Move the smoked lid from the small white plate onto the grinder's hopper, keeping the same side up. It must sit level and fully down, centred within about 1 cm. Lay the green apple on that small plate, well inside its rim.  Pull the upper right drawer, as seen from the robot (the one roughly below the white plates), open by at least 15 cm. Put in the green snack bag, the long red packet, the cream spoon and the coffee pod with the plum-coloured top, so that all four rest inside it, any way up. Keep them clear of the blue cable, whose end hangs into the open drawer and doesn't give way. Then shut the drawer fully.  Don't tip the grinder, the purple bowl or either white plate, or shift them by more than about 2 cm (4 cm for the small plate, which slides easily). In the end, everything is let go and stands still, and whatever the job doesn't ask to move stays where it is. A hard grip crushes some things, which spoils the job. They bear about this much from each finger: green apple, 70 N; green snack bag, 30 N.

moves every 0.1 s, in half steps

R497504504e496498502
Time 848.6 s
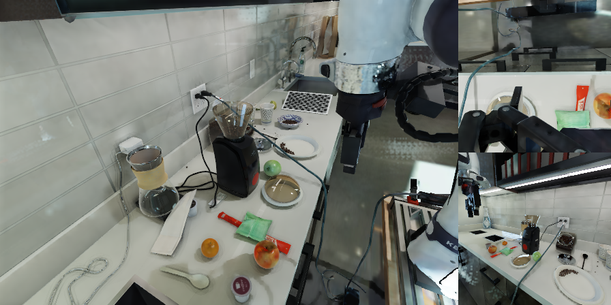C532 R566569346517598509447517417088e668490308

R489514519500494500500e488492503
R476532538501486502500e473484508
R463552563501474502500e454474515
R456574589501466502500e435466522
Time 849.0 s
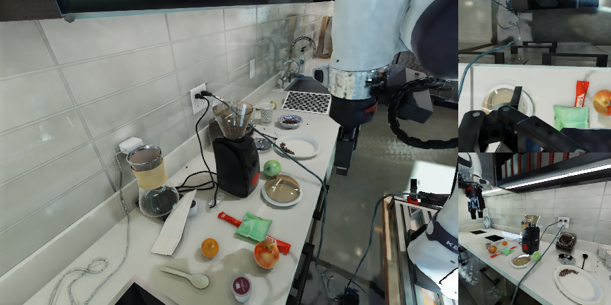C532 R562573350514598511452517414088e666488309

R453592608501456502500e419460529
R453608617501450502500e405456538
R458620619502442499500e396458547
R466628615502436499500e389460554
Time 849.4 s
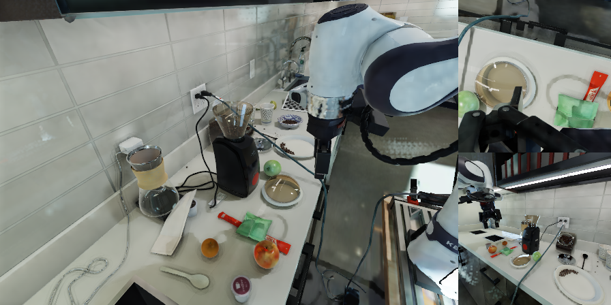C532 R556588366509598515474517405088e654483313

R473632608501432497500e386466562
R482634594499430498500e388472568
R492630581500432500500e392480571
R497624565498434501500e400486573
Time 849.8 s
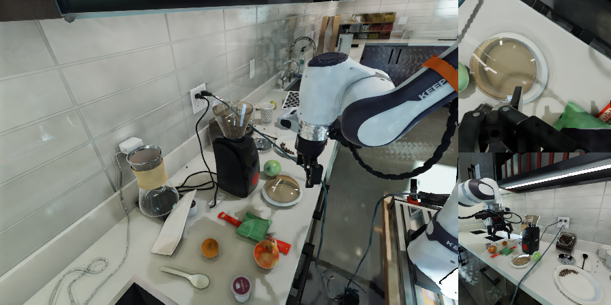C532 R553608379503598518507518402088e639479322

R504612551499436503500e410492571
R507598539499442503500e420498566
R506582528499450503500e432502558
R507562519499460503500e448504549
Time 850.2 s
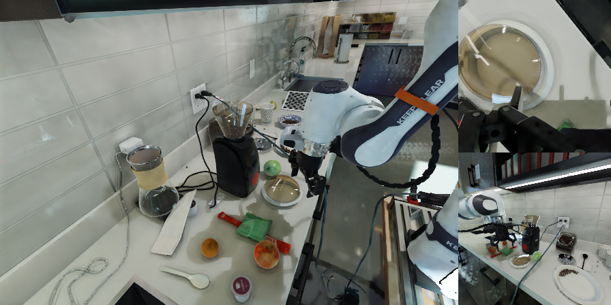C532 R554622384497599517532517407088e629478330

R504542514499470503500e463504535
R501522513501480502500e479502521
R501508511501488502500
R499502512503492501500
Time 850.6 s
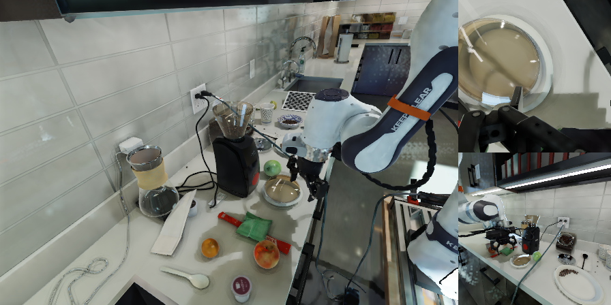C532 R555626384495599515540516410088e625479334

R498498510
R500498509
R500498509
R500500509
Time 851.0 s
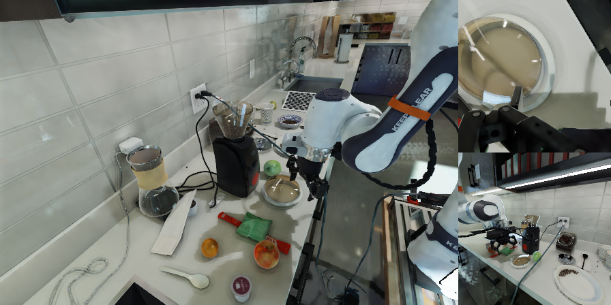C532 R555626385494599516542517411088e625479334

R501500506
hold
hold
hold
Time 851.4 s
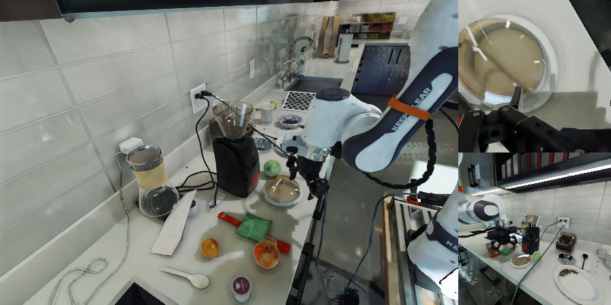C532 R555626385494598516542517411088e625479334

hold
R498514501500500500460
R498526505500500500460
R497540508498500501460
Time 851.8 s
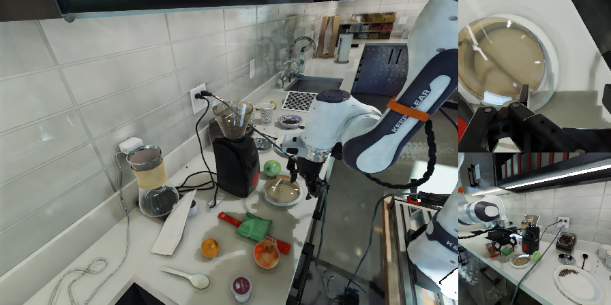C532 R555627386494598517544518412075e624479335

R494550507498502501460
R491554509498502501460
R487554510498502501467
R485550511498504501476
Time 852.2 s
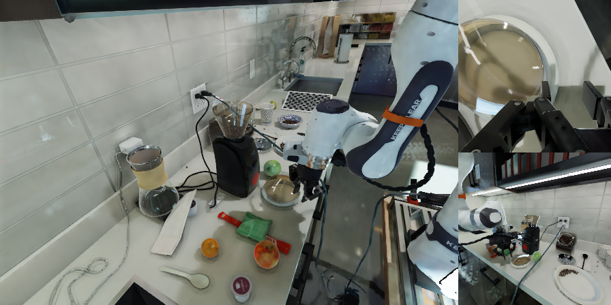C532 R556635387493598516547518413033e617481342

R484546512498506501485
R486534513498506501495
R486528513500506500500
R486524513500506500500
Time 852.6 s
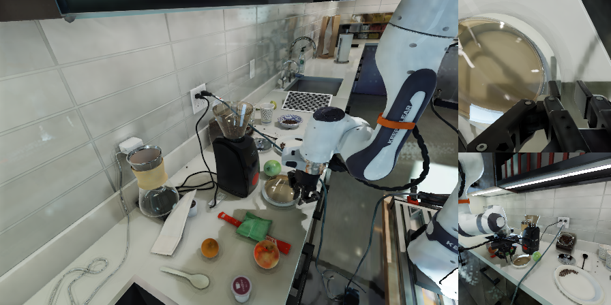C532 R555640387493599515547517413023e612483349

R487520510500506500500
R486520509500506500500
R486520509502506499500
R486520509503506501500
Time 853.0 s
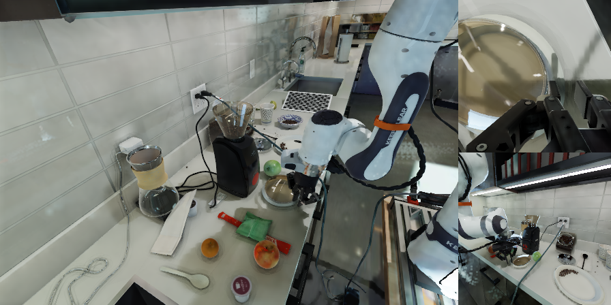C532 R555642388493599515547516413023e610485351

R487516506503506501500
R487510506500508500500
R489506505500508500500
R488502503500506500500
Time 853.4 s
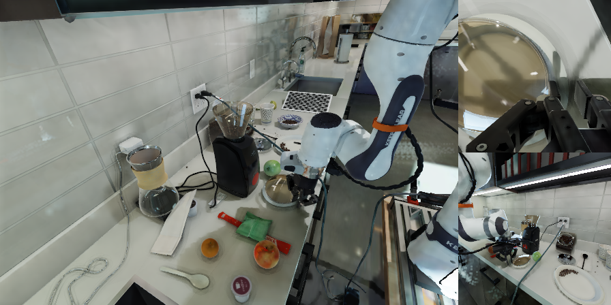C532 R555644388493599515547517413023e608486353

R488500503500506500500
R488500503500506500500
R490500502500506500492
R491500500502504499492
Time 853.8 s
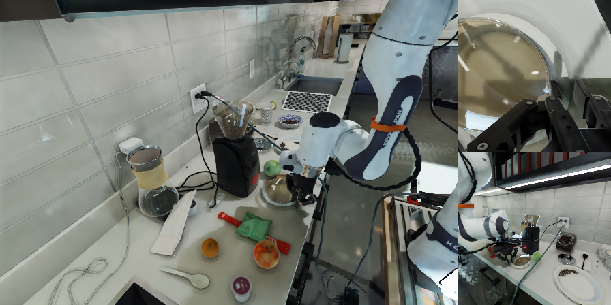C532 R554644389493599515546517413021e608486353

R495500498502504499494
hold
R506500504
R510500507
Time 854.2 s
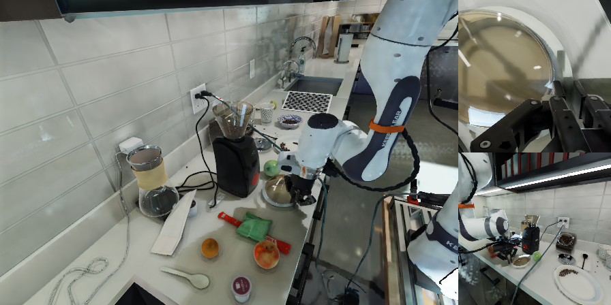C532 R552644388493599515544517412015e607486353

R510500507
R507500506
R505498502
hold
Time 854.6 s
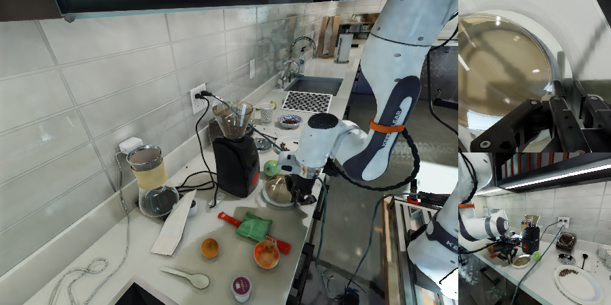C532 R553644389493599516544517412015e607486353

R503498501500498500485
R503498501500500500485
R502498499500500500487
R504500498500500500488
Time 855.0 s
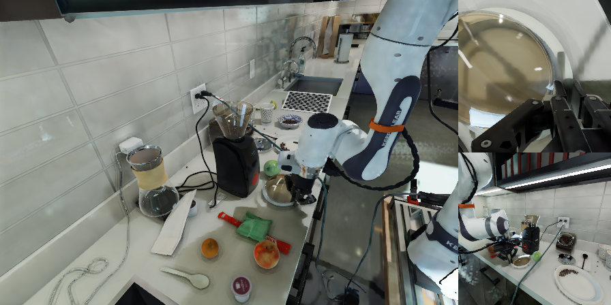C532 R553644389493598516544517412013e607486353

R504500498500500500488
R504500498
R504500498
hold
hold
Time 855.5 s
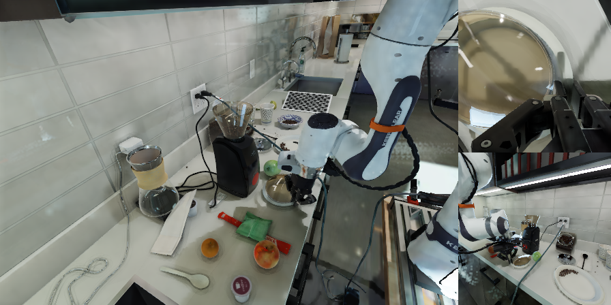C532 R553644389493598516545517412013e607486353

hold
hold
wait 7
R496500495500508500490
R492502493500516500490
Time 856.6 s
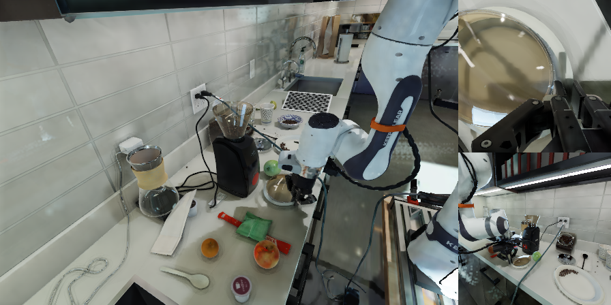C532 R553644389493598516543518411012e607486353

R484502490499530498490
R476502487499542498490
R468502488499550498490
R463502491499554498490
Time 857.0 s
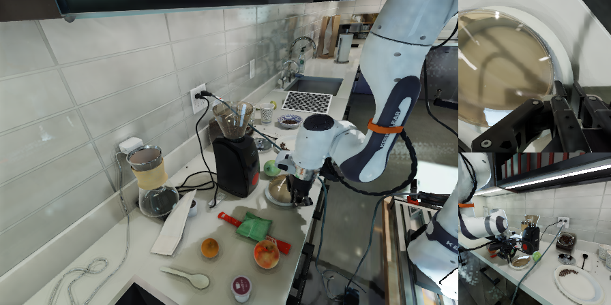C532 R552644387497598517524517405012e606486351

R457502494499556498490
R454502497500556500490
R450502501500556500490
R447502505500556500490
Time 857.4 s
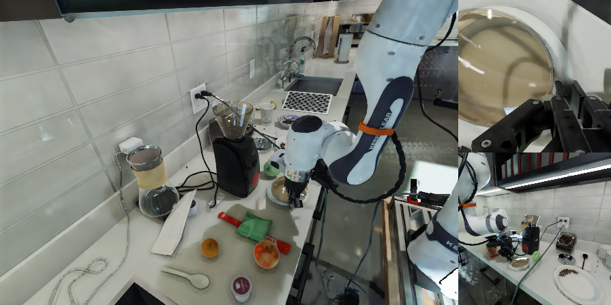C532 R549644386502598518497518402012e604486349

R444504508498556501490
R443504509498556501490
R443504511498556501490
R443506511498556501490
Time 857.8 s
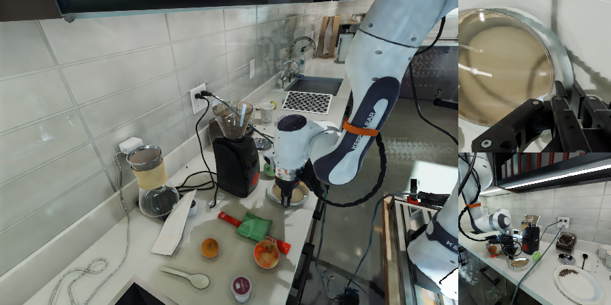C532 R545643387506598517472518406012e601487349

R443506511498556501490
R442506514498556501490
R443506516498556501490
R445506515498554501490
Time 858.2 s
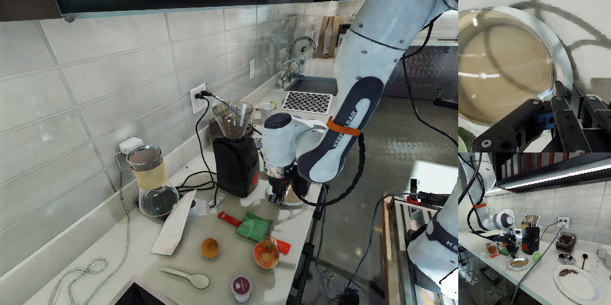C532 R540643390511598515444518419012e598489350

R452508511496540502490
R458508509496534502490
R460508510496532502490
R462508509496534502490
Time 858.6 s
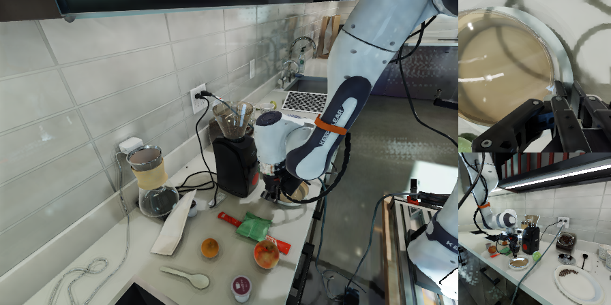C532 R537643392513598513430518431012e596490351

R464508508496528500490
R466508507496526500490
R466508507496526500490
R469508504496520502490
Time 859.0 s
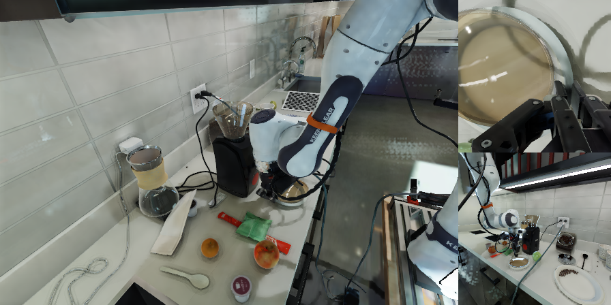C532 R536643394515598511422518440012e594491352

R472508502496514502490
R475508498496508502490
R476508496
R476508496496504502514
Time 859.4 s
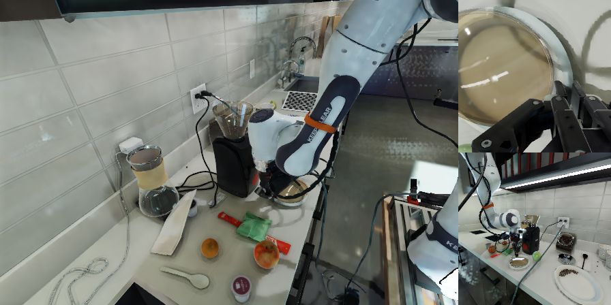C532 R535643394515598510420518443012e594492352

R476508496496502500511
R479508497496502502511
R484506499
R490500502
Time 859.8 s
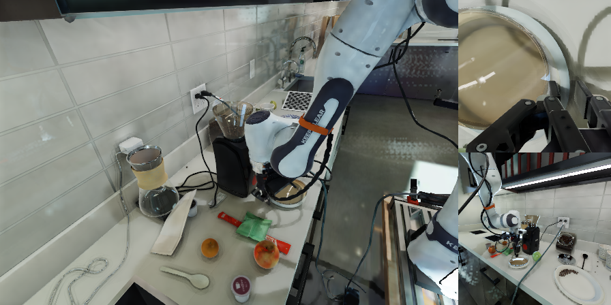C532 R533645393515599508418517445023e592493353

R497496504
R499496503
R503496501
R503496501
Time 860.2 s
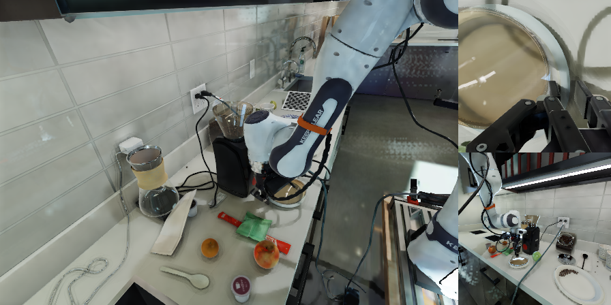C532 R532645394515599508419517444023e592493353

R503496501
R503496501
R503496501
R503496501
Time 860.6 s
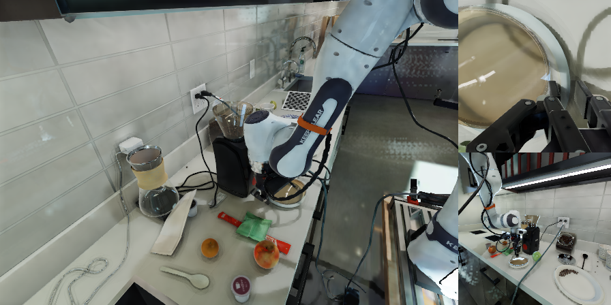C532 R532645394515599508419517444023e592493353

R503496501
R503496501
R503496501
R502496499
R502498499
R503498496
R503498496
R503498496
R503500496
R503500496
hold
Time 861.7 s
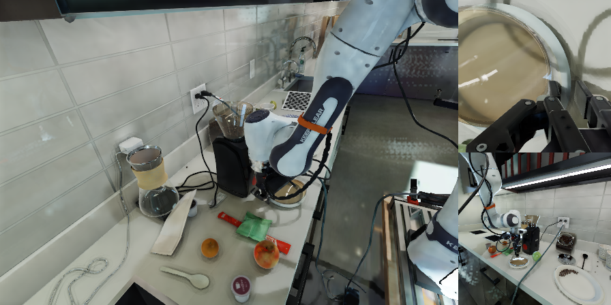C532 R532644394515599508419517444023e592493353

hold
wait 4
R495476498
R492452497
R511432499497506508500
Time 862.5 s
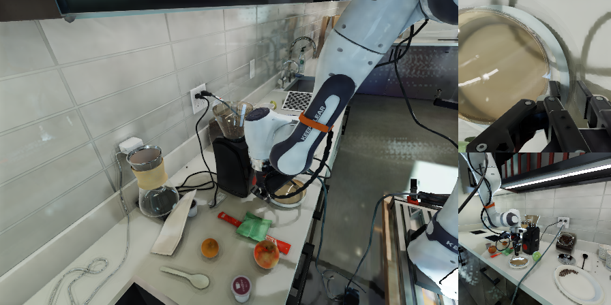C532 R532641394514599508419516444023e595491352

R532420503492514517500
R563430508490522525500
R586442513488526532500
R594454516489528538500
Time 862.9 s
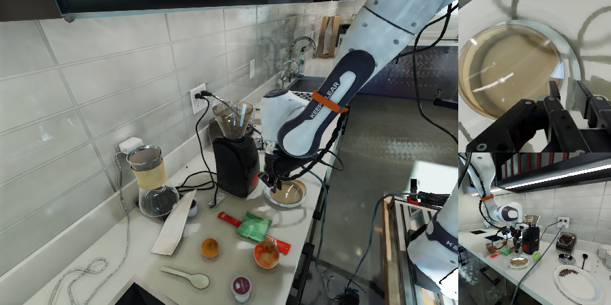C532 R537632395506600502413506451023e604486349

R595462515490530540500
R593464514490530540500
R591464515492530539500
R583466516495530542500
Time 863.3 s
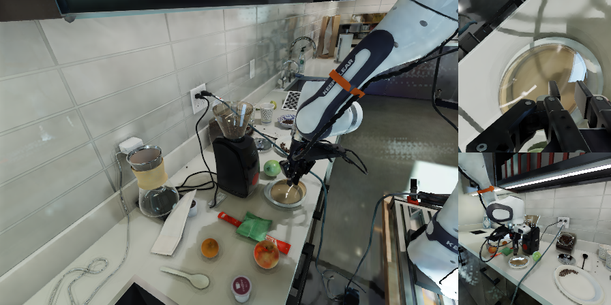C532 R553627397483598492407481469023e618481343

R577470519496530544500
R568480519496528544500
R560486520499526545500
R548496517499524545500
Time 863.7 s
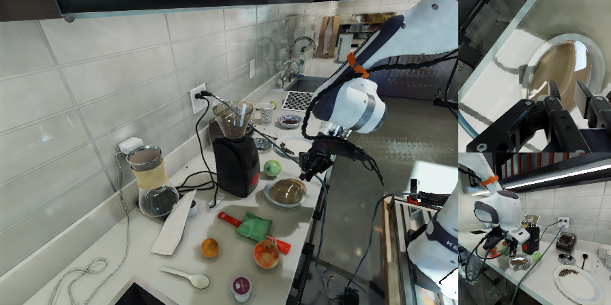C532 R563625399459591493410459484023e626479339

R537502513497522546500
R529508511498520547500
R526512512498520547500
R525518515498520547500
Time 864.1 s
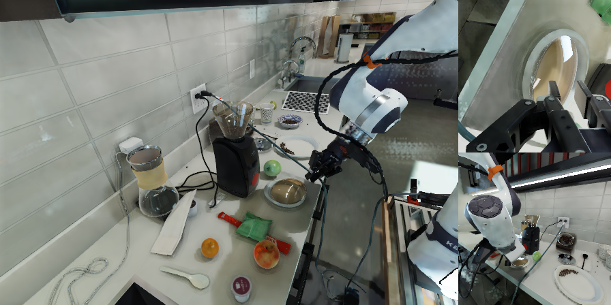C532 R566625398436577497423436493023e629479340

R528524518498518543500
R526526519498514529500
R526530517498514525500
R524532513498512523500
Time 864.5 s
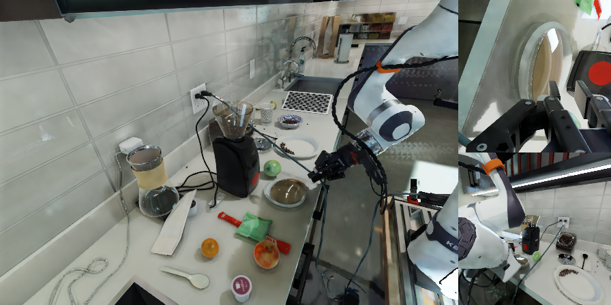C532 R568625399422562502438422499023e628480346

R525534510496512524500
R527534511496510515500
R529536511496512515500
R527536510497512517500
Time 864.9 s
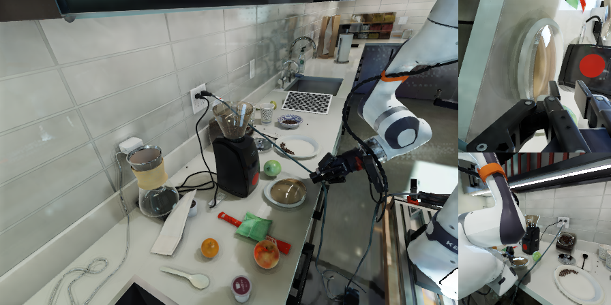C532 R569626400415553505447415501023e626482351

R522532510497508512500
R524534509495506504500
R521532508
R516526510496502495500
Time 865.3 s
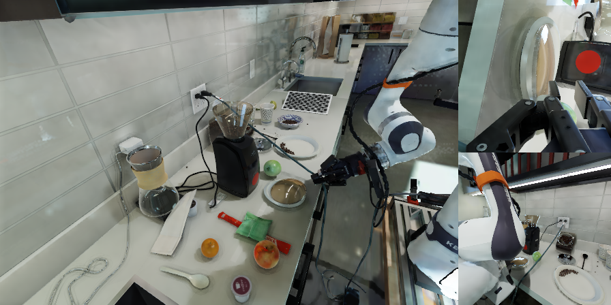C532 R570627400412546507454411503023e624484357

R514524511497502495500
R513522509497502495500
R514522507
R510518502
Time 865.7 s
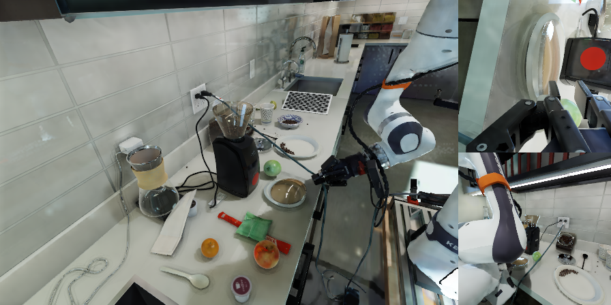C532 R572629401412547508453412504023e623484359

R504512500
R499504498
hold
R497496499
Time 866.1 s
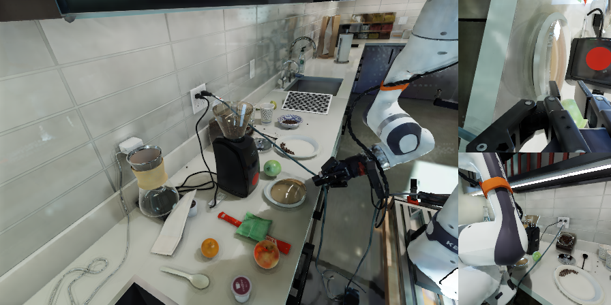C532 R572631401413549507452413505023e621485360

R497496499
R500496500
R500496500
R500496500
R500496500
R499496498
R499496498
R489508501499500503500
R480518500500500504500
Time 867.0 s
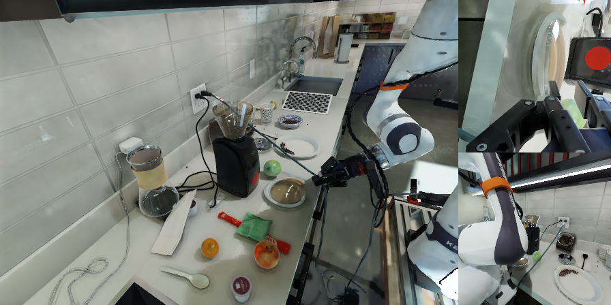C532 R572630401413548508452412505023e621485360

R473532499501500506500
R468548497501498506500
R468558497
R468562497497496504500
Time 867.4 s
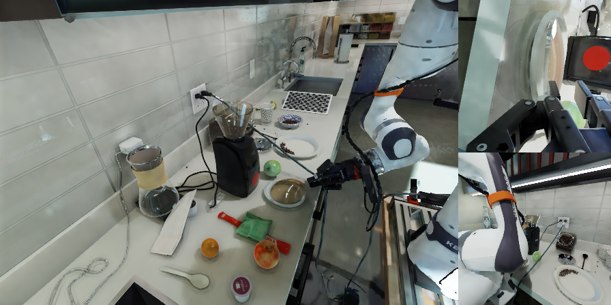C532 R568632401411544510456410504023e617488364

R477552498
R486538498
R486526498
R482516500
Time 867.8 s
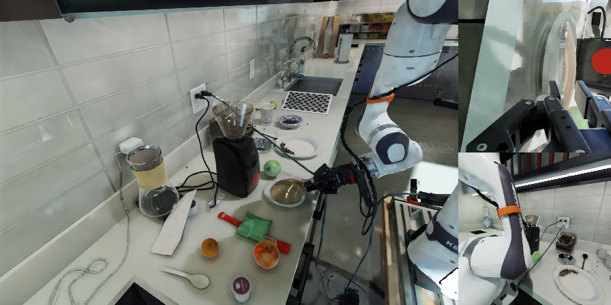C532 R566637402410544509457410505023e612492370

R477510498
R474508497
R476508496
R477506498
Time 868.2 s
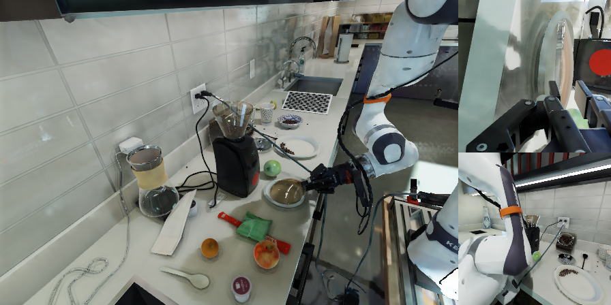C532 R563637402410543509457410504023e611492370

R479506497
R479506497
R485506496
R489508496
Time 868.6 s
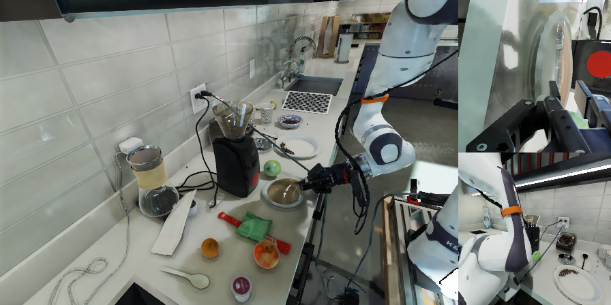C532 R561636402410542509458409503023e610492369

R494504496496498497477
R496500497496500497477
R496496497496500497481
R496492497496500497490
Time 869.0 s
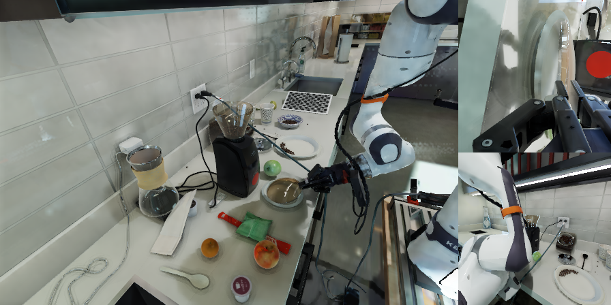C532 R560636402410542509458409503010e610492369

R496490495496500497490
R497488495496500495490
R498492492496500495490
R500494491496500495491
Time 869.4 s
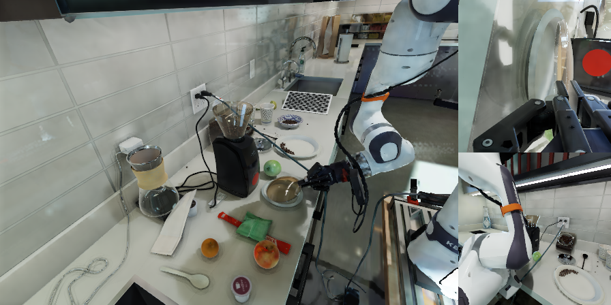C532 R560635403410542509458409502009e611491368

R501480488495496503491
R503466488495494509491
R507440486495490513491
R510420484494488516492
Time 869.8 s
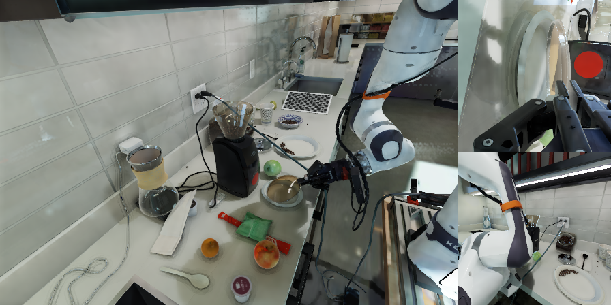C532 R559631403408539507461408500008e613490366

R517392483494486520492
R518370483493484523492
R519350480493482528492
R519340480493480528492
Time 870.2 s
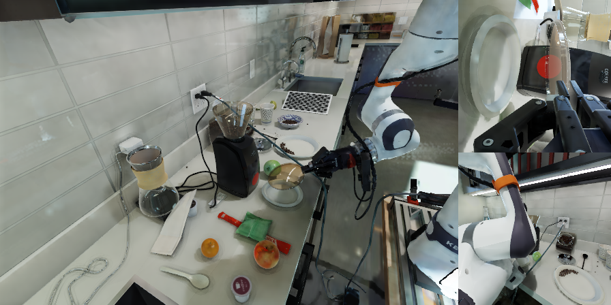C532 R561615402404528499472404498008e622485359

R518354478494482525492
R518374478494482520492
R514416478493488514492
R512452479494492507492
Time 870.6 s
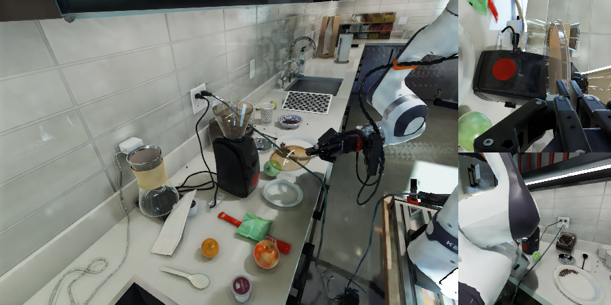C532 R562598402402518493483402496008e631481350

R509480481492494502492
R509492482493494499492
R508496485493494499492
R509496487493494499492
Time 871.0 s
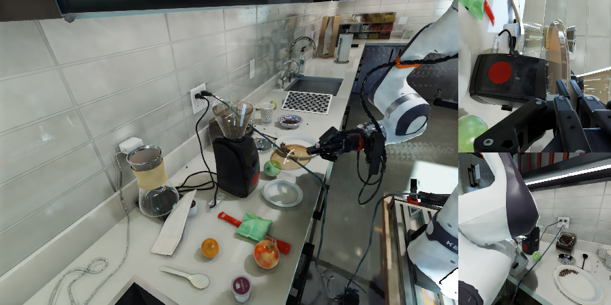C532 R562597400402517491483402497008e632480349

R507494490494496501492
R505494496
R502496499
hold
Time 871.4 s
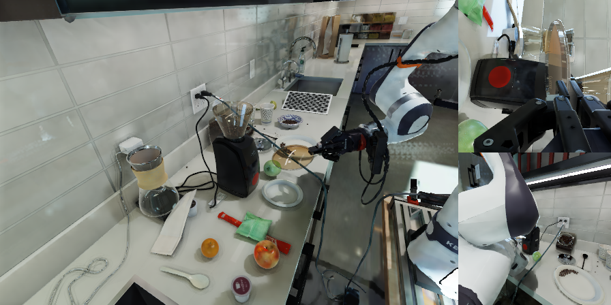C532 R563596399402517490483401499008e633480348

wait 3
R495490513e502498495
R488458545503498501492e506498489
R478412585504494503492e513496481
R466360622502490504492e521496475
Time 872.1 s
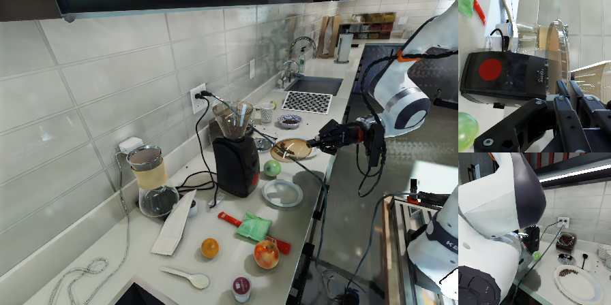C532 R562592404402516489484401499008e633480347

R459314639503488505492e528496474
R456288638502488504492e533496476
R463288619500488504492e534498482
R473314592499490503492e529500491
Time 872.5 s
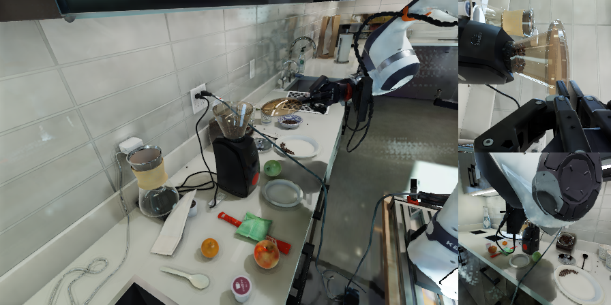C532 R557562424402512484488401497008e638479342

R482368561498492501492e518502500
R487432535e506502508
R492478515
R492502506
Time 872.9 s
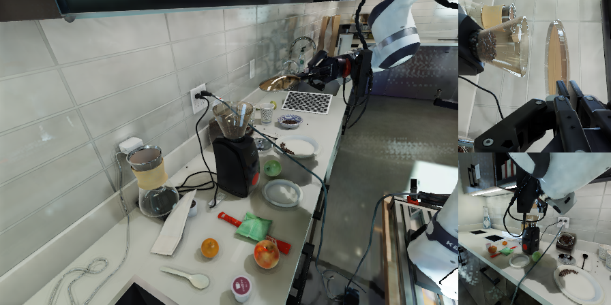C532 R556545431402511482489401497008e642480341

R493508503
R494508505
R494508505
R494508505
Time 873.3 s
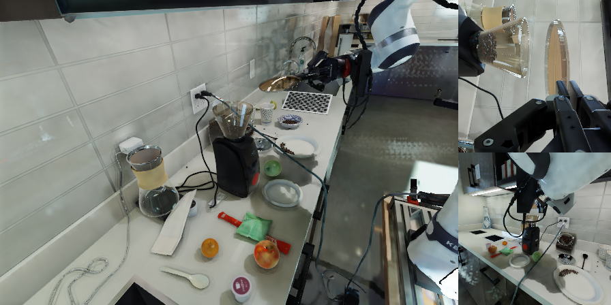C532 R555545431402511481489401498008e642480341

R494506507
R496504506
R498502505
R499500503
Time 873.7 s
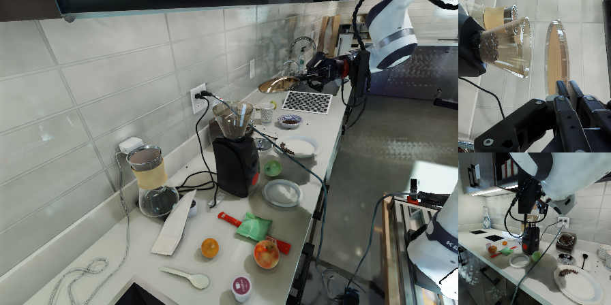C532 R555546431403512481488401498008e641480342

R499500503
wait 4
R485502496
R470506492500500504492
R441512488501500506492
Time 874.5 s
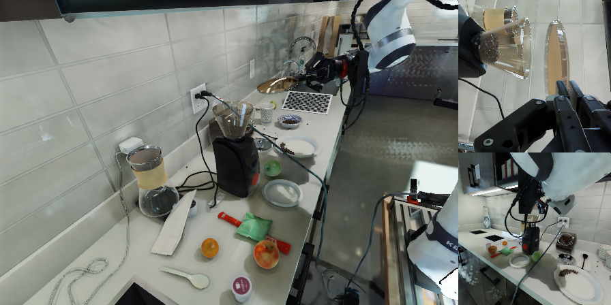C532 R553546431403512480488401498008e640480343

R417520484499502507492
R413526483499502507492
R408532483501504506492
R407534486501506506492
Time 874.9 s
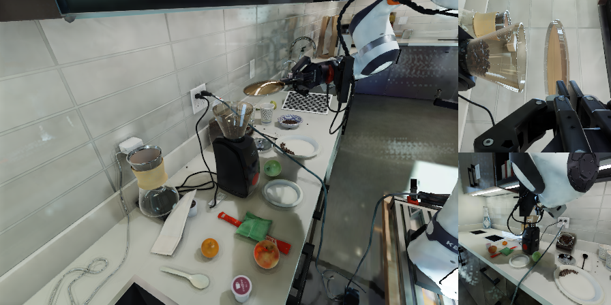C532 R541548428403507477493400500008e635480345

R413532490503508505492
R413534488502508504492
R410534487502508504492
R417532488502508504492
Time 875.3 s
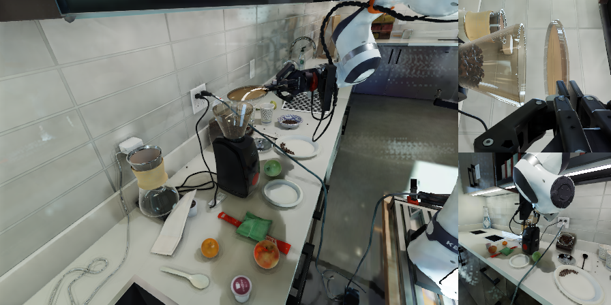C532 R528551424403504478496400500008e628480347

R423536492502508504492
R431540495501508502492
R447542500503508501492
R460542503504506498492
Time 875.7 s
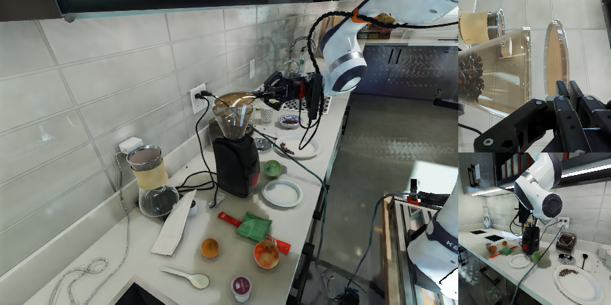C532 R519554422402501478498400501008e623481349

R473538508504506498492
R485532509504506498492
R489522510502506499492
R493514508
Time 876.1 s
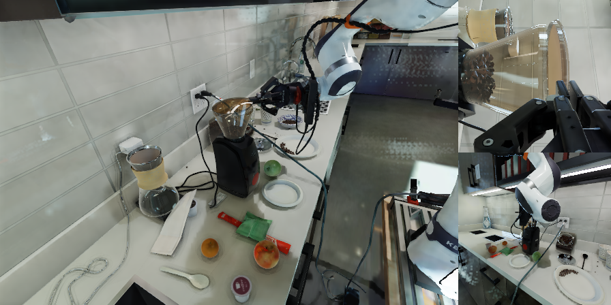C532 R517559422402503479497400501008e619482351

R494506505
R494504505
R495502504503504501514
R495498504503504501507
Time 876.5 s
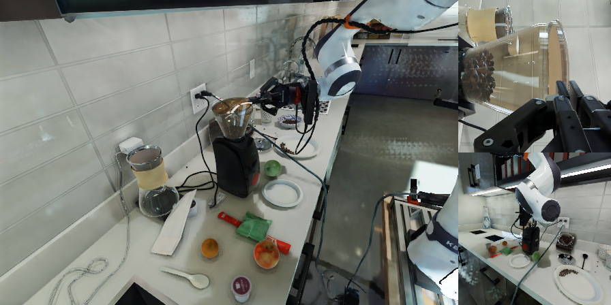C532 R516559423402502479497400501012e619482351

R495494503504504494516
R494498501506504484507
R493496499507504468516
R493498494507502455509
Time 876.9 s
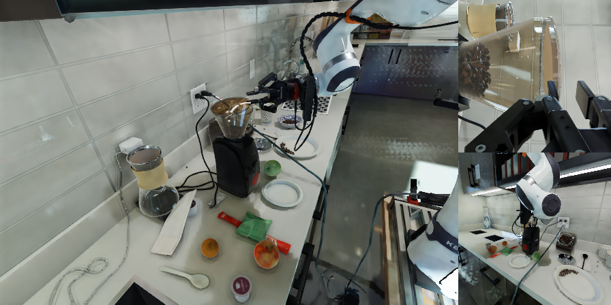C532 R515557424402506480495400498026e620482350

R494500492509502447509
R497506493510504442500
R499504494509504445500
R502504495509504445500
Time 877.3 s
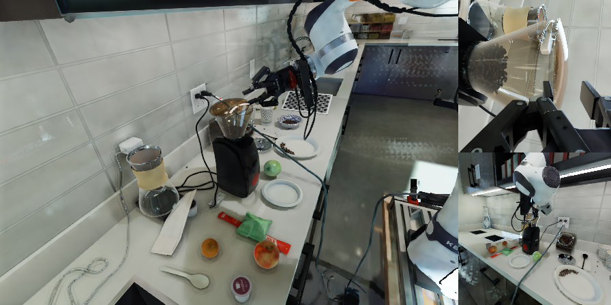C532 R513558423408535480466406493035e626480345

R502504499510506447500
R503502501512506446500
R502500504512506455500
R502498504509506463500
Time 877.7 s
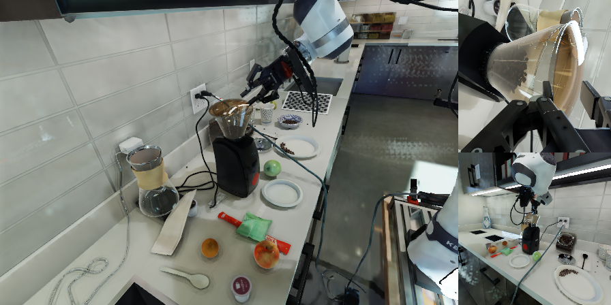C532 R512558421420557482444418488035e628479342

R506498508507506477500
R511498510505508487500
R519496511504506494500
R525496510504506494500
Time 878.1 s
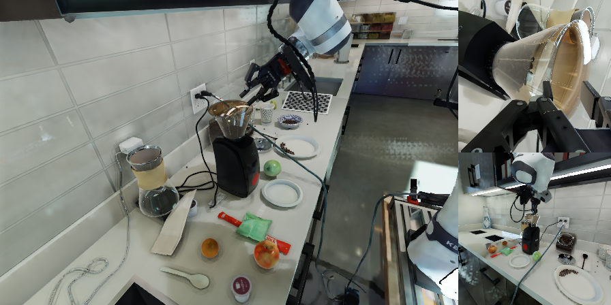C532 R512559422424562483439422487035e628479342

R536496512503506496500
R546494514503506496500
R564490514503506501540
R575486509502504504540
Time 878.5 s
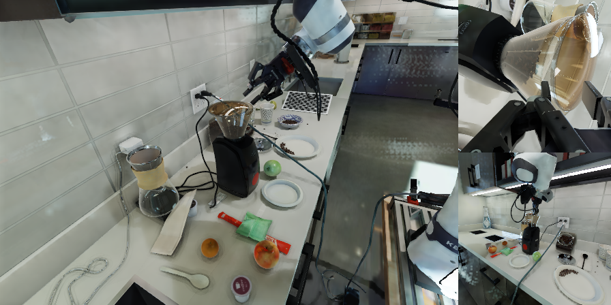C532 R517559425424563485438422488042e630479342

R578484506501502506540
R572484499501500506540
R557488493501498506532
R549490491502496504524
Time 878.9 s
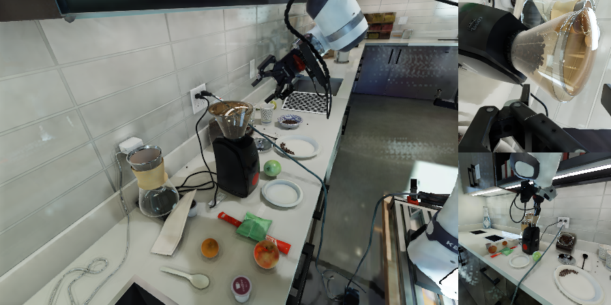C532 R524557427422561485440420490077e634479341

R541494489502496504515
R540494490504496503506
R538494491
R538494491
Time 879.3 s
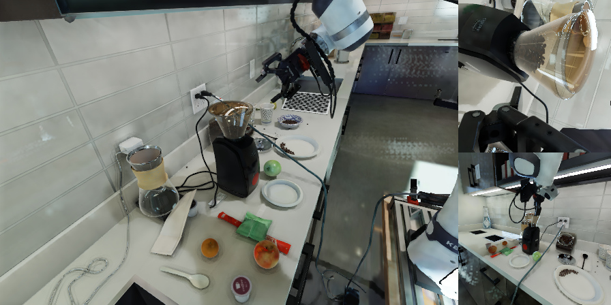C532 R527556427421559485441420490088e636479340

R538494491502496504500
R538494491
R533496491
R526498490
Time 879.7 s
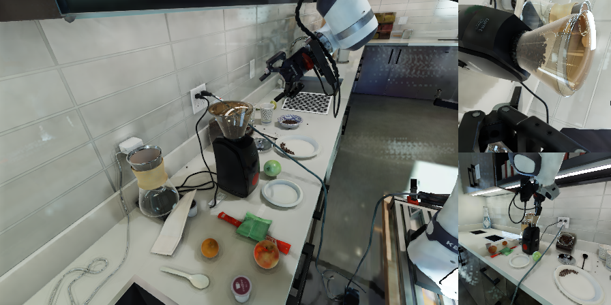C532 R530555428420558484442419491088e638479340

R519498489
R517500490
R517500490
R517500490
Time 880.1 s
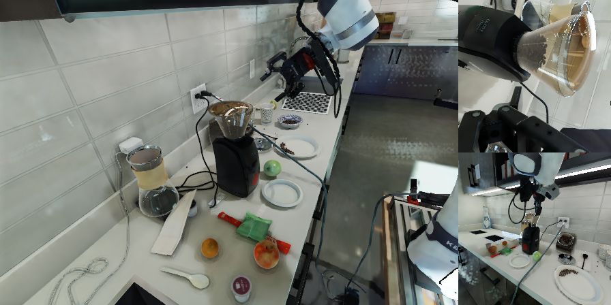C532 R531555427420558484443419490088e638479339

R515498491
R512496492
R506496495
hold
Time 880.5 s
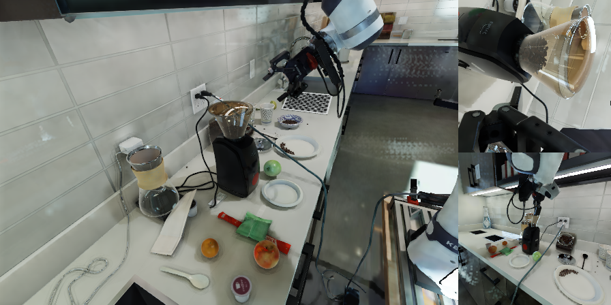C532 R533555426420558484443419489088e641479338

hold
R498504501
R497504504
R497502504
R497502504
R497502504
R497502504
R497502504
R497502504
R487498501502504495460
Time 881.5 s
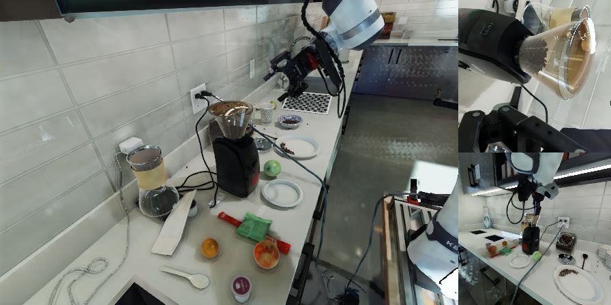C532 R533555426420558484443419489088e641479338

R478492499502506490460
R467488500502508486460
R459482502503512483460
R437486498501514484460
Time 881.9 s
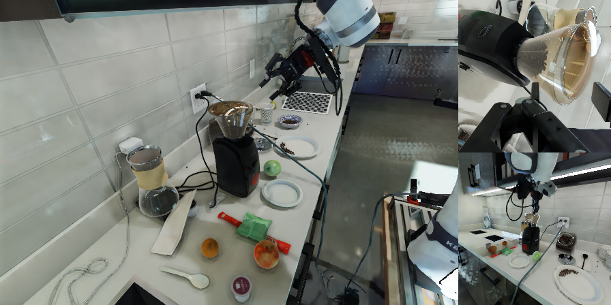C532 R528554424424563485438422487052e639479337

R420492495501514484460
R426498497500512487460
R417506497500512487462
R411508500501512488471
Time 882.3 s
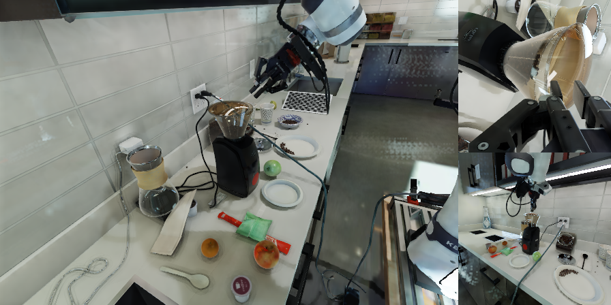C532 R518554421428568488433427488015e635479338

R414508500500512491481
R408508497500512491490
R404508494500512491500
R414506496501512493500
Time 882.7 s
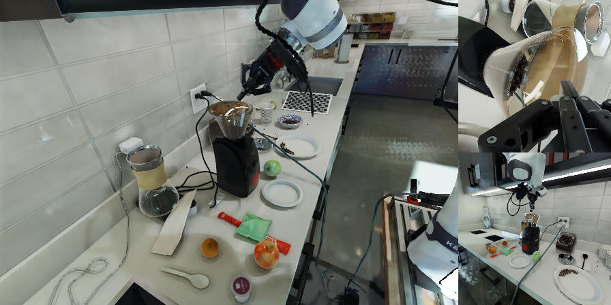C532 R508556418430571489430429490000e628479340

R420504493502510495500
R424502494502510495500
R429500489501510497500
R430498487501510497500
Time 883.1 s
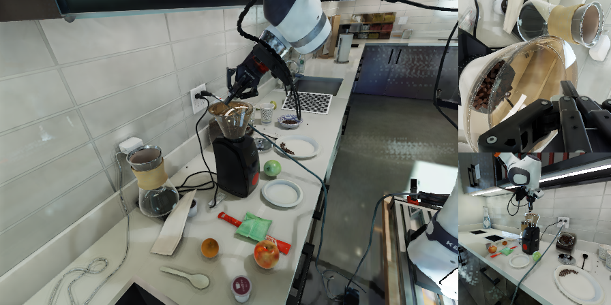C532 R496558415432573490428431490000e621480341

R432498483501510497500
R434498482502508499500
R436498481500508500500
R438498481501508502500
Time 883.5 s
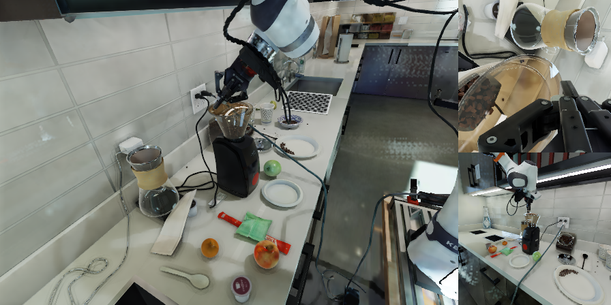C532 R488559410433574490427432490000e617481341

R438498481501508502500
R440498480501510502500
R452502487499510503500
R465508496499510503500
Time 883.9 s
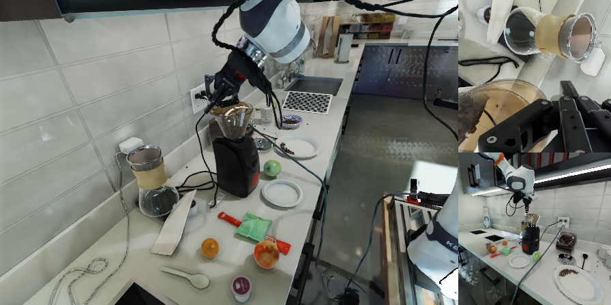C532 R482560406434574491427433489000e613481341

R478510506499508503500
R485510509499508503500
R489502510498508505500
R493496512498508505500
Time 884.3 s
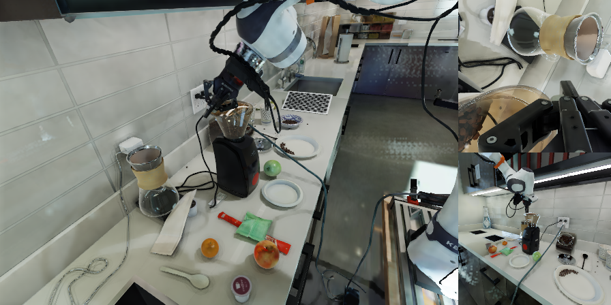C532 R481563406435575491426434490000e612482342

R497490512499508507500
R501490515499508507500
R505490515501508506500
R508490516501506506500
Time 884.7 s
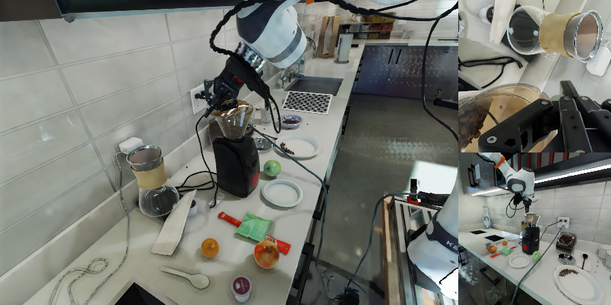C532 R481563407434575491426434491000e612482342

R509490515500506504500
R513490514500504504500
R515492513500504504500
R516492510500504504500
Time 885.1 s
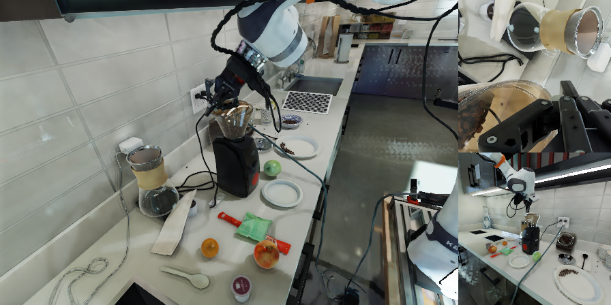C532 R482563408434575492426434491000e612482342

R518492509
R520492510
R519492509
R519494509
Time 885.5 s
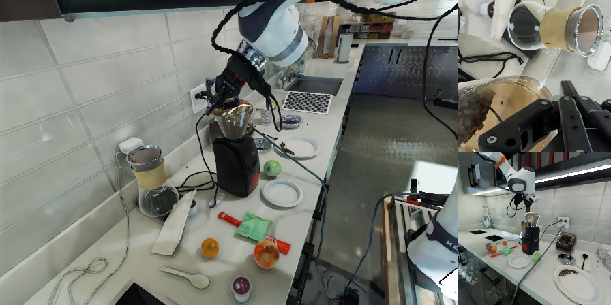C532 R483563409434575493426433492000e612482342

R518494505
R516494501
R515496499
R515496499
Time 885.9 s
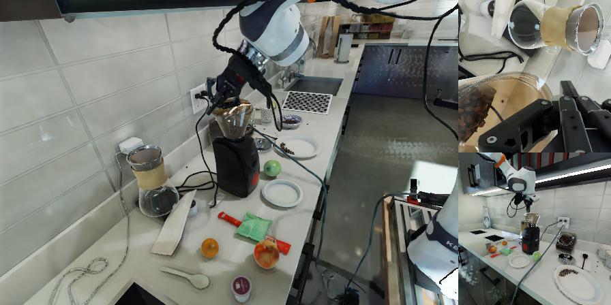C532 R483562410434574493426433492000e613482342

R513496500
R509498500
R504500498
hold
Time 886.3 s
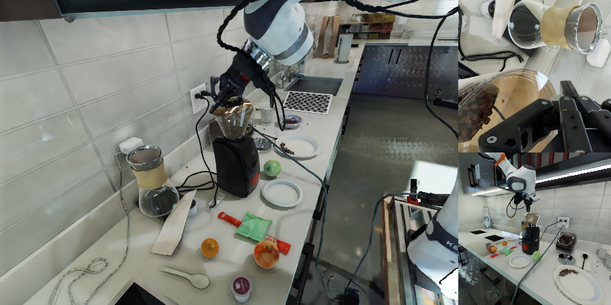C532 R485562410432573493427432493000e614481341

R496502497
R495502498
R495502498
R496502500
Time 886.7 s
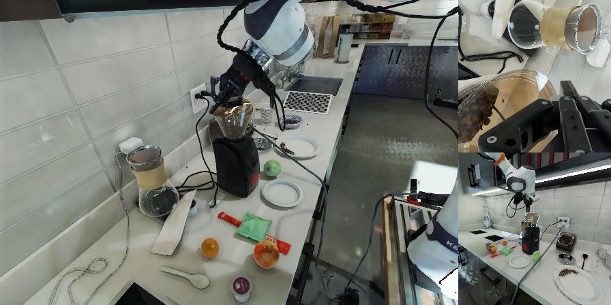C532 R485562409432573493427432492000e615481341

R496502500
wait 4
R500500504
R503500505
R505500506
R508500507
R509500509
R511500510
R511500510
R511500510
R511500510
R511500508
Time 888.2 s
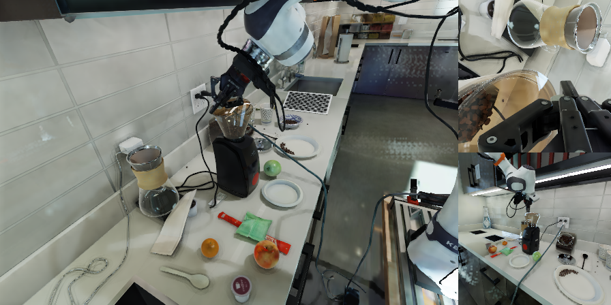C532 R485562410432573493427432493000e615481341

R510502507
R509502505
R507504501
R507504501
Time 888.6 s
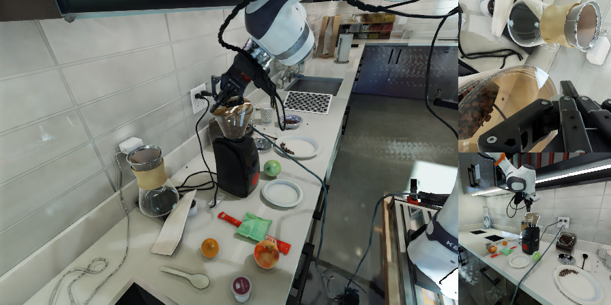C532 R486561411432573494427432493000e615481341

R507504501
R507504501
R507504501
R506504499
R506504499
R504504500
R504506500
R504506498
R504506498
R503502501
R499500503
R499496503
R497494504
R496490502
R495488503
R494486501
R494484501
R491482500
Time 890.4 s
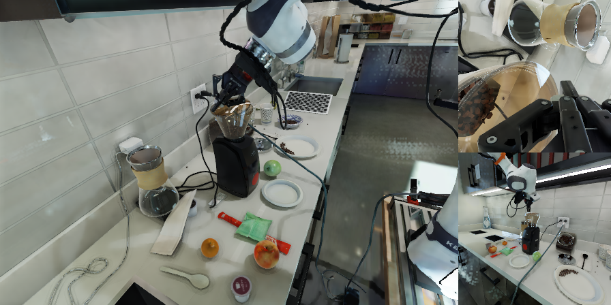C532 R487561411432573493427432493000e616481341

R491480500
R488480499
R488480497
R488482497
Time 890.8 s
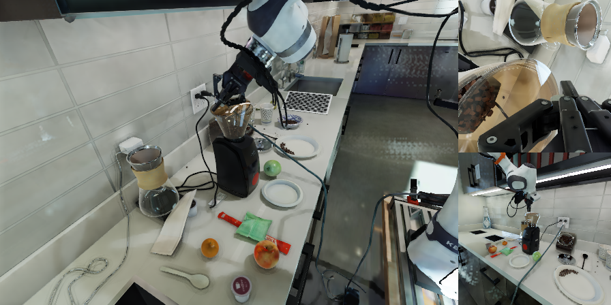C532 R487561411432573493427432492000e616481341

R487482495
R487482495
R487482495
R487482495
R487482495
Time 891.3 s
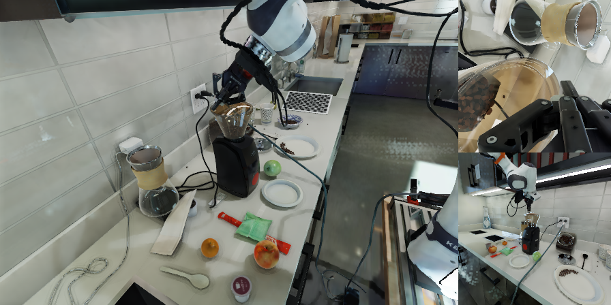C532 R487560412433574493427432492000e616481341

R487486495
R489492494
R491498495
R494502496
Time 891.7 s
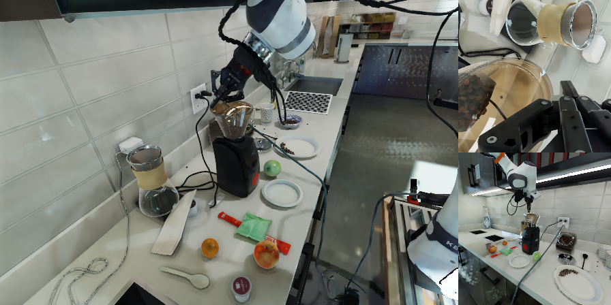C532 R486558411432573493427432493000e616481341

R496502497
R497502499
hold
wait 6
R496500502507506497500
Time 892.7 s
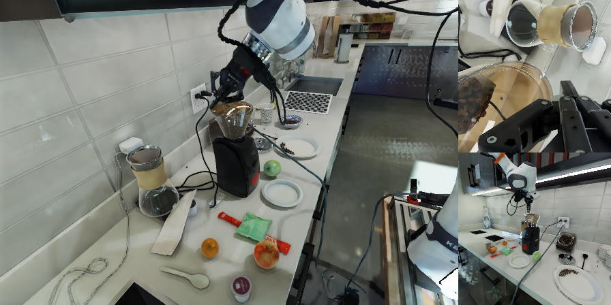C532 R486558411433574493427432493000e615481341

R496500502516512492500
R494500501527520487500
R493500494534524484500
R498500490538526482500
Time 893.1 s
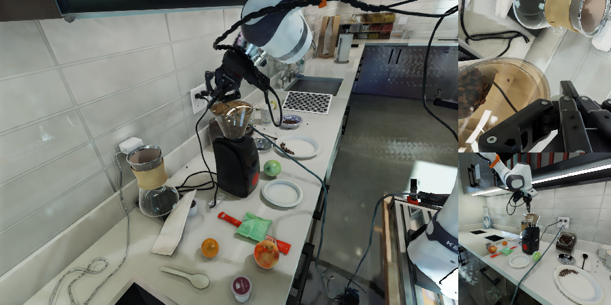C532 R484558412439579509421440491000e615481340

R501498488538528482500
R507496488539528484500
R510494489539530484500
R512494492537528485500
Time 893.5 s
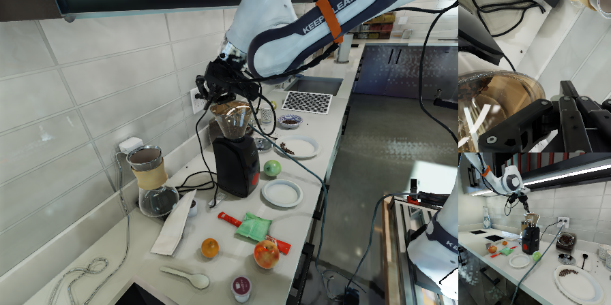C532 R482559411451580534413451491000e614481339

R511492495537528485500
R514500498527522487500
R512502503520518491500
R510508507511512495500
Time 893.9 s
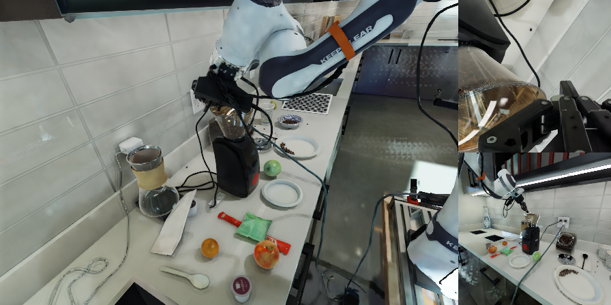C532 R482559410459577550410456494000e614481338

R508516507506506495500
R511516508503504496500
R513514509
R515508508
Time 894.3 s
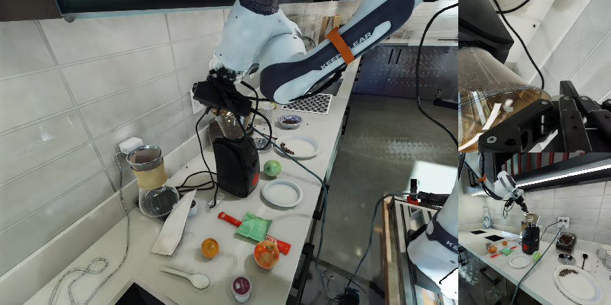C532 R483561411461576552410457495000e613481339

R519504507
R520502506
R522502505
R524502504
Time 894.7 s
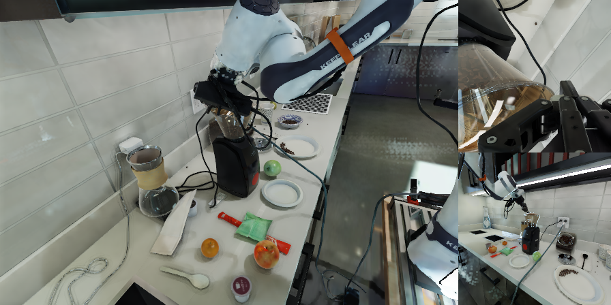C532 R483561412461576552410457496000e613481339

R526504503
R524502500
R522502499
R521500497
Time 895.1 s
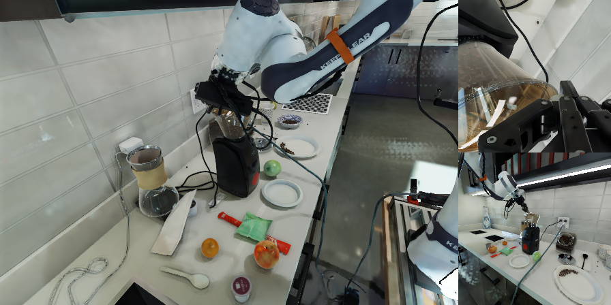C532 R484562413462576552410457496000e613481339

R520500495
R520500495
R520500495
R518498496
R514498498
R508500498
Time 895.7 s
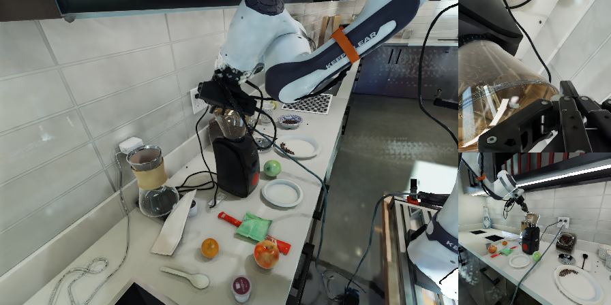C532 R486561412462576553409458496000e615481338

hold
hold
R496500500
R494500501
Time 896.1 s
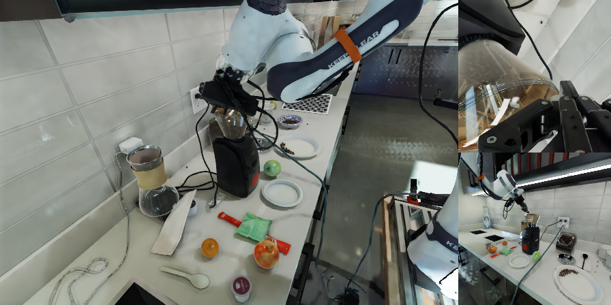C532 R487561412462576552409458495000e616481338

R494500501
R495500503
R496500502
R496502502
R496502502
R496502502
R490492489
R484482476
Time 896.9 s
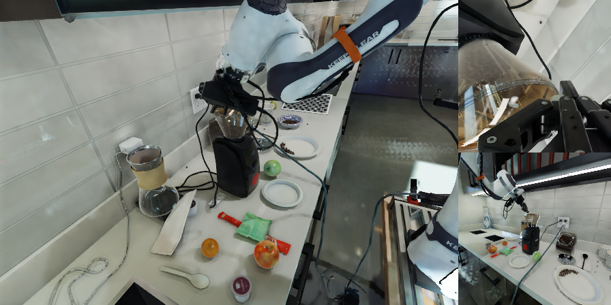C532 R487561412462576552409458495000e616480338

R490474450501494497500
R500468425502490495500
R512468417500488491500
R535474411501486488500
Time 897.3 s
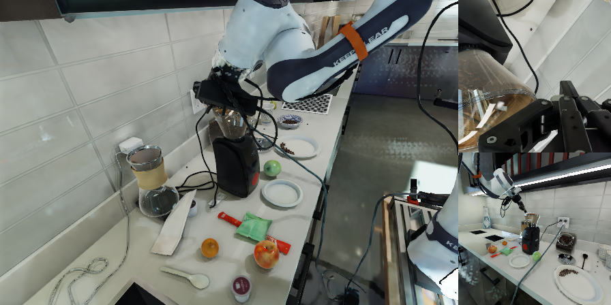C532 R484558403458575551410458488000e618480336

R556480407502482486500
R569488408501480484500
R587494417502474481500
R600498427503468479500
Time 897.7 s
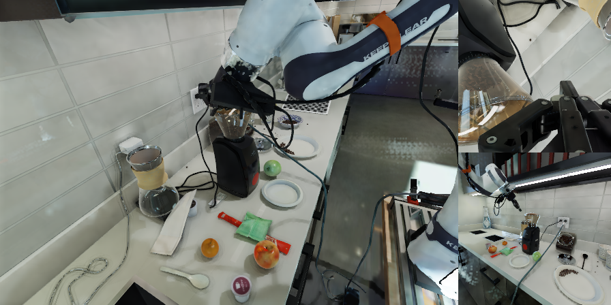C532 R489556392457576548410464475000e627479333

R612504447503464479540
R622508463505462478540
R625512479503460479540
R622516487503460479540
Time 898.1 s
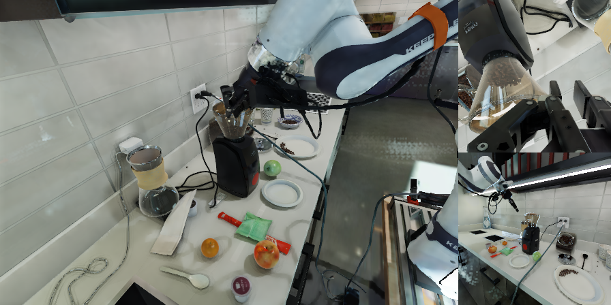C532 R504556390456579543413476456025e641479331

R617518491501458479540
R610518490500460482540
R584514485498470486540
R574512483499472487540
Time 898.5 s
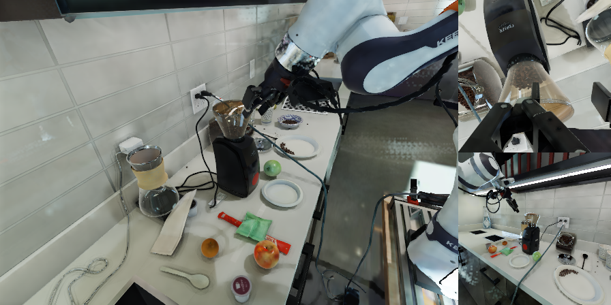C532 R516558392456581538420484442056e653481332

R565512483499476487532
R561514485499478487523
R557512484497480488514
R543510484496486491505
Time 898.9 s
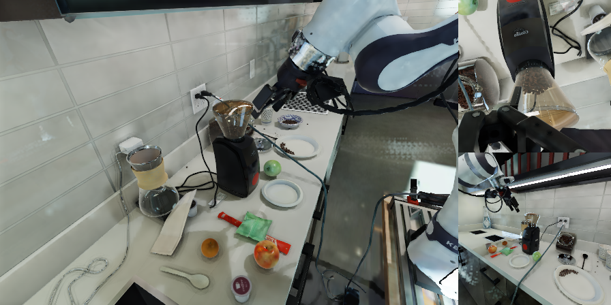C532 R523559392455582536427489433088e660483332

R539508484494488492500
R534508484494490492500
R533508485494490492500
R531508486494490492500
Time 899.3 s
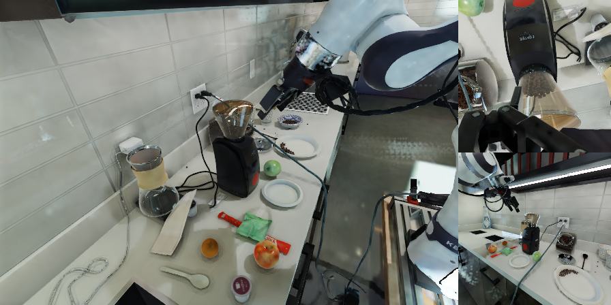C532 R527560392455583534430491429088e664485333

R531508486494490492500
R531508486494492492500
R525506484495494494500
R518506483494496496500
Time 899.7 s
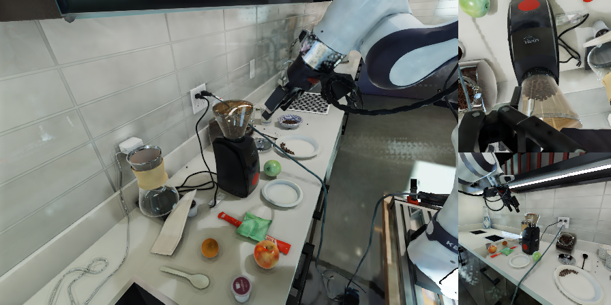C532 R530560393456583533433493426088e667486333

R514506482494498496500
R513506485494498496500
R511504486494500496500
R511504486494500496500
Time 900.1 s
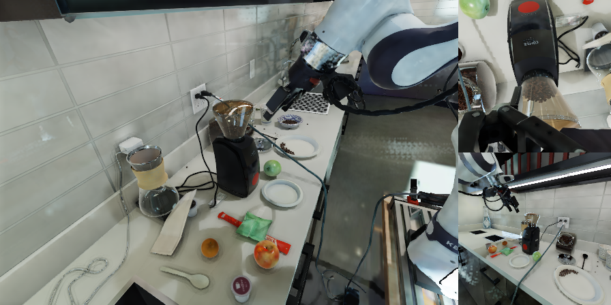C532 R530560392456584532433493426088e668486333

R510502489494500496500
R507502492
R503500496
hold
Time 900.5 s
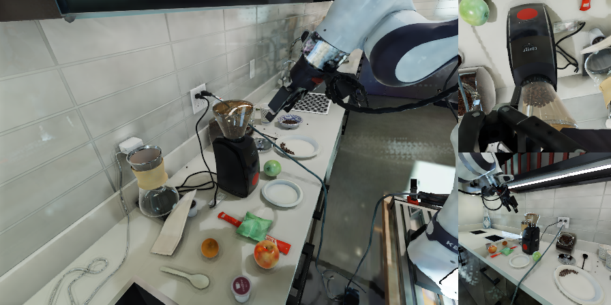C532 R531561390457585530434492426088e669487334

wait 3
R499502503e497498499
R499502507504496498500e492496497
R500506513506494495500e486492493
R499510521509490491500e475488490
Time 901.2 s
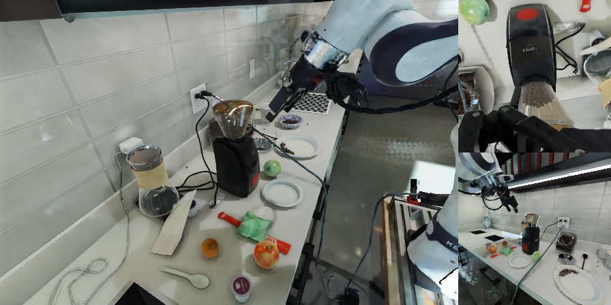C532 R532561390457585530435494424088e669487334

R499514531512486488500e465482486
R499518540514484482500e453478480
R496520548517480481500e441474477
R492524554520476477500e426470475
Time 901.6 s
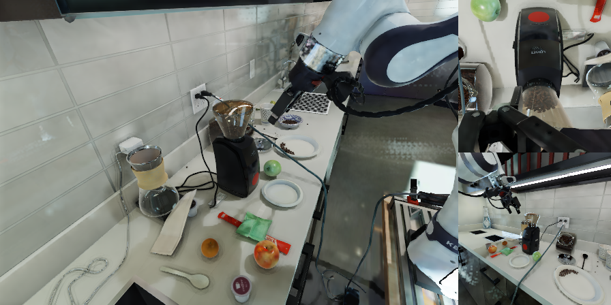C532 R533564394461587530443503418088e666485332

R490530560521472475500e416468477
R490536564522470472500e409468481
R488542569521466470500e401470487
R487548572521462470500e395472492
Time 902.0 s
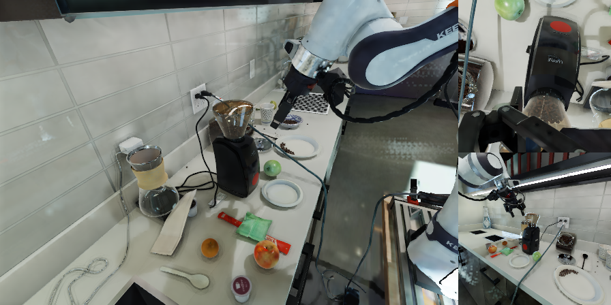C532 R534569401469589532459518411088e657482330

R486554573519460469500e391474498
R486560575516458468500e388478506
R487566577514456469500e385482514
R490572578512452468500e385486523
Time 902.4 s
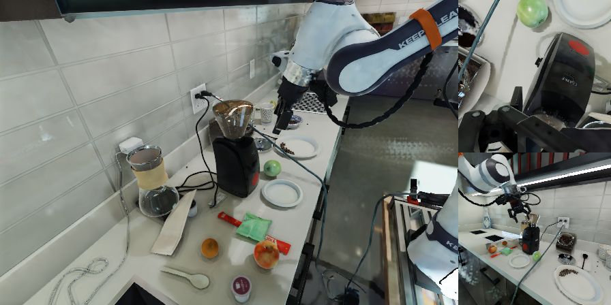C532 R536577409477592532484528406088e644479330

R492578577510452469500e386492531
R493582574508450470500e391498540
R492586572505450473500e394502547
R495588569502450475500e399506554
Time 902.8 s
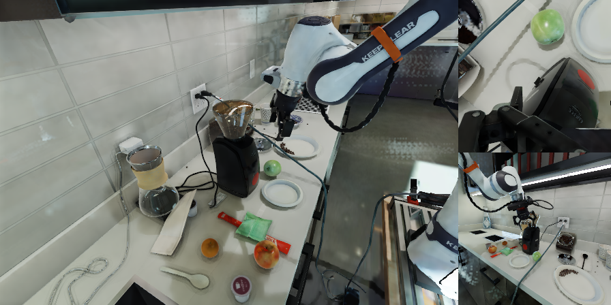C532 R538589418485595529513531406088e632479334

R496590566500452476500e406512559
R498592563497452479500e413516565
R497592559496454482500e422520570
R499590555494454487500e429522571
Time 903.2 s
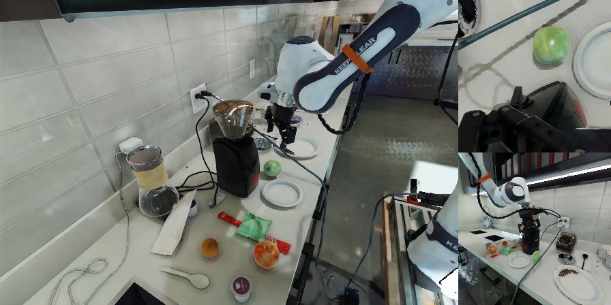C532 R540600423491597523536525410088e622480340

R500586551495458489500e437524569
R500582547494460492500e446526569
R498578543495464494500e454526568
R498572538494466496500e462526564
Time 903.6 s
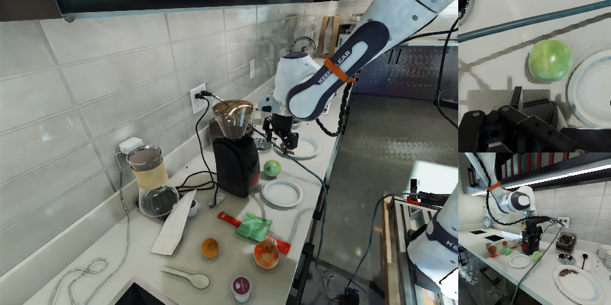C532 R543613429494598516558517421088e615483349

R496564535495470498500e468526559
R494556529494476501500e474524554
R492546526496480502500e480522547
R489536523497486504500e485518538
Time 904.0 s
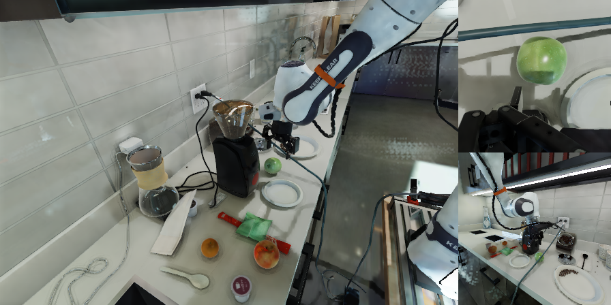C532 R544620431495599512568512428088e611485355

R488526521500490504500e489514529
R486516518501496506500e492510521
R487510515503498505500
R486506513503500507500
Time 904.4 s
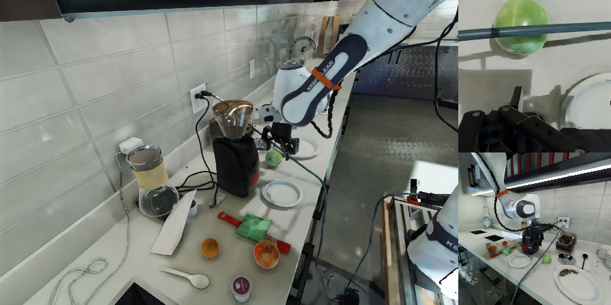C532 R544622432495599510571510431088e610486357

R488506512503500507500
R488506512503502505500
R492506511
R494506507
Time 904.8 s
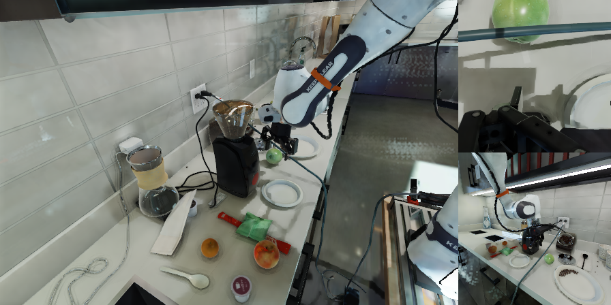C532 R543623433493599511571513431088e610487358

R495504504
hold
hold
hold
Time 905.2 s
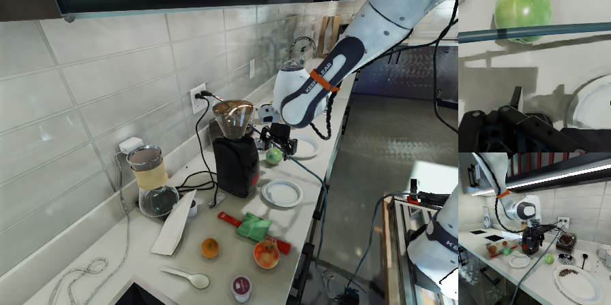C532 R543623433493599511571513431088e610487359

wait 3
R512474503497500504500
R521450508494498505500
R536434525484494514500
R554426539475490518500
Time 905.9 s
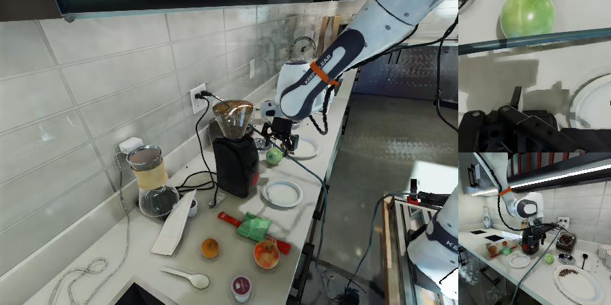C532 R544620435489599509569514429088e612486358

R558440552469488523500
R557458560465486525500
R547478562464484528500
R535492565464482528500
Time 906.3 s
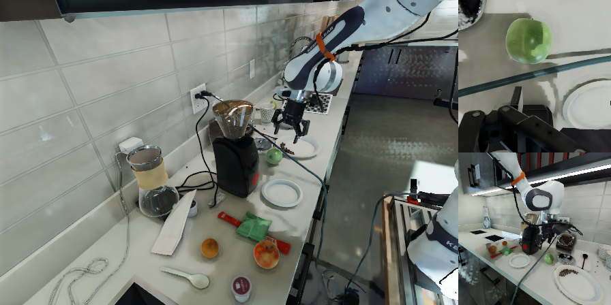C532 R554612446475597492570512430088e617487362

R523510569463482530500
R517522574462482531500
R502540565464484528500
R489548556470486525500
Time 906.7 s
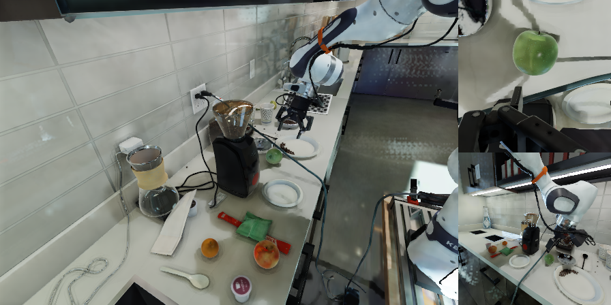C532 R559614455463589474572510431088e619494375

R480550542474488521500
R477544531480488518500
R478532524483490515500
R484518518488490512500
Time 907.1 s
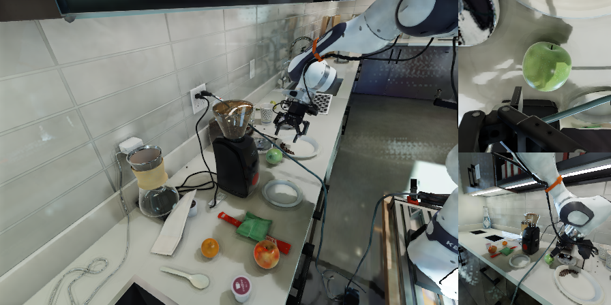C532 R557622460458584465573509433088e618503386

R488512512489492510500
R491508509491492509500
R492508506491492509500
R491510504491492509500
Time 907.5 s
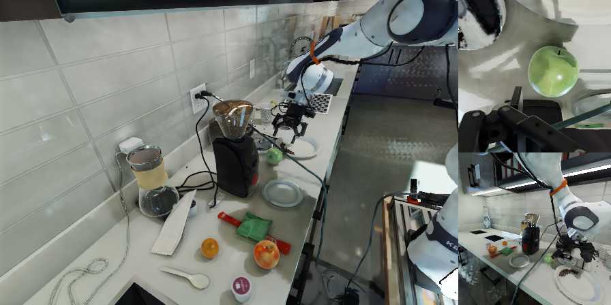C532 R555624462456582462574509433088e618507390

R491512504491494509500
R495508503493494508500
R496504500494494507500
R498498496496494506500
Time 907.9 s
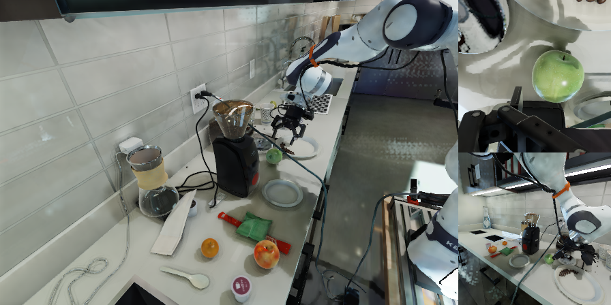C532 R554626463455580461574509433088e618510393

R499494494495494504500
R499492494495494504500
R501492493497494504500
R500496496
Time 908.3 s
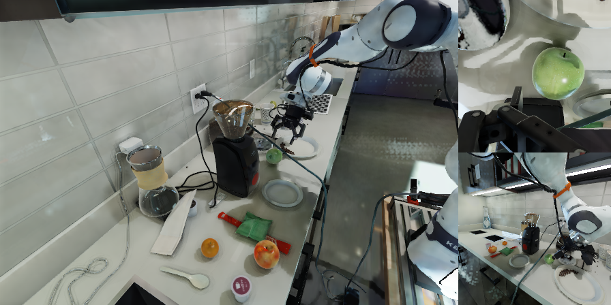C532 R554626463455579459575509434088e618510393

hold
hold
hold
hold
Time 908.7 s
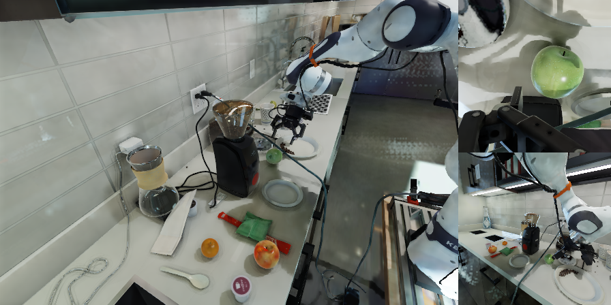C532 R554625463454579458576509435088e618511393

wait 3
R497510493
R489522485
R481534478
R476544472
R474548472
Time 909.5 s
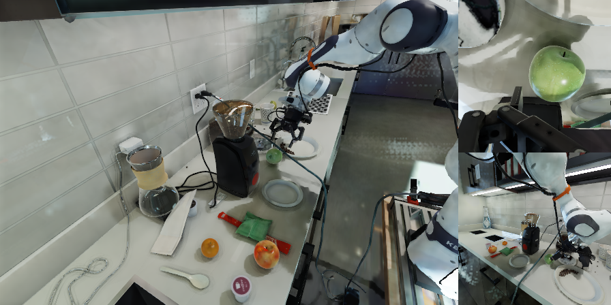C532 R552629460454577456576509435088e618512394

R474548477
R475546479
R475544481
R478542482
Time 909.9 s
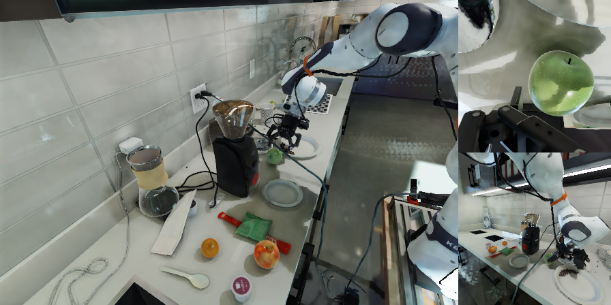C532 R549635457454577456576508436088e616514395

R478540482
R485530487
R490520493
R495512498505502497460
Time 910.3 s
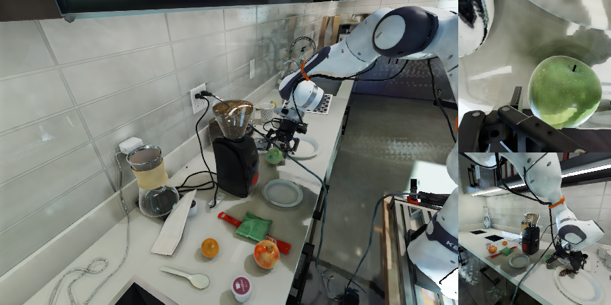C532 R547638455454577456576508436088e615515395

R497506499505502497460
R497506499505502497460
R497506499505502497460
R496506497504502498460
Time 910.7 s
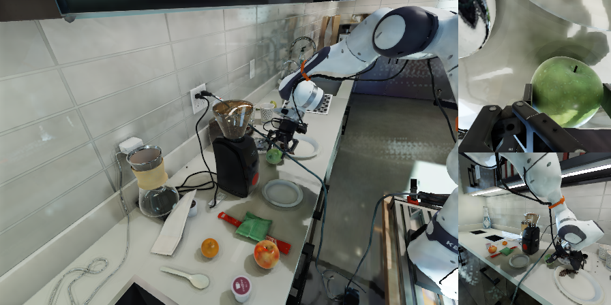C532 R546638455454578457576509435069e615515395

R498506496504502498460
R498506496504502498460
R500506496
R501506497
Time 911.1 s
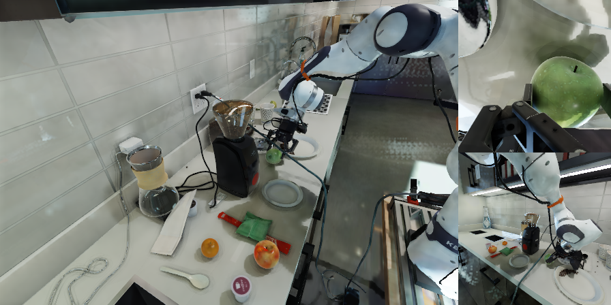C532 R546638455454579459575509435069e615514395

R501506497
R501506497
R516494506
R529482515
R554460526
R577436537
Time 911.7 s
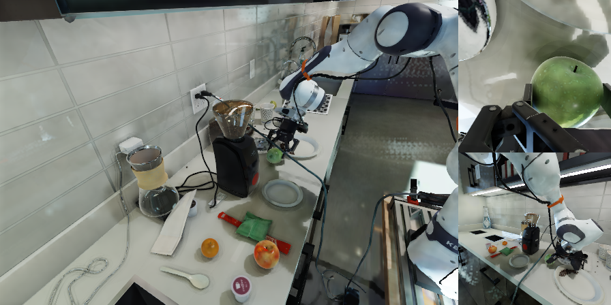C532 R548638457454579460574510434069e616513394

R586416537
R583402527496496500490
R560416514496494500490
R538440502495492498490
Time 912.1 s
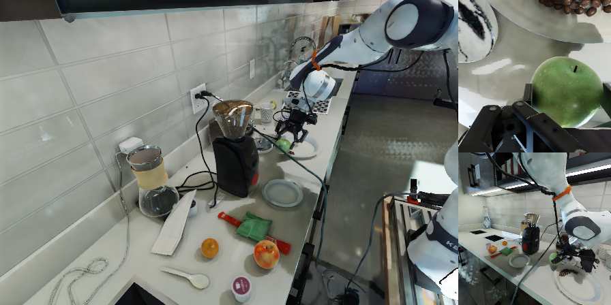C532 R557630462452579462573511432069e620510393

R522462494495490498490
R517474490495490498490
R515478491495492498490
R516478492495492498490
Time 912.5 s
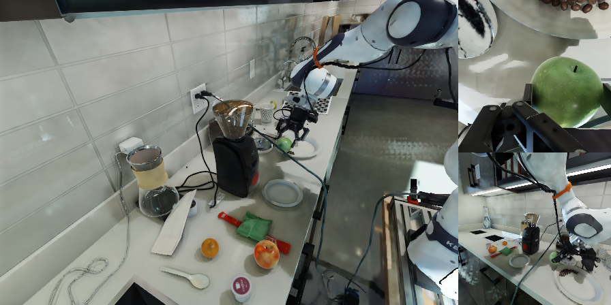C532 R558628462453579461573511433069e620509392

R515478495495494498490
R512480497496496500490
R506486499
R504494498
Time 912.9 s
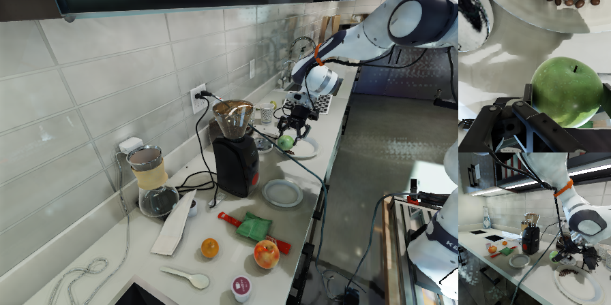C532 R560625461454579459575510435069e621508392

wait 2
R497504499
R497504499
R497504499
R497504499
R497504499
R497504499
R497504499
R497504499
hold
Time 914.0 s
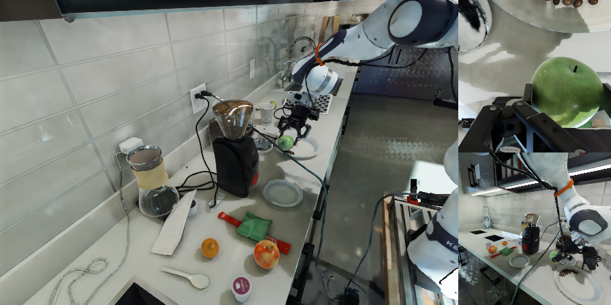C532 R560625461454578458575509435069e621508392

hold
hold
hold
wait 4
R507482488502506499490
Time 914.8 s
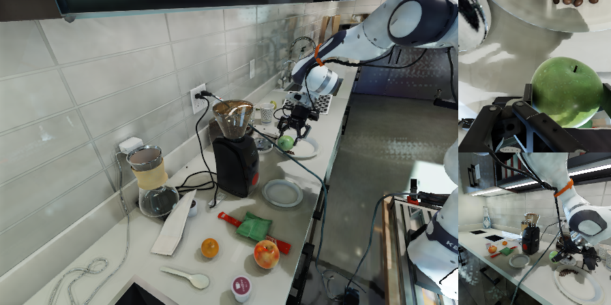C532 R560625461454578458575509435069e621508391

R515464471501510497490
R525438444503520496490
R532416423504526498490
R527420406504532498490
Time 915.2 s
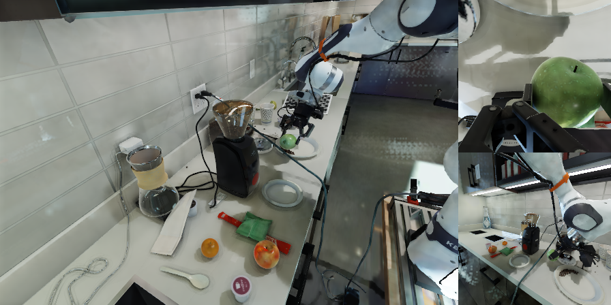C532 R561621457454579460572507431069e622503387

R518432392505536497490
R509450387505538497490
R499470384505538496490
R492484384505538496490
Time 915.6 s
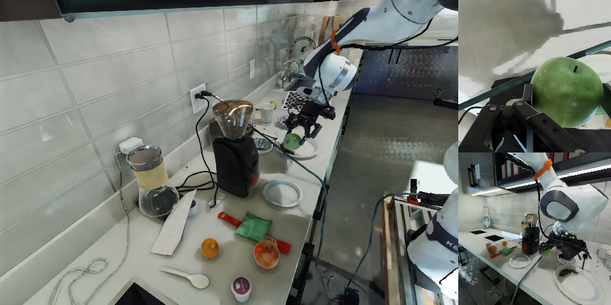C532 R562614444449580468560507420069e623490371

R488492389505538496490
R483500393506536495490
R481506398506536495490
R480508406506534495490
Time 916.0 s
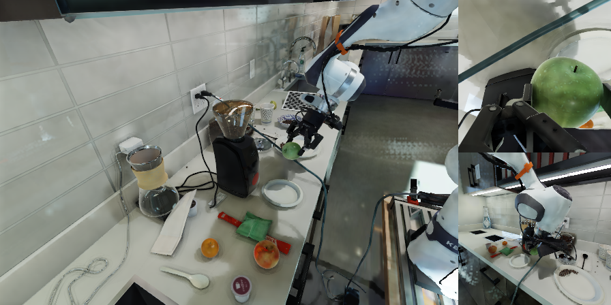C532 R557615427446581479544506410069e622484357

R478516411506534495490
R476522416506532495490
R476526421505530496490
R475534428505528496490
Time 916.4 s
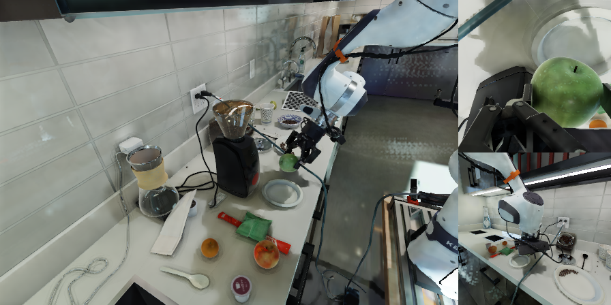C532 R551620414445582487531506405069e620482349

R474544435505526497490
R474548444505524497490
R486534465507514497490
R492542484505508497490
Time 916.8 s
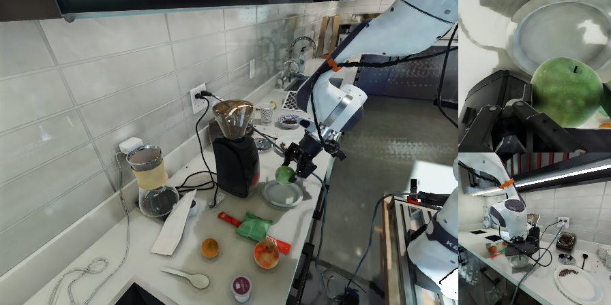C532 R547626405445583493520505402069e617482348

R496544500506504499490
R494550507506502499490
R491550509
R487544510
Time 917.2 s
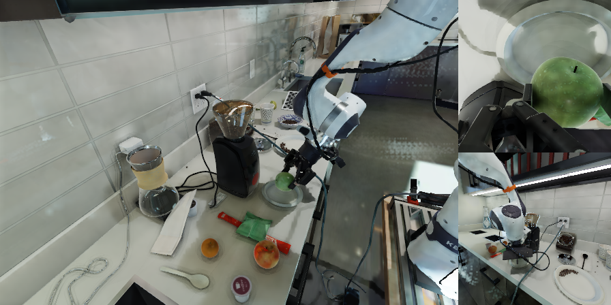C532 R546632403445583494518505402069e615484353

R488532512
R491526513507498501490
R491522513507498501490
R493522512506500499490
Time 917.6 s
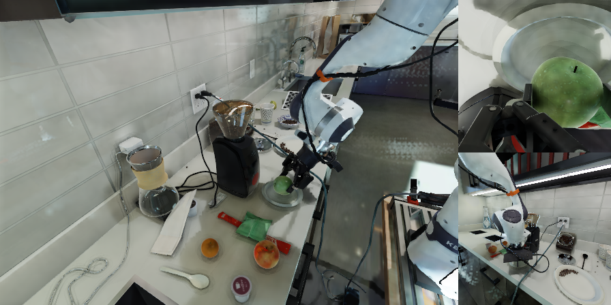C532 R545635402445583494518505402069e613486357

R493520512506500499490
R494520511506500499490
R494520511506498499490
R496516511506498499490
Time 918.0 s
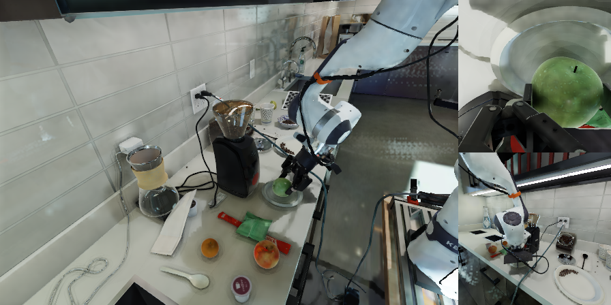C532 R544638402445583494518505402069e612487359

R497512512506498499490
R499508512506500499490
R501508511506500499490
R501508511506500499519
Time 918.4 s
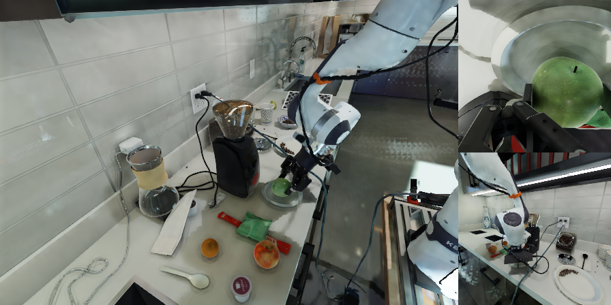C532 R544638403444583494518506402069e611487360

R501508511505498497519
R502508508505498497519
R501508506504498498512
R501506502
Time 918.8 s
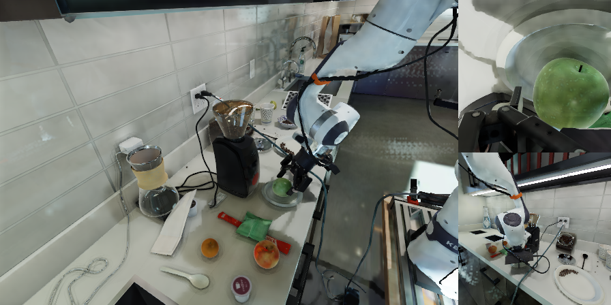C532 R544639404445583496519508402088e611488361

hold
hold
hold
hold
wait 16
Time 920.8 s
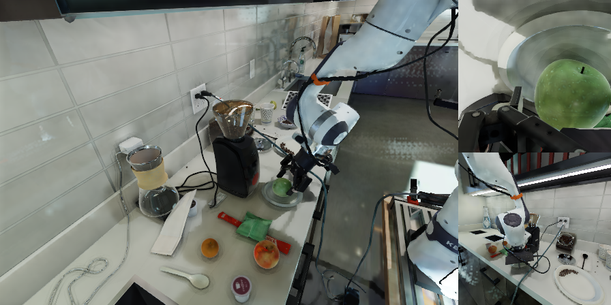C532 R544639404445584496519508402088e611488361

hold
R509472496
R517444494
R531402496
R541368494496500502500
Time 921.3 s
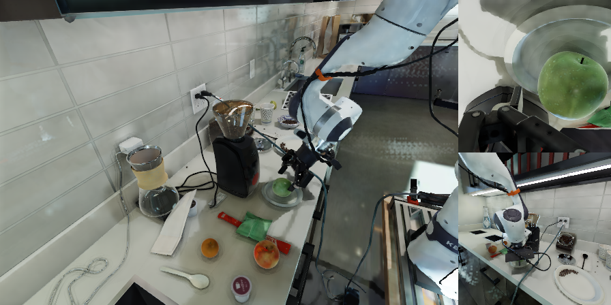C532 R545633405445584497519509402088e614485355

R558382510495504503460
R574410525492508502460
R581444537489510501460
R580474549485510501460
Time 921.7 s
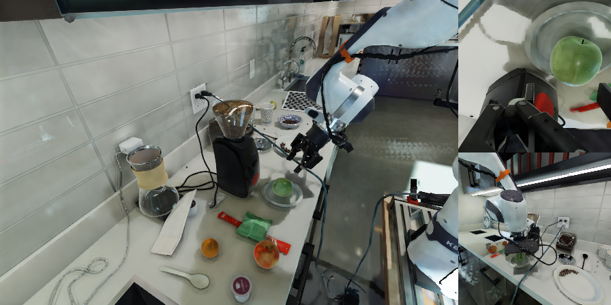C532 R554618411444583499515509402061e622480341

R575494557483510501460
R567504559483508501460
R562506566483508501460
R557508570483508501462
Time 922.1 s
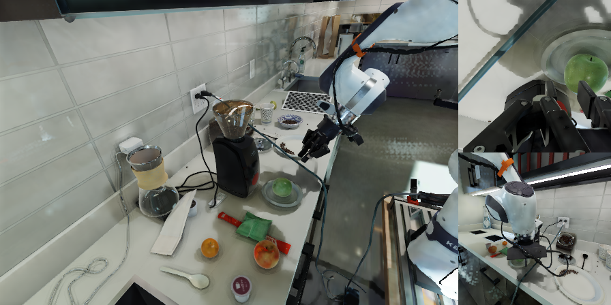C532 R565616420443582499510505401024e625480342

R555510571483508501471
R556514573483510501481
R559518574481510502490
R558520572481510502500
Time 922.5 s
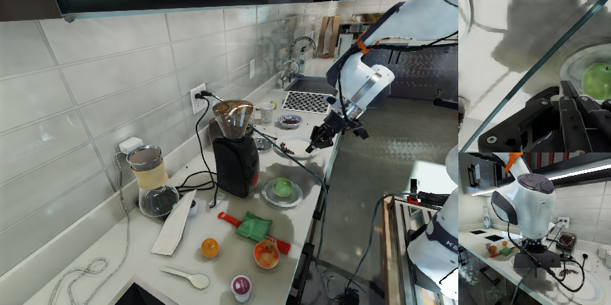C532 R574616430441581499503501400000e626481348

R566528566479512503500
R573536561478514504500
R573540552478514504500
R578550539473516504500
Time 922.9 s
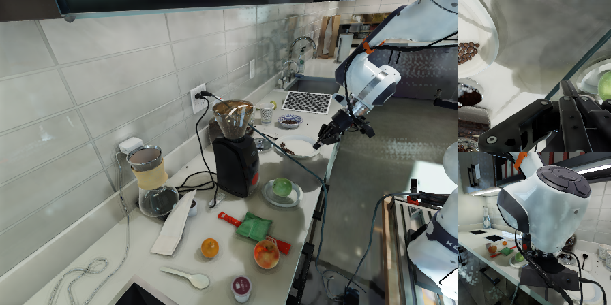C532 R584618438439579499495495400000e628483356

R579558527471520505500
R577562517471520505500
R576568502471520505500
R574572494470522507500
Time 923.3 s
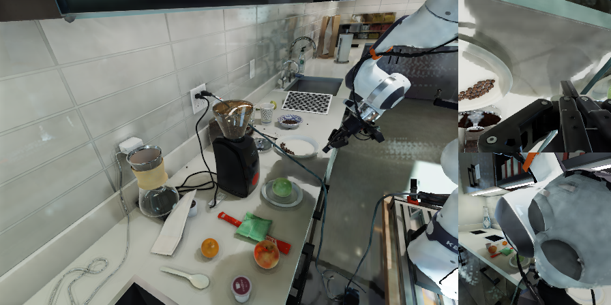C532 R596626440437578498484485402000e631485363

R569570487470522507500
R569572487471524509500
R567572488471526509500
R563570488472526511500
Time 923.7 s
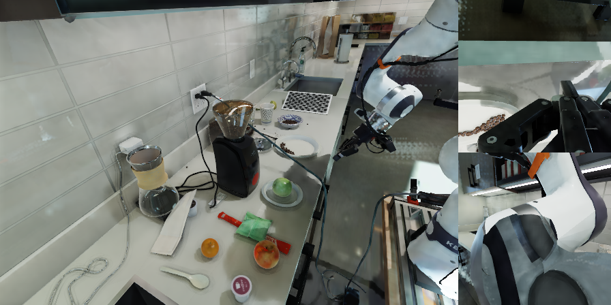C532 R607634437435576498473474407000e634489370

R563572488472526511500
R563576488472526511500
R559576490472526511500
R537586489475524512500
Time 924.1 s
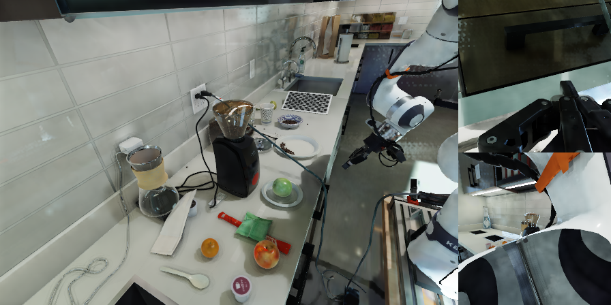C532 R617643434433574498463464414000e638494377

R515596491476522511500
R498596492480518509500
R479588497485512509500
R470574501490506507500
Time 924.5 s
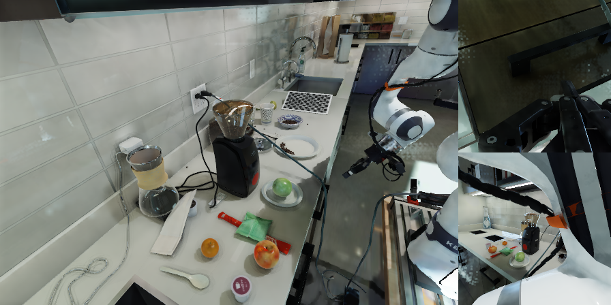C532 R617654432430572499456456422000e640500385

R467560505495502504500
R469550505
R476544505
R482540504
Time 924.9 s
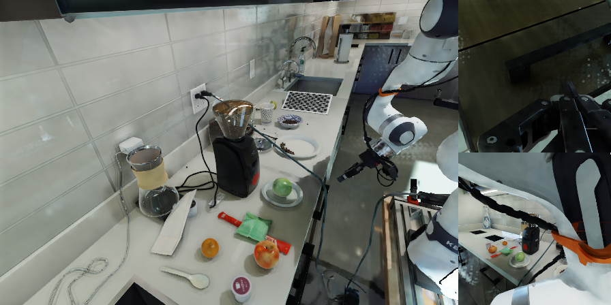C532 R613658433429570499456454422000e640504389

R484540503
R486538502
R485538501
R485538501
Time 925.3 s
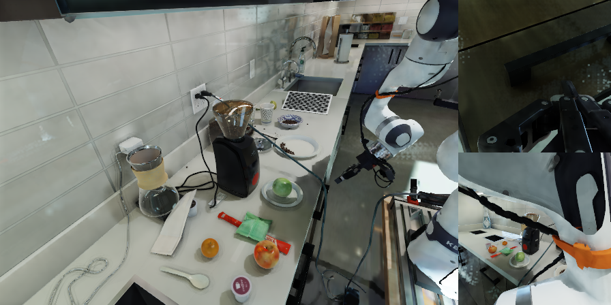C532 R611660433429570499456454422000e640506390

R488534499
R491530500
R496526500
R498524501
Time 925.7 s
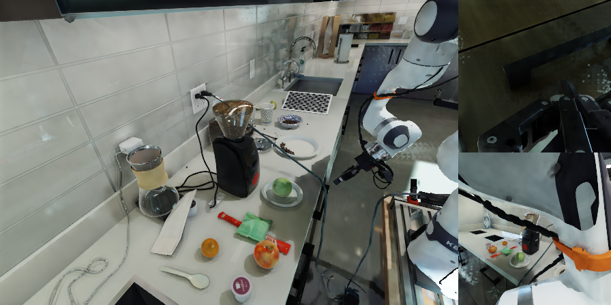C532 R610662433429570499456454422000e639507391

R498524501
R498520501
R498516501
R501508502
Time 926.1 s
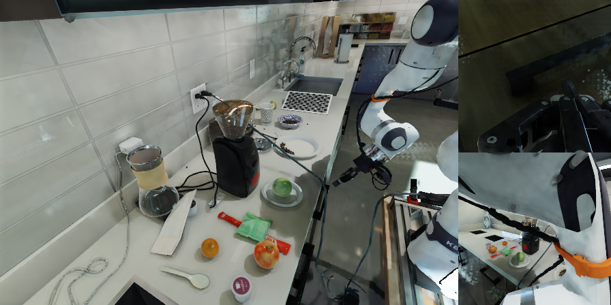C532 R609665433429571498457454422000e639509393

hold
R503496501
R503494501
R500494500
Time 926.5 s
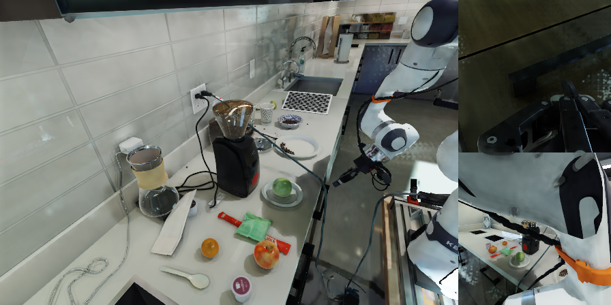C532 R610665433429571498457454422000e640509393

R499494498
R496494497
R498494496
R499496498
R501496497
R501496497
R486506498
R471518496
R449536495
R434556491
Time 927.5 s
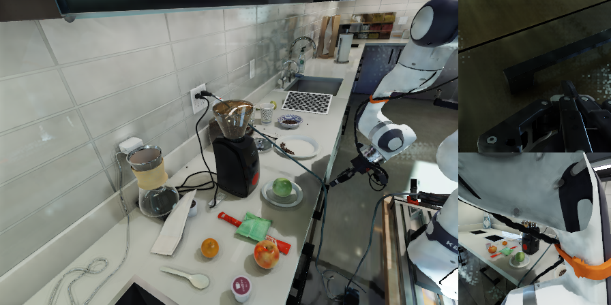C532 R605666434428570499457455422000e639510394

R439560489
R450560492
R464556499
R474550506
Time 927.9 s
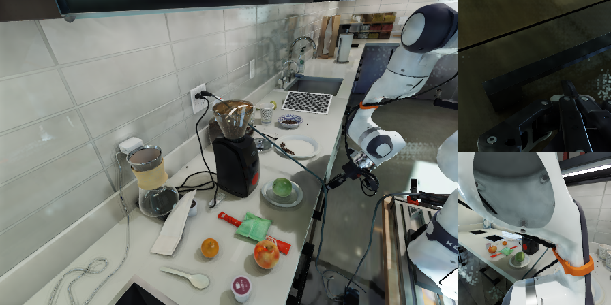C532 R598672431429570498457454422000e637514397

R477546507
R483538506
R489532505
R494526505
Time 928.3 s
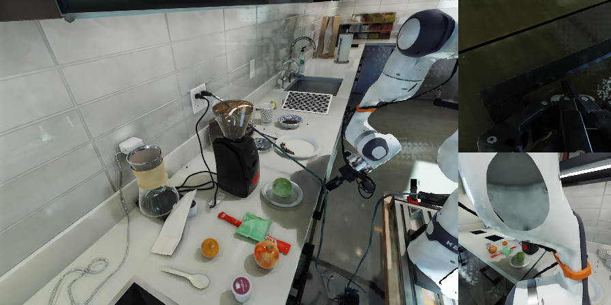C532 R595674432428570498457454422000e636516399

R498522505
R512520497497496493500
R525520486495494489500
R550520470489488481500
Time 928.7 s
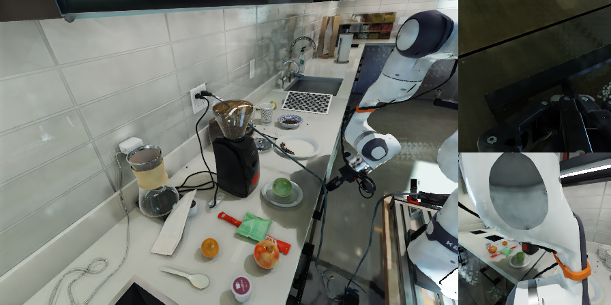C532 R597676432430571498457455422000e636517399

R572518455484484475500
R573516453482484475500
R585516447482486471500
R590516442481486469500
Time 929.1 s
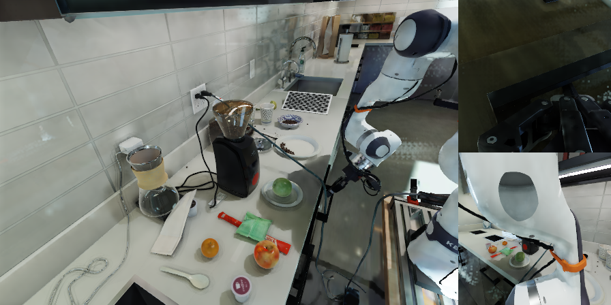C532 R603676428436576489459455421000e634516398

R590514442481488469500
R585514445482488471500
R566510456487492477500
R546508465490496483500
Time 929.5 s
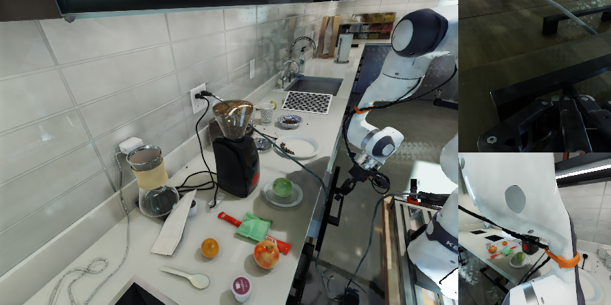C532 R611678424445581483459455421000e632514397

R543478480492498488500
R550448490493498490500
R547400491498498486500
R537358489500498482500
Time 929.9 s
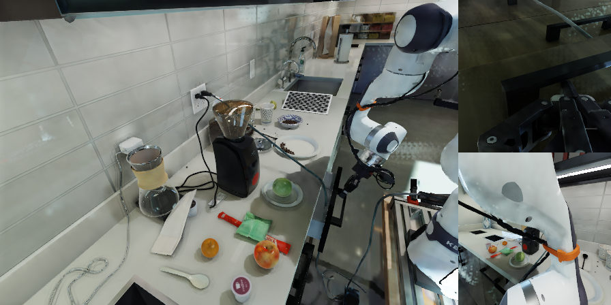C532 R617673425449584482458457420000e631510394

R490348498510498473500
R443352509517496466500
R416412509515496466500
R409472503512494470500
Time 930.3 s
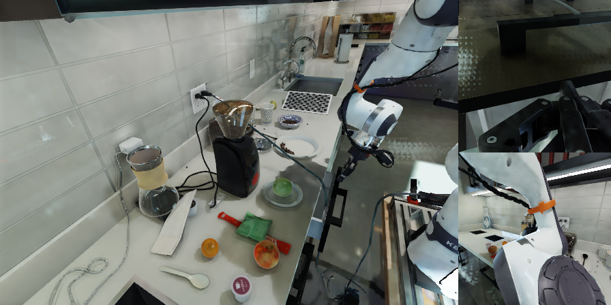C532 R610655430461591490455471416000e625496380

R432514496507496477500
R464548493502500486500
R483566492498504492500
R497558495498506496500
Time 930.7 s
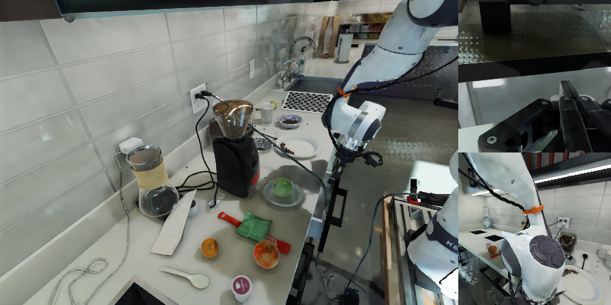C532 R602659428468594491454477414000e619496379

R501546502
R502530508
R501516511
R515510504499500498500
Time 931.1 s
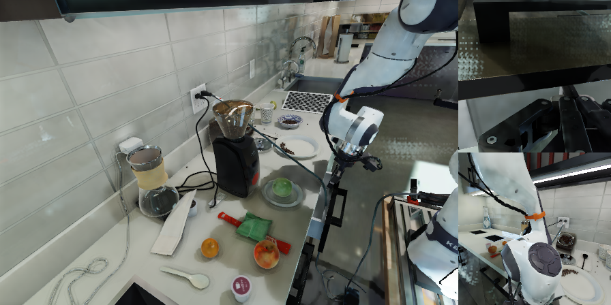C532 R602663427469595491453477415000e618499382

R529508495500500496500
R552508480499498489500
R578508464499498485500
R582508459499498485500
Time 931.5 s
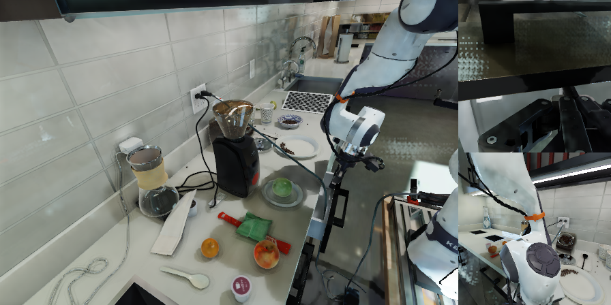C532 R605663427471595492452479415000e618499382

R597506448498496481500
R605502442498494481500
R593500448497494484500
R596498446496494482500
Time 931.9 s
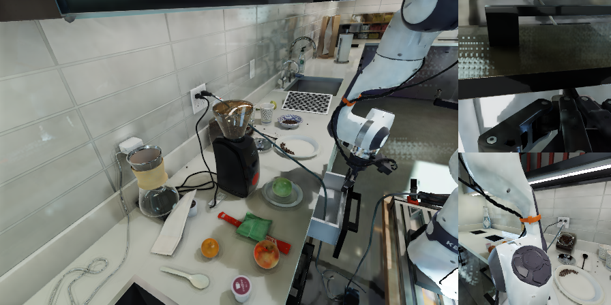C532 R615664422478597492452482414000e619498381

R600498444498496481500
R585496451497496484500
R576496455498496486500
R570494461499496487500
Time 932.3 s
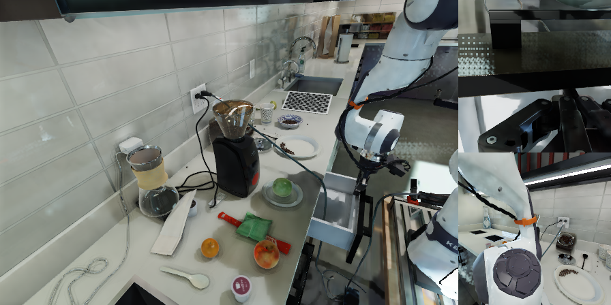C532 R626664416485598491451485414000e621497381

R550494470498496492500
R536494479499496494500
R512468492
R492444502
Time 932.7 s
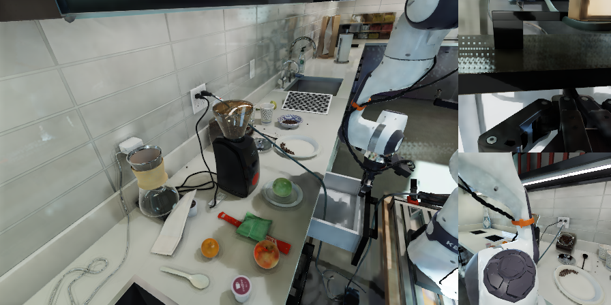C532 R629664415488599491452486413000e621496379

R476402509
R456368510
R444342502499504498540
R440330490500504496540
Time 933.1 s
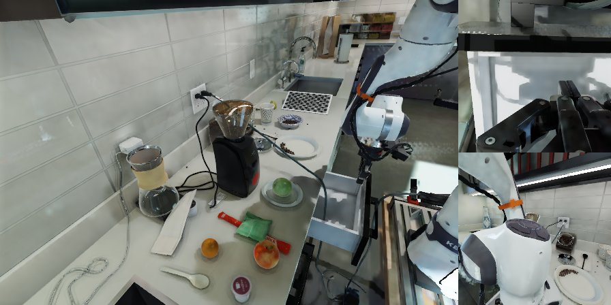C532 R626648420493599492454490412007e622488365

R443326472504506489540
R448328460506506484540
R460346457507506481540
R471364461507506481540
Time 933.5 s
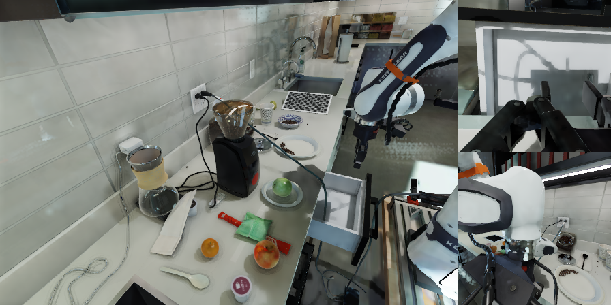C532 R617626419501600495454496411043e635479341

R487410468505506487540
R504450476502508490533
R516480482500506491524
R521496484498506490516
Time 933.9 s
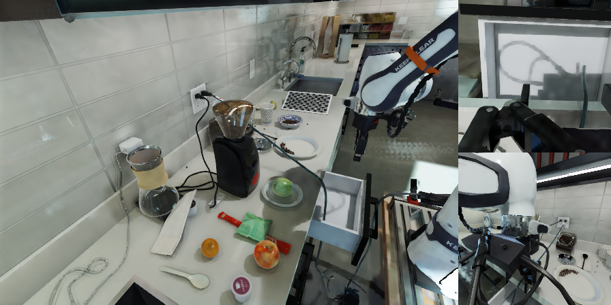C532 R614617417502600498454499411077e642479330

R520500486496506491507
R519498489496504491500
R514498493497504495500
R510496498
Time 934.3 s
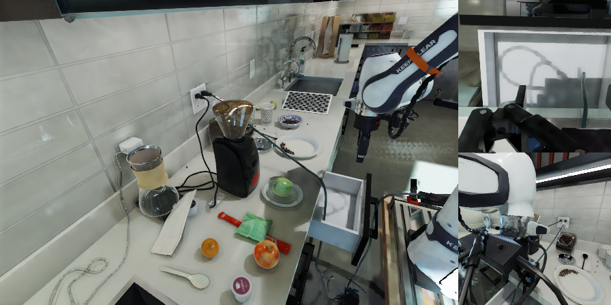C532 R616617415505600496452499412080e641479330

R504496500
R500496500
hold
hold
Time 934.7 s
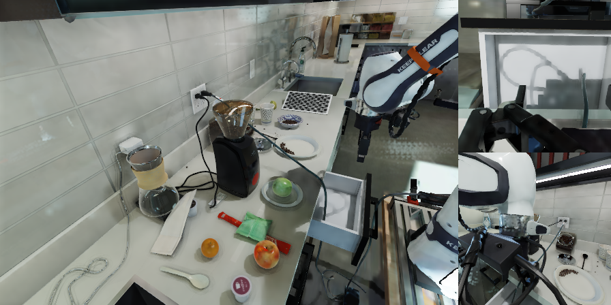C532 R617617415506600496451500413080e642479329

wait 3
R495500503e497500504
R481500507501500497500e491498509
R457498511504500494500e482498517
R426496517507500490500e467498529
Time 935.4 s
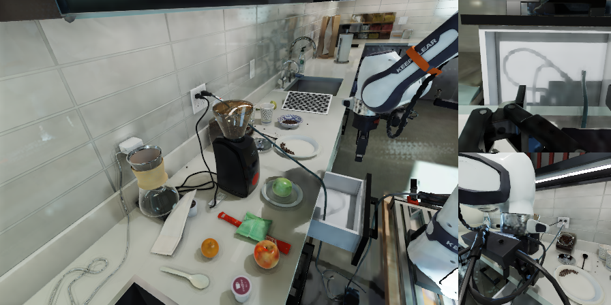C532 R615616415506600497451501413080e641479329

R394498519508500489500e452498540
R362504516509500487500e439498553
R333512506510500489500e423500562
R303522489511500490500e411504568
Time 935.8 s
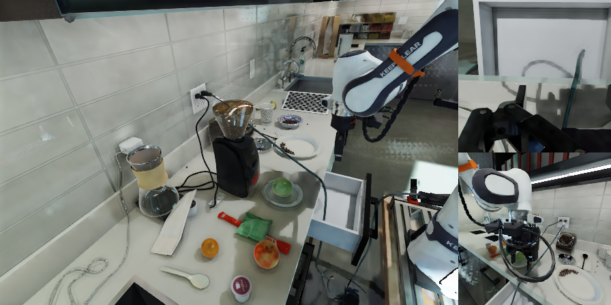C532 R594614416512599504452510413080e635478332

R278530465512498492500e401508566
R257538435510498498500e394512565
R246544400508498503500e388518559
R316540423e415516549
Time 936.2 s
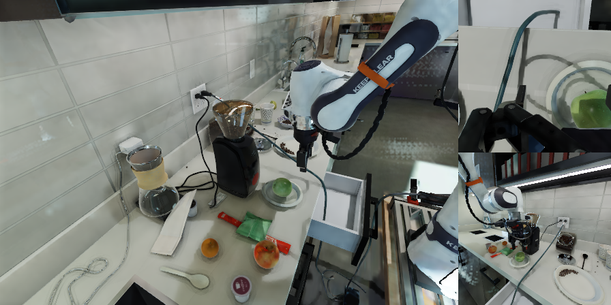C532 R565616407514598511453516413080e624479336

R314544395501500506500e414520543
R310546364498500510500e413524536
R287546310498500514500e404528530
R338542346496500511500e422524523
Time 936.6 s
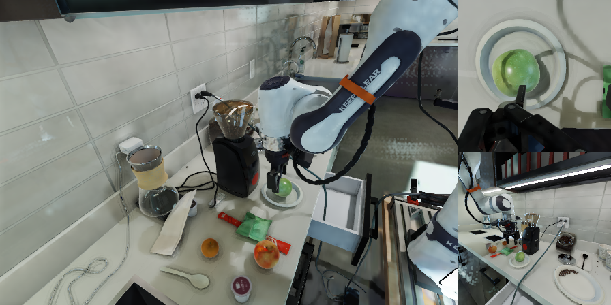C532 R538619387511599513453517413080e614481339

R348542322493500512500e423526519
R362538309489500514500e424528516
R362536275487502515500e419532511
R397530327487502510500e434526511
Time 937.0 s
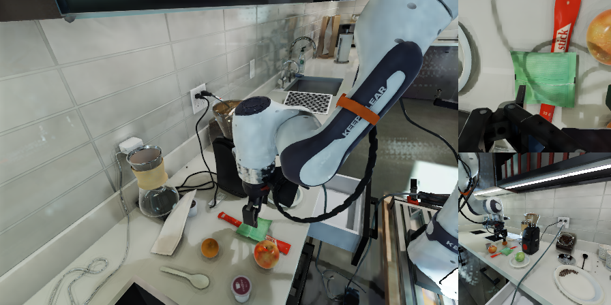C532 R516622353505599510453511412080e605484339

R413528324486502509500e438528509
R428524333485502509500e442526507
R435522327484502508500e443526507
R446518342484502508500e450526506
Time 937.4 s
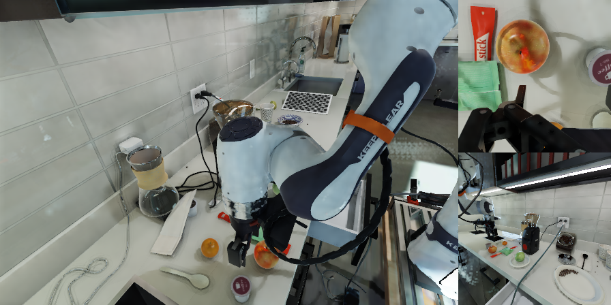C532 R507623328502600505453505412080e599486338

R460518386487502506500e459522506
R472518436489502505500e469518510
R478518473493502503500
R483518488493502503500
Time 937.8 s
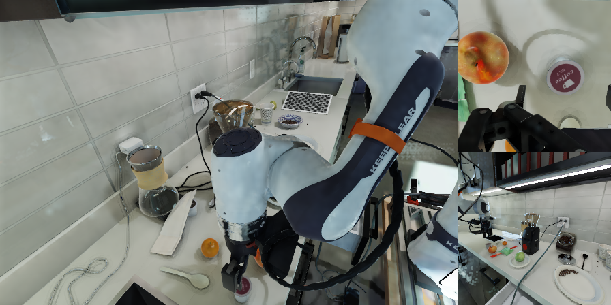C532 R505623318501600503452503412080e596487337

R484516490495502503500
R487516491495500503500
R487516491495500503500
R488516493
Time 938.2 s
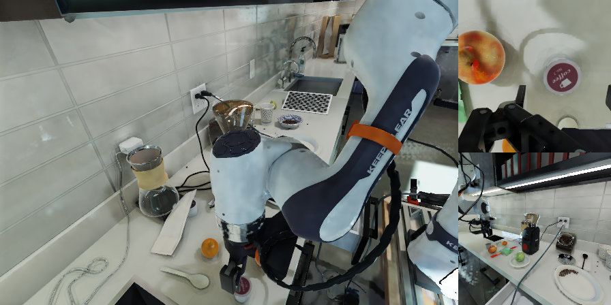C532 R504624317500600501452501412080e595488338

R491512495
R495506498
hold
hold
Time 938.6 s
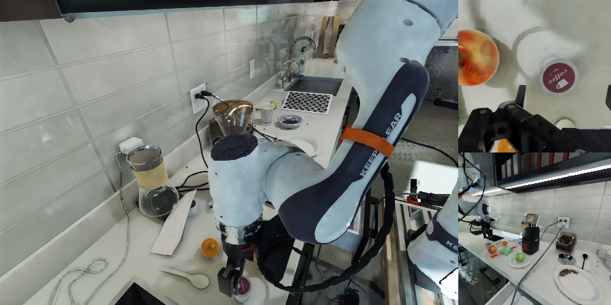C532 R503626317500600500452500413080e594489339

R501496502
R503496501
R503498501
R503498501
R503498501
R503498501
R503498501
R503496501
R501512502500500500492
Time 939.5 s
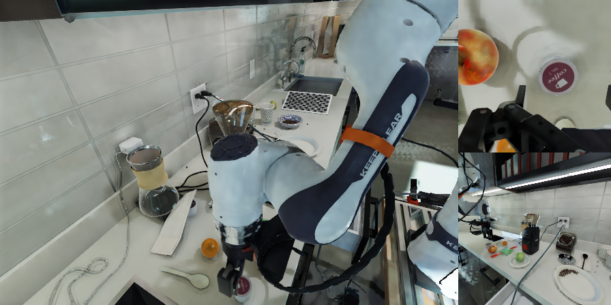C532 R502626317500600500452500412079e593489339

R501528502500500500492
R499546503500500500494
R499564498
R499572494
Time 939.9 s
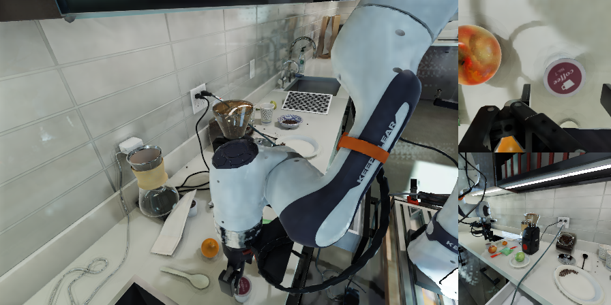C532 R502630318499600502453501412072e591490340

R500574491
R500568491
R498562490
R496544491
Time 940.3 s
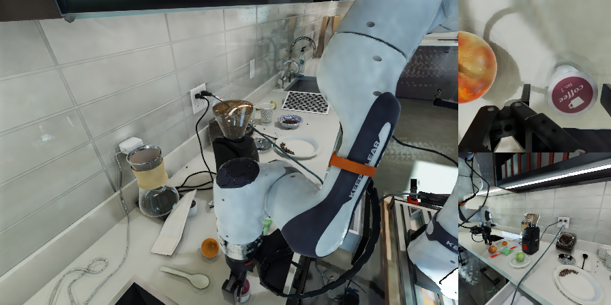C532 R503639318500600501453501412072e586494342

R494528492
R490516493497504499460
R490508493498504501460
R493508494498502501460
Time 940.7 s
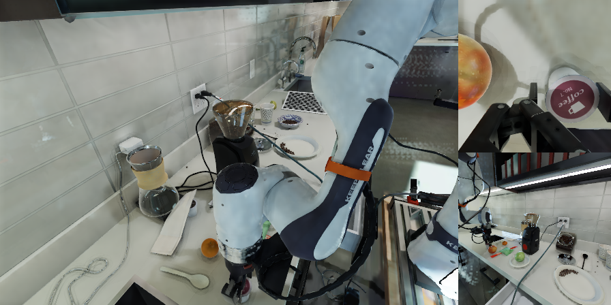C532 R503640317500600500452500412055e584496342

R496506495500502500460
R499506498499500498460
R501506497499500498460
R502506499499500498460
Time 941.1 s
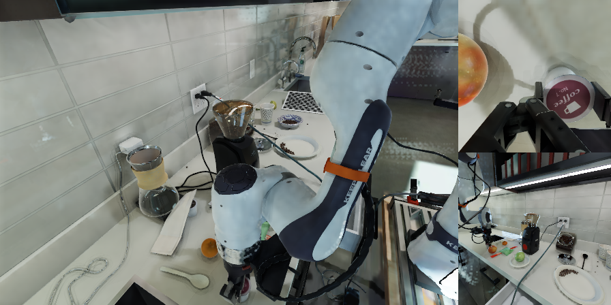C532 R502641317499600500452500412050e584496342

R504506498
R504506500
R504506500
R504506498
R504478498
R504452498
R512410497
R521370497
R532354503
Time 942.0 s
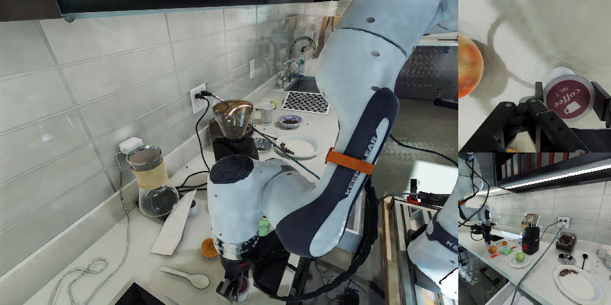C532 R501633315499600498450498413050e588493342

R542356505
R544396510506496499490
R544436510505496497490
R541468512503496496490
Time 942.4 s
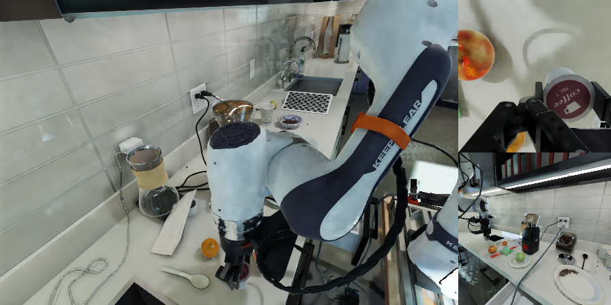C532 R502619315498600500450499413050e597487337

R534482511
R529486511
R525484510
R521482508
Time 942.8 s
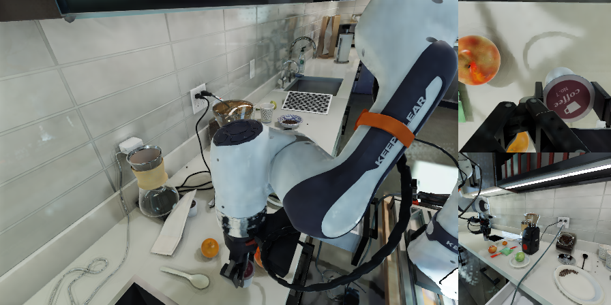C532 R504619315500600499451499413050e599486336

R516484506
R510490502
R504496500
hold
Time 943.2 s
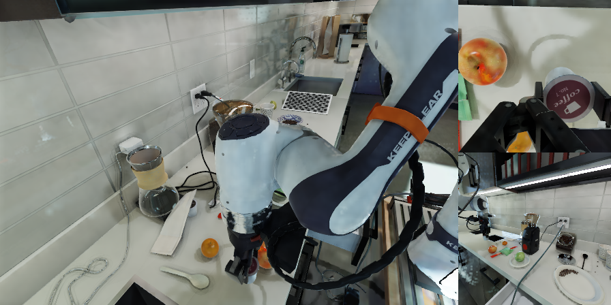C532 R506617316500600500452500412050e602484334

R497502499
R496504500
R495504498
R495504498
R495504498
R495504498
R495504498
R495502498
R495502498
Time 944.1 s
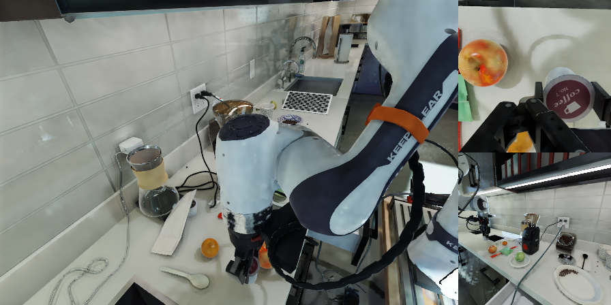C532 R507617316500600500452500413050e602484334

R493500499
R496500500
R496500500
hold
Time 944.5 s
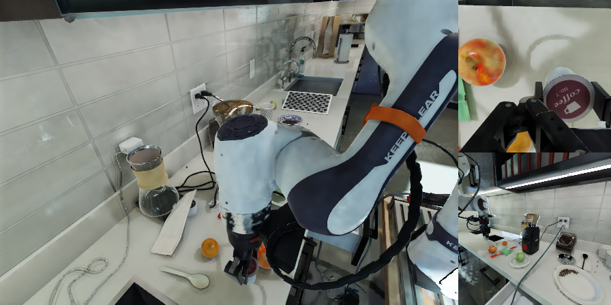C532 R506617316500600500452500413050e601485335

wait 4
R514500516
R526500528
R547498549
R564496565
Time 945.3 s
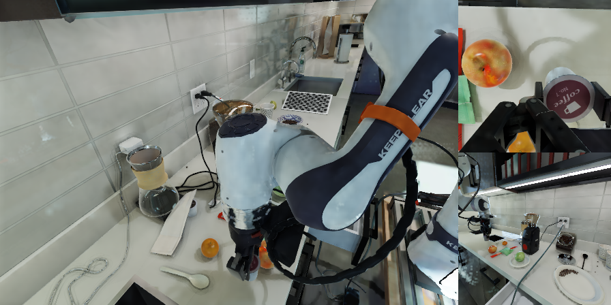C532 R508618319502600498452499412050e603484335

R575492575
R579490580505500506490
R582488581505500506490
R582488581508500507490
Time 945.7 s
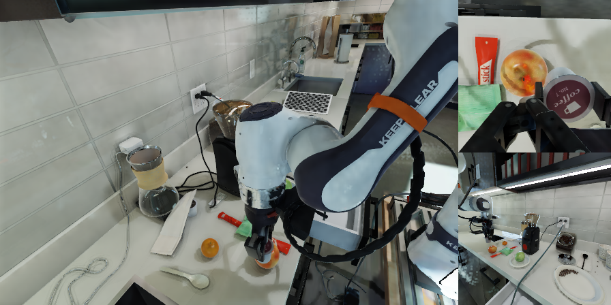C532 R518618329503600497452499412050e610482331

R582488581508500507490
R581490583508500507490
R580490582505502506490
R581492583505502506490
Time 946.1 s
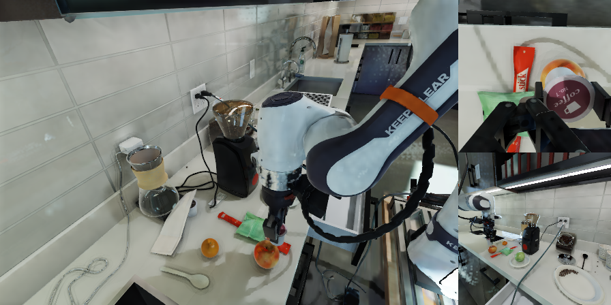C532 R528618340503600498452499412050e618480326

R578492583505502506490
R578492583505500506490
R579492580505500506490
R579492580505500506490
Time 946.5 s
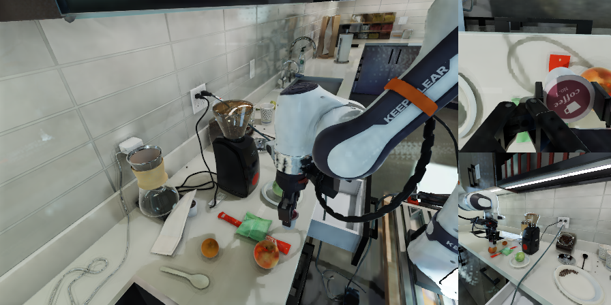C532 R538617352502600497452499412050e624479323

R579494578505502506490
R579494578507502506490
R579494578507502506490
R577494579505500506490
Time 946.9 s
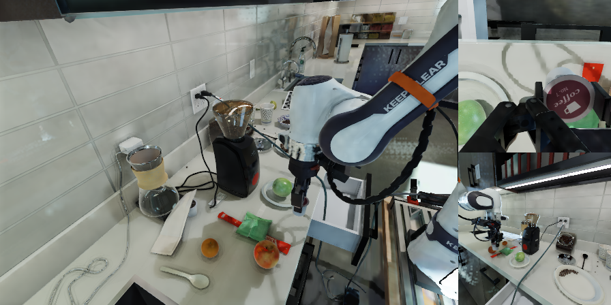C532 R548617362502600498452499412050e629479321

R577494579504500505490
R579494578504500505490
R579496578506500504490
R580498577506500504490
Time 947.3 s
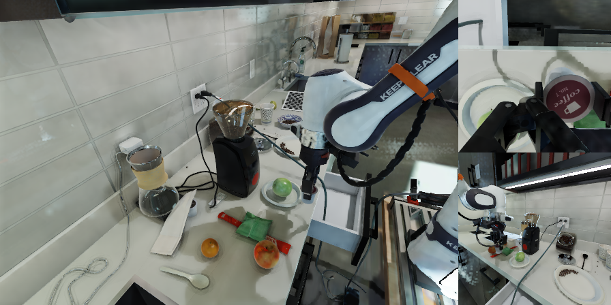C532 R558617373500600497451497413050e633479320

R582498576507500501490
R582500576507500501490
R584502576509498500490
R585506573507498501490
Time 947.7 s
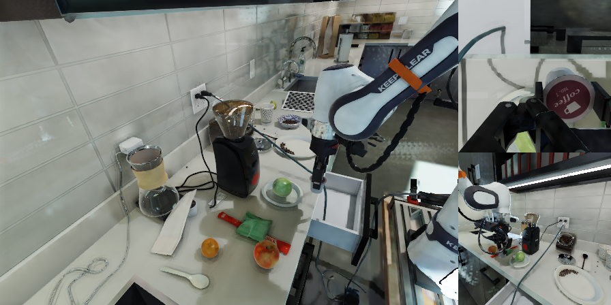C532 R568617384500600497451497413050e634479321

R585508573507498501490
R585514568507498501490
R586518566507498501490
R586524561507498501490
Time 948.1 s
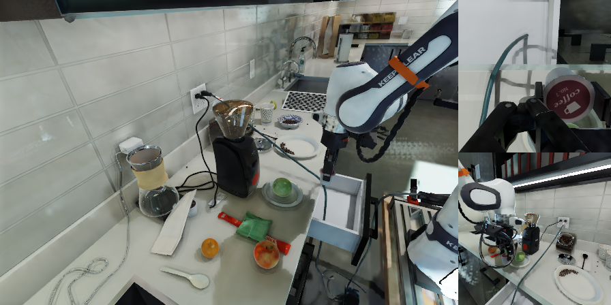C532 R578618393500600497451497413050e635479322

R586534557506498499490
R586542552506498499490
R586548548
R585556540
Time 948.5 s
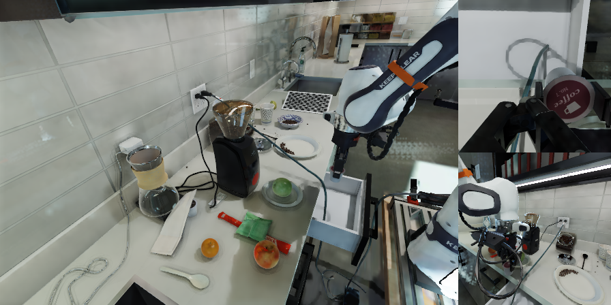C532 R592623401499600498451498413050e634478327

R582562534
R580566529
R572576522
R565584516
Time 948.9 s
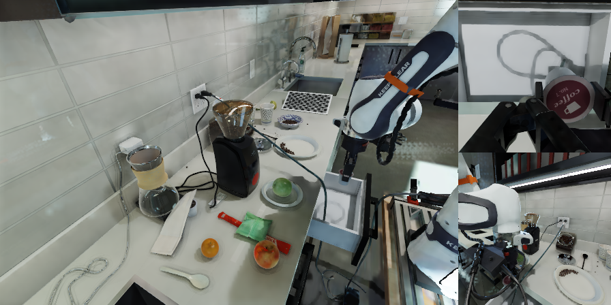C532 R603631405499600499451498413050e631479337

R561590511
R548598504
R539602497
R527604492
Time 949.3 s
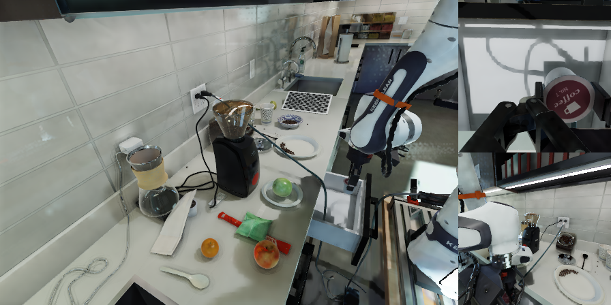C532 R609642406499600499452499412050e626481350

R521608488
R514608487
R508608489
R504610494
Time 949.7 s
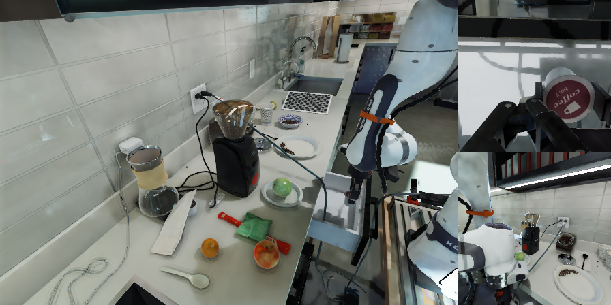C532 R612658403500600499452499412050e620491370

R501612497
R498612501
R497606504
R494600505
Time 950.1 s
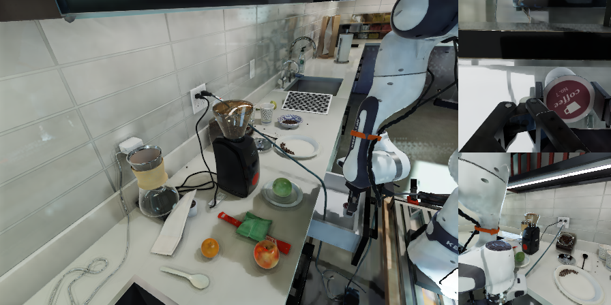C532 R614673402501600498452499413050e617504387

R492580506
R490562507
R490536507504500505490
R490518507504500505490
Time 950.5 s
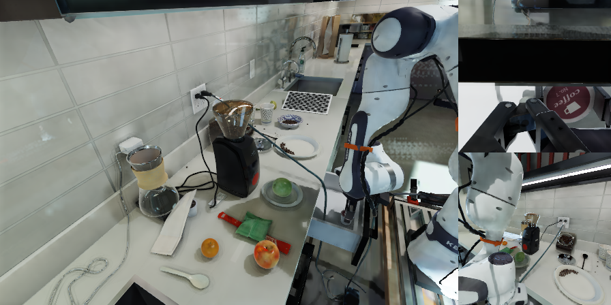C532 R614682402502600498451499413050e615514395

R490504507504500505518
R490498507504500505518
R490500507504500505518
R491500504504500505512
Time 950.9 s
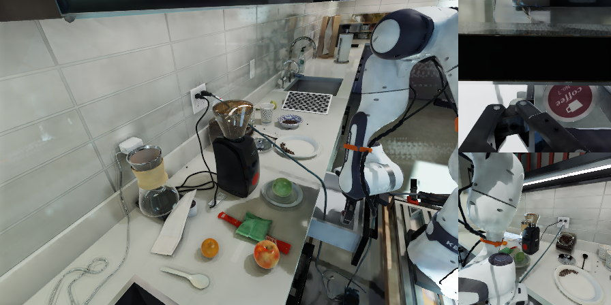C532 R613682402502600499451499413065e615515395

R492498502
R495498498
R496496497
R498496496
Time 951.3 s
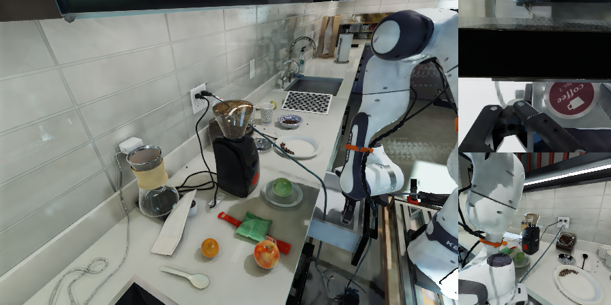C532 R613683403500600500452500412068e616515396

R498496496
R500496496
R500496496
R501496497
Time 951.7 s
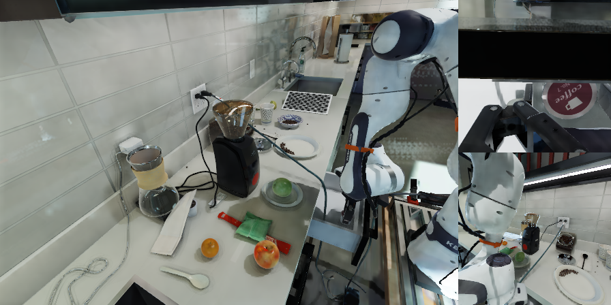C532 R613683402500600500452500412068e616515396

R499470498
R500444500
R501404513
R506372522496500497500
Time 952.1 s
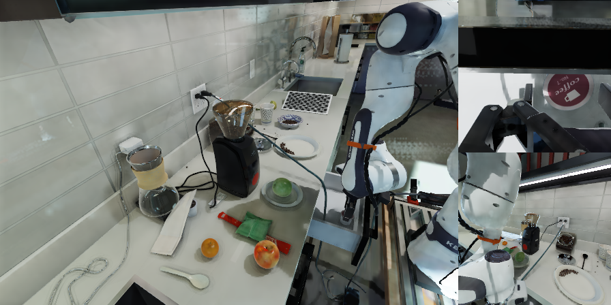C532 R612677403499600501451501413068e617510391

R511350532495500494500
R514336540494500492500
R512330534495498494482
R503328525496498495482
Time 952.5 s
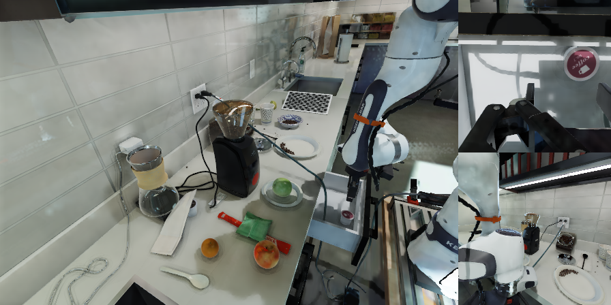C532 R615658412504600500452502412060e619492371

R497330512495500498485
R498332505495502498495
R499336503
R502336504496502500500
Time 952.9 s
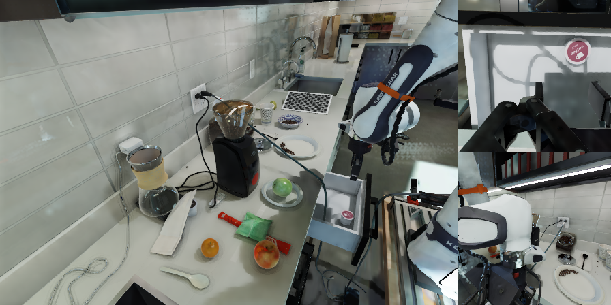C532 R616636415506600499452501412050e630481348

R502354504
R501372506
R504414503
R504448498
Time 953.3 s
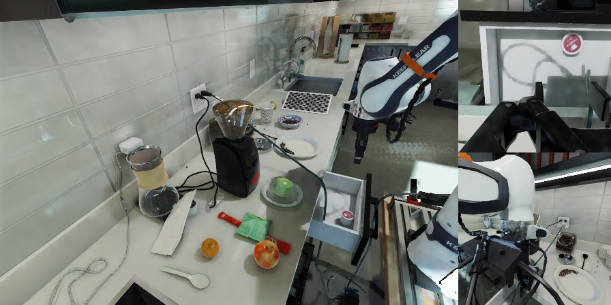C532 R615619417505600499452501412050e640479332

R505474496
R505488496494500496500
R505492496494500496500
R505492496494500496500
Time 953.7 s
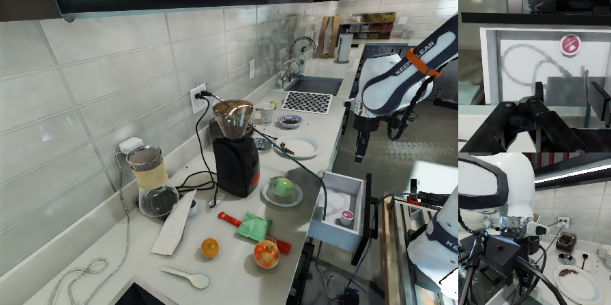C532 R616618416505600498452501412050e641479330

R502492499
R499492503
R496494502
R496498500
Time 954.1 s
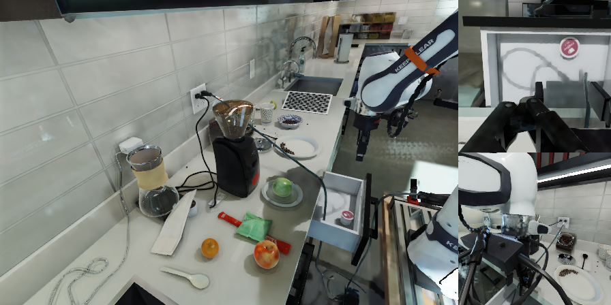C532 R616617416506600497451500413050e641479330

R496500500
hold
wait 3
R485502492
R468502484
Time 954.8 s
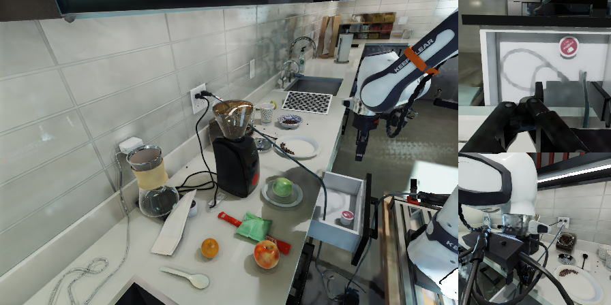C532 R615617416506600497452500412050e641479330

R442502470501498502500
R421504460
R411504451
R407504447500498504500
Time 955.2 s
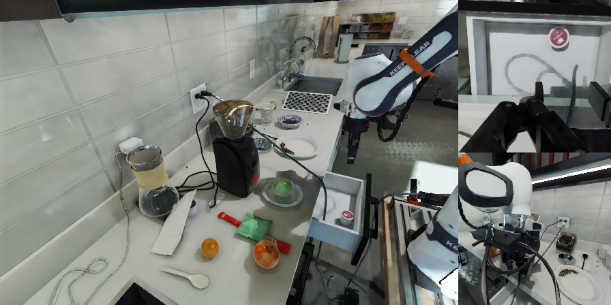C532 R605617412508600497453501412050e640479330

R407502447501498506500
R407502447501500506500
R407502447501500506500
R407504447501500506500
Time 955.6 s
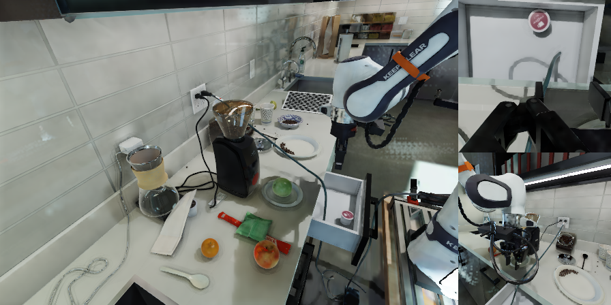C532 R594617406507600498455501411050e638478330

R409506448501500506500
R410506449501500506500
R408508450499500507500
R407510453499500507500
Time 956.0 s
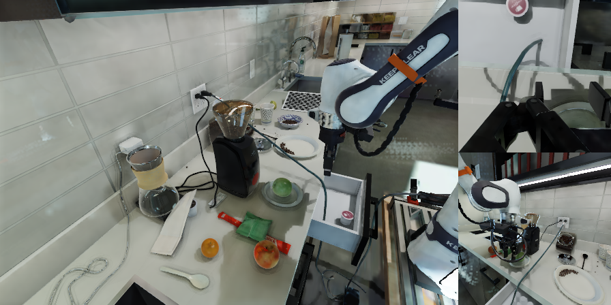C532 R579617397506600498456501410050e637478329

R406510456501500506500
R404512456501500506500
R403514457501500506500
R402516455501500506500
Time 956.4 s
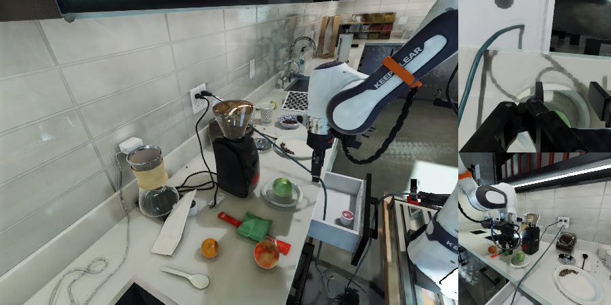C532 R567616390505600499458501409050e634478330

R402516455
R402516455
R402516455498500505500
R401518454498500505500
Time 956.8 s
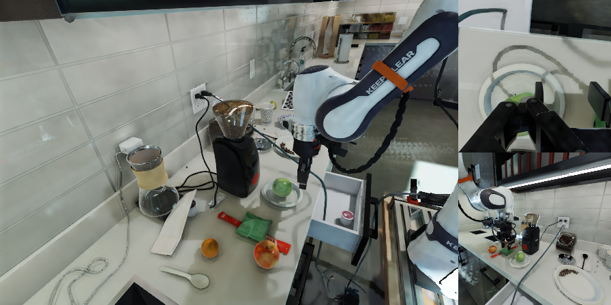C532 R555617383505600500459502409050e629478331

R403518453498500505500
R402518451498500505500
R401518449496500506500
R401518449496500506500
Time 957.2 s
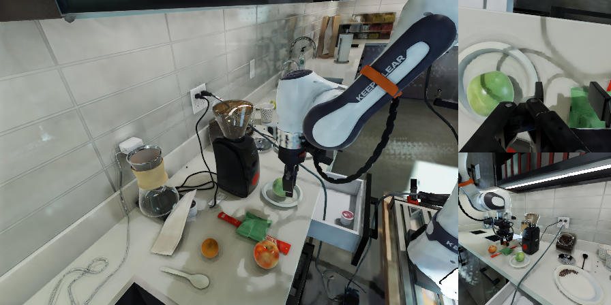C532 R542617376505600500461502408050e623479333

R400518447496500506500
R401518445496500506500
R402520446496502506500
R401520445496502506500
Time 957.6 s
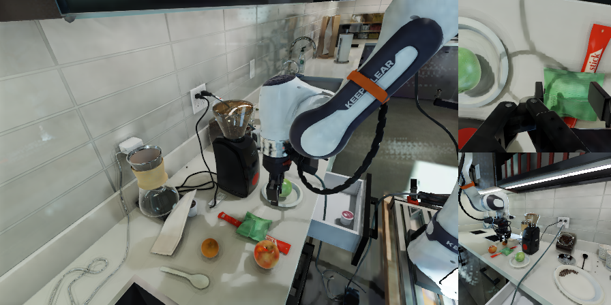C532 R530617368503600501461502408050e616480335

R402520446496500506500
R402518446
R403518448
R403518448499498503500
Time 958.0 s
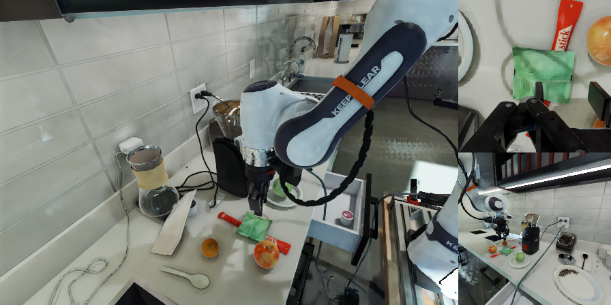C532 R519617360501600500462500408050e610482336

R406520451
R407520448
R407520448498498501500
R410520449
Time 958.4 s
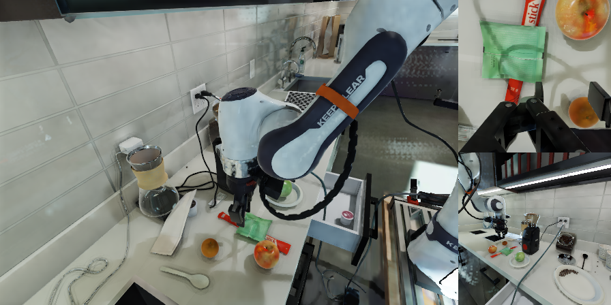C532 R505618351499600501463501407050e601485338

R410522449
R410524449
R408526450497498499500
R407530448
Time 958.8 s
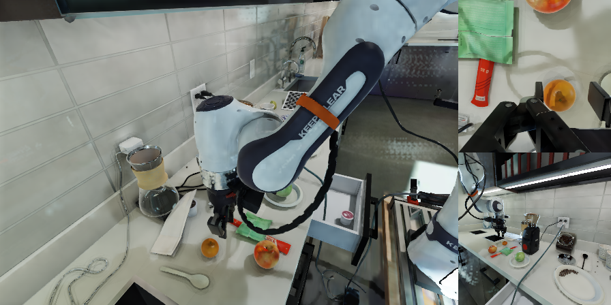C532 R494619345499600501464500407050e594489339

R406534449
R408536450
R410538454
R419536459
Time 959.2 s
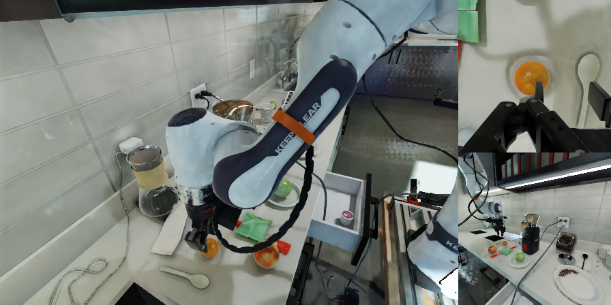C532 R481622337499600501464500407050e584495339

R428534465
R438530472
R450526477
R461522483
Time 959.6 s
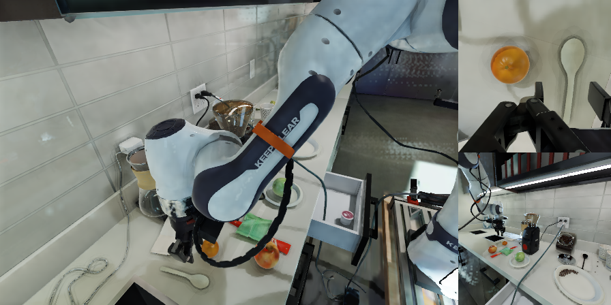C532 R473625332499600501464500407050e577501339

R467520487
R473518489
R474518488
R476518487
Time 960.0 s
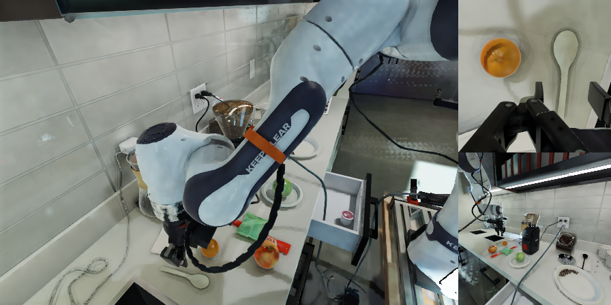C532 R470625331499600500464500407050e575503339

R476518487
R477518489
R481516493
R487516495
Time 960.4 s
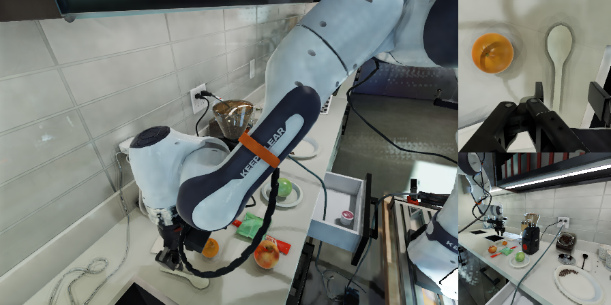C532 R467626329499600500464500407050e573505338

R490514498
R495512498
R495512498
R496512497
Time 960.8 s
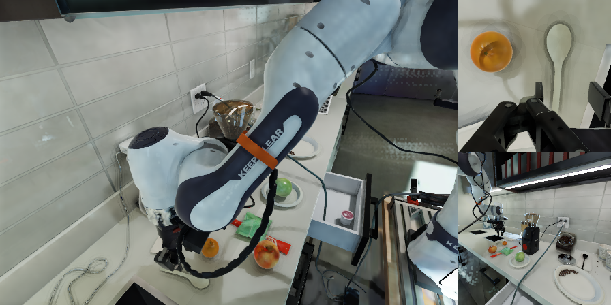C532 R467626329499600500464500407050e573505338

R496512497
R497508499
R497504499
hold
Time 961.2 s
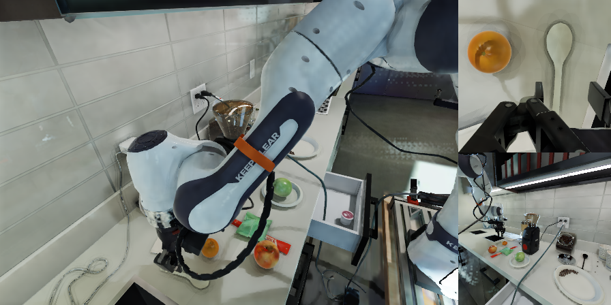C532 R466628329500600500464500407050e571507338

hold
hold
hold
hold
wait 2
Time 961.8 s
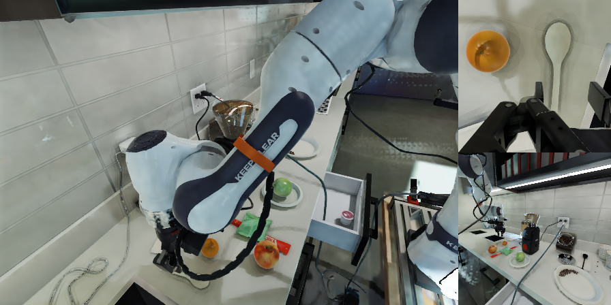C532 R466628329500600500464500407050e571507339

R501514502500500500488
R500532500500500500488
R500552500500502500491
R496568497
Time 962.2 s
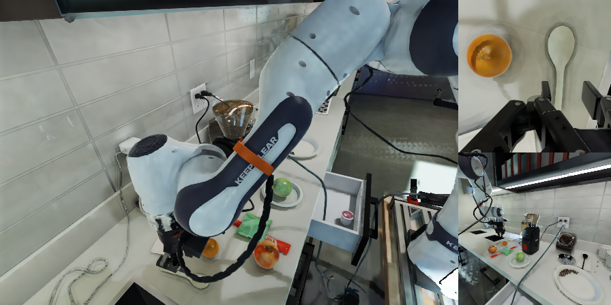C532 R467631329501600500464501407038e570508339

R490572498
R484568499
R483558501
R481550502
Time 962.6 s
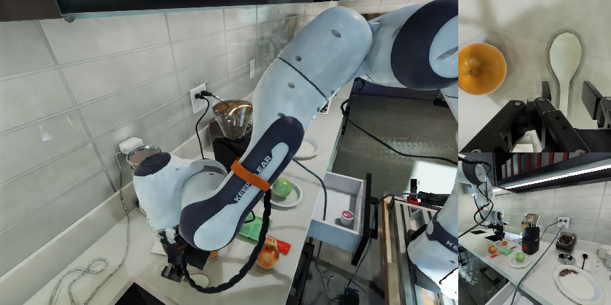C532 R468641329502600499464500407038e567513340

R482544504
R484540503
R484530503
R484520503
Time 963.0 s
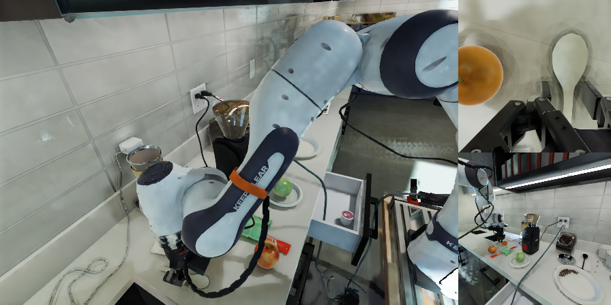C532 R468646329502600499463500407038e565515340

R484510503
R486506502
R486504502
R489506501
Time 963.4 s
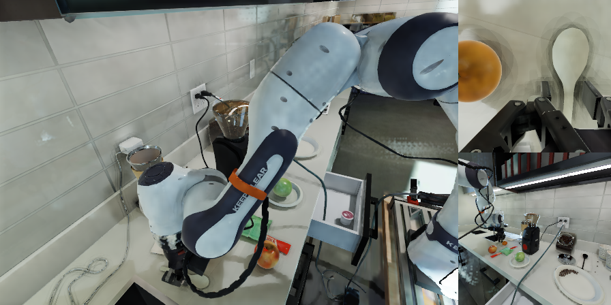C532 R466646329501600499463500407038e565516340

R496506500503500501462
R497504499502500499462
R499502498500500500465
R498500501500500500475
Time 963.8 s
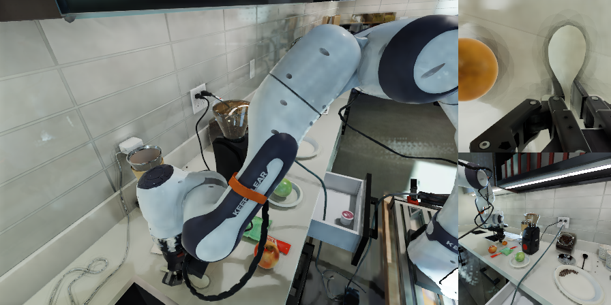C532 R466647329500600500463500407015e564516339

R501500502500500500484
R501500502500500500486
R501500502500500500485
R500500500500500500486
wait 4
R500476500
R500452500
R502412499
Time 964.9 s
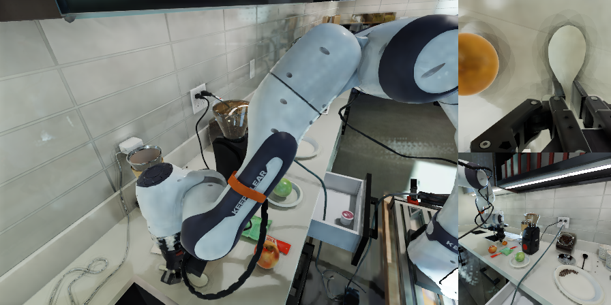C532 R464645329499600501463500407015e565515339

R508376498
R516368497
R522372496497500495490
R526412494497502493490
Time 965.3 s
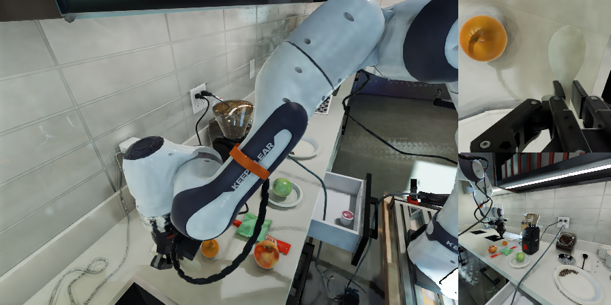C532 R462629330497600503463501407015e569509338

R530450493494502492490
R529478491494500492490
R528492489492500493490
R526492490492500493490
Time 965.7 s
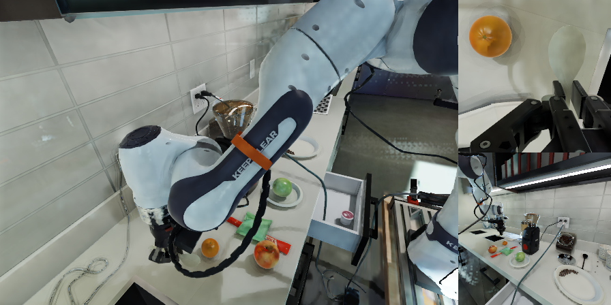C532 R463625330498600503463502407015e571507338

R525492488493500494490
R523490492496500495490
R517490494
R512490497
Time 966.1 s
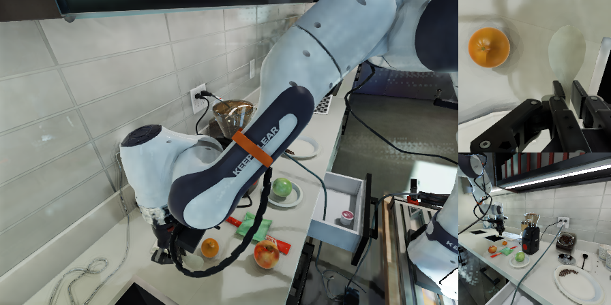C532 R465625329500600500462500408015e572506339

R506492499
R503496501
hold
hold
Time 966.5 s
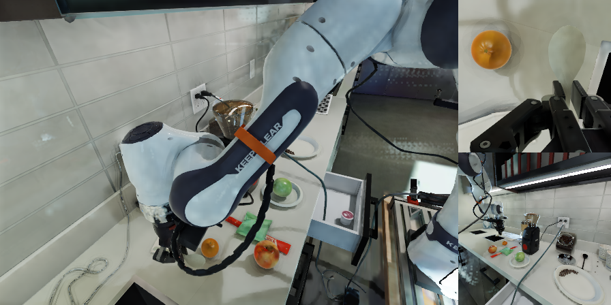C532 R466624329500600500463500407015e573505339

R498504501
R496502502
R496502502
R496502500
R496502500
R496502500
R496502500
R511500510500498500490
R527498520499496498490
R554496534499492498490
R573492543499490498490
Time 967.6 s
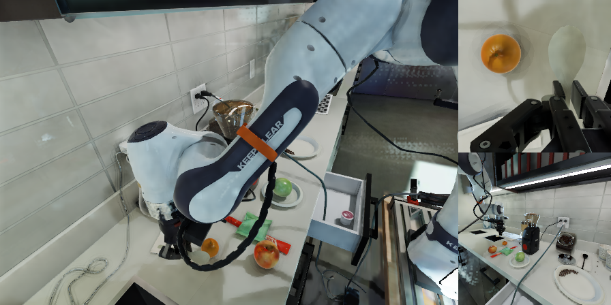C532 R470625332502600500465501406015e574504340

R586486546499490498490
R592482545500490500490
R596482544500490500490
R595484542500490500490
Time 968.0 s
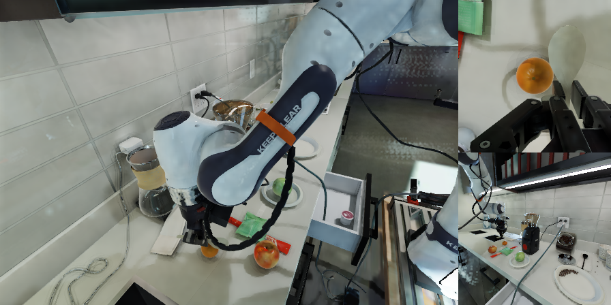C532 R482623340505600500470502405015e581498342

R595484542500490500490
R593484543501490502490
R593484543501490502490
R593484543501488502490
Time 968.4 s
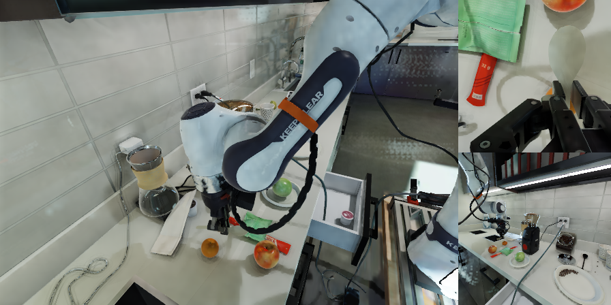C532 R495622348507600501475502403015e589492342

R593484543501488502490
R591484543501488502490
R589484544501490502490
R589484544501490502490
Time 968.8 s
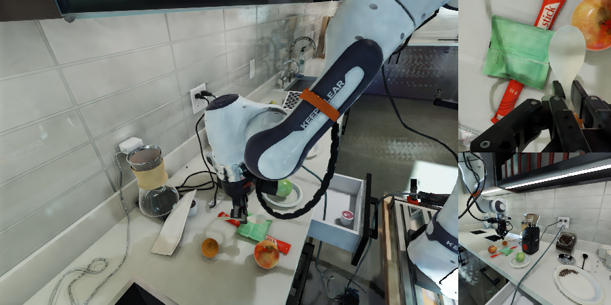C532 R508621355510600501480503402015e598487341

R587484545501490502490
R587484545501488502490
R586484546502488504490
R584484547504490503490
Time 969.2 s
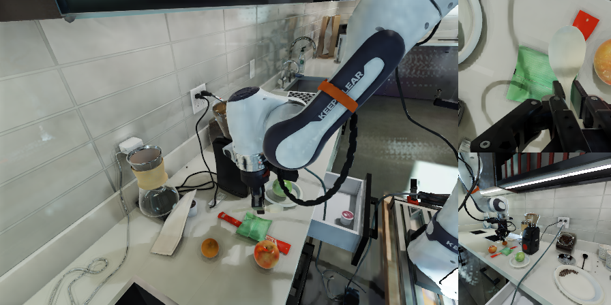C532 R519620361512599501485502401015e605484340

R585484549504490503490
R585482551504490503490
R585484549502490504490
R585484551502490504490
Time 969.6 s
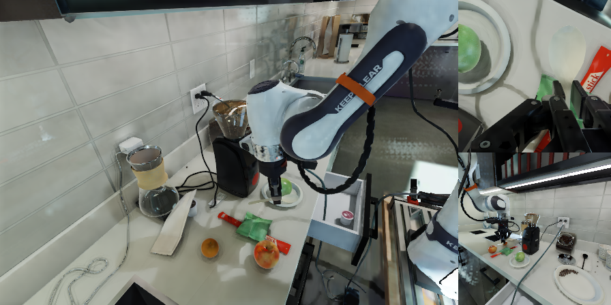C532 R534619369514599501491503400015e613481337

R585484551504488503490
R583484550504488503490
R581484550504488503490
R582484552504488503490
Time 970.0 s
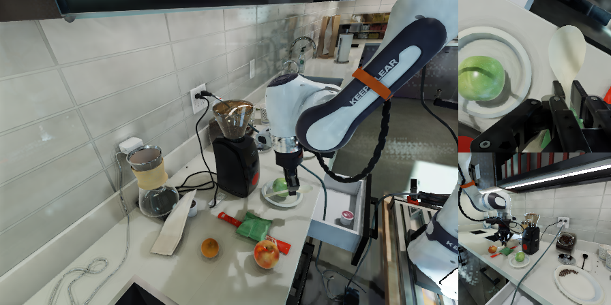C532 R546617376515599502496502400015e620479333

R582484552504488503490
R583486554505488502490
R584488556505488502490
R584488558506488499490
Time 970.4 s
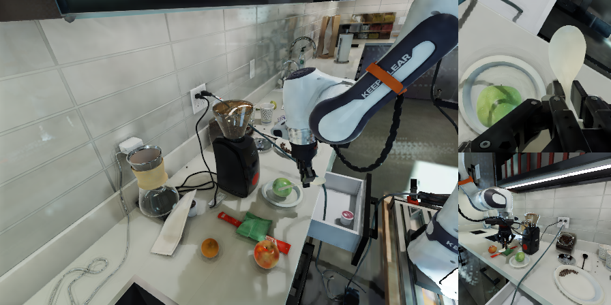C532 R557616382516599501500501400015e626479331

R585490559508486498490
R584490562508486498490
R583492560508486498490
R582494563506486499490
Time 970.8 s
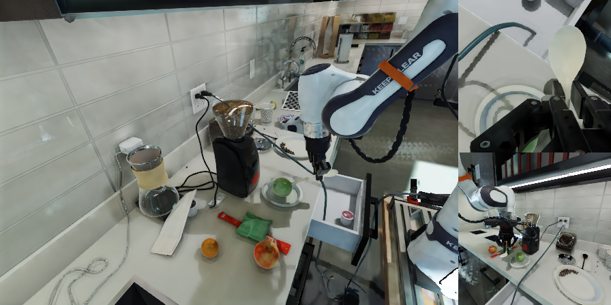C532 R570616390517598502505501400015e631478329

R582498563506486499490
R581500564507486501490
R579502565509486500490
R580504566509486500490
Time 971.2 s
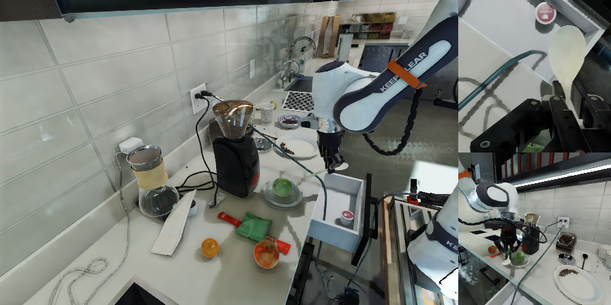C532 R582616398519598503511501401015e634478328

R577506565508486498490
R575510566506486499490
R575512566506486499490
R573516567506486499490
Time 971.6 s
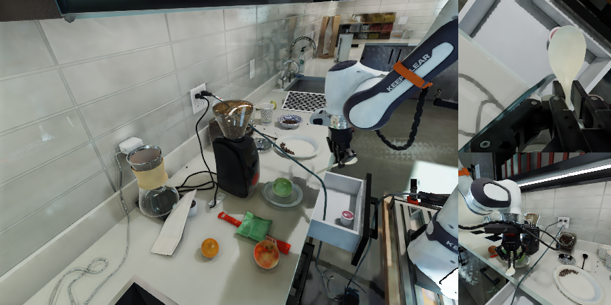C532 R596618407520598505516502401015e635478329

R572522570505488497490
R571528571505488497490
R569530572505488497490
R567540572505486496490
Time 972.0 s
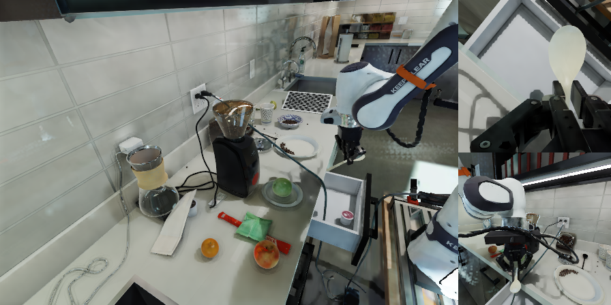C532 R607621414521598507521502402015e634478333

R565546573505486496490
R561552573503488496490
R550568565503490496490
R539584559503490496490
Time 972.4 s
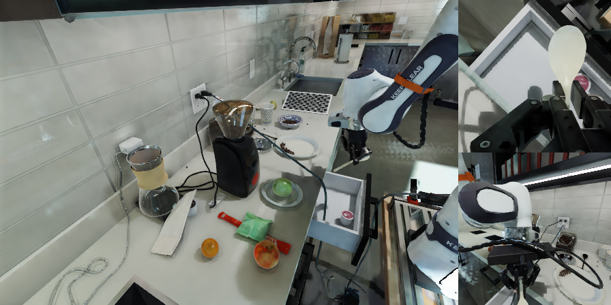C532 R616626421522597508524502403015e632479340

R530592550504490498490
R516602539504494498490
R505608531
R497600526
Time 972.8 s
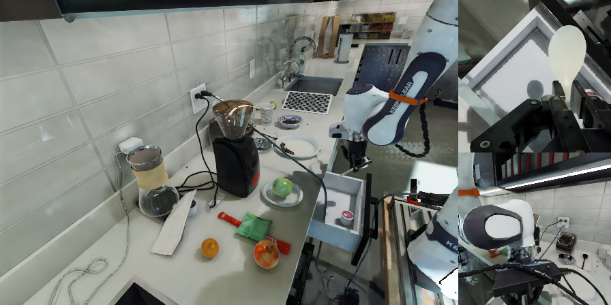C532 R621640424523597509529502404015e626483357

R491602524503510507490
R488604526503522512490
R488598526504526514490
R490590527507534519490
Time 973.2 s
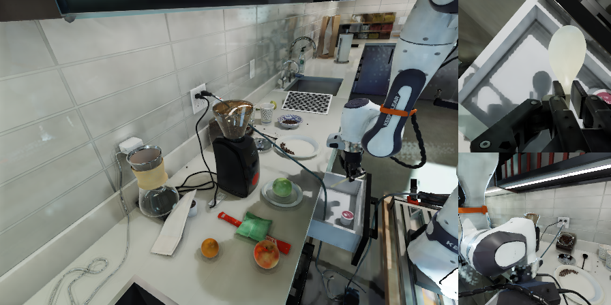C532 R620651425520598507522503402015e622489369

R489584527507540523490
R488578526506548528490
R485574525505552529490
R481582525505552531490
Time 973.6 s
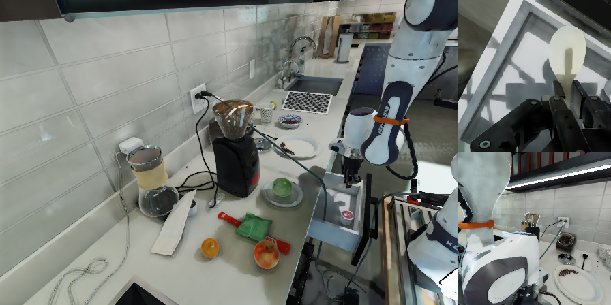C532 R621662427509599506498506400015e622498382

R477588526505552531490
R476592524504546527490
R474588521504538522490
R475580518502530519490
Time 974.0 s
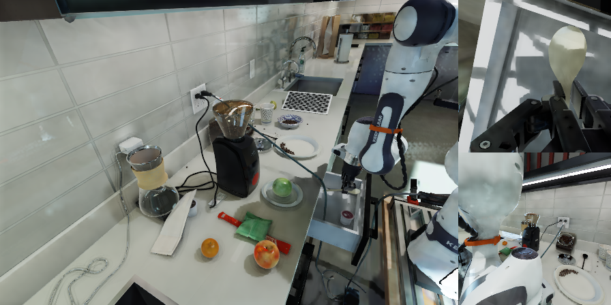C532 R620673429500600506477506403015e626507391

R475568516503524516490
R475556518504520514490
R477544517503518512490
R479534516502514510490
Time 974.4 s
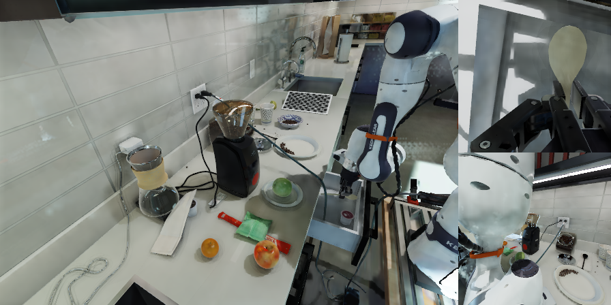C532 R619680430496600506469505405015e627514397

R480528514504512509490
R482526513503510507490
R483526510503508507490
R482528508503506505490
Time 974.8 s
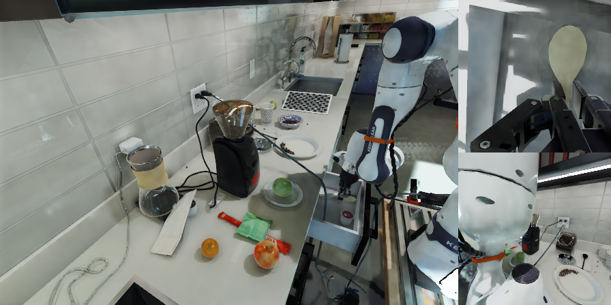C532 R619683430495600507467505406015e627517399

R483524510503506505490
R485518509503506505490
R482512508503506505490
R482508508504506505518
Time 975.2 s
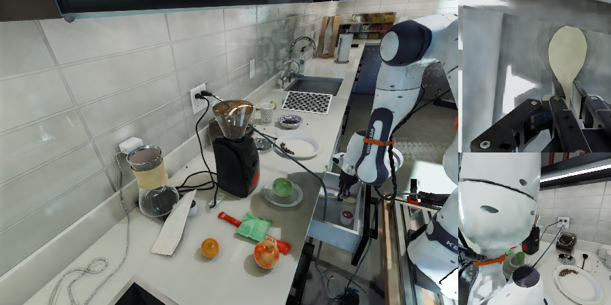C532 R619685431495600506467504406015e627519400

R482508508504506505518
R484508508503504505518
R486508504502504504509
R490506502
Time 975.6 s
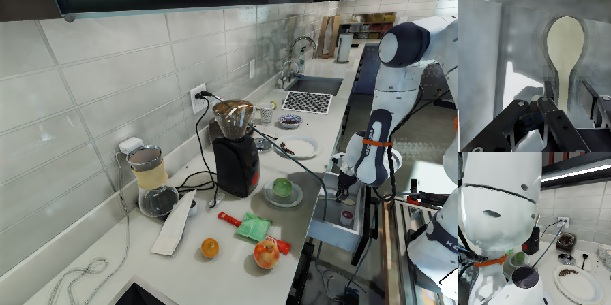C532 R617685431493599508465505407033e627520401

R495502503
hold
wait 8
R503470496
R504442494
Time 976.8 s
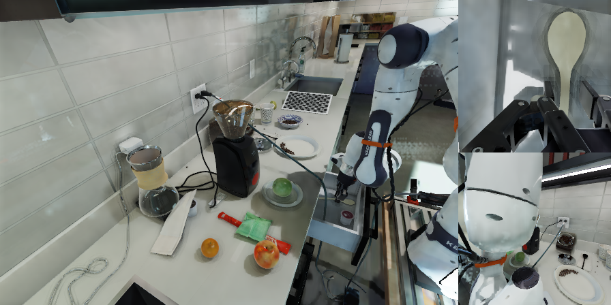C532 R616685432493599508464505407033e627519400

R506400480496502497500
R507366464493506494500
R510342447489510490500
R512328435487512486500
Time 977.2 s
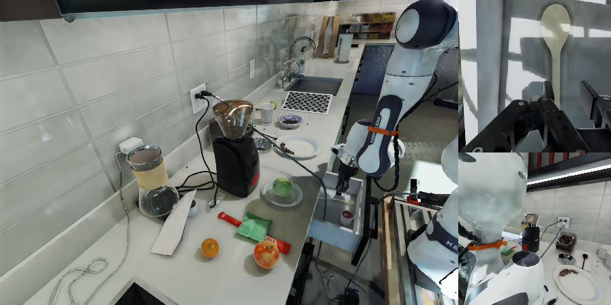C532 R615674431493599507462504408033e630509393

R515368442490508487513
R518368443491508486513
R518366443490510487510
R516352444490512487500
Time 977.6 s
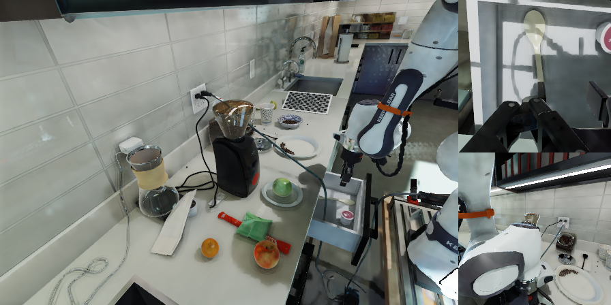C532 R613653426498600503456502410046e634491372

R521338446490508487500
R527332445491504486500
R528332443493502486500
R526350446494500487500
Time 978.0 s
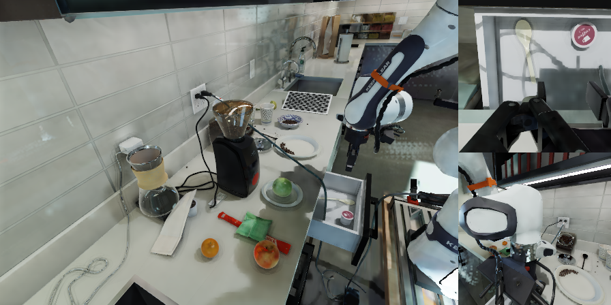C532 R614630422502600498451499413046e627481346

R522368452495500489500
R515414462497498493500
R510452469
R508482474
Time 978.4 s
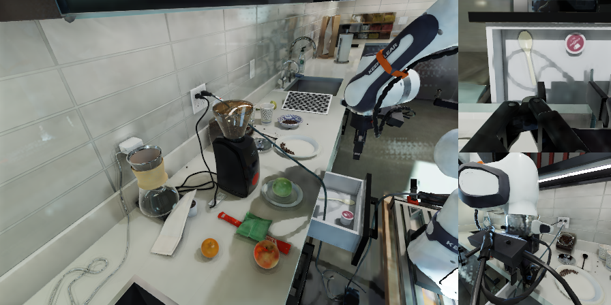C532 R615617419508600499450503413046e622479327

R507498477495496503500
R504502480495496504500
R501500484495496504500
R503498488
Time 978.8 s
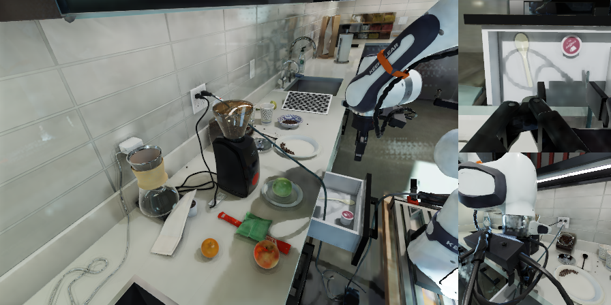C532 R616617417507600497451501413046e621479326

R503496492
R503496496
hold
hold
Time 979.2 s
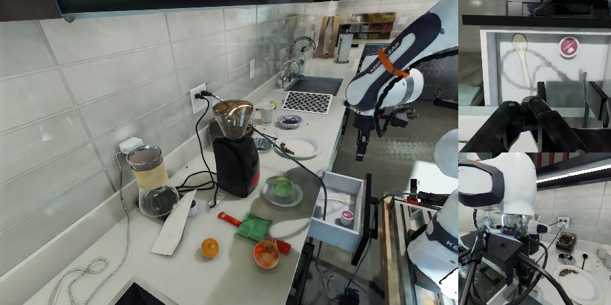C532 R616617416506600497452500412046e621479325

hold
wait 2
R494500501e502500504
R481500502e503498507
R464498504e508498512
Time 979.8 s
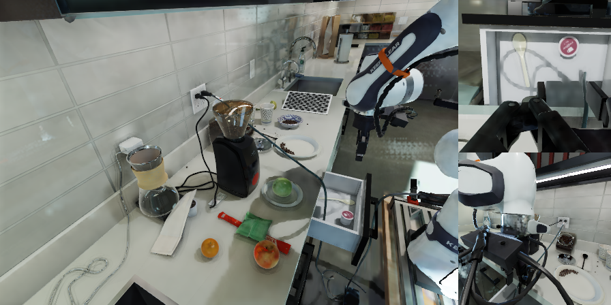C532 R615617416506600497453500412046e621479325

R441498506497500499500e512498521
R417498508e514496531
R395498507496500495500e514496544
R379500506497500493500e514496558
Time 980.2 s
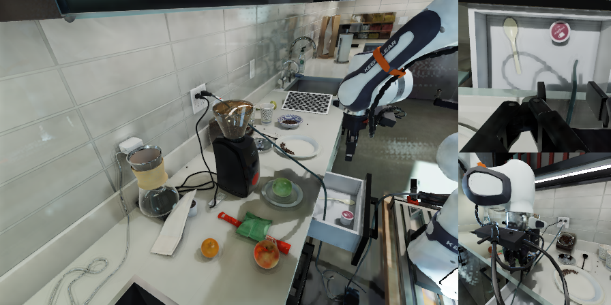C532 R603615415506600497455500411046e623479325

R366504501498500490500e511498570
R356508495497500488500e504500580
R347512485499500487500e492504587
R341516477501500484500e481506591
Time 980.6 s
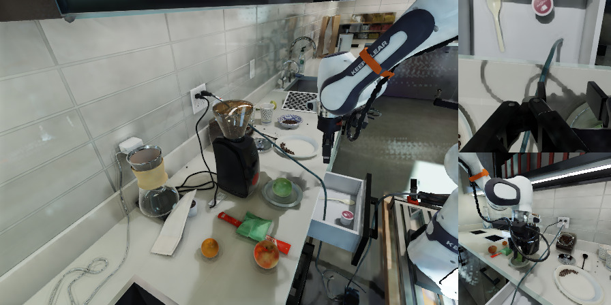C532 R582614411510599497457502410046e623479331

R337520468503502483500e465510591
R335524458507502481500e450516587
R334528447511502481500e437520582
R334532439516502482500e424524573
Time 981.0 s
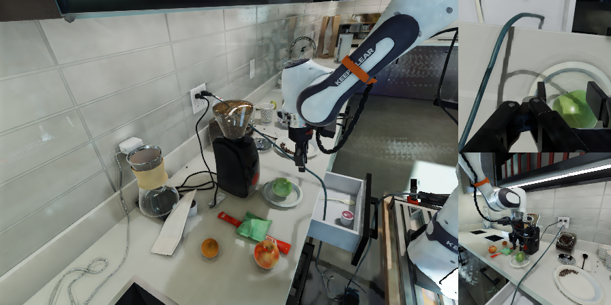C532 R558616402517599501459508409046e619480338

R335534427521502484500e414530562
R340538418524502484500e403534548
R348540412529502486500e395538531
R359542411532502487500e391540518
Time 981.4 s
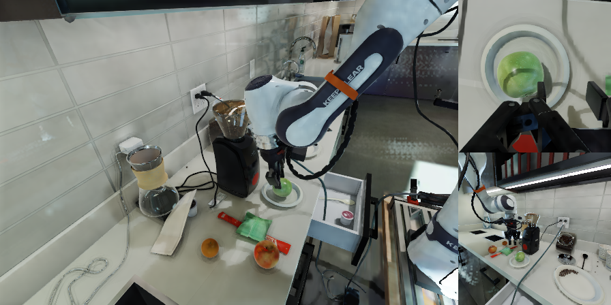C532 R538618388522597510461518409046e610482342

R369542413533502491500e392544504
R379542415535502495500e395544492
R388542418535502499500e399546483
R399540421536502501500e407544475
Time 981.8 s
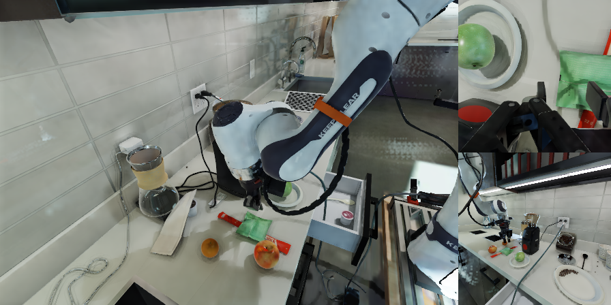C532 R520622369524594525463533413046e597487340

R410538430533502504500e416544471
R420534438531502505500e426540469
R433530452528502507500e437536470
R446526466523502507500e447532476
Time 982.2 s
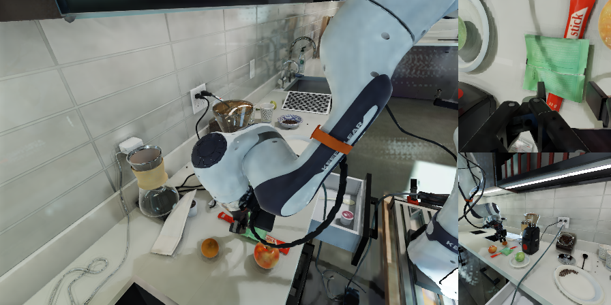C532 R511625358522591535463541417046e590490335

R459522484518502505500e457526485
R471518500514502502500e468522493
R478516510512502501500
R482516513510502502500
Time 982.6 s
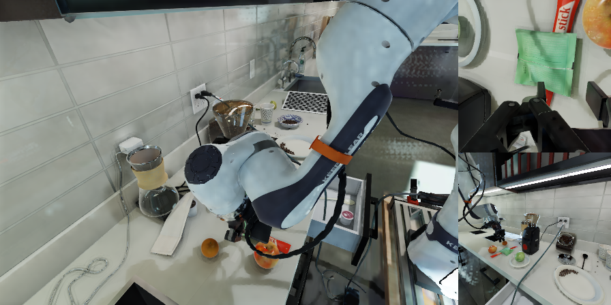C532 R508626354520590539463544418046e587492333

R484516512510502502500
R485516511507502501500
R486516509507502501500
R487516506507502501500
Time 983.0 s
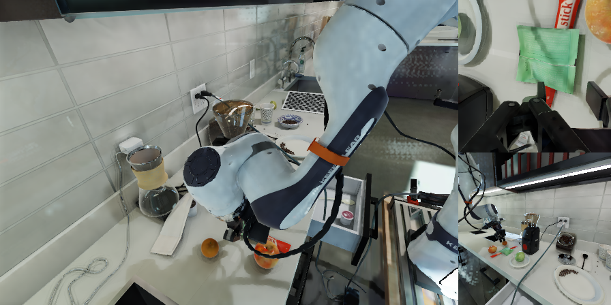C532 R507627356520589541462546420046e586493333

R491512504
R494506501
hold
R500496500
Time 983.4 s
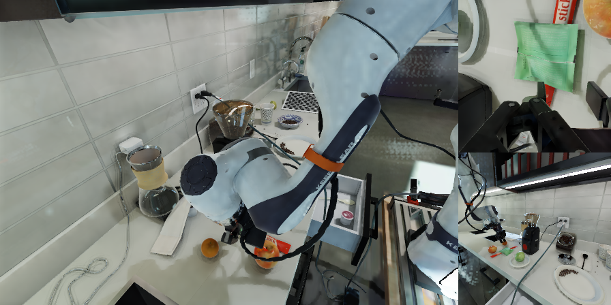C532 R505628356520588543462547421046e584494333

R503494501
R504496500
R504496500
R504496500
R504496500
R504496500
R504496500
R504496500
R504498500
R504498500
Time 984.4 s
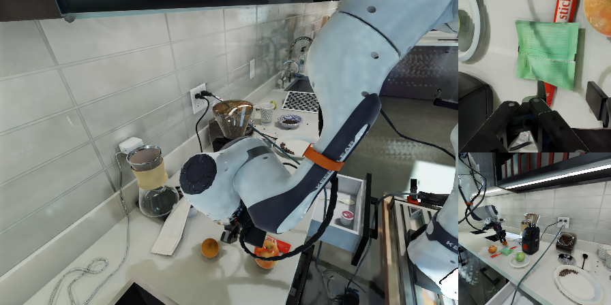C532 R505628356520588543461547421046e584494333

R504500500
hold
hold
hold
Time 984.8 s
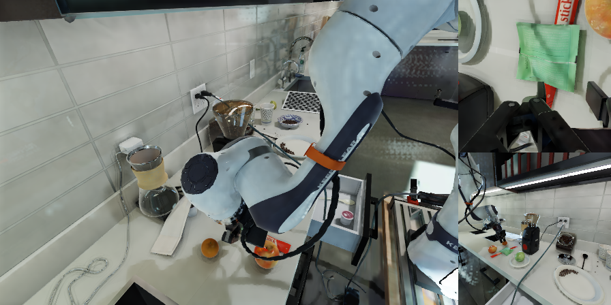C532 R506628356520588543461547421046e585494333

hold
hold
R499508498507500497480
R498514496514500493480
R497526495529500486484
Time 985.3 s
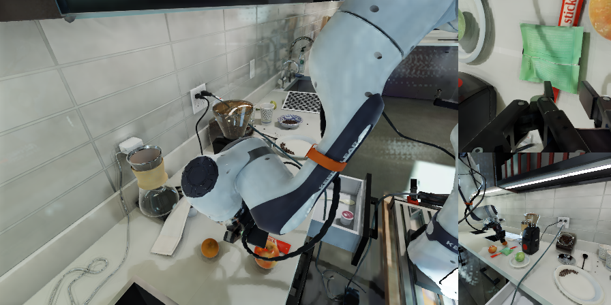C532 R507627356522586546463551422029e584495332

R491536491538502482494
R483546488545502479500
R475554490547502478500
R473560495547502478500
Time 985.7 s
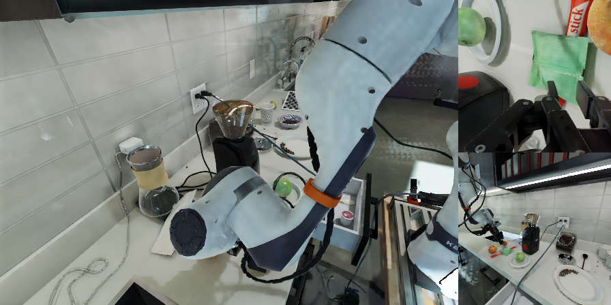C532 R509630355529574560469567432026e577500327

R473562499543504482500
R475556503533504487500
R477550507524504491500
R479540508517502494500
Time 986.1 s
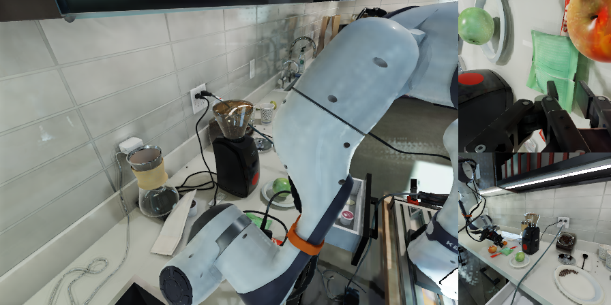C532 R508638355535560572476580446026e567512322

R482534508514502498500
R485526505511502499500
R487524501511502499500
R489526501510502498500
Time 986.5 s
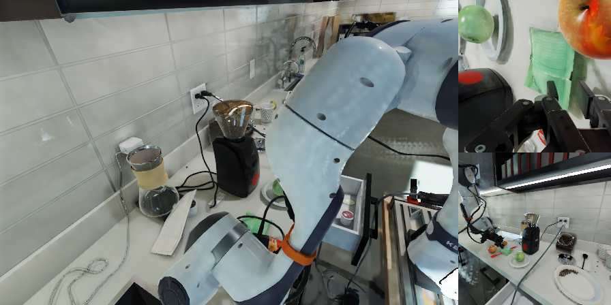C532 R507640356536557574476582449026e565516321

R490528502510500498500
R489528501508500498500
R489524501506500499500
R488518499
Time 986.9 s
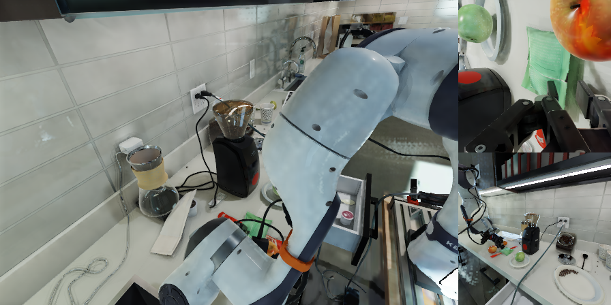C532 R507642356536555575477584450026e564518320

R488514499
R490512498
R490512498
R493512499
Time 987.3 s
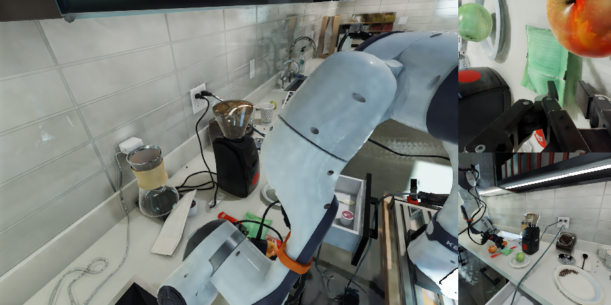C532 R507642356537554576477584451026e563519320

R495510498
R496510500
R497510499
R497510499
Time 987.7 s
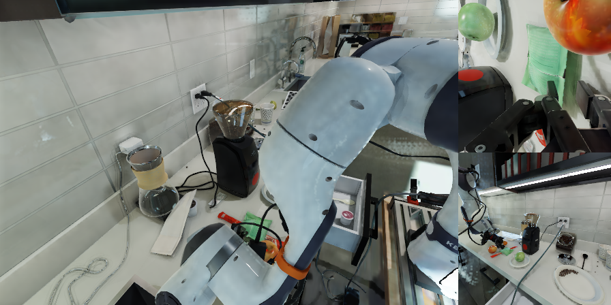C532 R506642356537552577477585453026e562520319

R497510499
R499510498
R499510498
R499510498
R499510498
R499510498
R503508505
R505506511
R508504516
R510502522
R513502523
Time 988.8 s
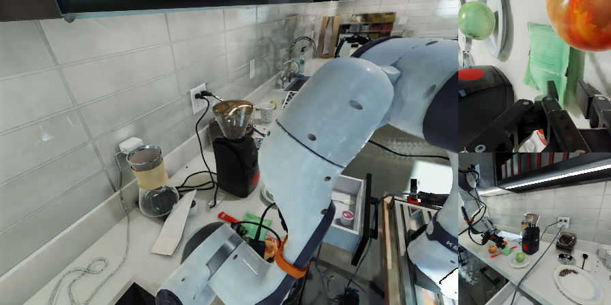C532 R506642357537552577477585453026e562520319

R516502521
R518502520
R521502521
R521502517
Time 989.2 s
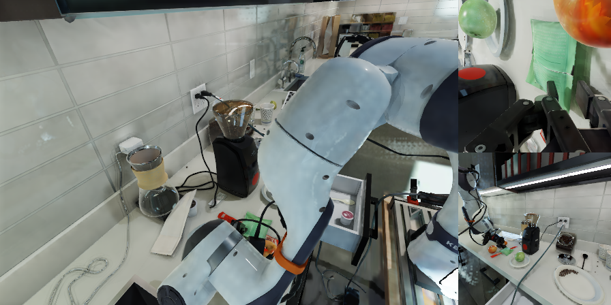C532 R506642359537552577477586454026e562520319

R519502513
R520502510
R519502509
R519494507505500496500
R519488507514500491500
R518480505519500489500
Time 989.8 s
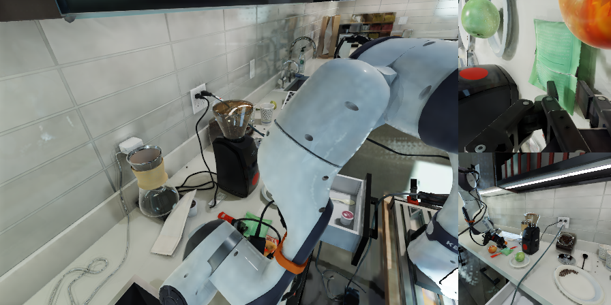C532 R507642360537550578478586455026e562520320

R514474502525502486500
R509468500521502488500
R504466500518500492500
R502474499511500495481
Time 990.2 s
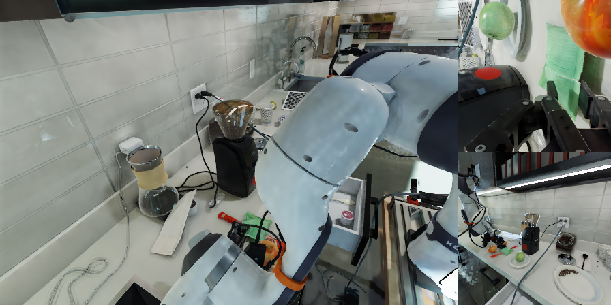C532 R508641361539541583482591463026e560524316

R502482499507500497481
R504488498504502498484
R504490498503502496493
R504492500
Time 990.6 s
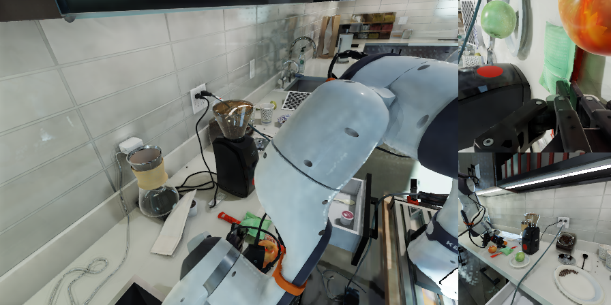C532 R507640360539539583483592465007e560525315

R505494497
R505498497503502496494
R505500497501502497495
R505500497
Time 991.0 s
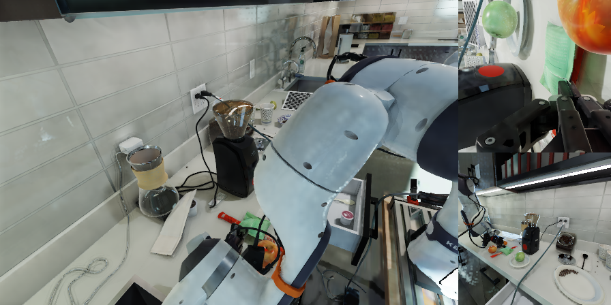C532 R507640360539538584483592466003e560526315

R505500497
R506500499
R506500499
R506484499
R506468499
R506444499497502499498
R507422497494502501498
R509394496479500508498
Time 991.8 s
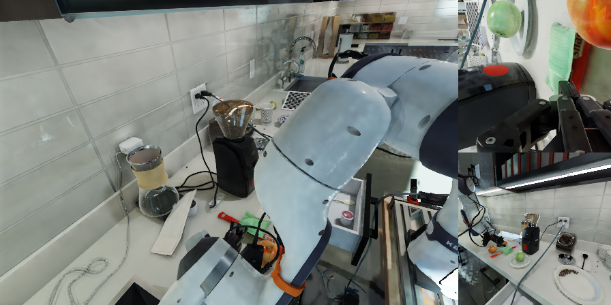C532 R507638360540538584482593467002e560525315

R516372492468500511498
R527362492457500516498
R535360490449500517498
R541376489450500517498
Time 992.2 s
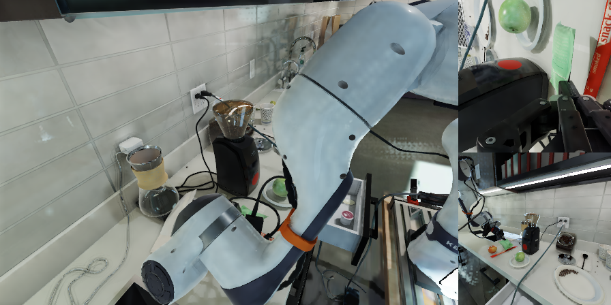C532 R504621359536553576474585453002e570509320

R544394490457498516498
R541430489469496510498
R539460488478496506498
R534482488485496501498
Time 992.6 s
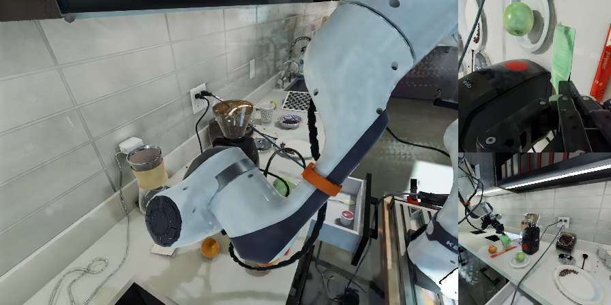C532 R507611360533564569469577444002e581497324

R528494489488496499498
R523494492490496498498
R518490492490498498498
R517486494491498500498
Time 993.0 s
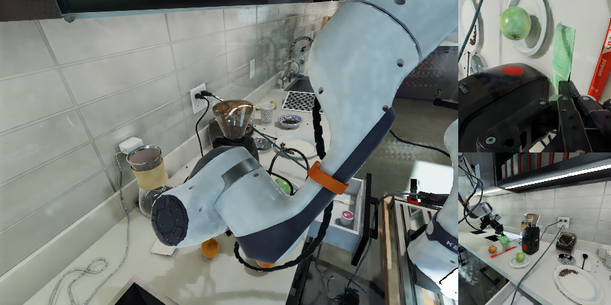C532 R508612359533565568470576442002e582496325

R512484497494498501498
R508488498
R504496498
hold
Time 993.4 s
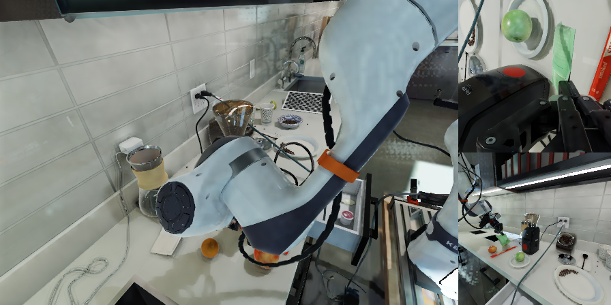C532 R510609358532568566471574439002e585494325

R497506499
R496506502
R496504502
R494504501
R494504501
R494504501
R494504501
R494502501
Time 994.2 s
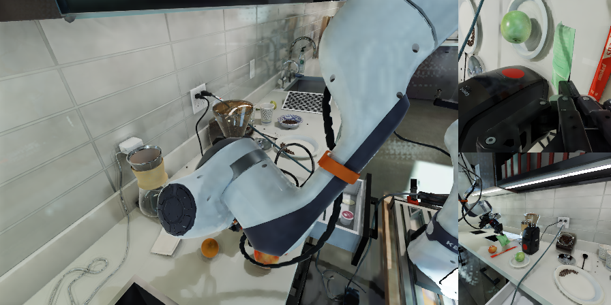C532 R511610358532568566471574439002e585494325

R494500501
R495500503
R496498502
hold
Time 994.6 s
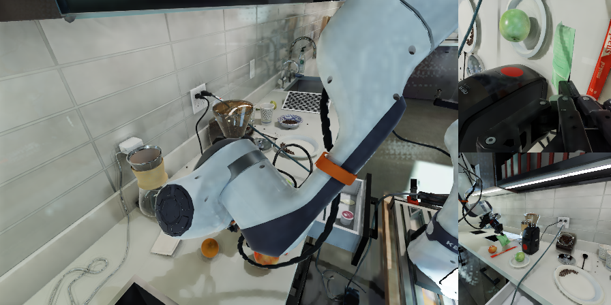C532 R510610358532568566471574439002e585494326

hold
hold
R503498501
R503498501
R503498501
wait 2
R519496509495502498498
R534494517487504500498
R559490527475504498498
R581484535463504497498
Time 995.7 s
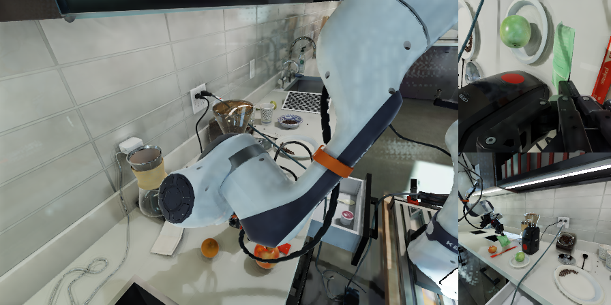C532 R513610361535570562470571437002e587493327

R591480539458502500498
R599476537454502502498
R601478537455502503498
R602480534455500503498
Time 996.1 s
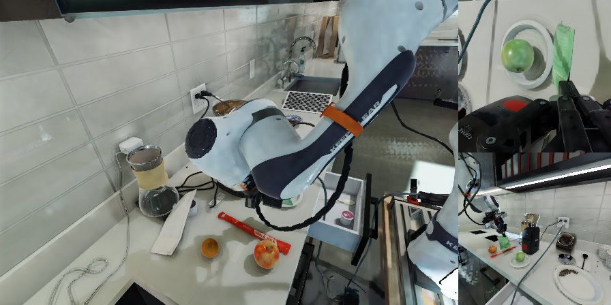C532 R525608368539580545468558425002e597486332

R598484536456500505498
R594486540457500507498
R589488540460502510498
R583490545461502512498
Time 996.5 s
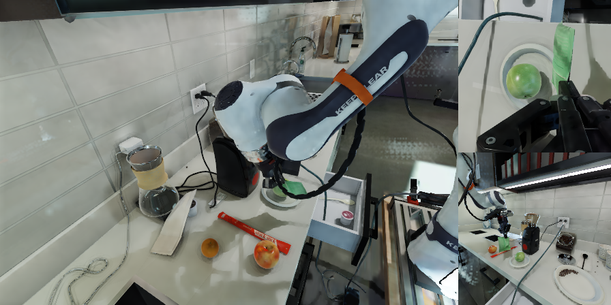C532 R536606375540587529465544417002e608482335

R580492549462502513498
R574492549465502514498
R569494554468504517498
R566496555469504519498
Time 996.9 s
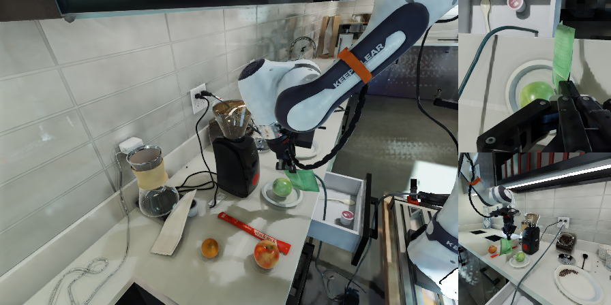C532 R548605386537592510459526412002e617480338

R559498556471504518498
R558498559472504520498
R555498560474504519498
R550500560474504521498
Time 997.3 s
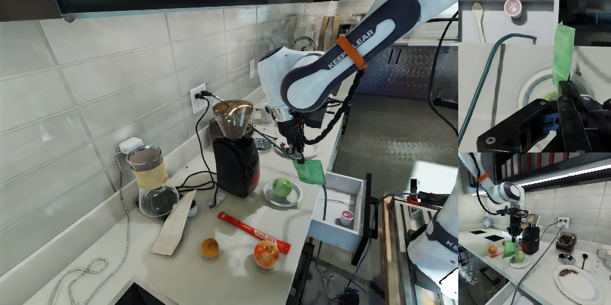C532 R558604397531595496454511412002e621480340

R549500563474504521498
R548498566474506521498
R543496568476506520498
R545498572477506517498
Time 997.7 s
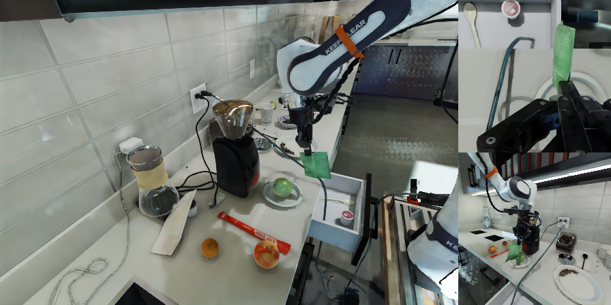C532 R566604407521596483449496414002e623480343

R547502573476504516498
R548502570475504514498
R554506568475504514498
R558510568476504516498
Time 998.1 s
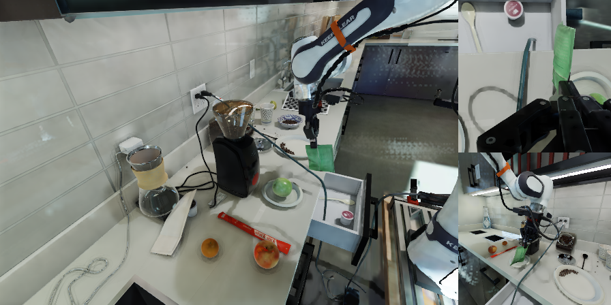C532 R574604417514595473447484417002e621481347

R558512563479504516498
R563516559482502517498
R567518553483502519498
R569520547485500520498
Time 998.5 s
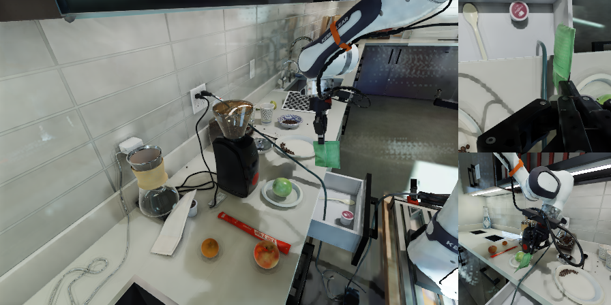C532 R584606426504593465446472420002e618483353

R574524540488500521498
R578528534493500523498
R576530526495500522498
R575536522498500523498
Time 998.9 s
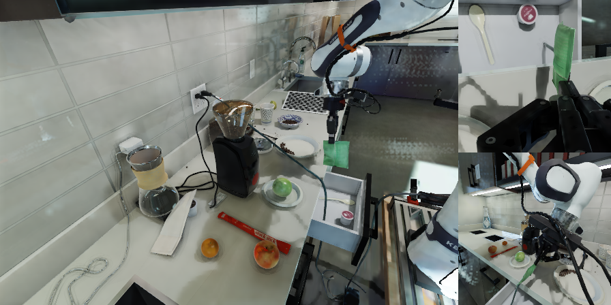C532 R597610432493592460449463423002e618485358

R574544521498500525498
R570550518500498524498
R563566517503498521498
R557580518504500518498
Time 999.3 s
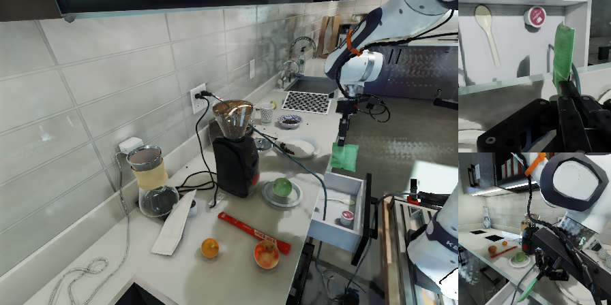C532 R608616435483590459453456424002e618487364

R547586516504500514498
R535598514504498509498
R522604514503498507498
R513604514
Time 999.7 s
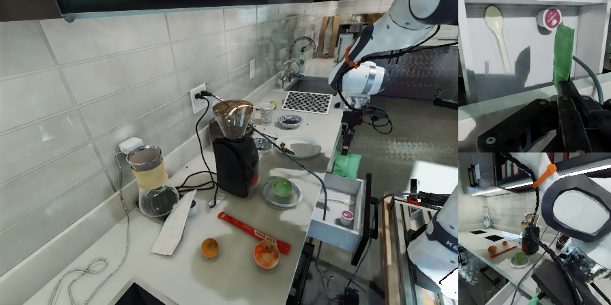C532 R614629436478589460454454424002e615492372

R507606514
R506608517
R504604518
R506606517
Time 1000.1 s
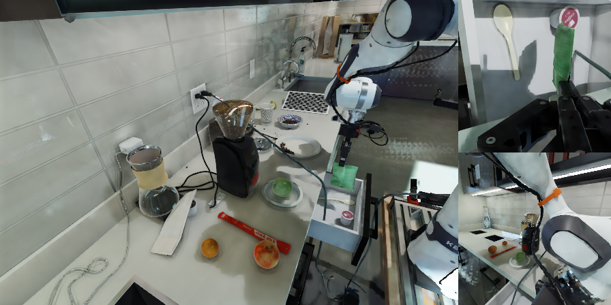C532 R614643436478589459455454424002e611500380

R505606515
R505604515
R504600514
R504598514
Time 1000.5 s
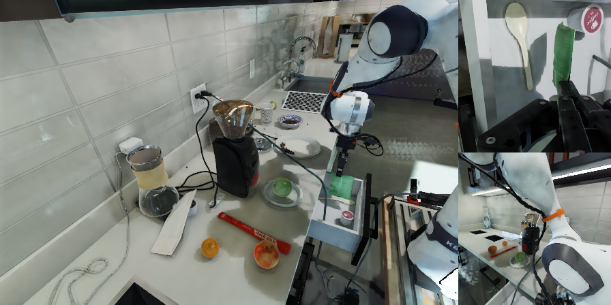C532 R614656437478589459455454424002e609507387

R503582512
R503568512
R501544513
R501524513
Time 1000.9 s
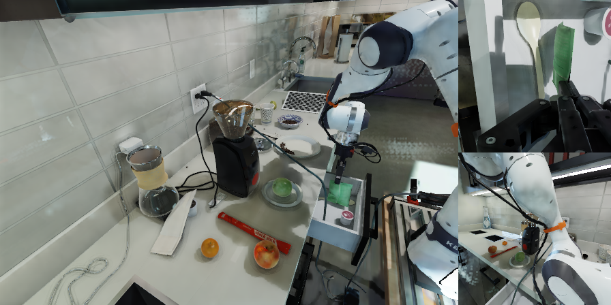C532 R615666437479588459455453424002e607514392

R500512513505500502514
R499506512505500502512
R500504509505500502510
R501506506
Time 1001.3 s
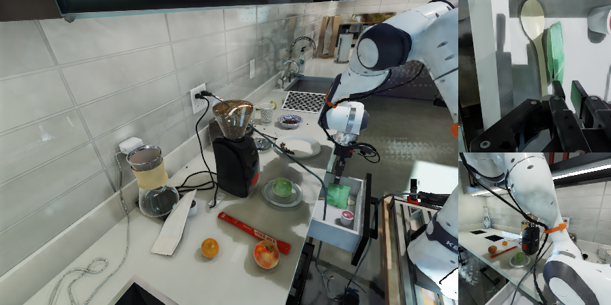C532 R615667438479589459455454423015e607515393

R502504504
hold
hold
hold
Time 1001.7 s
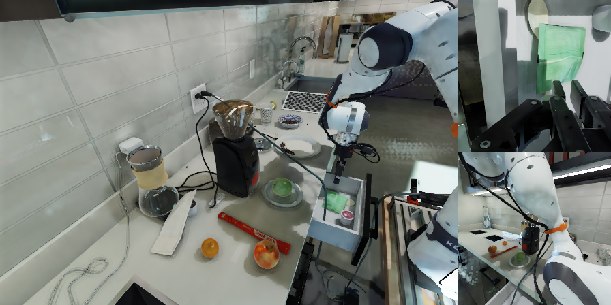C532 R615667439478589461455455423014e608515393

R498500496
R498500496
hold
R506474508
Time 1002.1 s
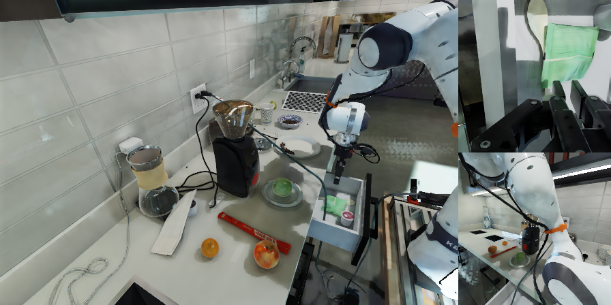C532 R615668438478589461455455423014e608515393

R513450518
R515434499510498493500
R516424477519498484500
R511424439527496477500
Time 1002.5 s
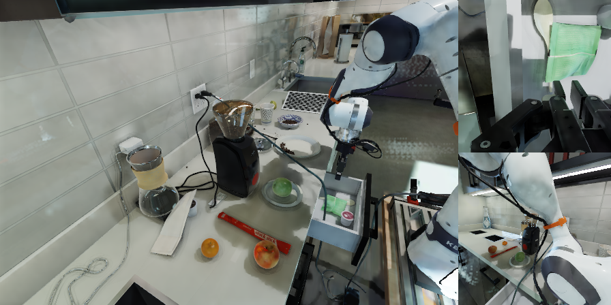C532 R617663441479591465454459421014e609511391

R501428409529494473500
R494404397527496472540
R493378400526498475540
R492352413524500480538
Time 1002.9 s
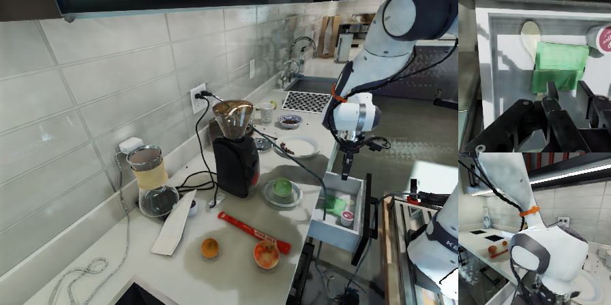C532 R618652430497598481453481414030e608496372

R488338422523502487529
R485336425521504492520
R480338425521504497511
R479356431518506500500e741458325
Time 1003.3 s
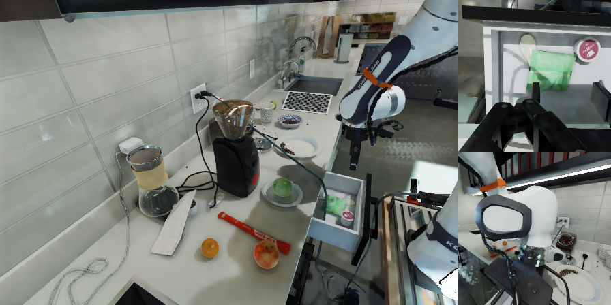C532 R618632423507599491454495411055e627482351

R482368433514506502500e711486337
R491404451510506502500
R499440470505506502500
R507470481501506497500
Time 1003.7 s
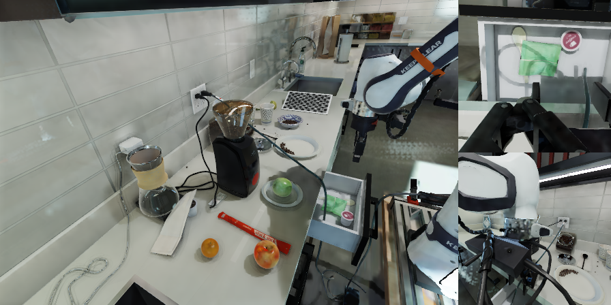C532 R614618417503600497454498411055e648480334

R512488488499504494500
R516494492498504492500
R517496494498504490500
R514496496498504492500
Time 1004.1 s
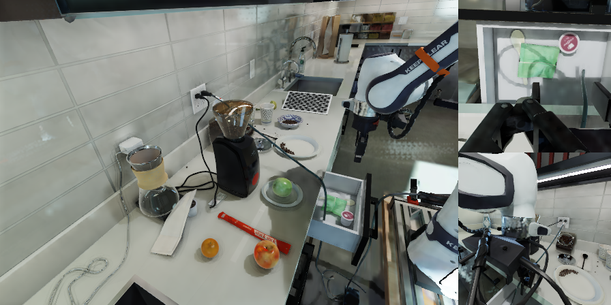C532 R615618416504600496453499412055e650480333

R509494500
R505494502
R503494505
R502496504
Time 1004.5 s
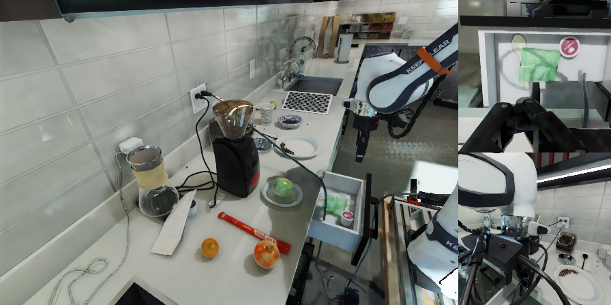C532 R616618416506600496452499412055e650480333

hold
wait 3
R493500503e496500502
R475500507504500500500e488498508
R442500514509502500500e475496516
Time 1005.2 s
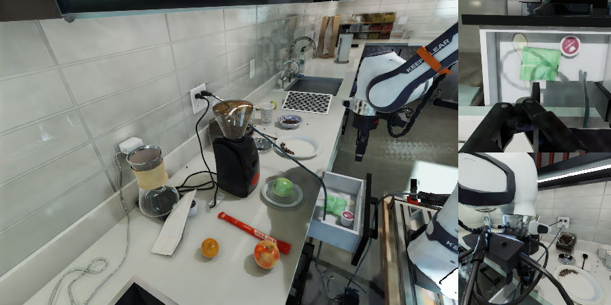C532 R615617416506600497452500413055e650480333

R402502517515504499500e457494527
R361506519521506501500e438492538
R326514511522506505500e416492548
R297522496523508507500e397492553
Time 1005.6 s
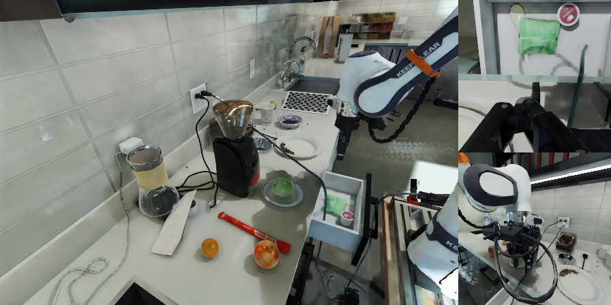C532 R596615417506600507450509414055e644479335

R274532471521508512500e382496551
R257538444517508518500e371500545
R251546411513508523500e365506537
R255550383507508525500e364510526
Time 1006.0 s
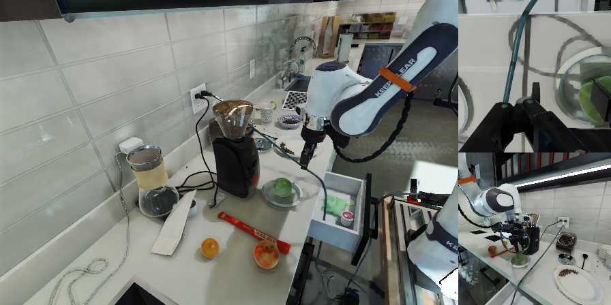C532 R566617410499599516447513416055e632479339

R269554356502508528500e368516515
R290556335498508528500e375520508
R317556327491508528500e385522501
R349554328488508526500e399524497
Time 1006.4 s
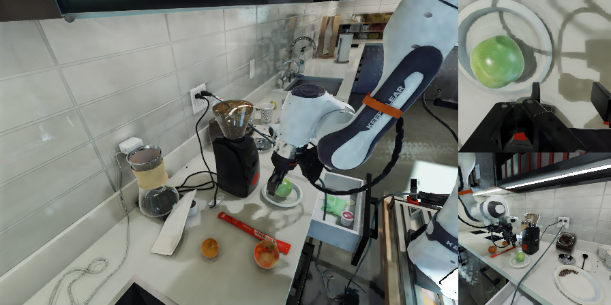C532 R534622385486597518445508417055e617480339

R379548345486508522500e412522491
R410540374488508517500e427520490
R439532416491506513500e446516492
R465524459493506508500e462512498
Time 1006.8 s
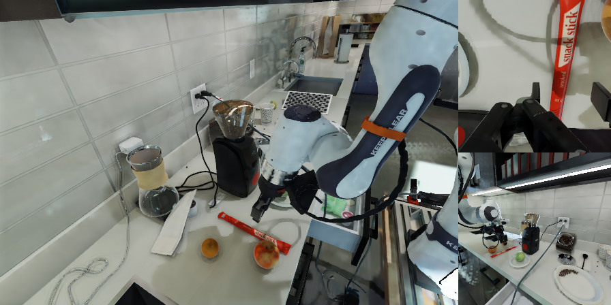C532 R518627362478597513443498418055e608483337

R481518487494504507500
R488514499495504504500
R489512501497502504500
R491512500
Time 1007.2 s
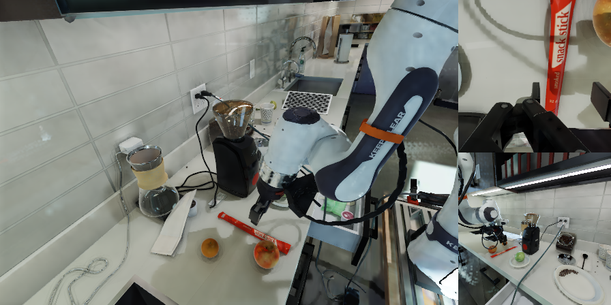C532 R517627361478597512442497419055e606483336

R492512502
R494512501
R494510501
R496504500
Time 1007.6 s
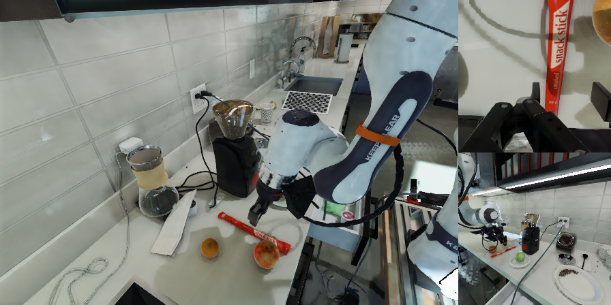C532 R517629361477597512441496419055e605484337

hold
hold
hold
hold
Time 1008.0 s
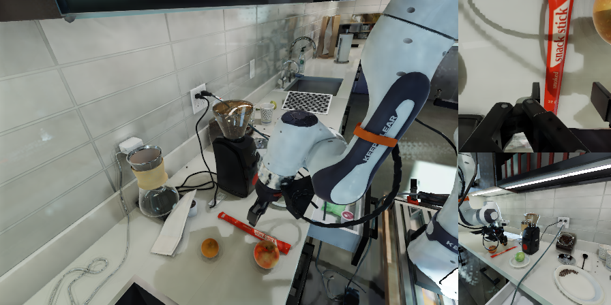C532 R516629361477597512442496419055e604484337

hold
hold
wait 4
R502512499500502500489
R502528499500502500489
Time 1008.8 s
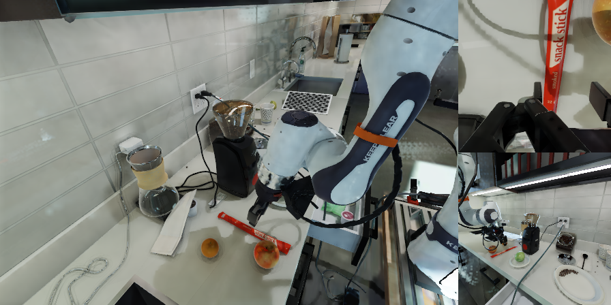C532 R516629361477597512442496419048e603484337

R502548499500504500492
R502566499
R502572499
R500572500
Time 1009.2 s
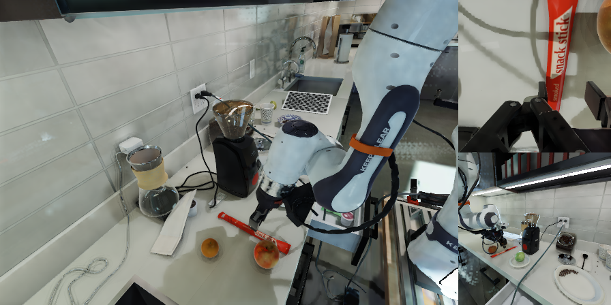C532 R517635360477597511442495419044e598486337

R497562504
R494554505
R492550506
R492548506
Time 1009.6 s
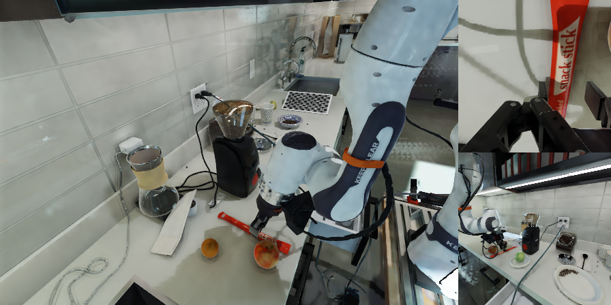C532 R517642360477597511441496419044e592490337

R494536505
R495526504
R495518504
R495512504
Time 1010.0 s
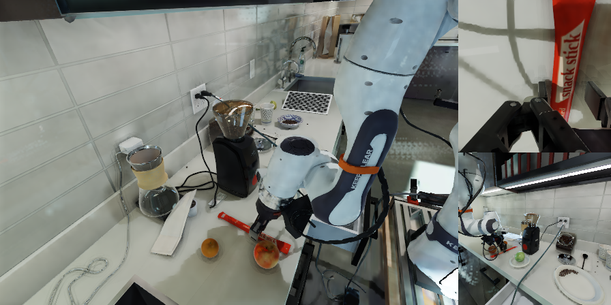C532 R517645360477597512442496419044e589492337

R495510504501504502460
R497510504501504502460
R497510504501504502460
R498508501500502500469
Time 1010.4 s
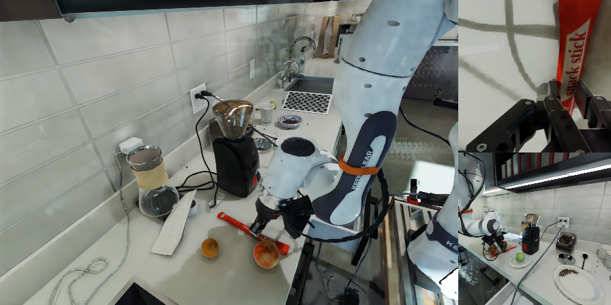C532 R516645361476596512441495420023e588492337

R500508500500502500477
R506512499499500498487
R508514498
R508514498
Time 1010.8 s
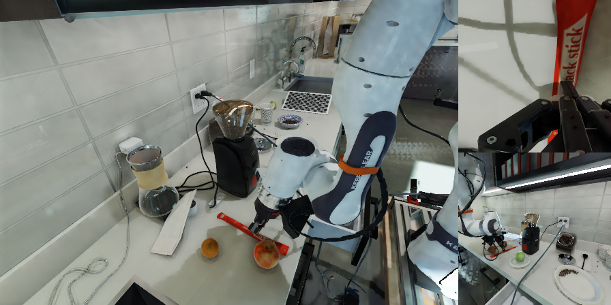C532 R515644361475596512440495420000e589492337

R508512498
R508512498
R508512498
R508512498
R508512498
R508512498
R508490498
R508468498
R510432498
R510396498
R511380499
R514374502
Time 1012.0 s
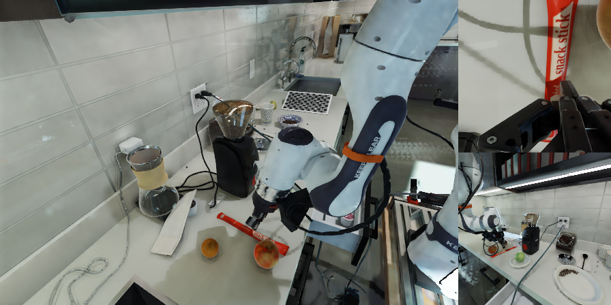C532 R513636361475596512440495420000e595488338

R521404501
R526436499
R527464496
R525478497
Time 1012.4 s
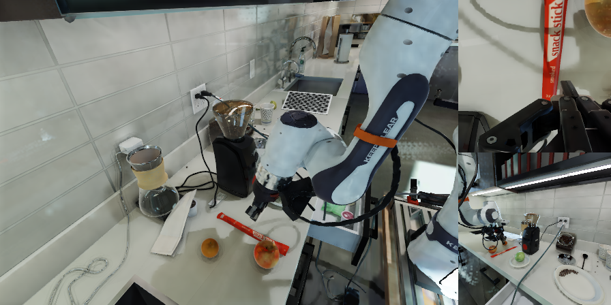C532 R514628361475596513439495421000e604484337

R521482497
R517482499
R515480499
R511484499
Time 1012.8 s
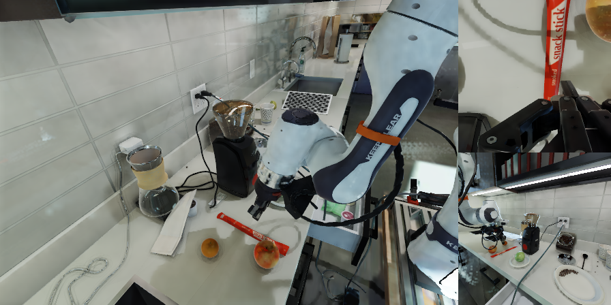C532 R516627361476596512440495420000e605483336

R507488501
R504496500
hold
R497504499
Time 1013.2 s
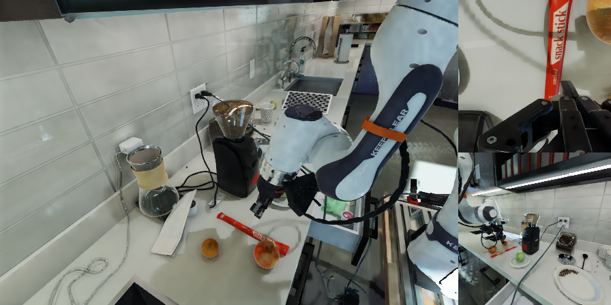C532 R517625361476596512441495420000e608482336

R496504500
R496504500
R496504500
R496504500
R496504500
R496504500
R496504500
R494518501502502499540
R492532502502502499540
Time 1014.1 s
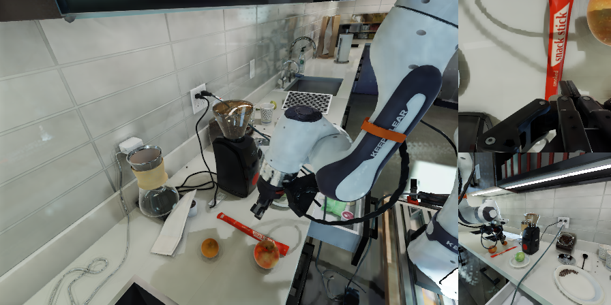C532 R517626360477597512441496420007e607483336

R489546501504502498540
R486554502504502498532
R481558502504502500523
R478558501504502500515
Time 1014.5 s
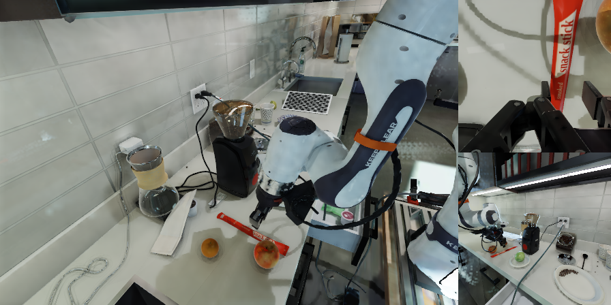C532 R517633360480597513440499420041e600485337

R480554500505502502506
R480550500
R485544501
R486540502
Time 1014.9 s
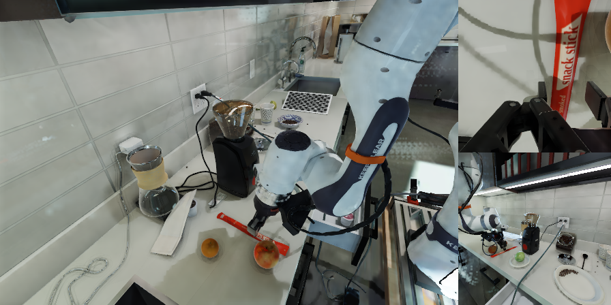C532 R516641360481597515440501420044e593489336

R487526501
R487522501
R489518501
R491518500
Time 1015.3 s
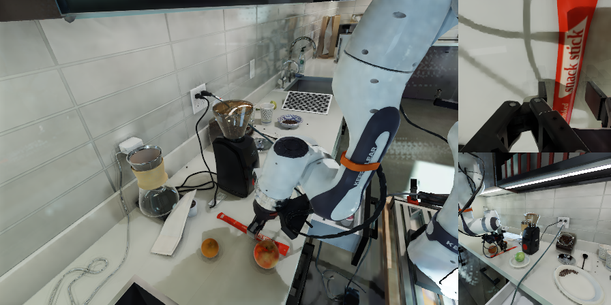C532 R516644361481597515440501420044e589491336

R491518500
R490520498
R490520498
R490514498
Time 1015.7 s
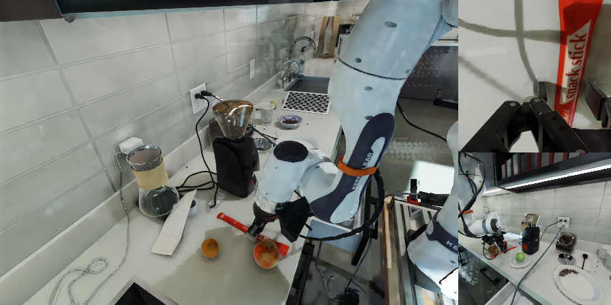C532 R516646361481597515440501420044e587493335

R493510499
R495510498
R495510498
R495510498
R495510498
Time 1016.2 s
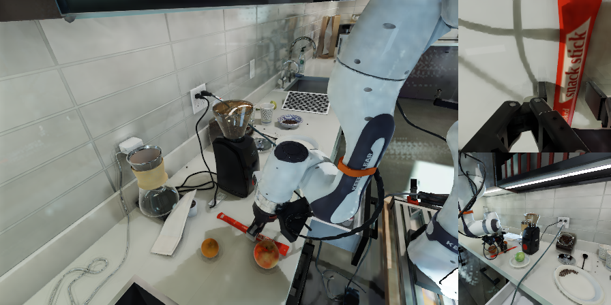C532 R515646361480597516440500420044e586493335

R496510497
R496510497
R496510497
R498510496
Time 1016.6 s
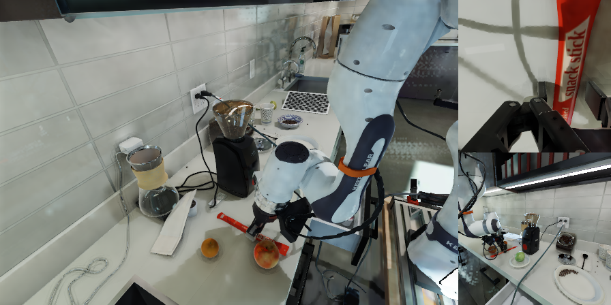C532 R515646361479596516440500420044e586493335

R499510498
R499510498
R499510498
R499510498
R499510498500500500460
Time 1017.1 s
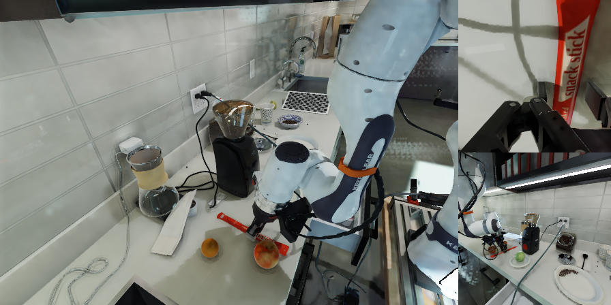C532 R515646361479596516440500420043e586493335

R499510498500500500460
R500510496499500498460
R503508492499500498469
R500500500500500500472
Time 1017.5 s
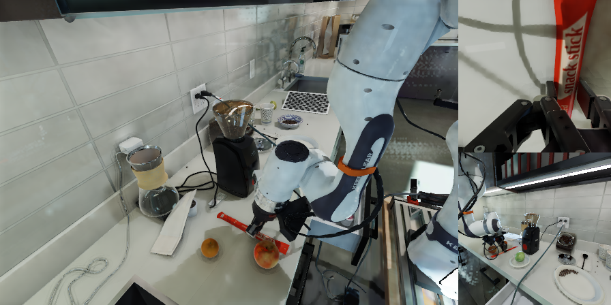C532 R515646362478596516440500420028e587493335

R500500500500500500472
R500500500500500500472
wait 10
R500480500
R500460500
R500426500
R502390499
R505370502
R511364504
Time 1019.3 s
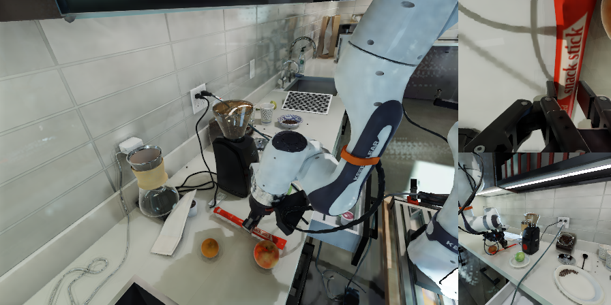C532 R512637362478596517439500421028e593489336

R521394501
R528428498
R531458496
R530474497
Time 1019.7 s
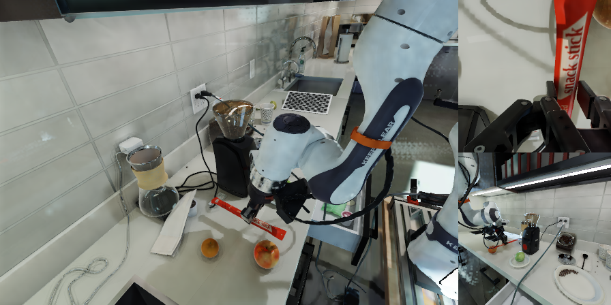C532 R511629362477596517439499421028e601485336

R526478499
R524476500
R518474500
R512474501
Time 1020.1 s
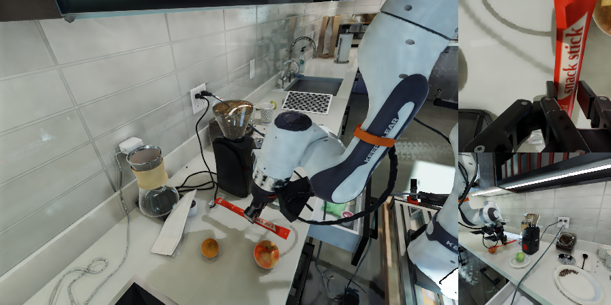C532 R514628362479596516439500421028e603484336

R506480499
R502490499
hold
R497504499
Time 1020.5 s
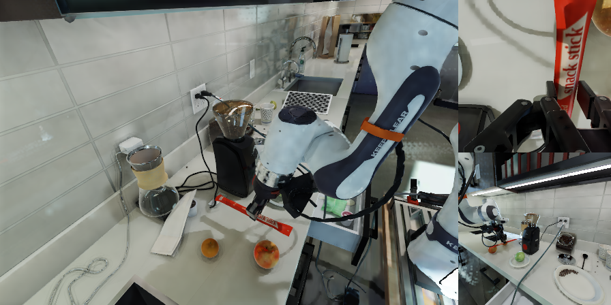C532 R515625362478596516440500420028e607483336

R496506502
R495506503
R495506503
R495506503
R495506503
R495506503
R494504501
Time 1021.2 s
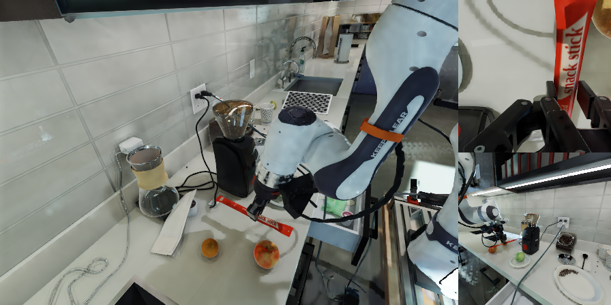C532 R516626362479596516440500420028e606483336

R492502502
R492500502
R494500501
hold
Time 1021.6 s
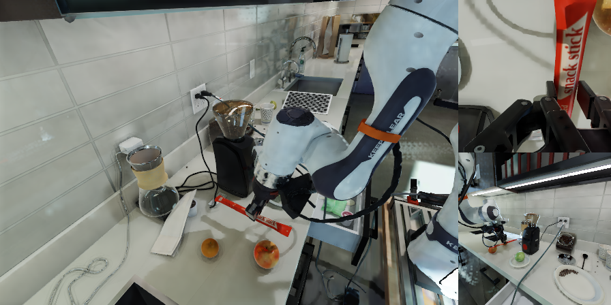C532 R515626362479596516440500420028e605483336

hold
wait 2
R518492505497496499490
R536484510496494495490
R561472518494488492490
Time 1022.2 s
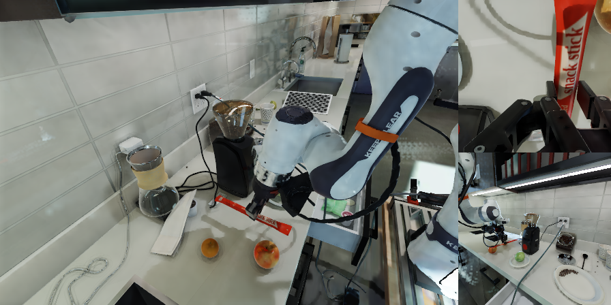C532 R515626363479597515440500420028e605483336

R585460522492484488490
R601450523491482486490
R587454512492486488490
R589452511492486488490
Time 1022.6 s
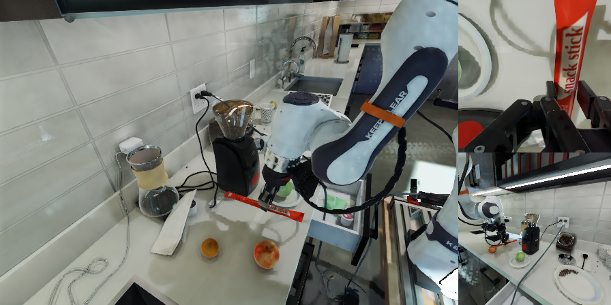C532 R525622367484598510446500416028e615481336

R596454512491484486490
R603452518489482485490
R586460515491486491490
R588458514491486491490
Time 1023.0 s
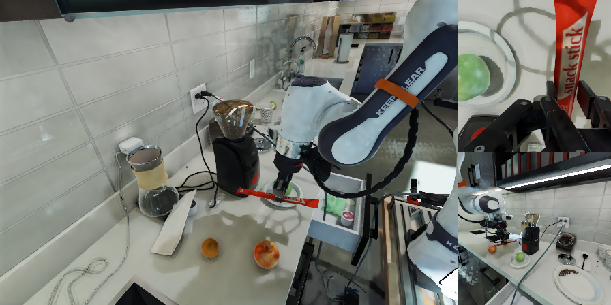C532 R536617371490599506453500412028e626479335

R593460514490486489490
R602458516489484485490
R583464512491488491490
R585466516491490491490
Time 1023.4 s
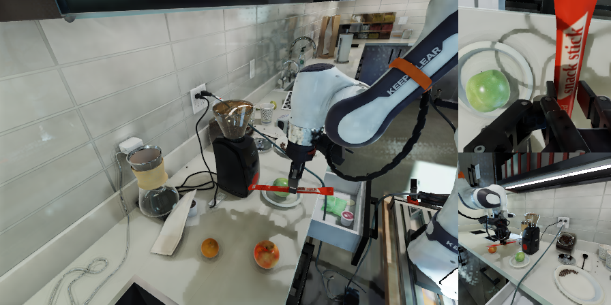C532 R546613374495600501458499409028e636479335

R591468519490488489490
R602470525491488486490
R608470533491488486490
R610472537491490486490
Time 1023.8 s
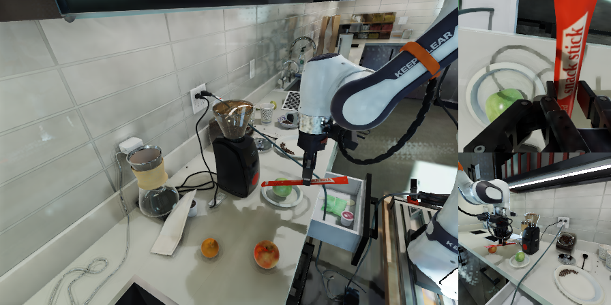C532 R556610378501600496462496408028e643479334

R610474537491492486490
R608480538493494486490
R609482539492494484490
R605486539492496484490
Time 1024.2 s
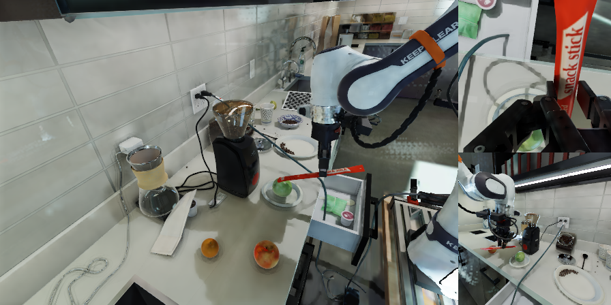C532 R572607384508599490464494407028e650480332

R604488542492498484490
R602490547494500483490
R601492550494502483490
R600496553494504483490
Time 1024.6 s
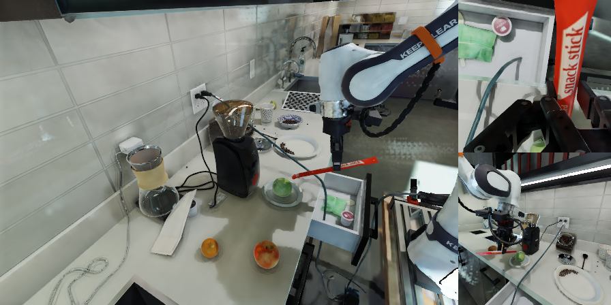C532 R584607390514598486462492408028e652481331

R601498554494504483490
R601502554495504480490
R601506554495506480490
R601508556494506478490
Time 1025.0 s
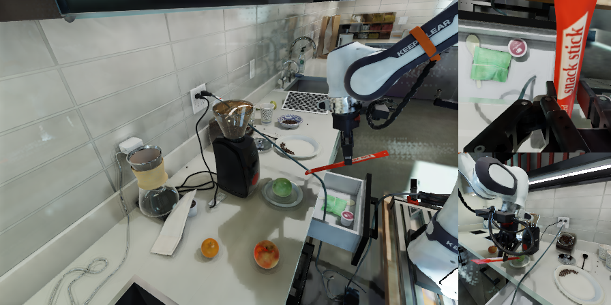C532 R597607397519597482458491410028e651480332

R599508555492506479490
R600512557492506477490
R602516558492506477490
R600518557493504477490
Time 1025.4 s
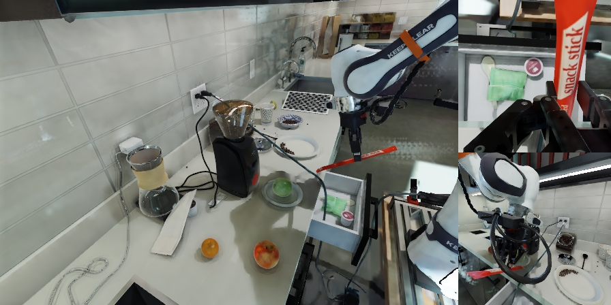C532 R608609404523595477453491412028e646480336

R593536552494504478490
R582552548495504480490
R571564544496502482490
R554582539498500486490
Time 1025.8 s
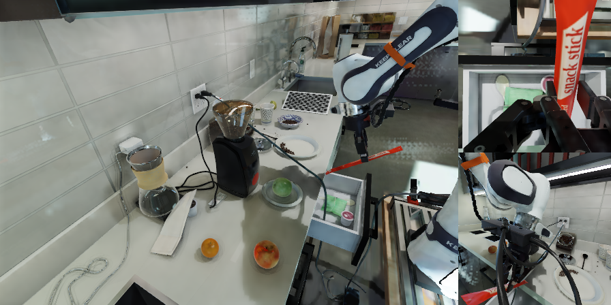C532 R618616410529592474450491414028e637480342

R539592531499500489490
R526598523498500492490
R518602520
R514604520500500496490
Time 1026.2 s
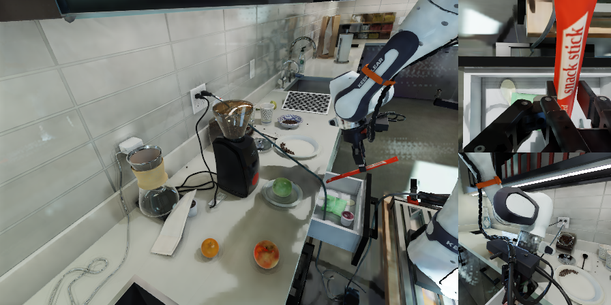C532 R621630412530591473450492414028e623482351

R511600519
R495598527504498503490
R481594531506500508490
R472588535508500512490
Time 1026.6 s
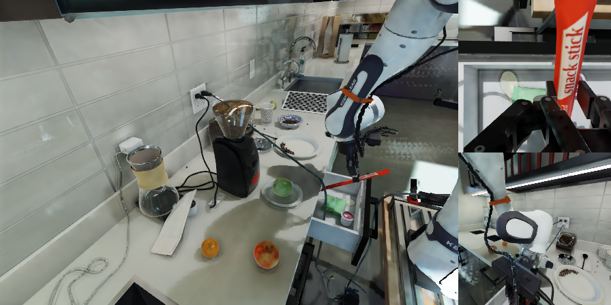C532 R619643415527593475450492414028e610488360

R465584538511500515490
R460580541513500518490
R455576541514502520490
R454572539515502528490
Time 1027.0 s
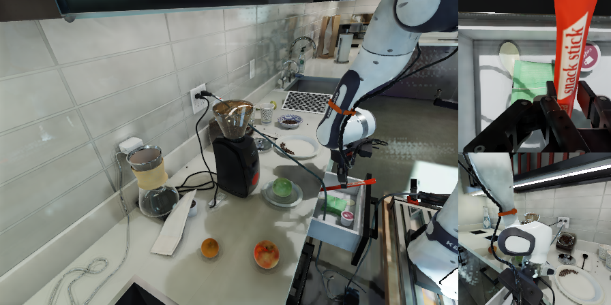C532 R611655419518597481450492414028e604494369

R452570540521502535490
R460560537523504540490
R466550531525504544490
R476540524524504542490
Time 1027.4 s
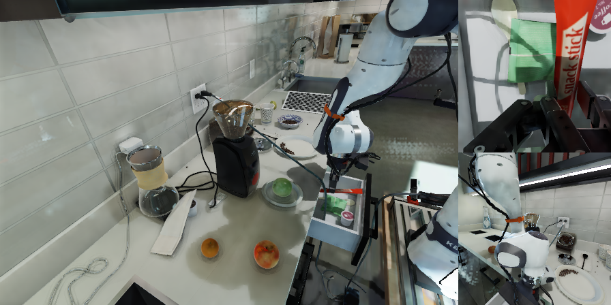C532 R603665424497600492450492414028e610500379

R489522519520502533490
R493520514518502529490
R493512512516502521490
R487526506517502523490
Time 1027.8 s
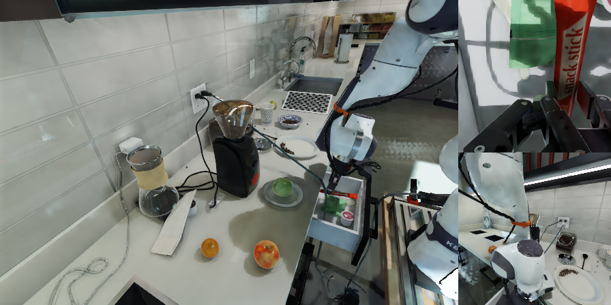C532 R601668426481598501450491414028e629505389

R486542502518502525490
R489552496513500518490
R495558498507500510490
R494554501503498501490
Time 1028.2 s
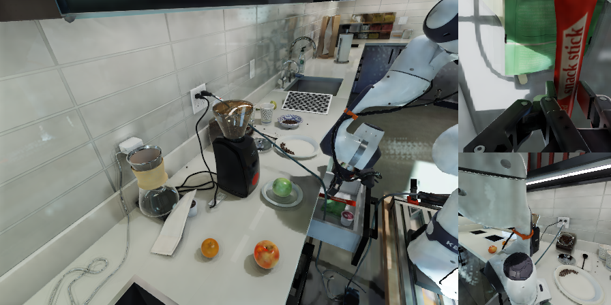C532 R601674425474596506449491414028e646514396

R488546508499496494490
R489528510501496493490
R496514511503496492490
R500504509502498495514
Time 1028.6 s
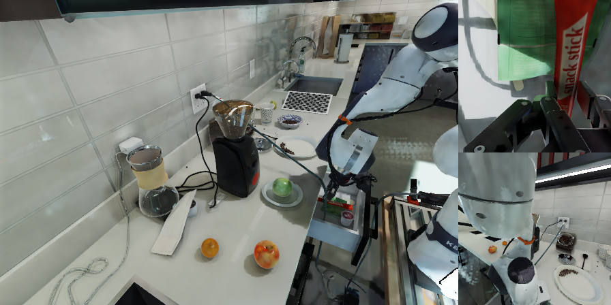C532 R598679425474597504451491413028e644519400

R508500507503500496511
R511498508503502496511
R510498507
R509498505
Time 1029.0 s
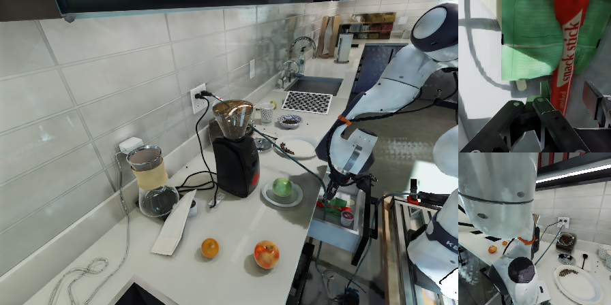C532 R599679426475597505451492413039e643519400

R504498503
hold
hold
hold
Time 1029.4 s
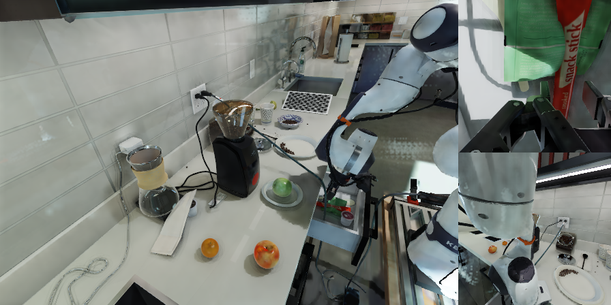C532 R600679426476597505450492414039e643519400

hold
hold
R509476496
R517452494
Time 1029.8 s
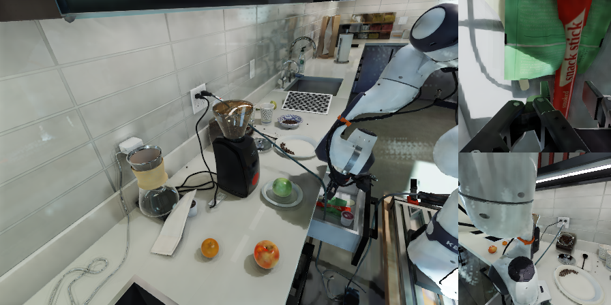C532 R600679427476597506450493414039e642518399

R534418488497498493500
R548388480495498489500
R564370472490496478461
R570358465487496468461
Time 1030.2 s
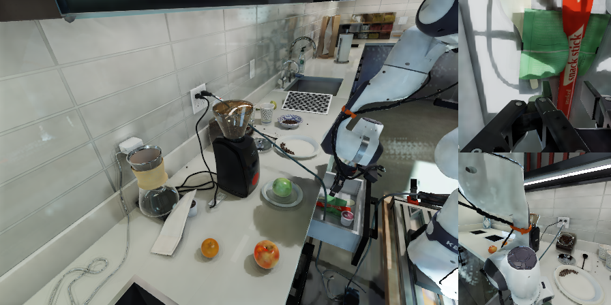C532 R606670427481598505451495413036e637507392

R570352461488498464464e360354309
R560346459488498464474e406374303
R553360453488498470483e463396321
R554376450485500474492e513416344
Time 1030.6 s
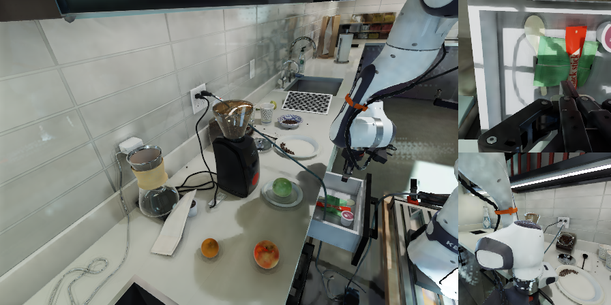C532 R616652426500600501453501412000e619490370

R541410452488502484500e533440387
R527444459489504492500
R513476465493504499500
R508494474493502499500
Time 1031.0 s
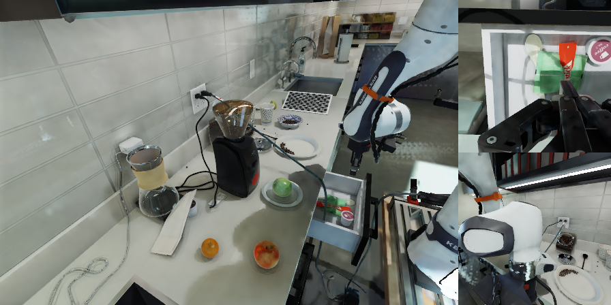C532 R620642423505600499452502412000e622484358

R506502480493500499500
R504502485493500499500
R505502487494500501500
R505500491
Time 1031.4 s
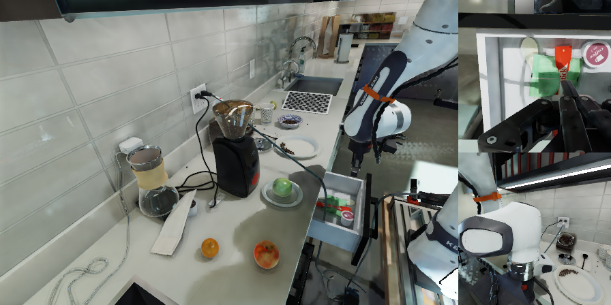C532 R620643421506600498452501412000e622484358

R505498496
hold
hold
hold
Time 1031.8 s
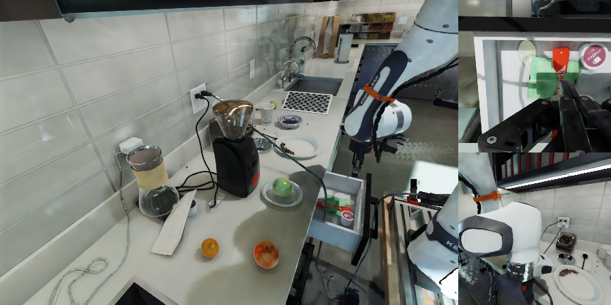C532 R620643420506600496451500413000e622484357

hold
hold
hold
hold
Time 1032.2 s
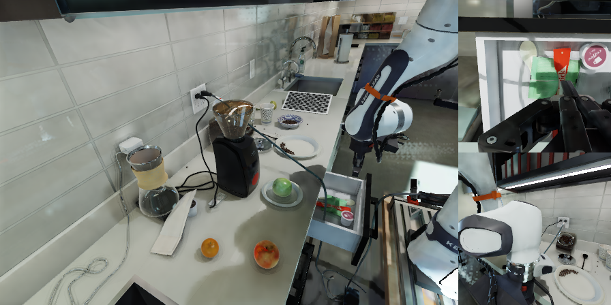C532 R621642420506600497451500413000e623484357

hold
R496502500
R496502500
R504502503e496502506
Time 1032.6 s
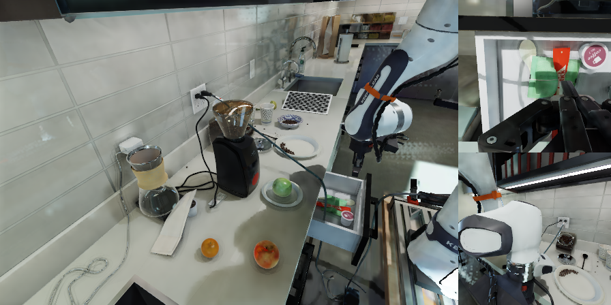C532 R621642420505600497452500412000e623484357

R521506512e497506512
R546508523496502500500e496510524
R574514536494502501500e496516539
R598520545492502502500e492524554
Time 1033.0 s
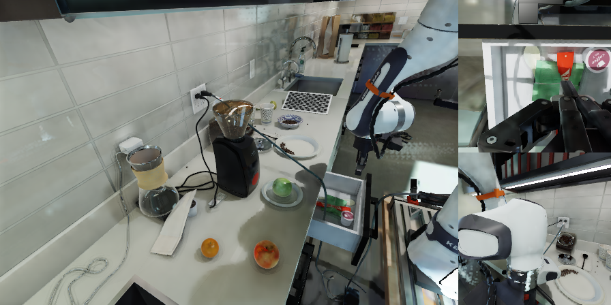C532 R624642422503600495451498413000e624484358

R616528549493502503500e492530568
R627532549493502503500e492536577
R629536545495500504500e495540580
R625536541497500504500e499542578
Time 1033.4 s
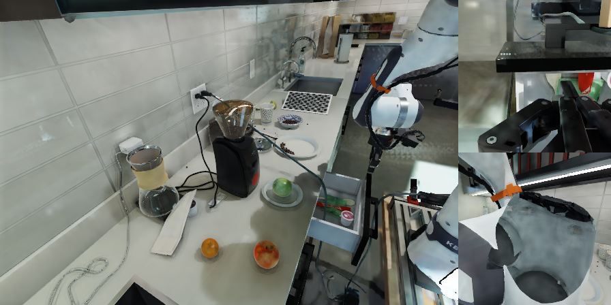C532 R643644428497600493450493414000e625487366

R612536536497500504500e501540572
R593532529498498501500e501536564
R567526521e497530550
R544522515e493524536
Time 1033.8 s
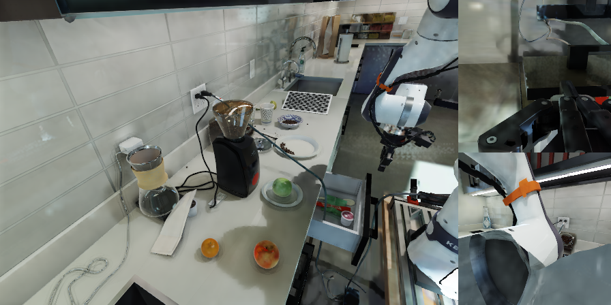C532 R655647432494600493450491414000e627490372

R526516508
R516514506
R515512504
R514510502
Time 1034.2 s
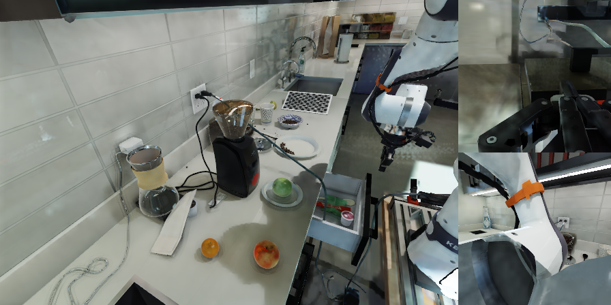C532 R655647432494600493451491413000e627491373

R514510502
R514510502
R510508502
R505504502
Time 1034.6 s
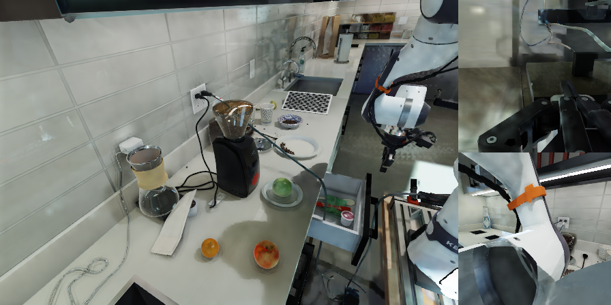C532 R657649432496600492451491413000e626492375

hold
hold
hold
hold
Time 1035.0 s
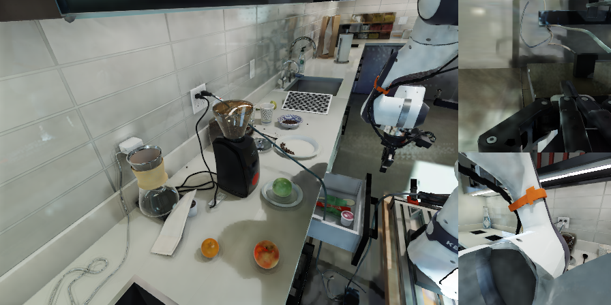C532 R657649433496600492451491413000e625493376

hold
R500514500
R498530501
R496558502501500502500
R497584504
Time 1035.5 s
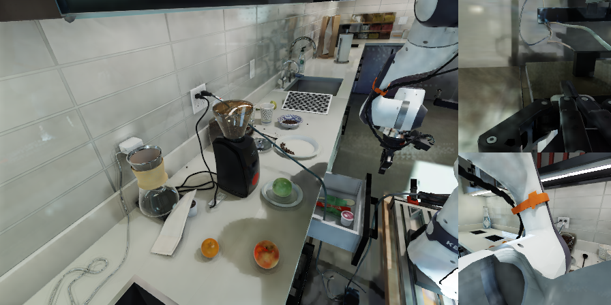C532 R656652432495600492450491414000e625495378

R504582505
R505578506
R501568513
R492546517
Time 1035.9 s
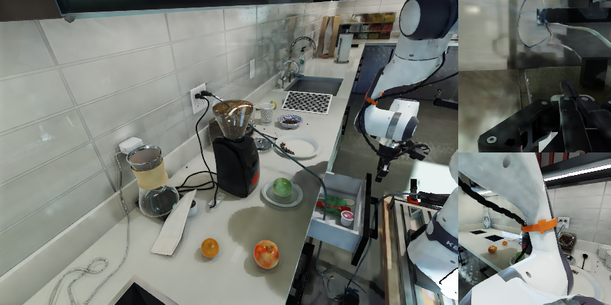C532 R656662432495599491450490414000e625501386

R485530520504500500500
R482516522
R482508522
R479506521504500505500
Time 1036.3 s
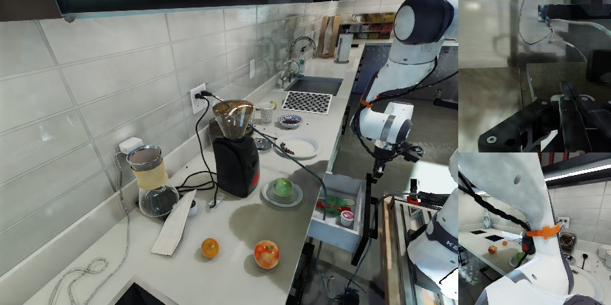C532 R653665434495600492450490414000e624503388

R479506521504500505500
R461508529505502511500
R444510537506502517500
R422514550508502527500
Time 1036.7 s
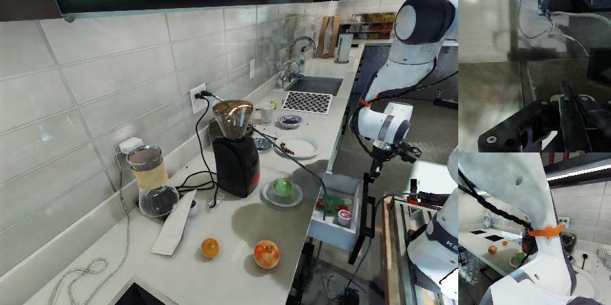C532 R651665435492599493450490414000e625504388

R406516559510502535500
R404514558509502538500
R402516559511504541500
R402516559510506544500
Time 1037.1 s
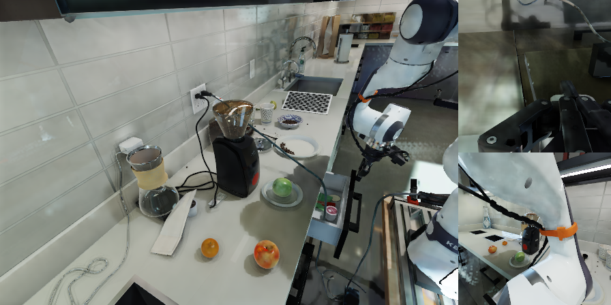C532 R638668443475597499450486415000e631506391

R400518560512506550500
R399520563511508552500
R399522563512508554500
R405520560511508552500
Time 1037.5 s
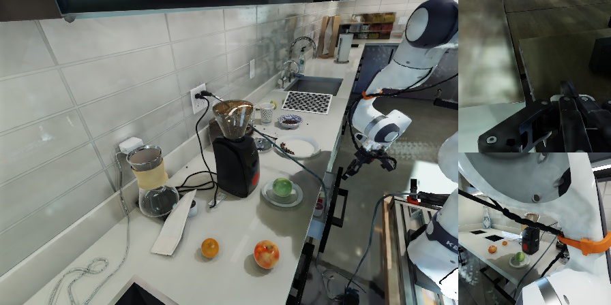C532 R626670449453588505450478416000e638510394

R425516548510506540500
R434512544508504532500
R439508540507502525500
R449502533507502519500
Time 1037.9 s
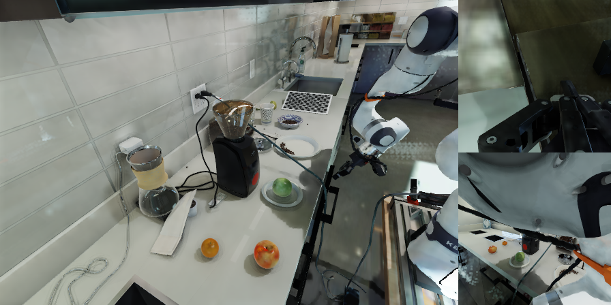C532 R619673454442581509451474417000e642516398

R453500531505502515500
R455498527503502512500
R464496521502500510500
R465496521502500510500
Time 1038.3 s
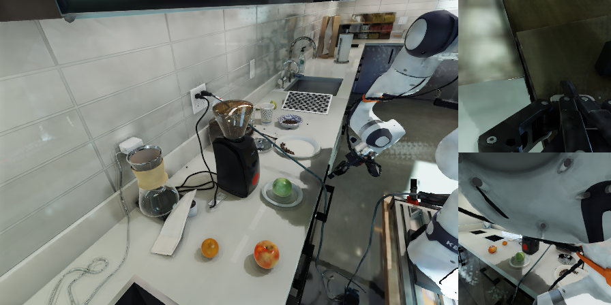C532 R615673456439579510451474417000e642517399

R465496521502500510500
R465496521502502510500
R465496521502502510500
R465496521502500510500
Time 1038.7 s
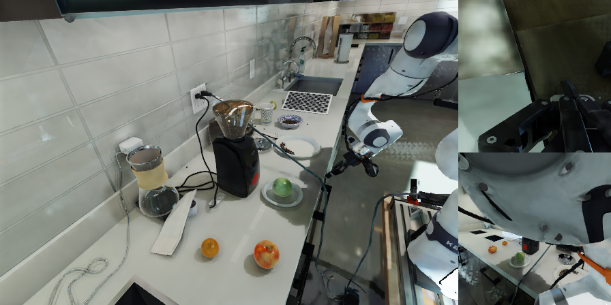C532 R612673458438578511451473417000e642518399

R465496521502500510500
R469496519502500508500
R474496515502500508500
R477496513501500506500
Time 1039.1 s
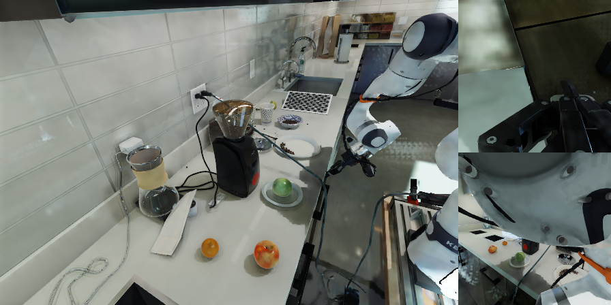C532 R610673459437577511452473417000e642519400

R481494511501500506500
R481494511501500506500
R481494511501500506500
R481494511501500506500
R483494510
R483494510
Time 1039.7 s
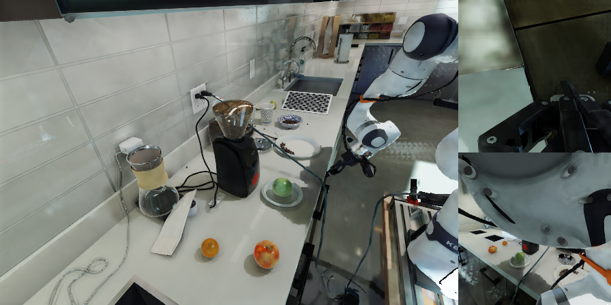C532 R610673459437576511452472417000e642519400

R483494510
R483494510
R483494510
R483494510
R483494510
R495490503
R507486497
R525480486
R542476476
R557466462501500502540
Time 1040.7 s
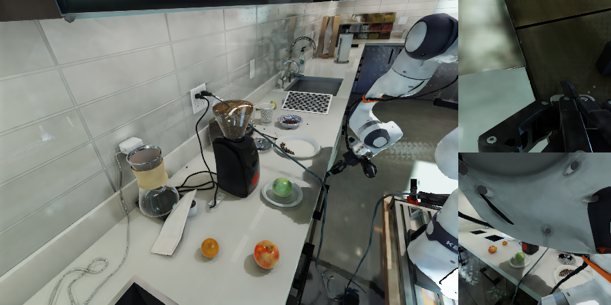C532 R612673459435575512452472417001e644519399

R563458451500498500540
R562454444499498498540
R552454442499496498540
R543456445499494498540
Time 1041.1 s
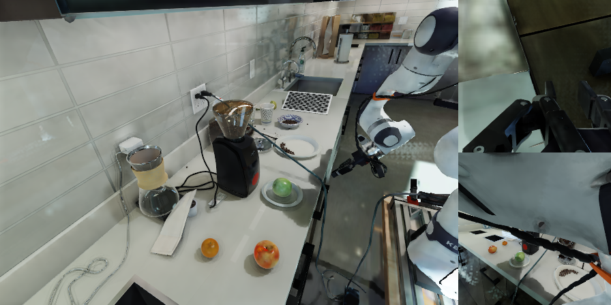C532 R619669456435574514450472418034e647516397

R532464450498494496540
R534462446498494496540
R537460443496494497540
R533464447496494497532
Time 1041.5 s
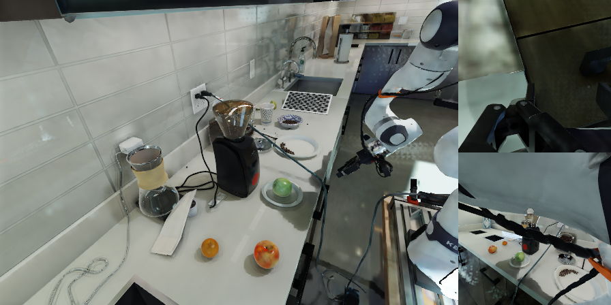C532 R623666453435574514450472418069e648512394

R527470454496494497523
R520476462497494499514
R513482465497494499505
R513486467496494497500
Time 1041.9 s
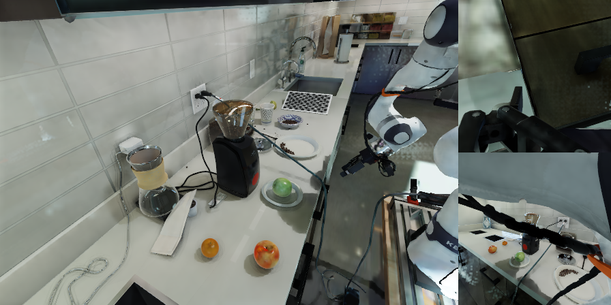C532 R624664451435574514451472417088e648510393

R514486469498494496500
R512486474
R508488483
R505492491
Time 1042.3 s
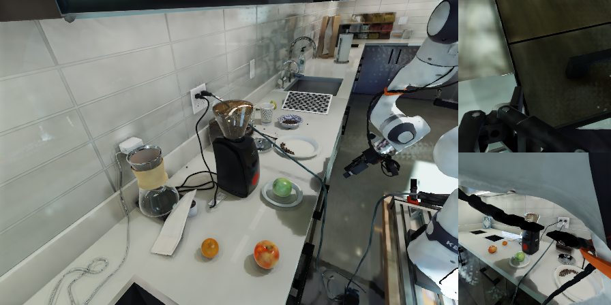C532 R625663448435575512452472417088e648509391

R501498497
hold
R499504503
R499504503
R499504503
R499504503
R499504503
R499504503
R499504503
R499504503
R499504503
R499504503
R499504503
R499504503
R500504504
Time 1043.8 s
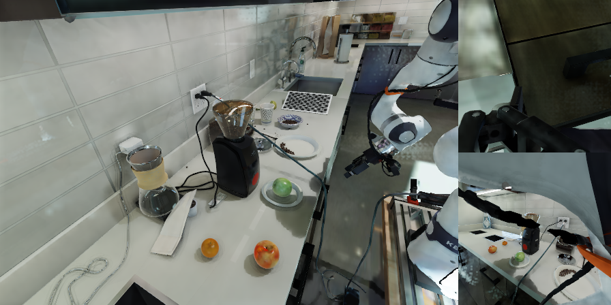C532 R625662447435575512452472417088e648508391

R500502504
R500502504
hold
hold
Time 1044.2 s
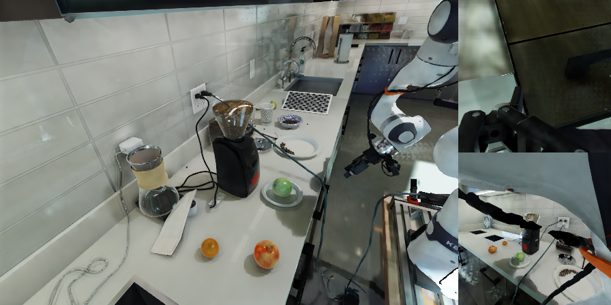C532 R626663448435575512452472417088e648508391

hold
hold
hold
hold
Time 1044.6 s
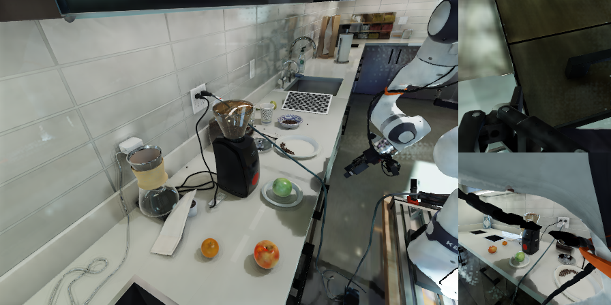C532 R626663448435575512452472417088e648508391

done
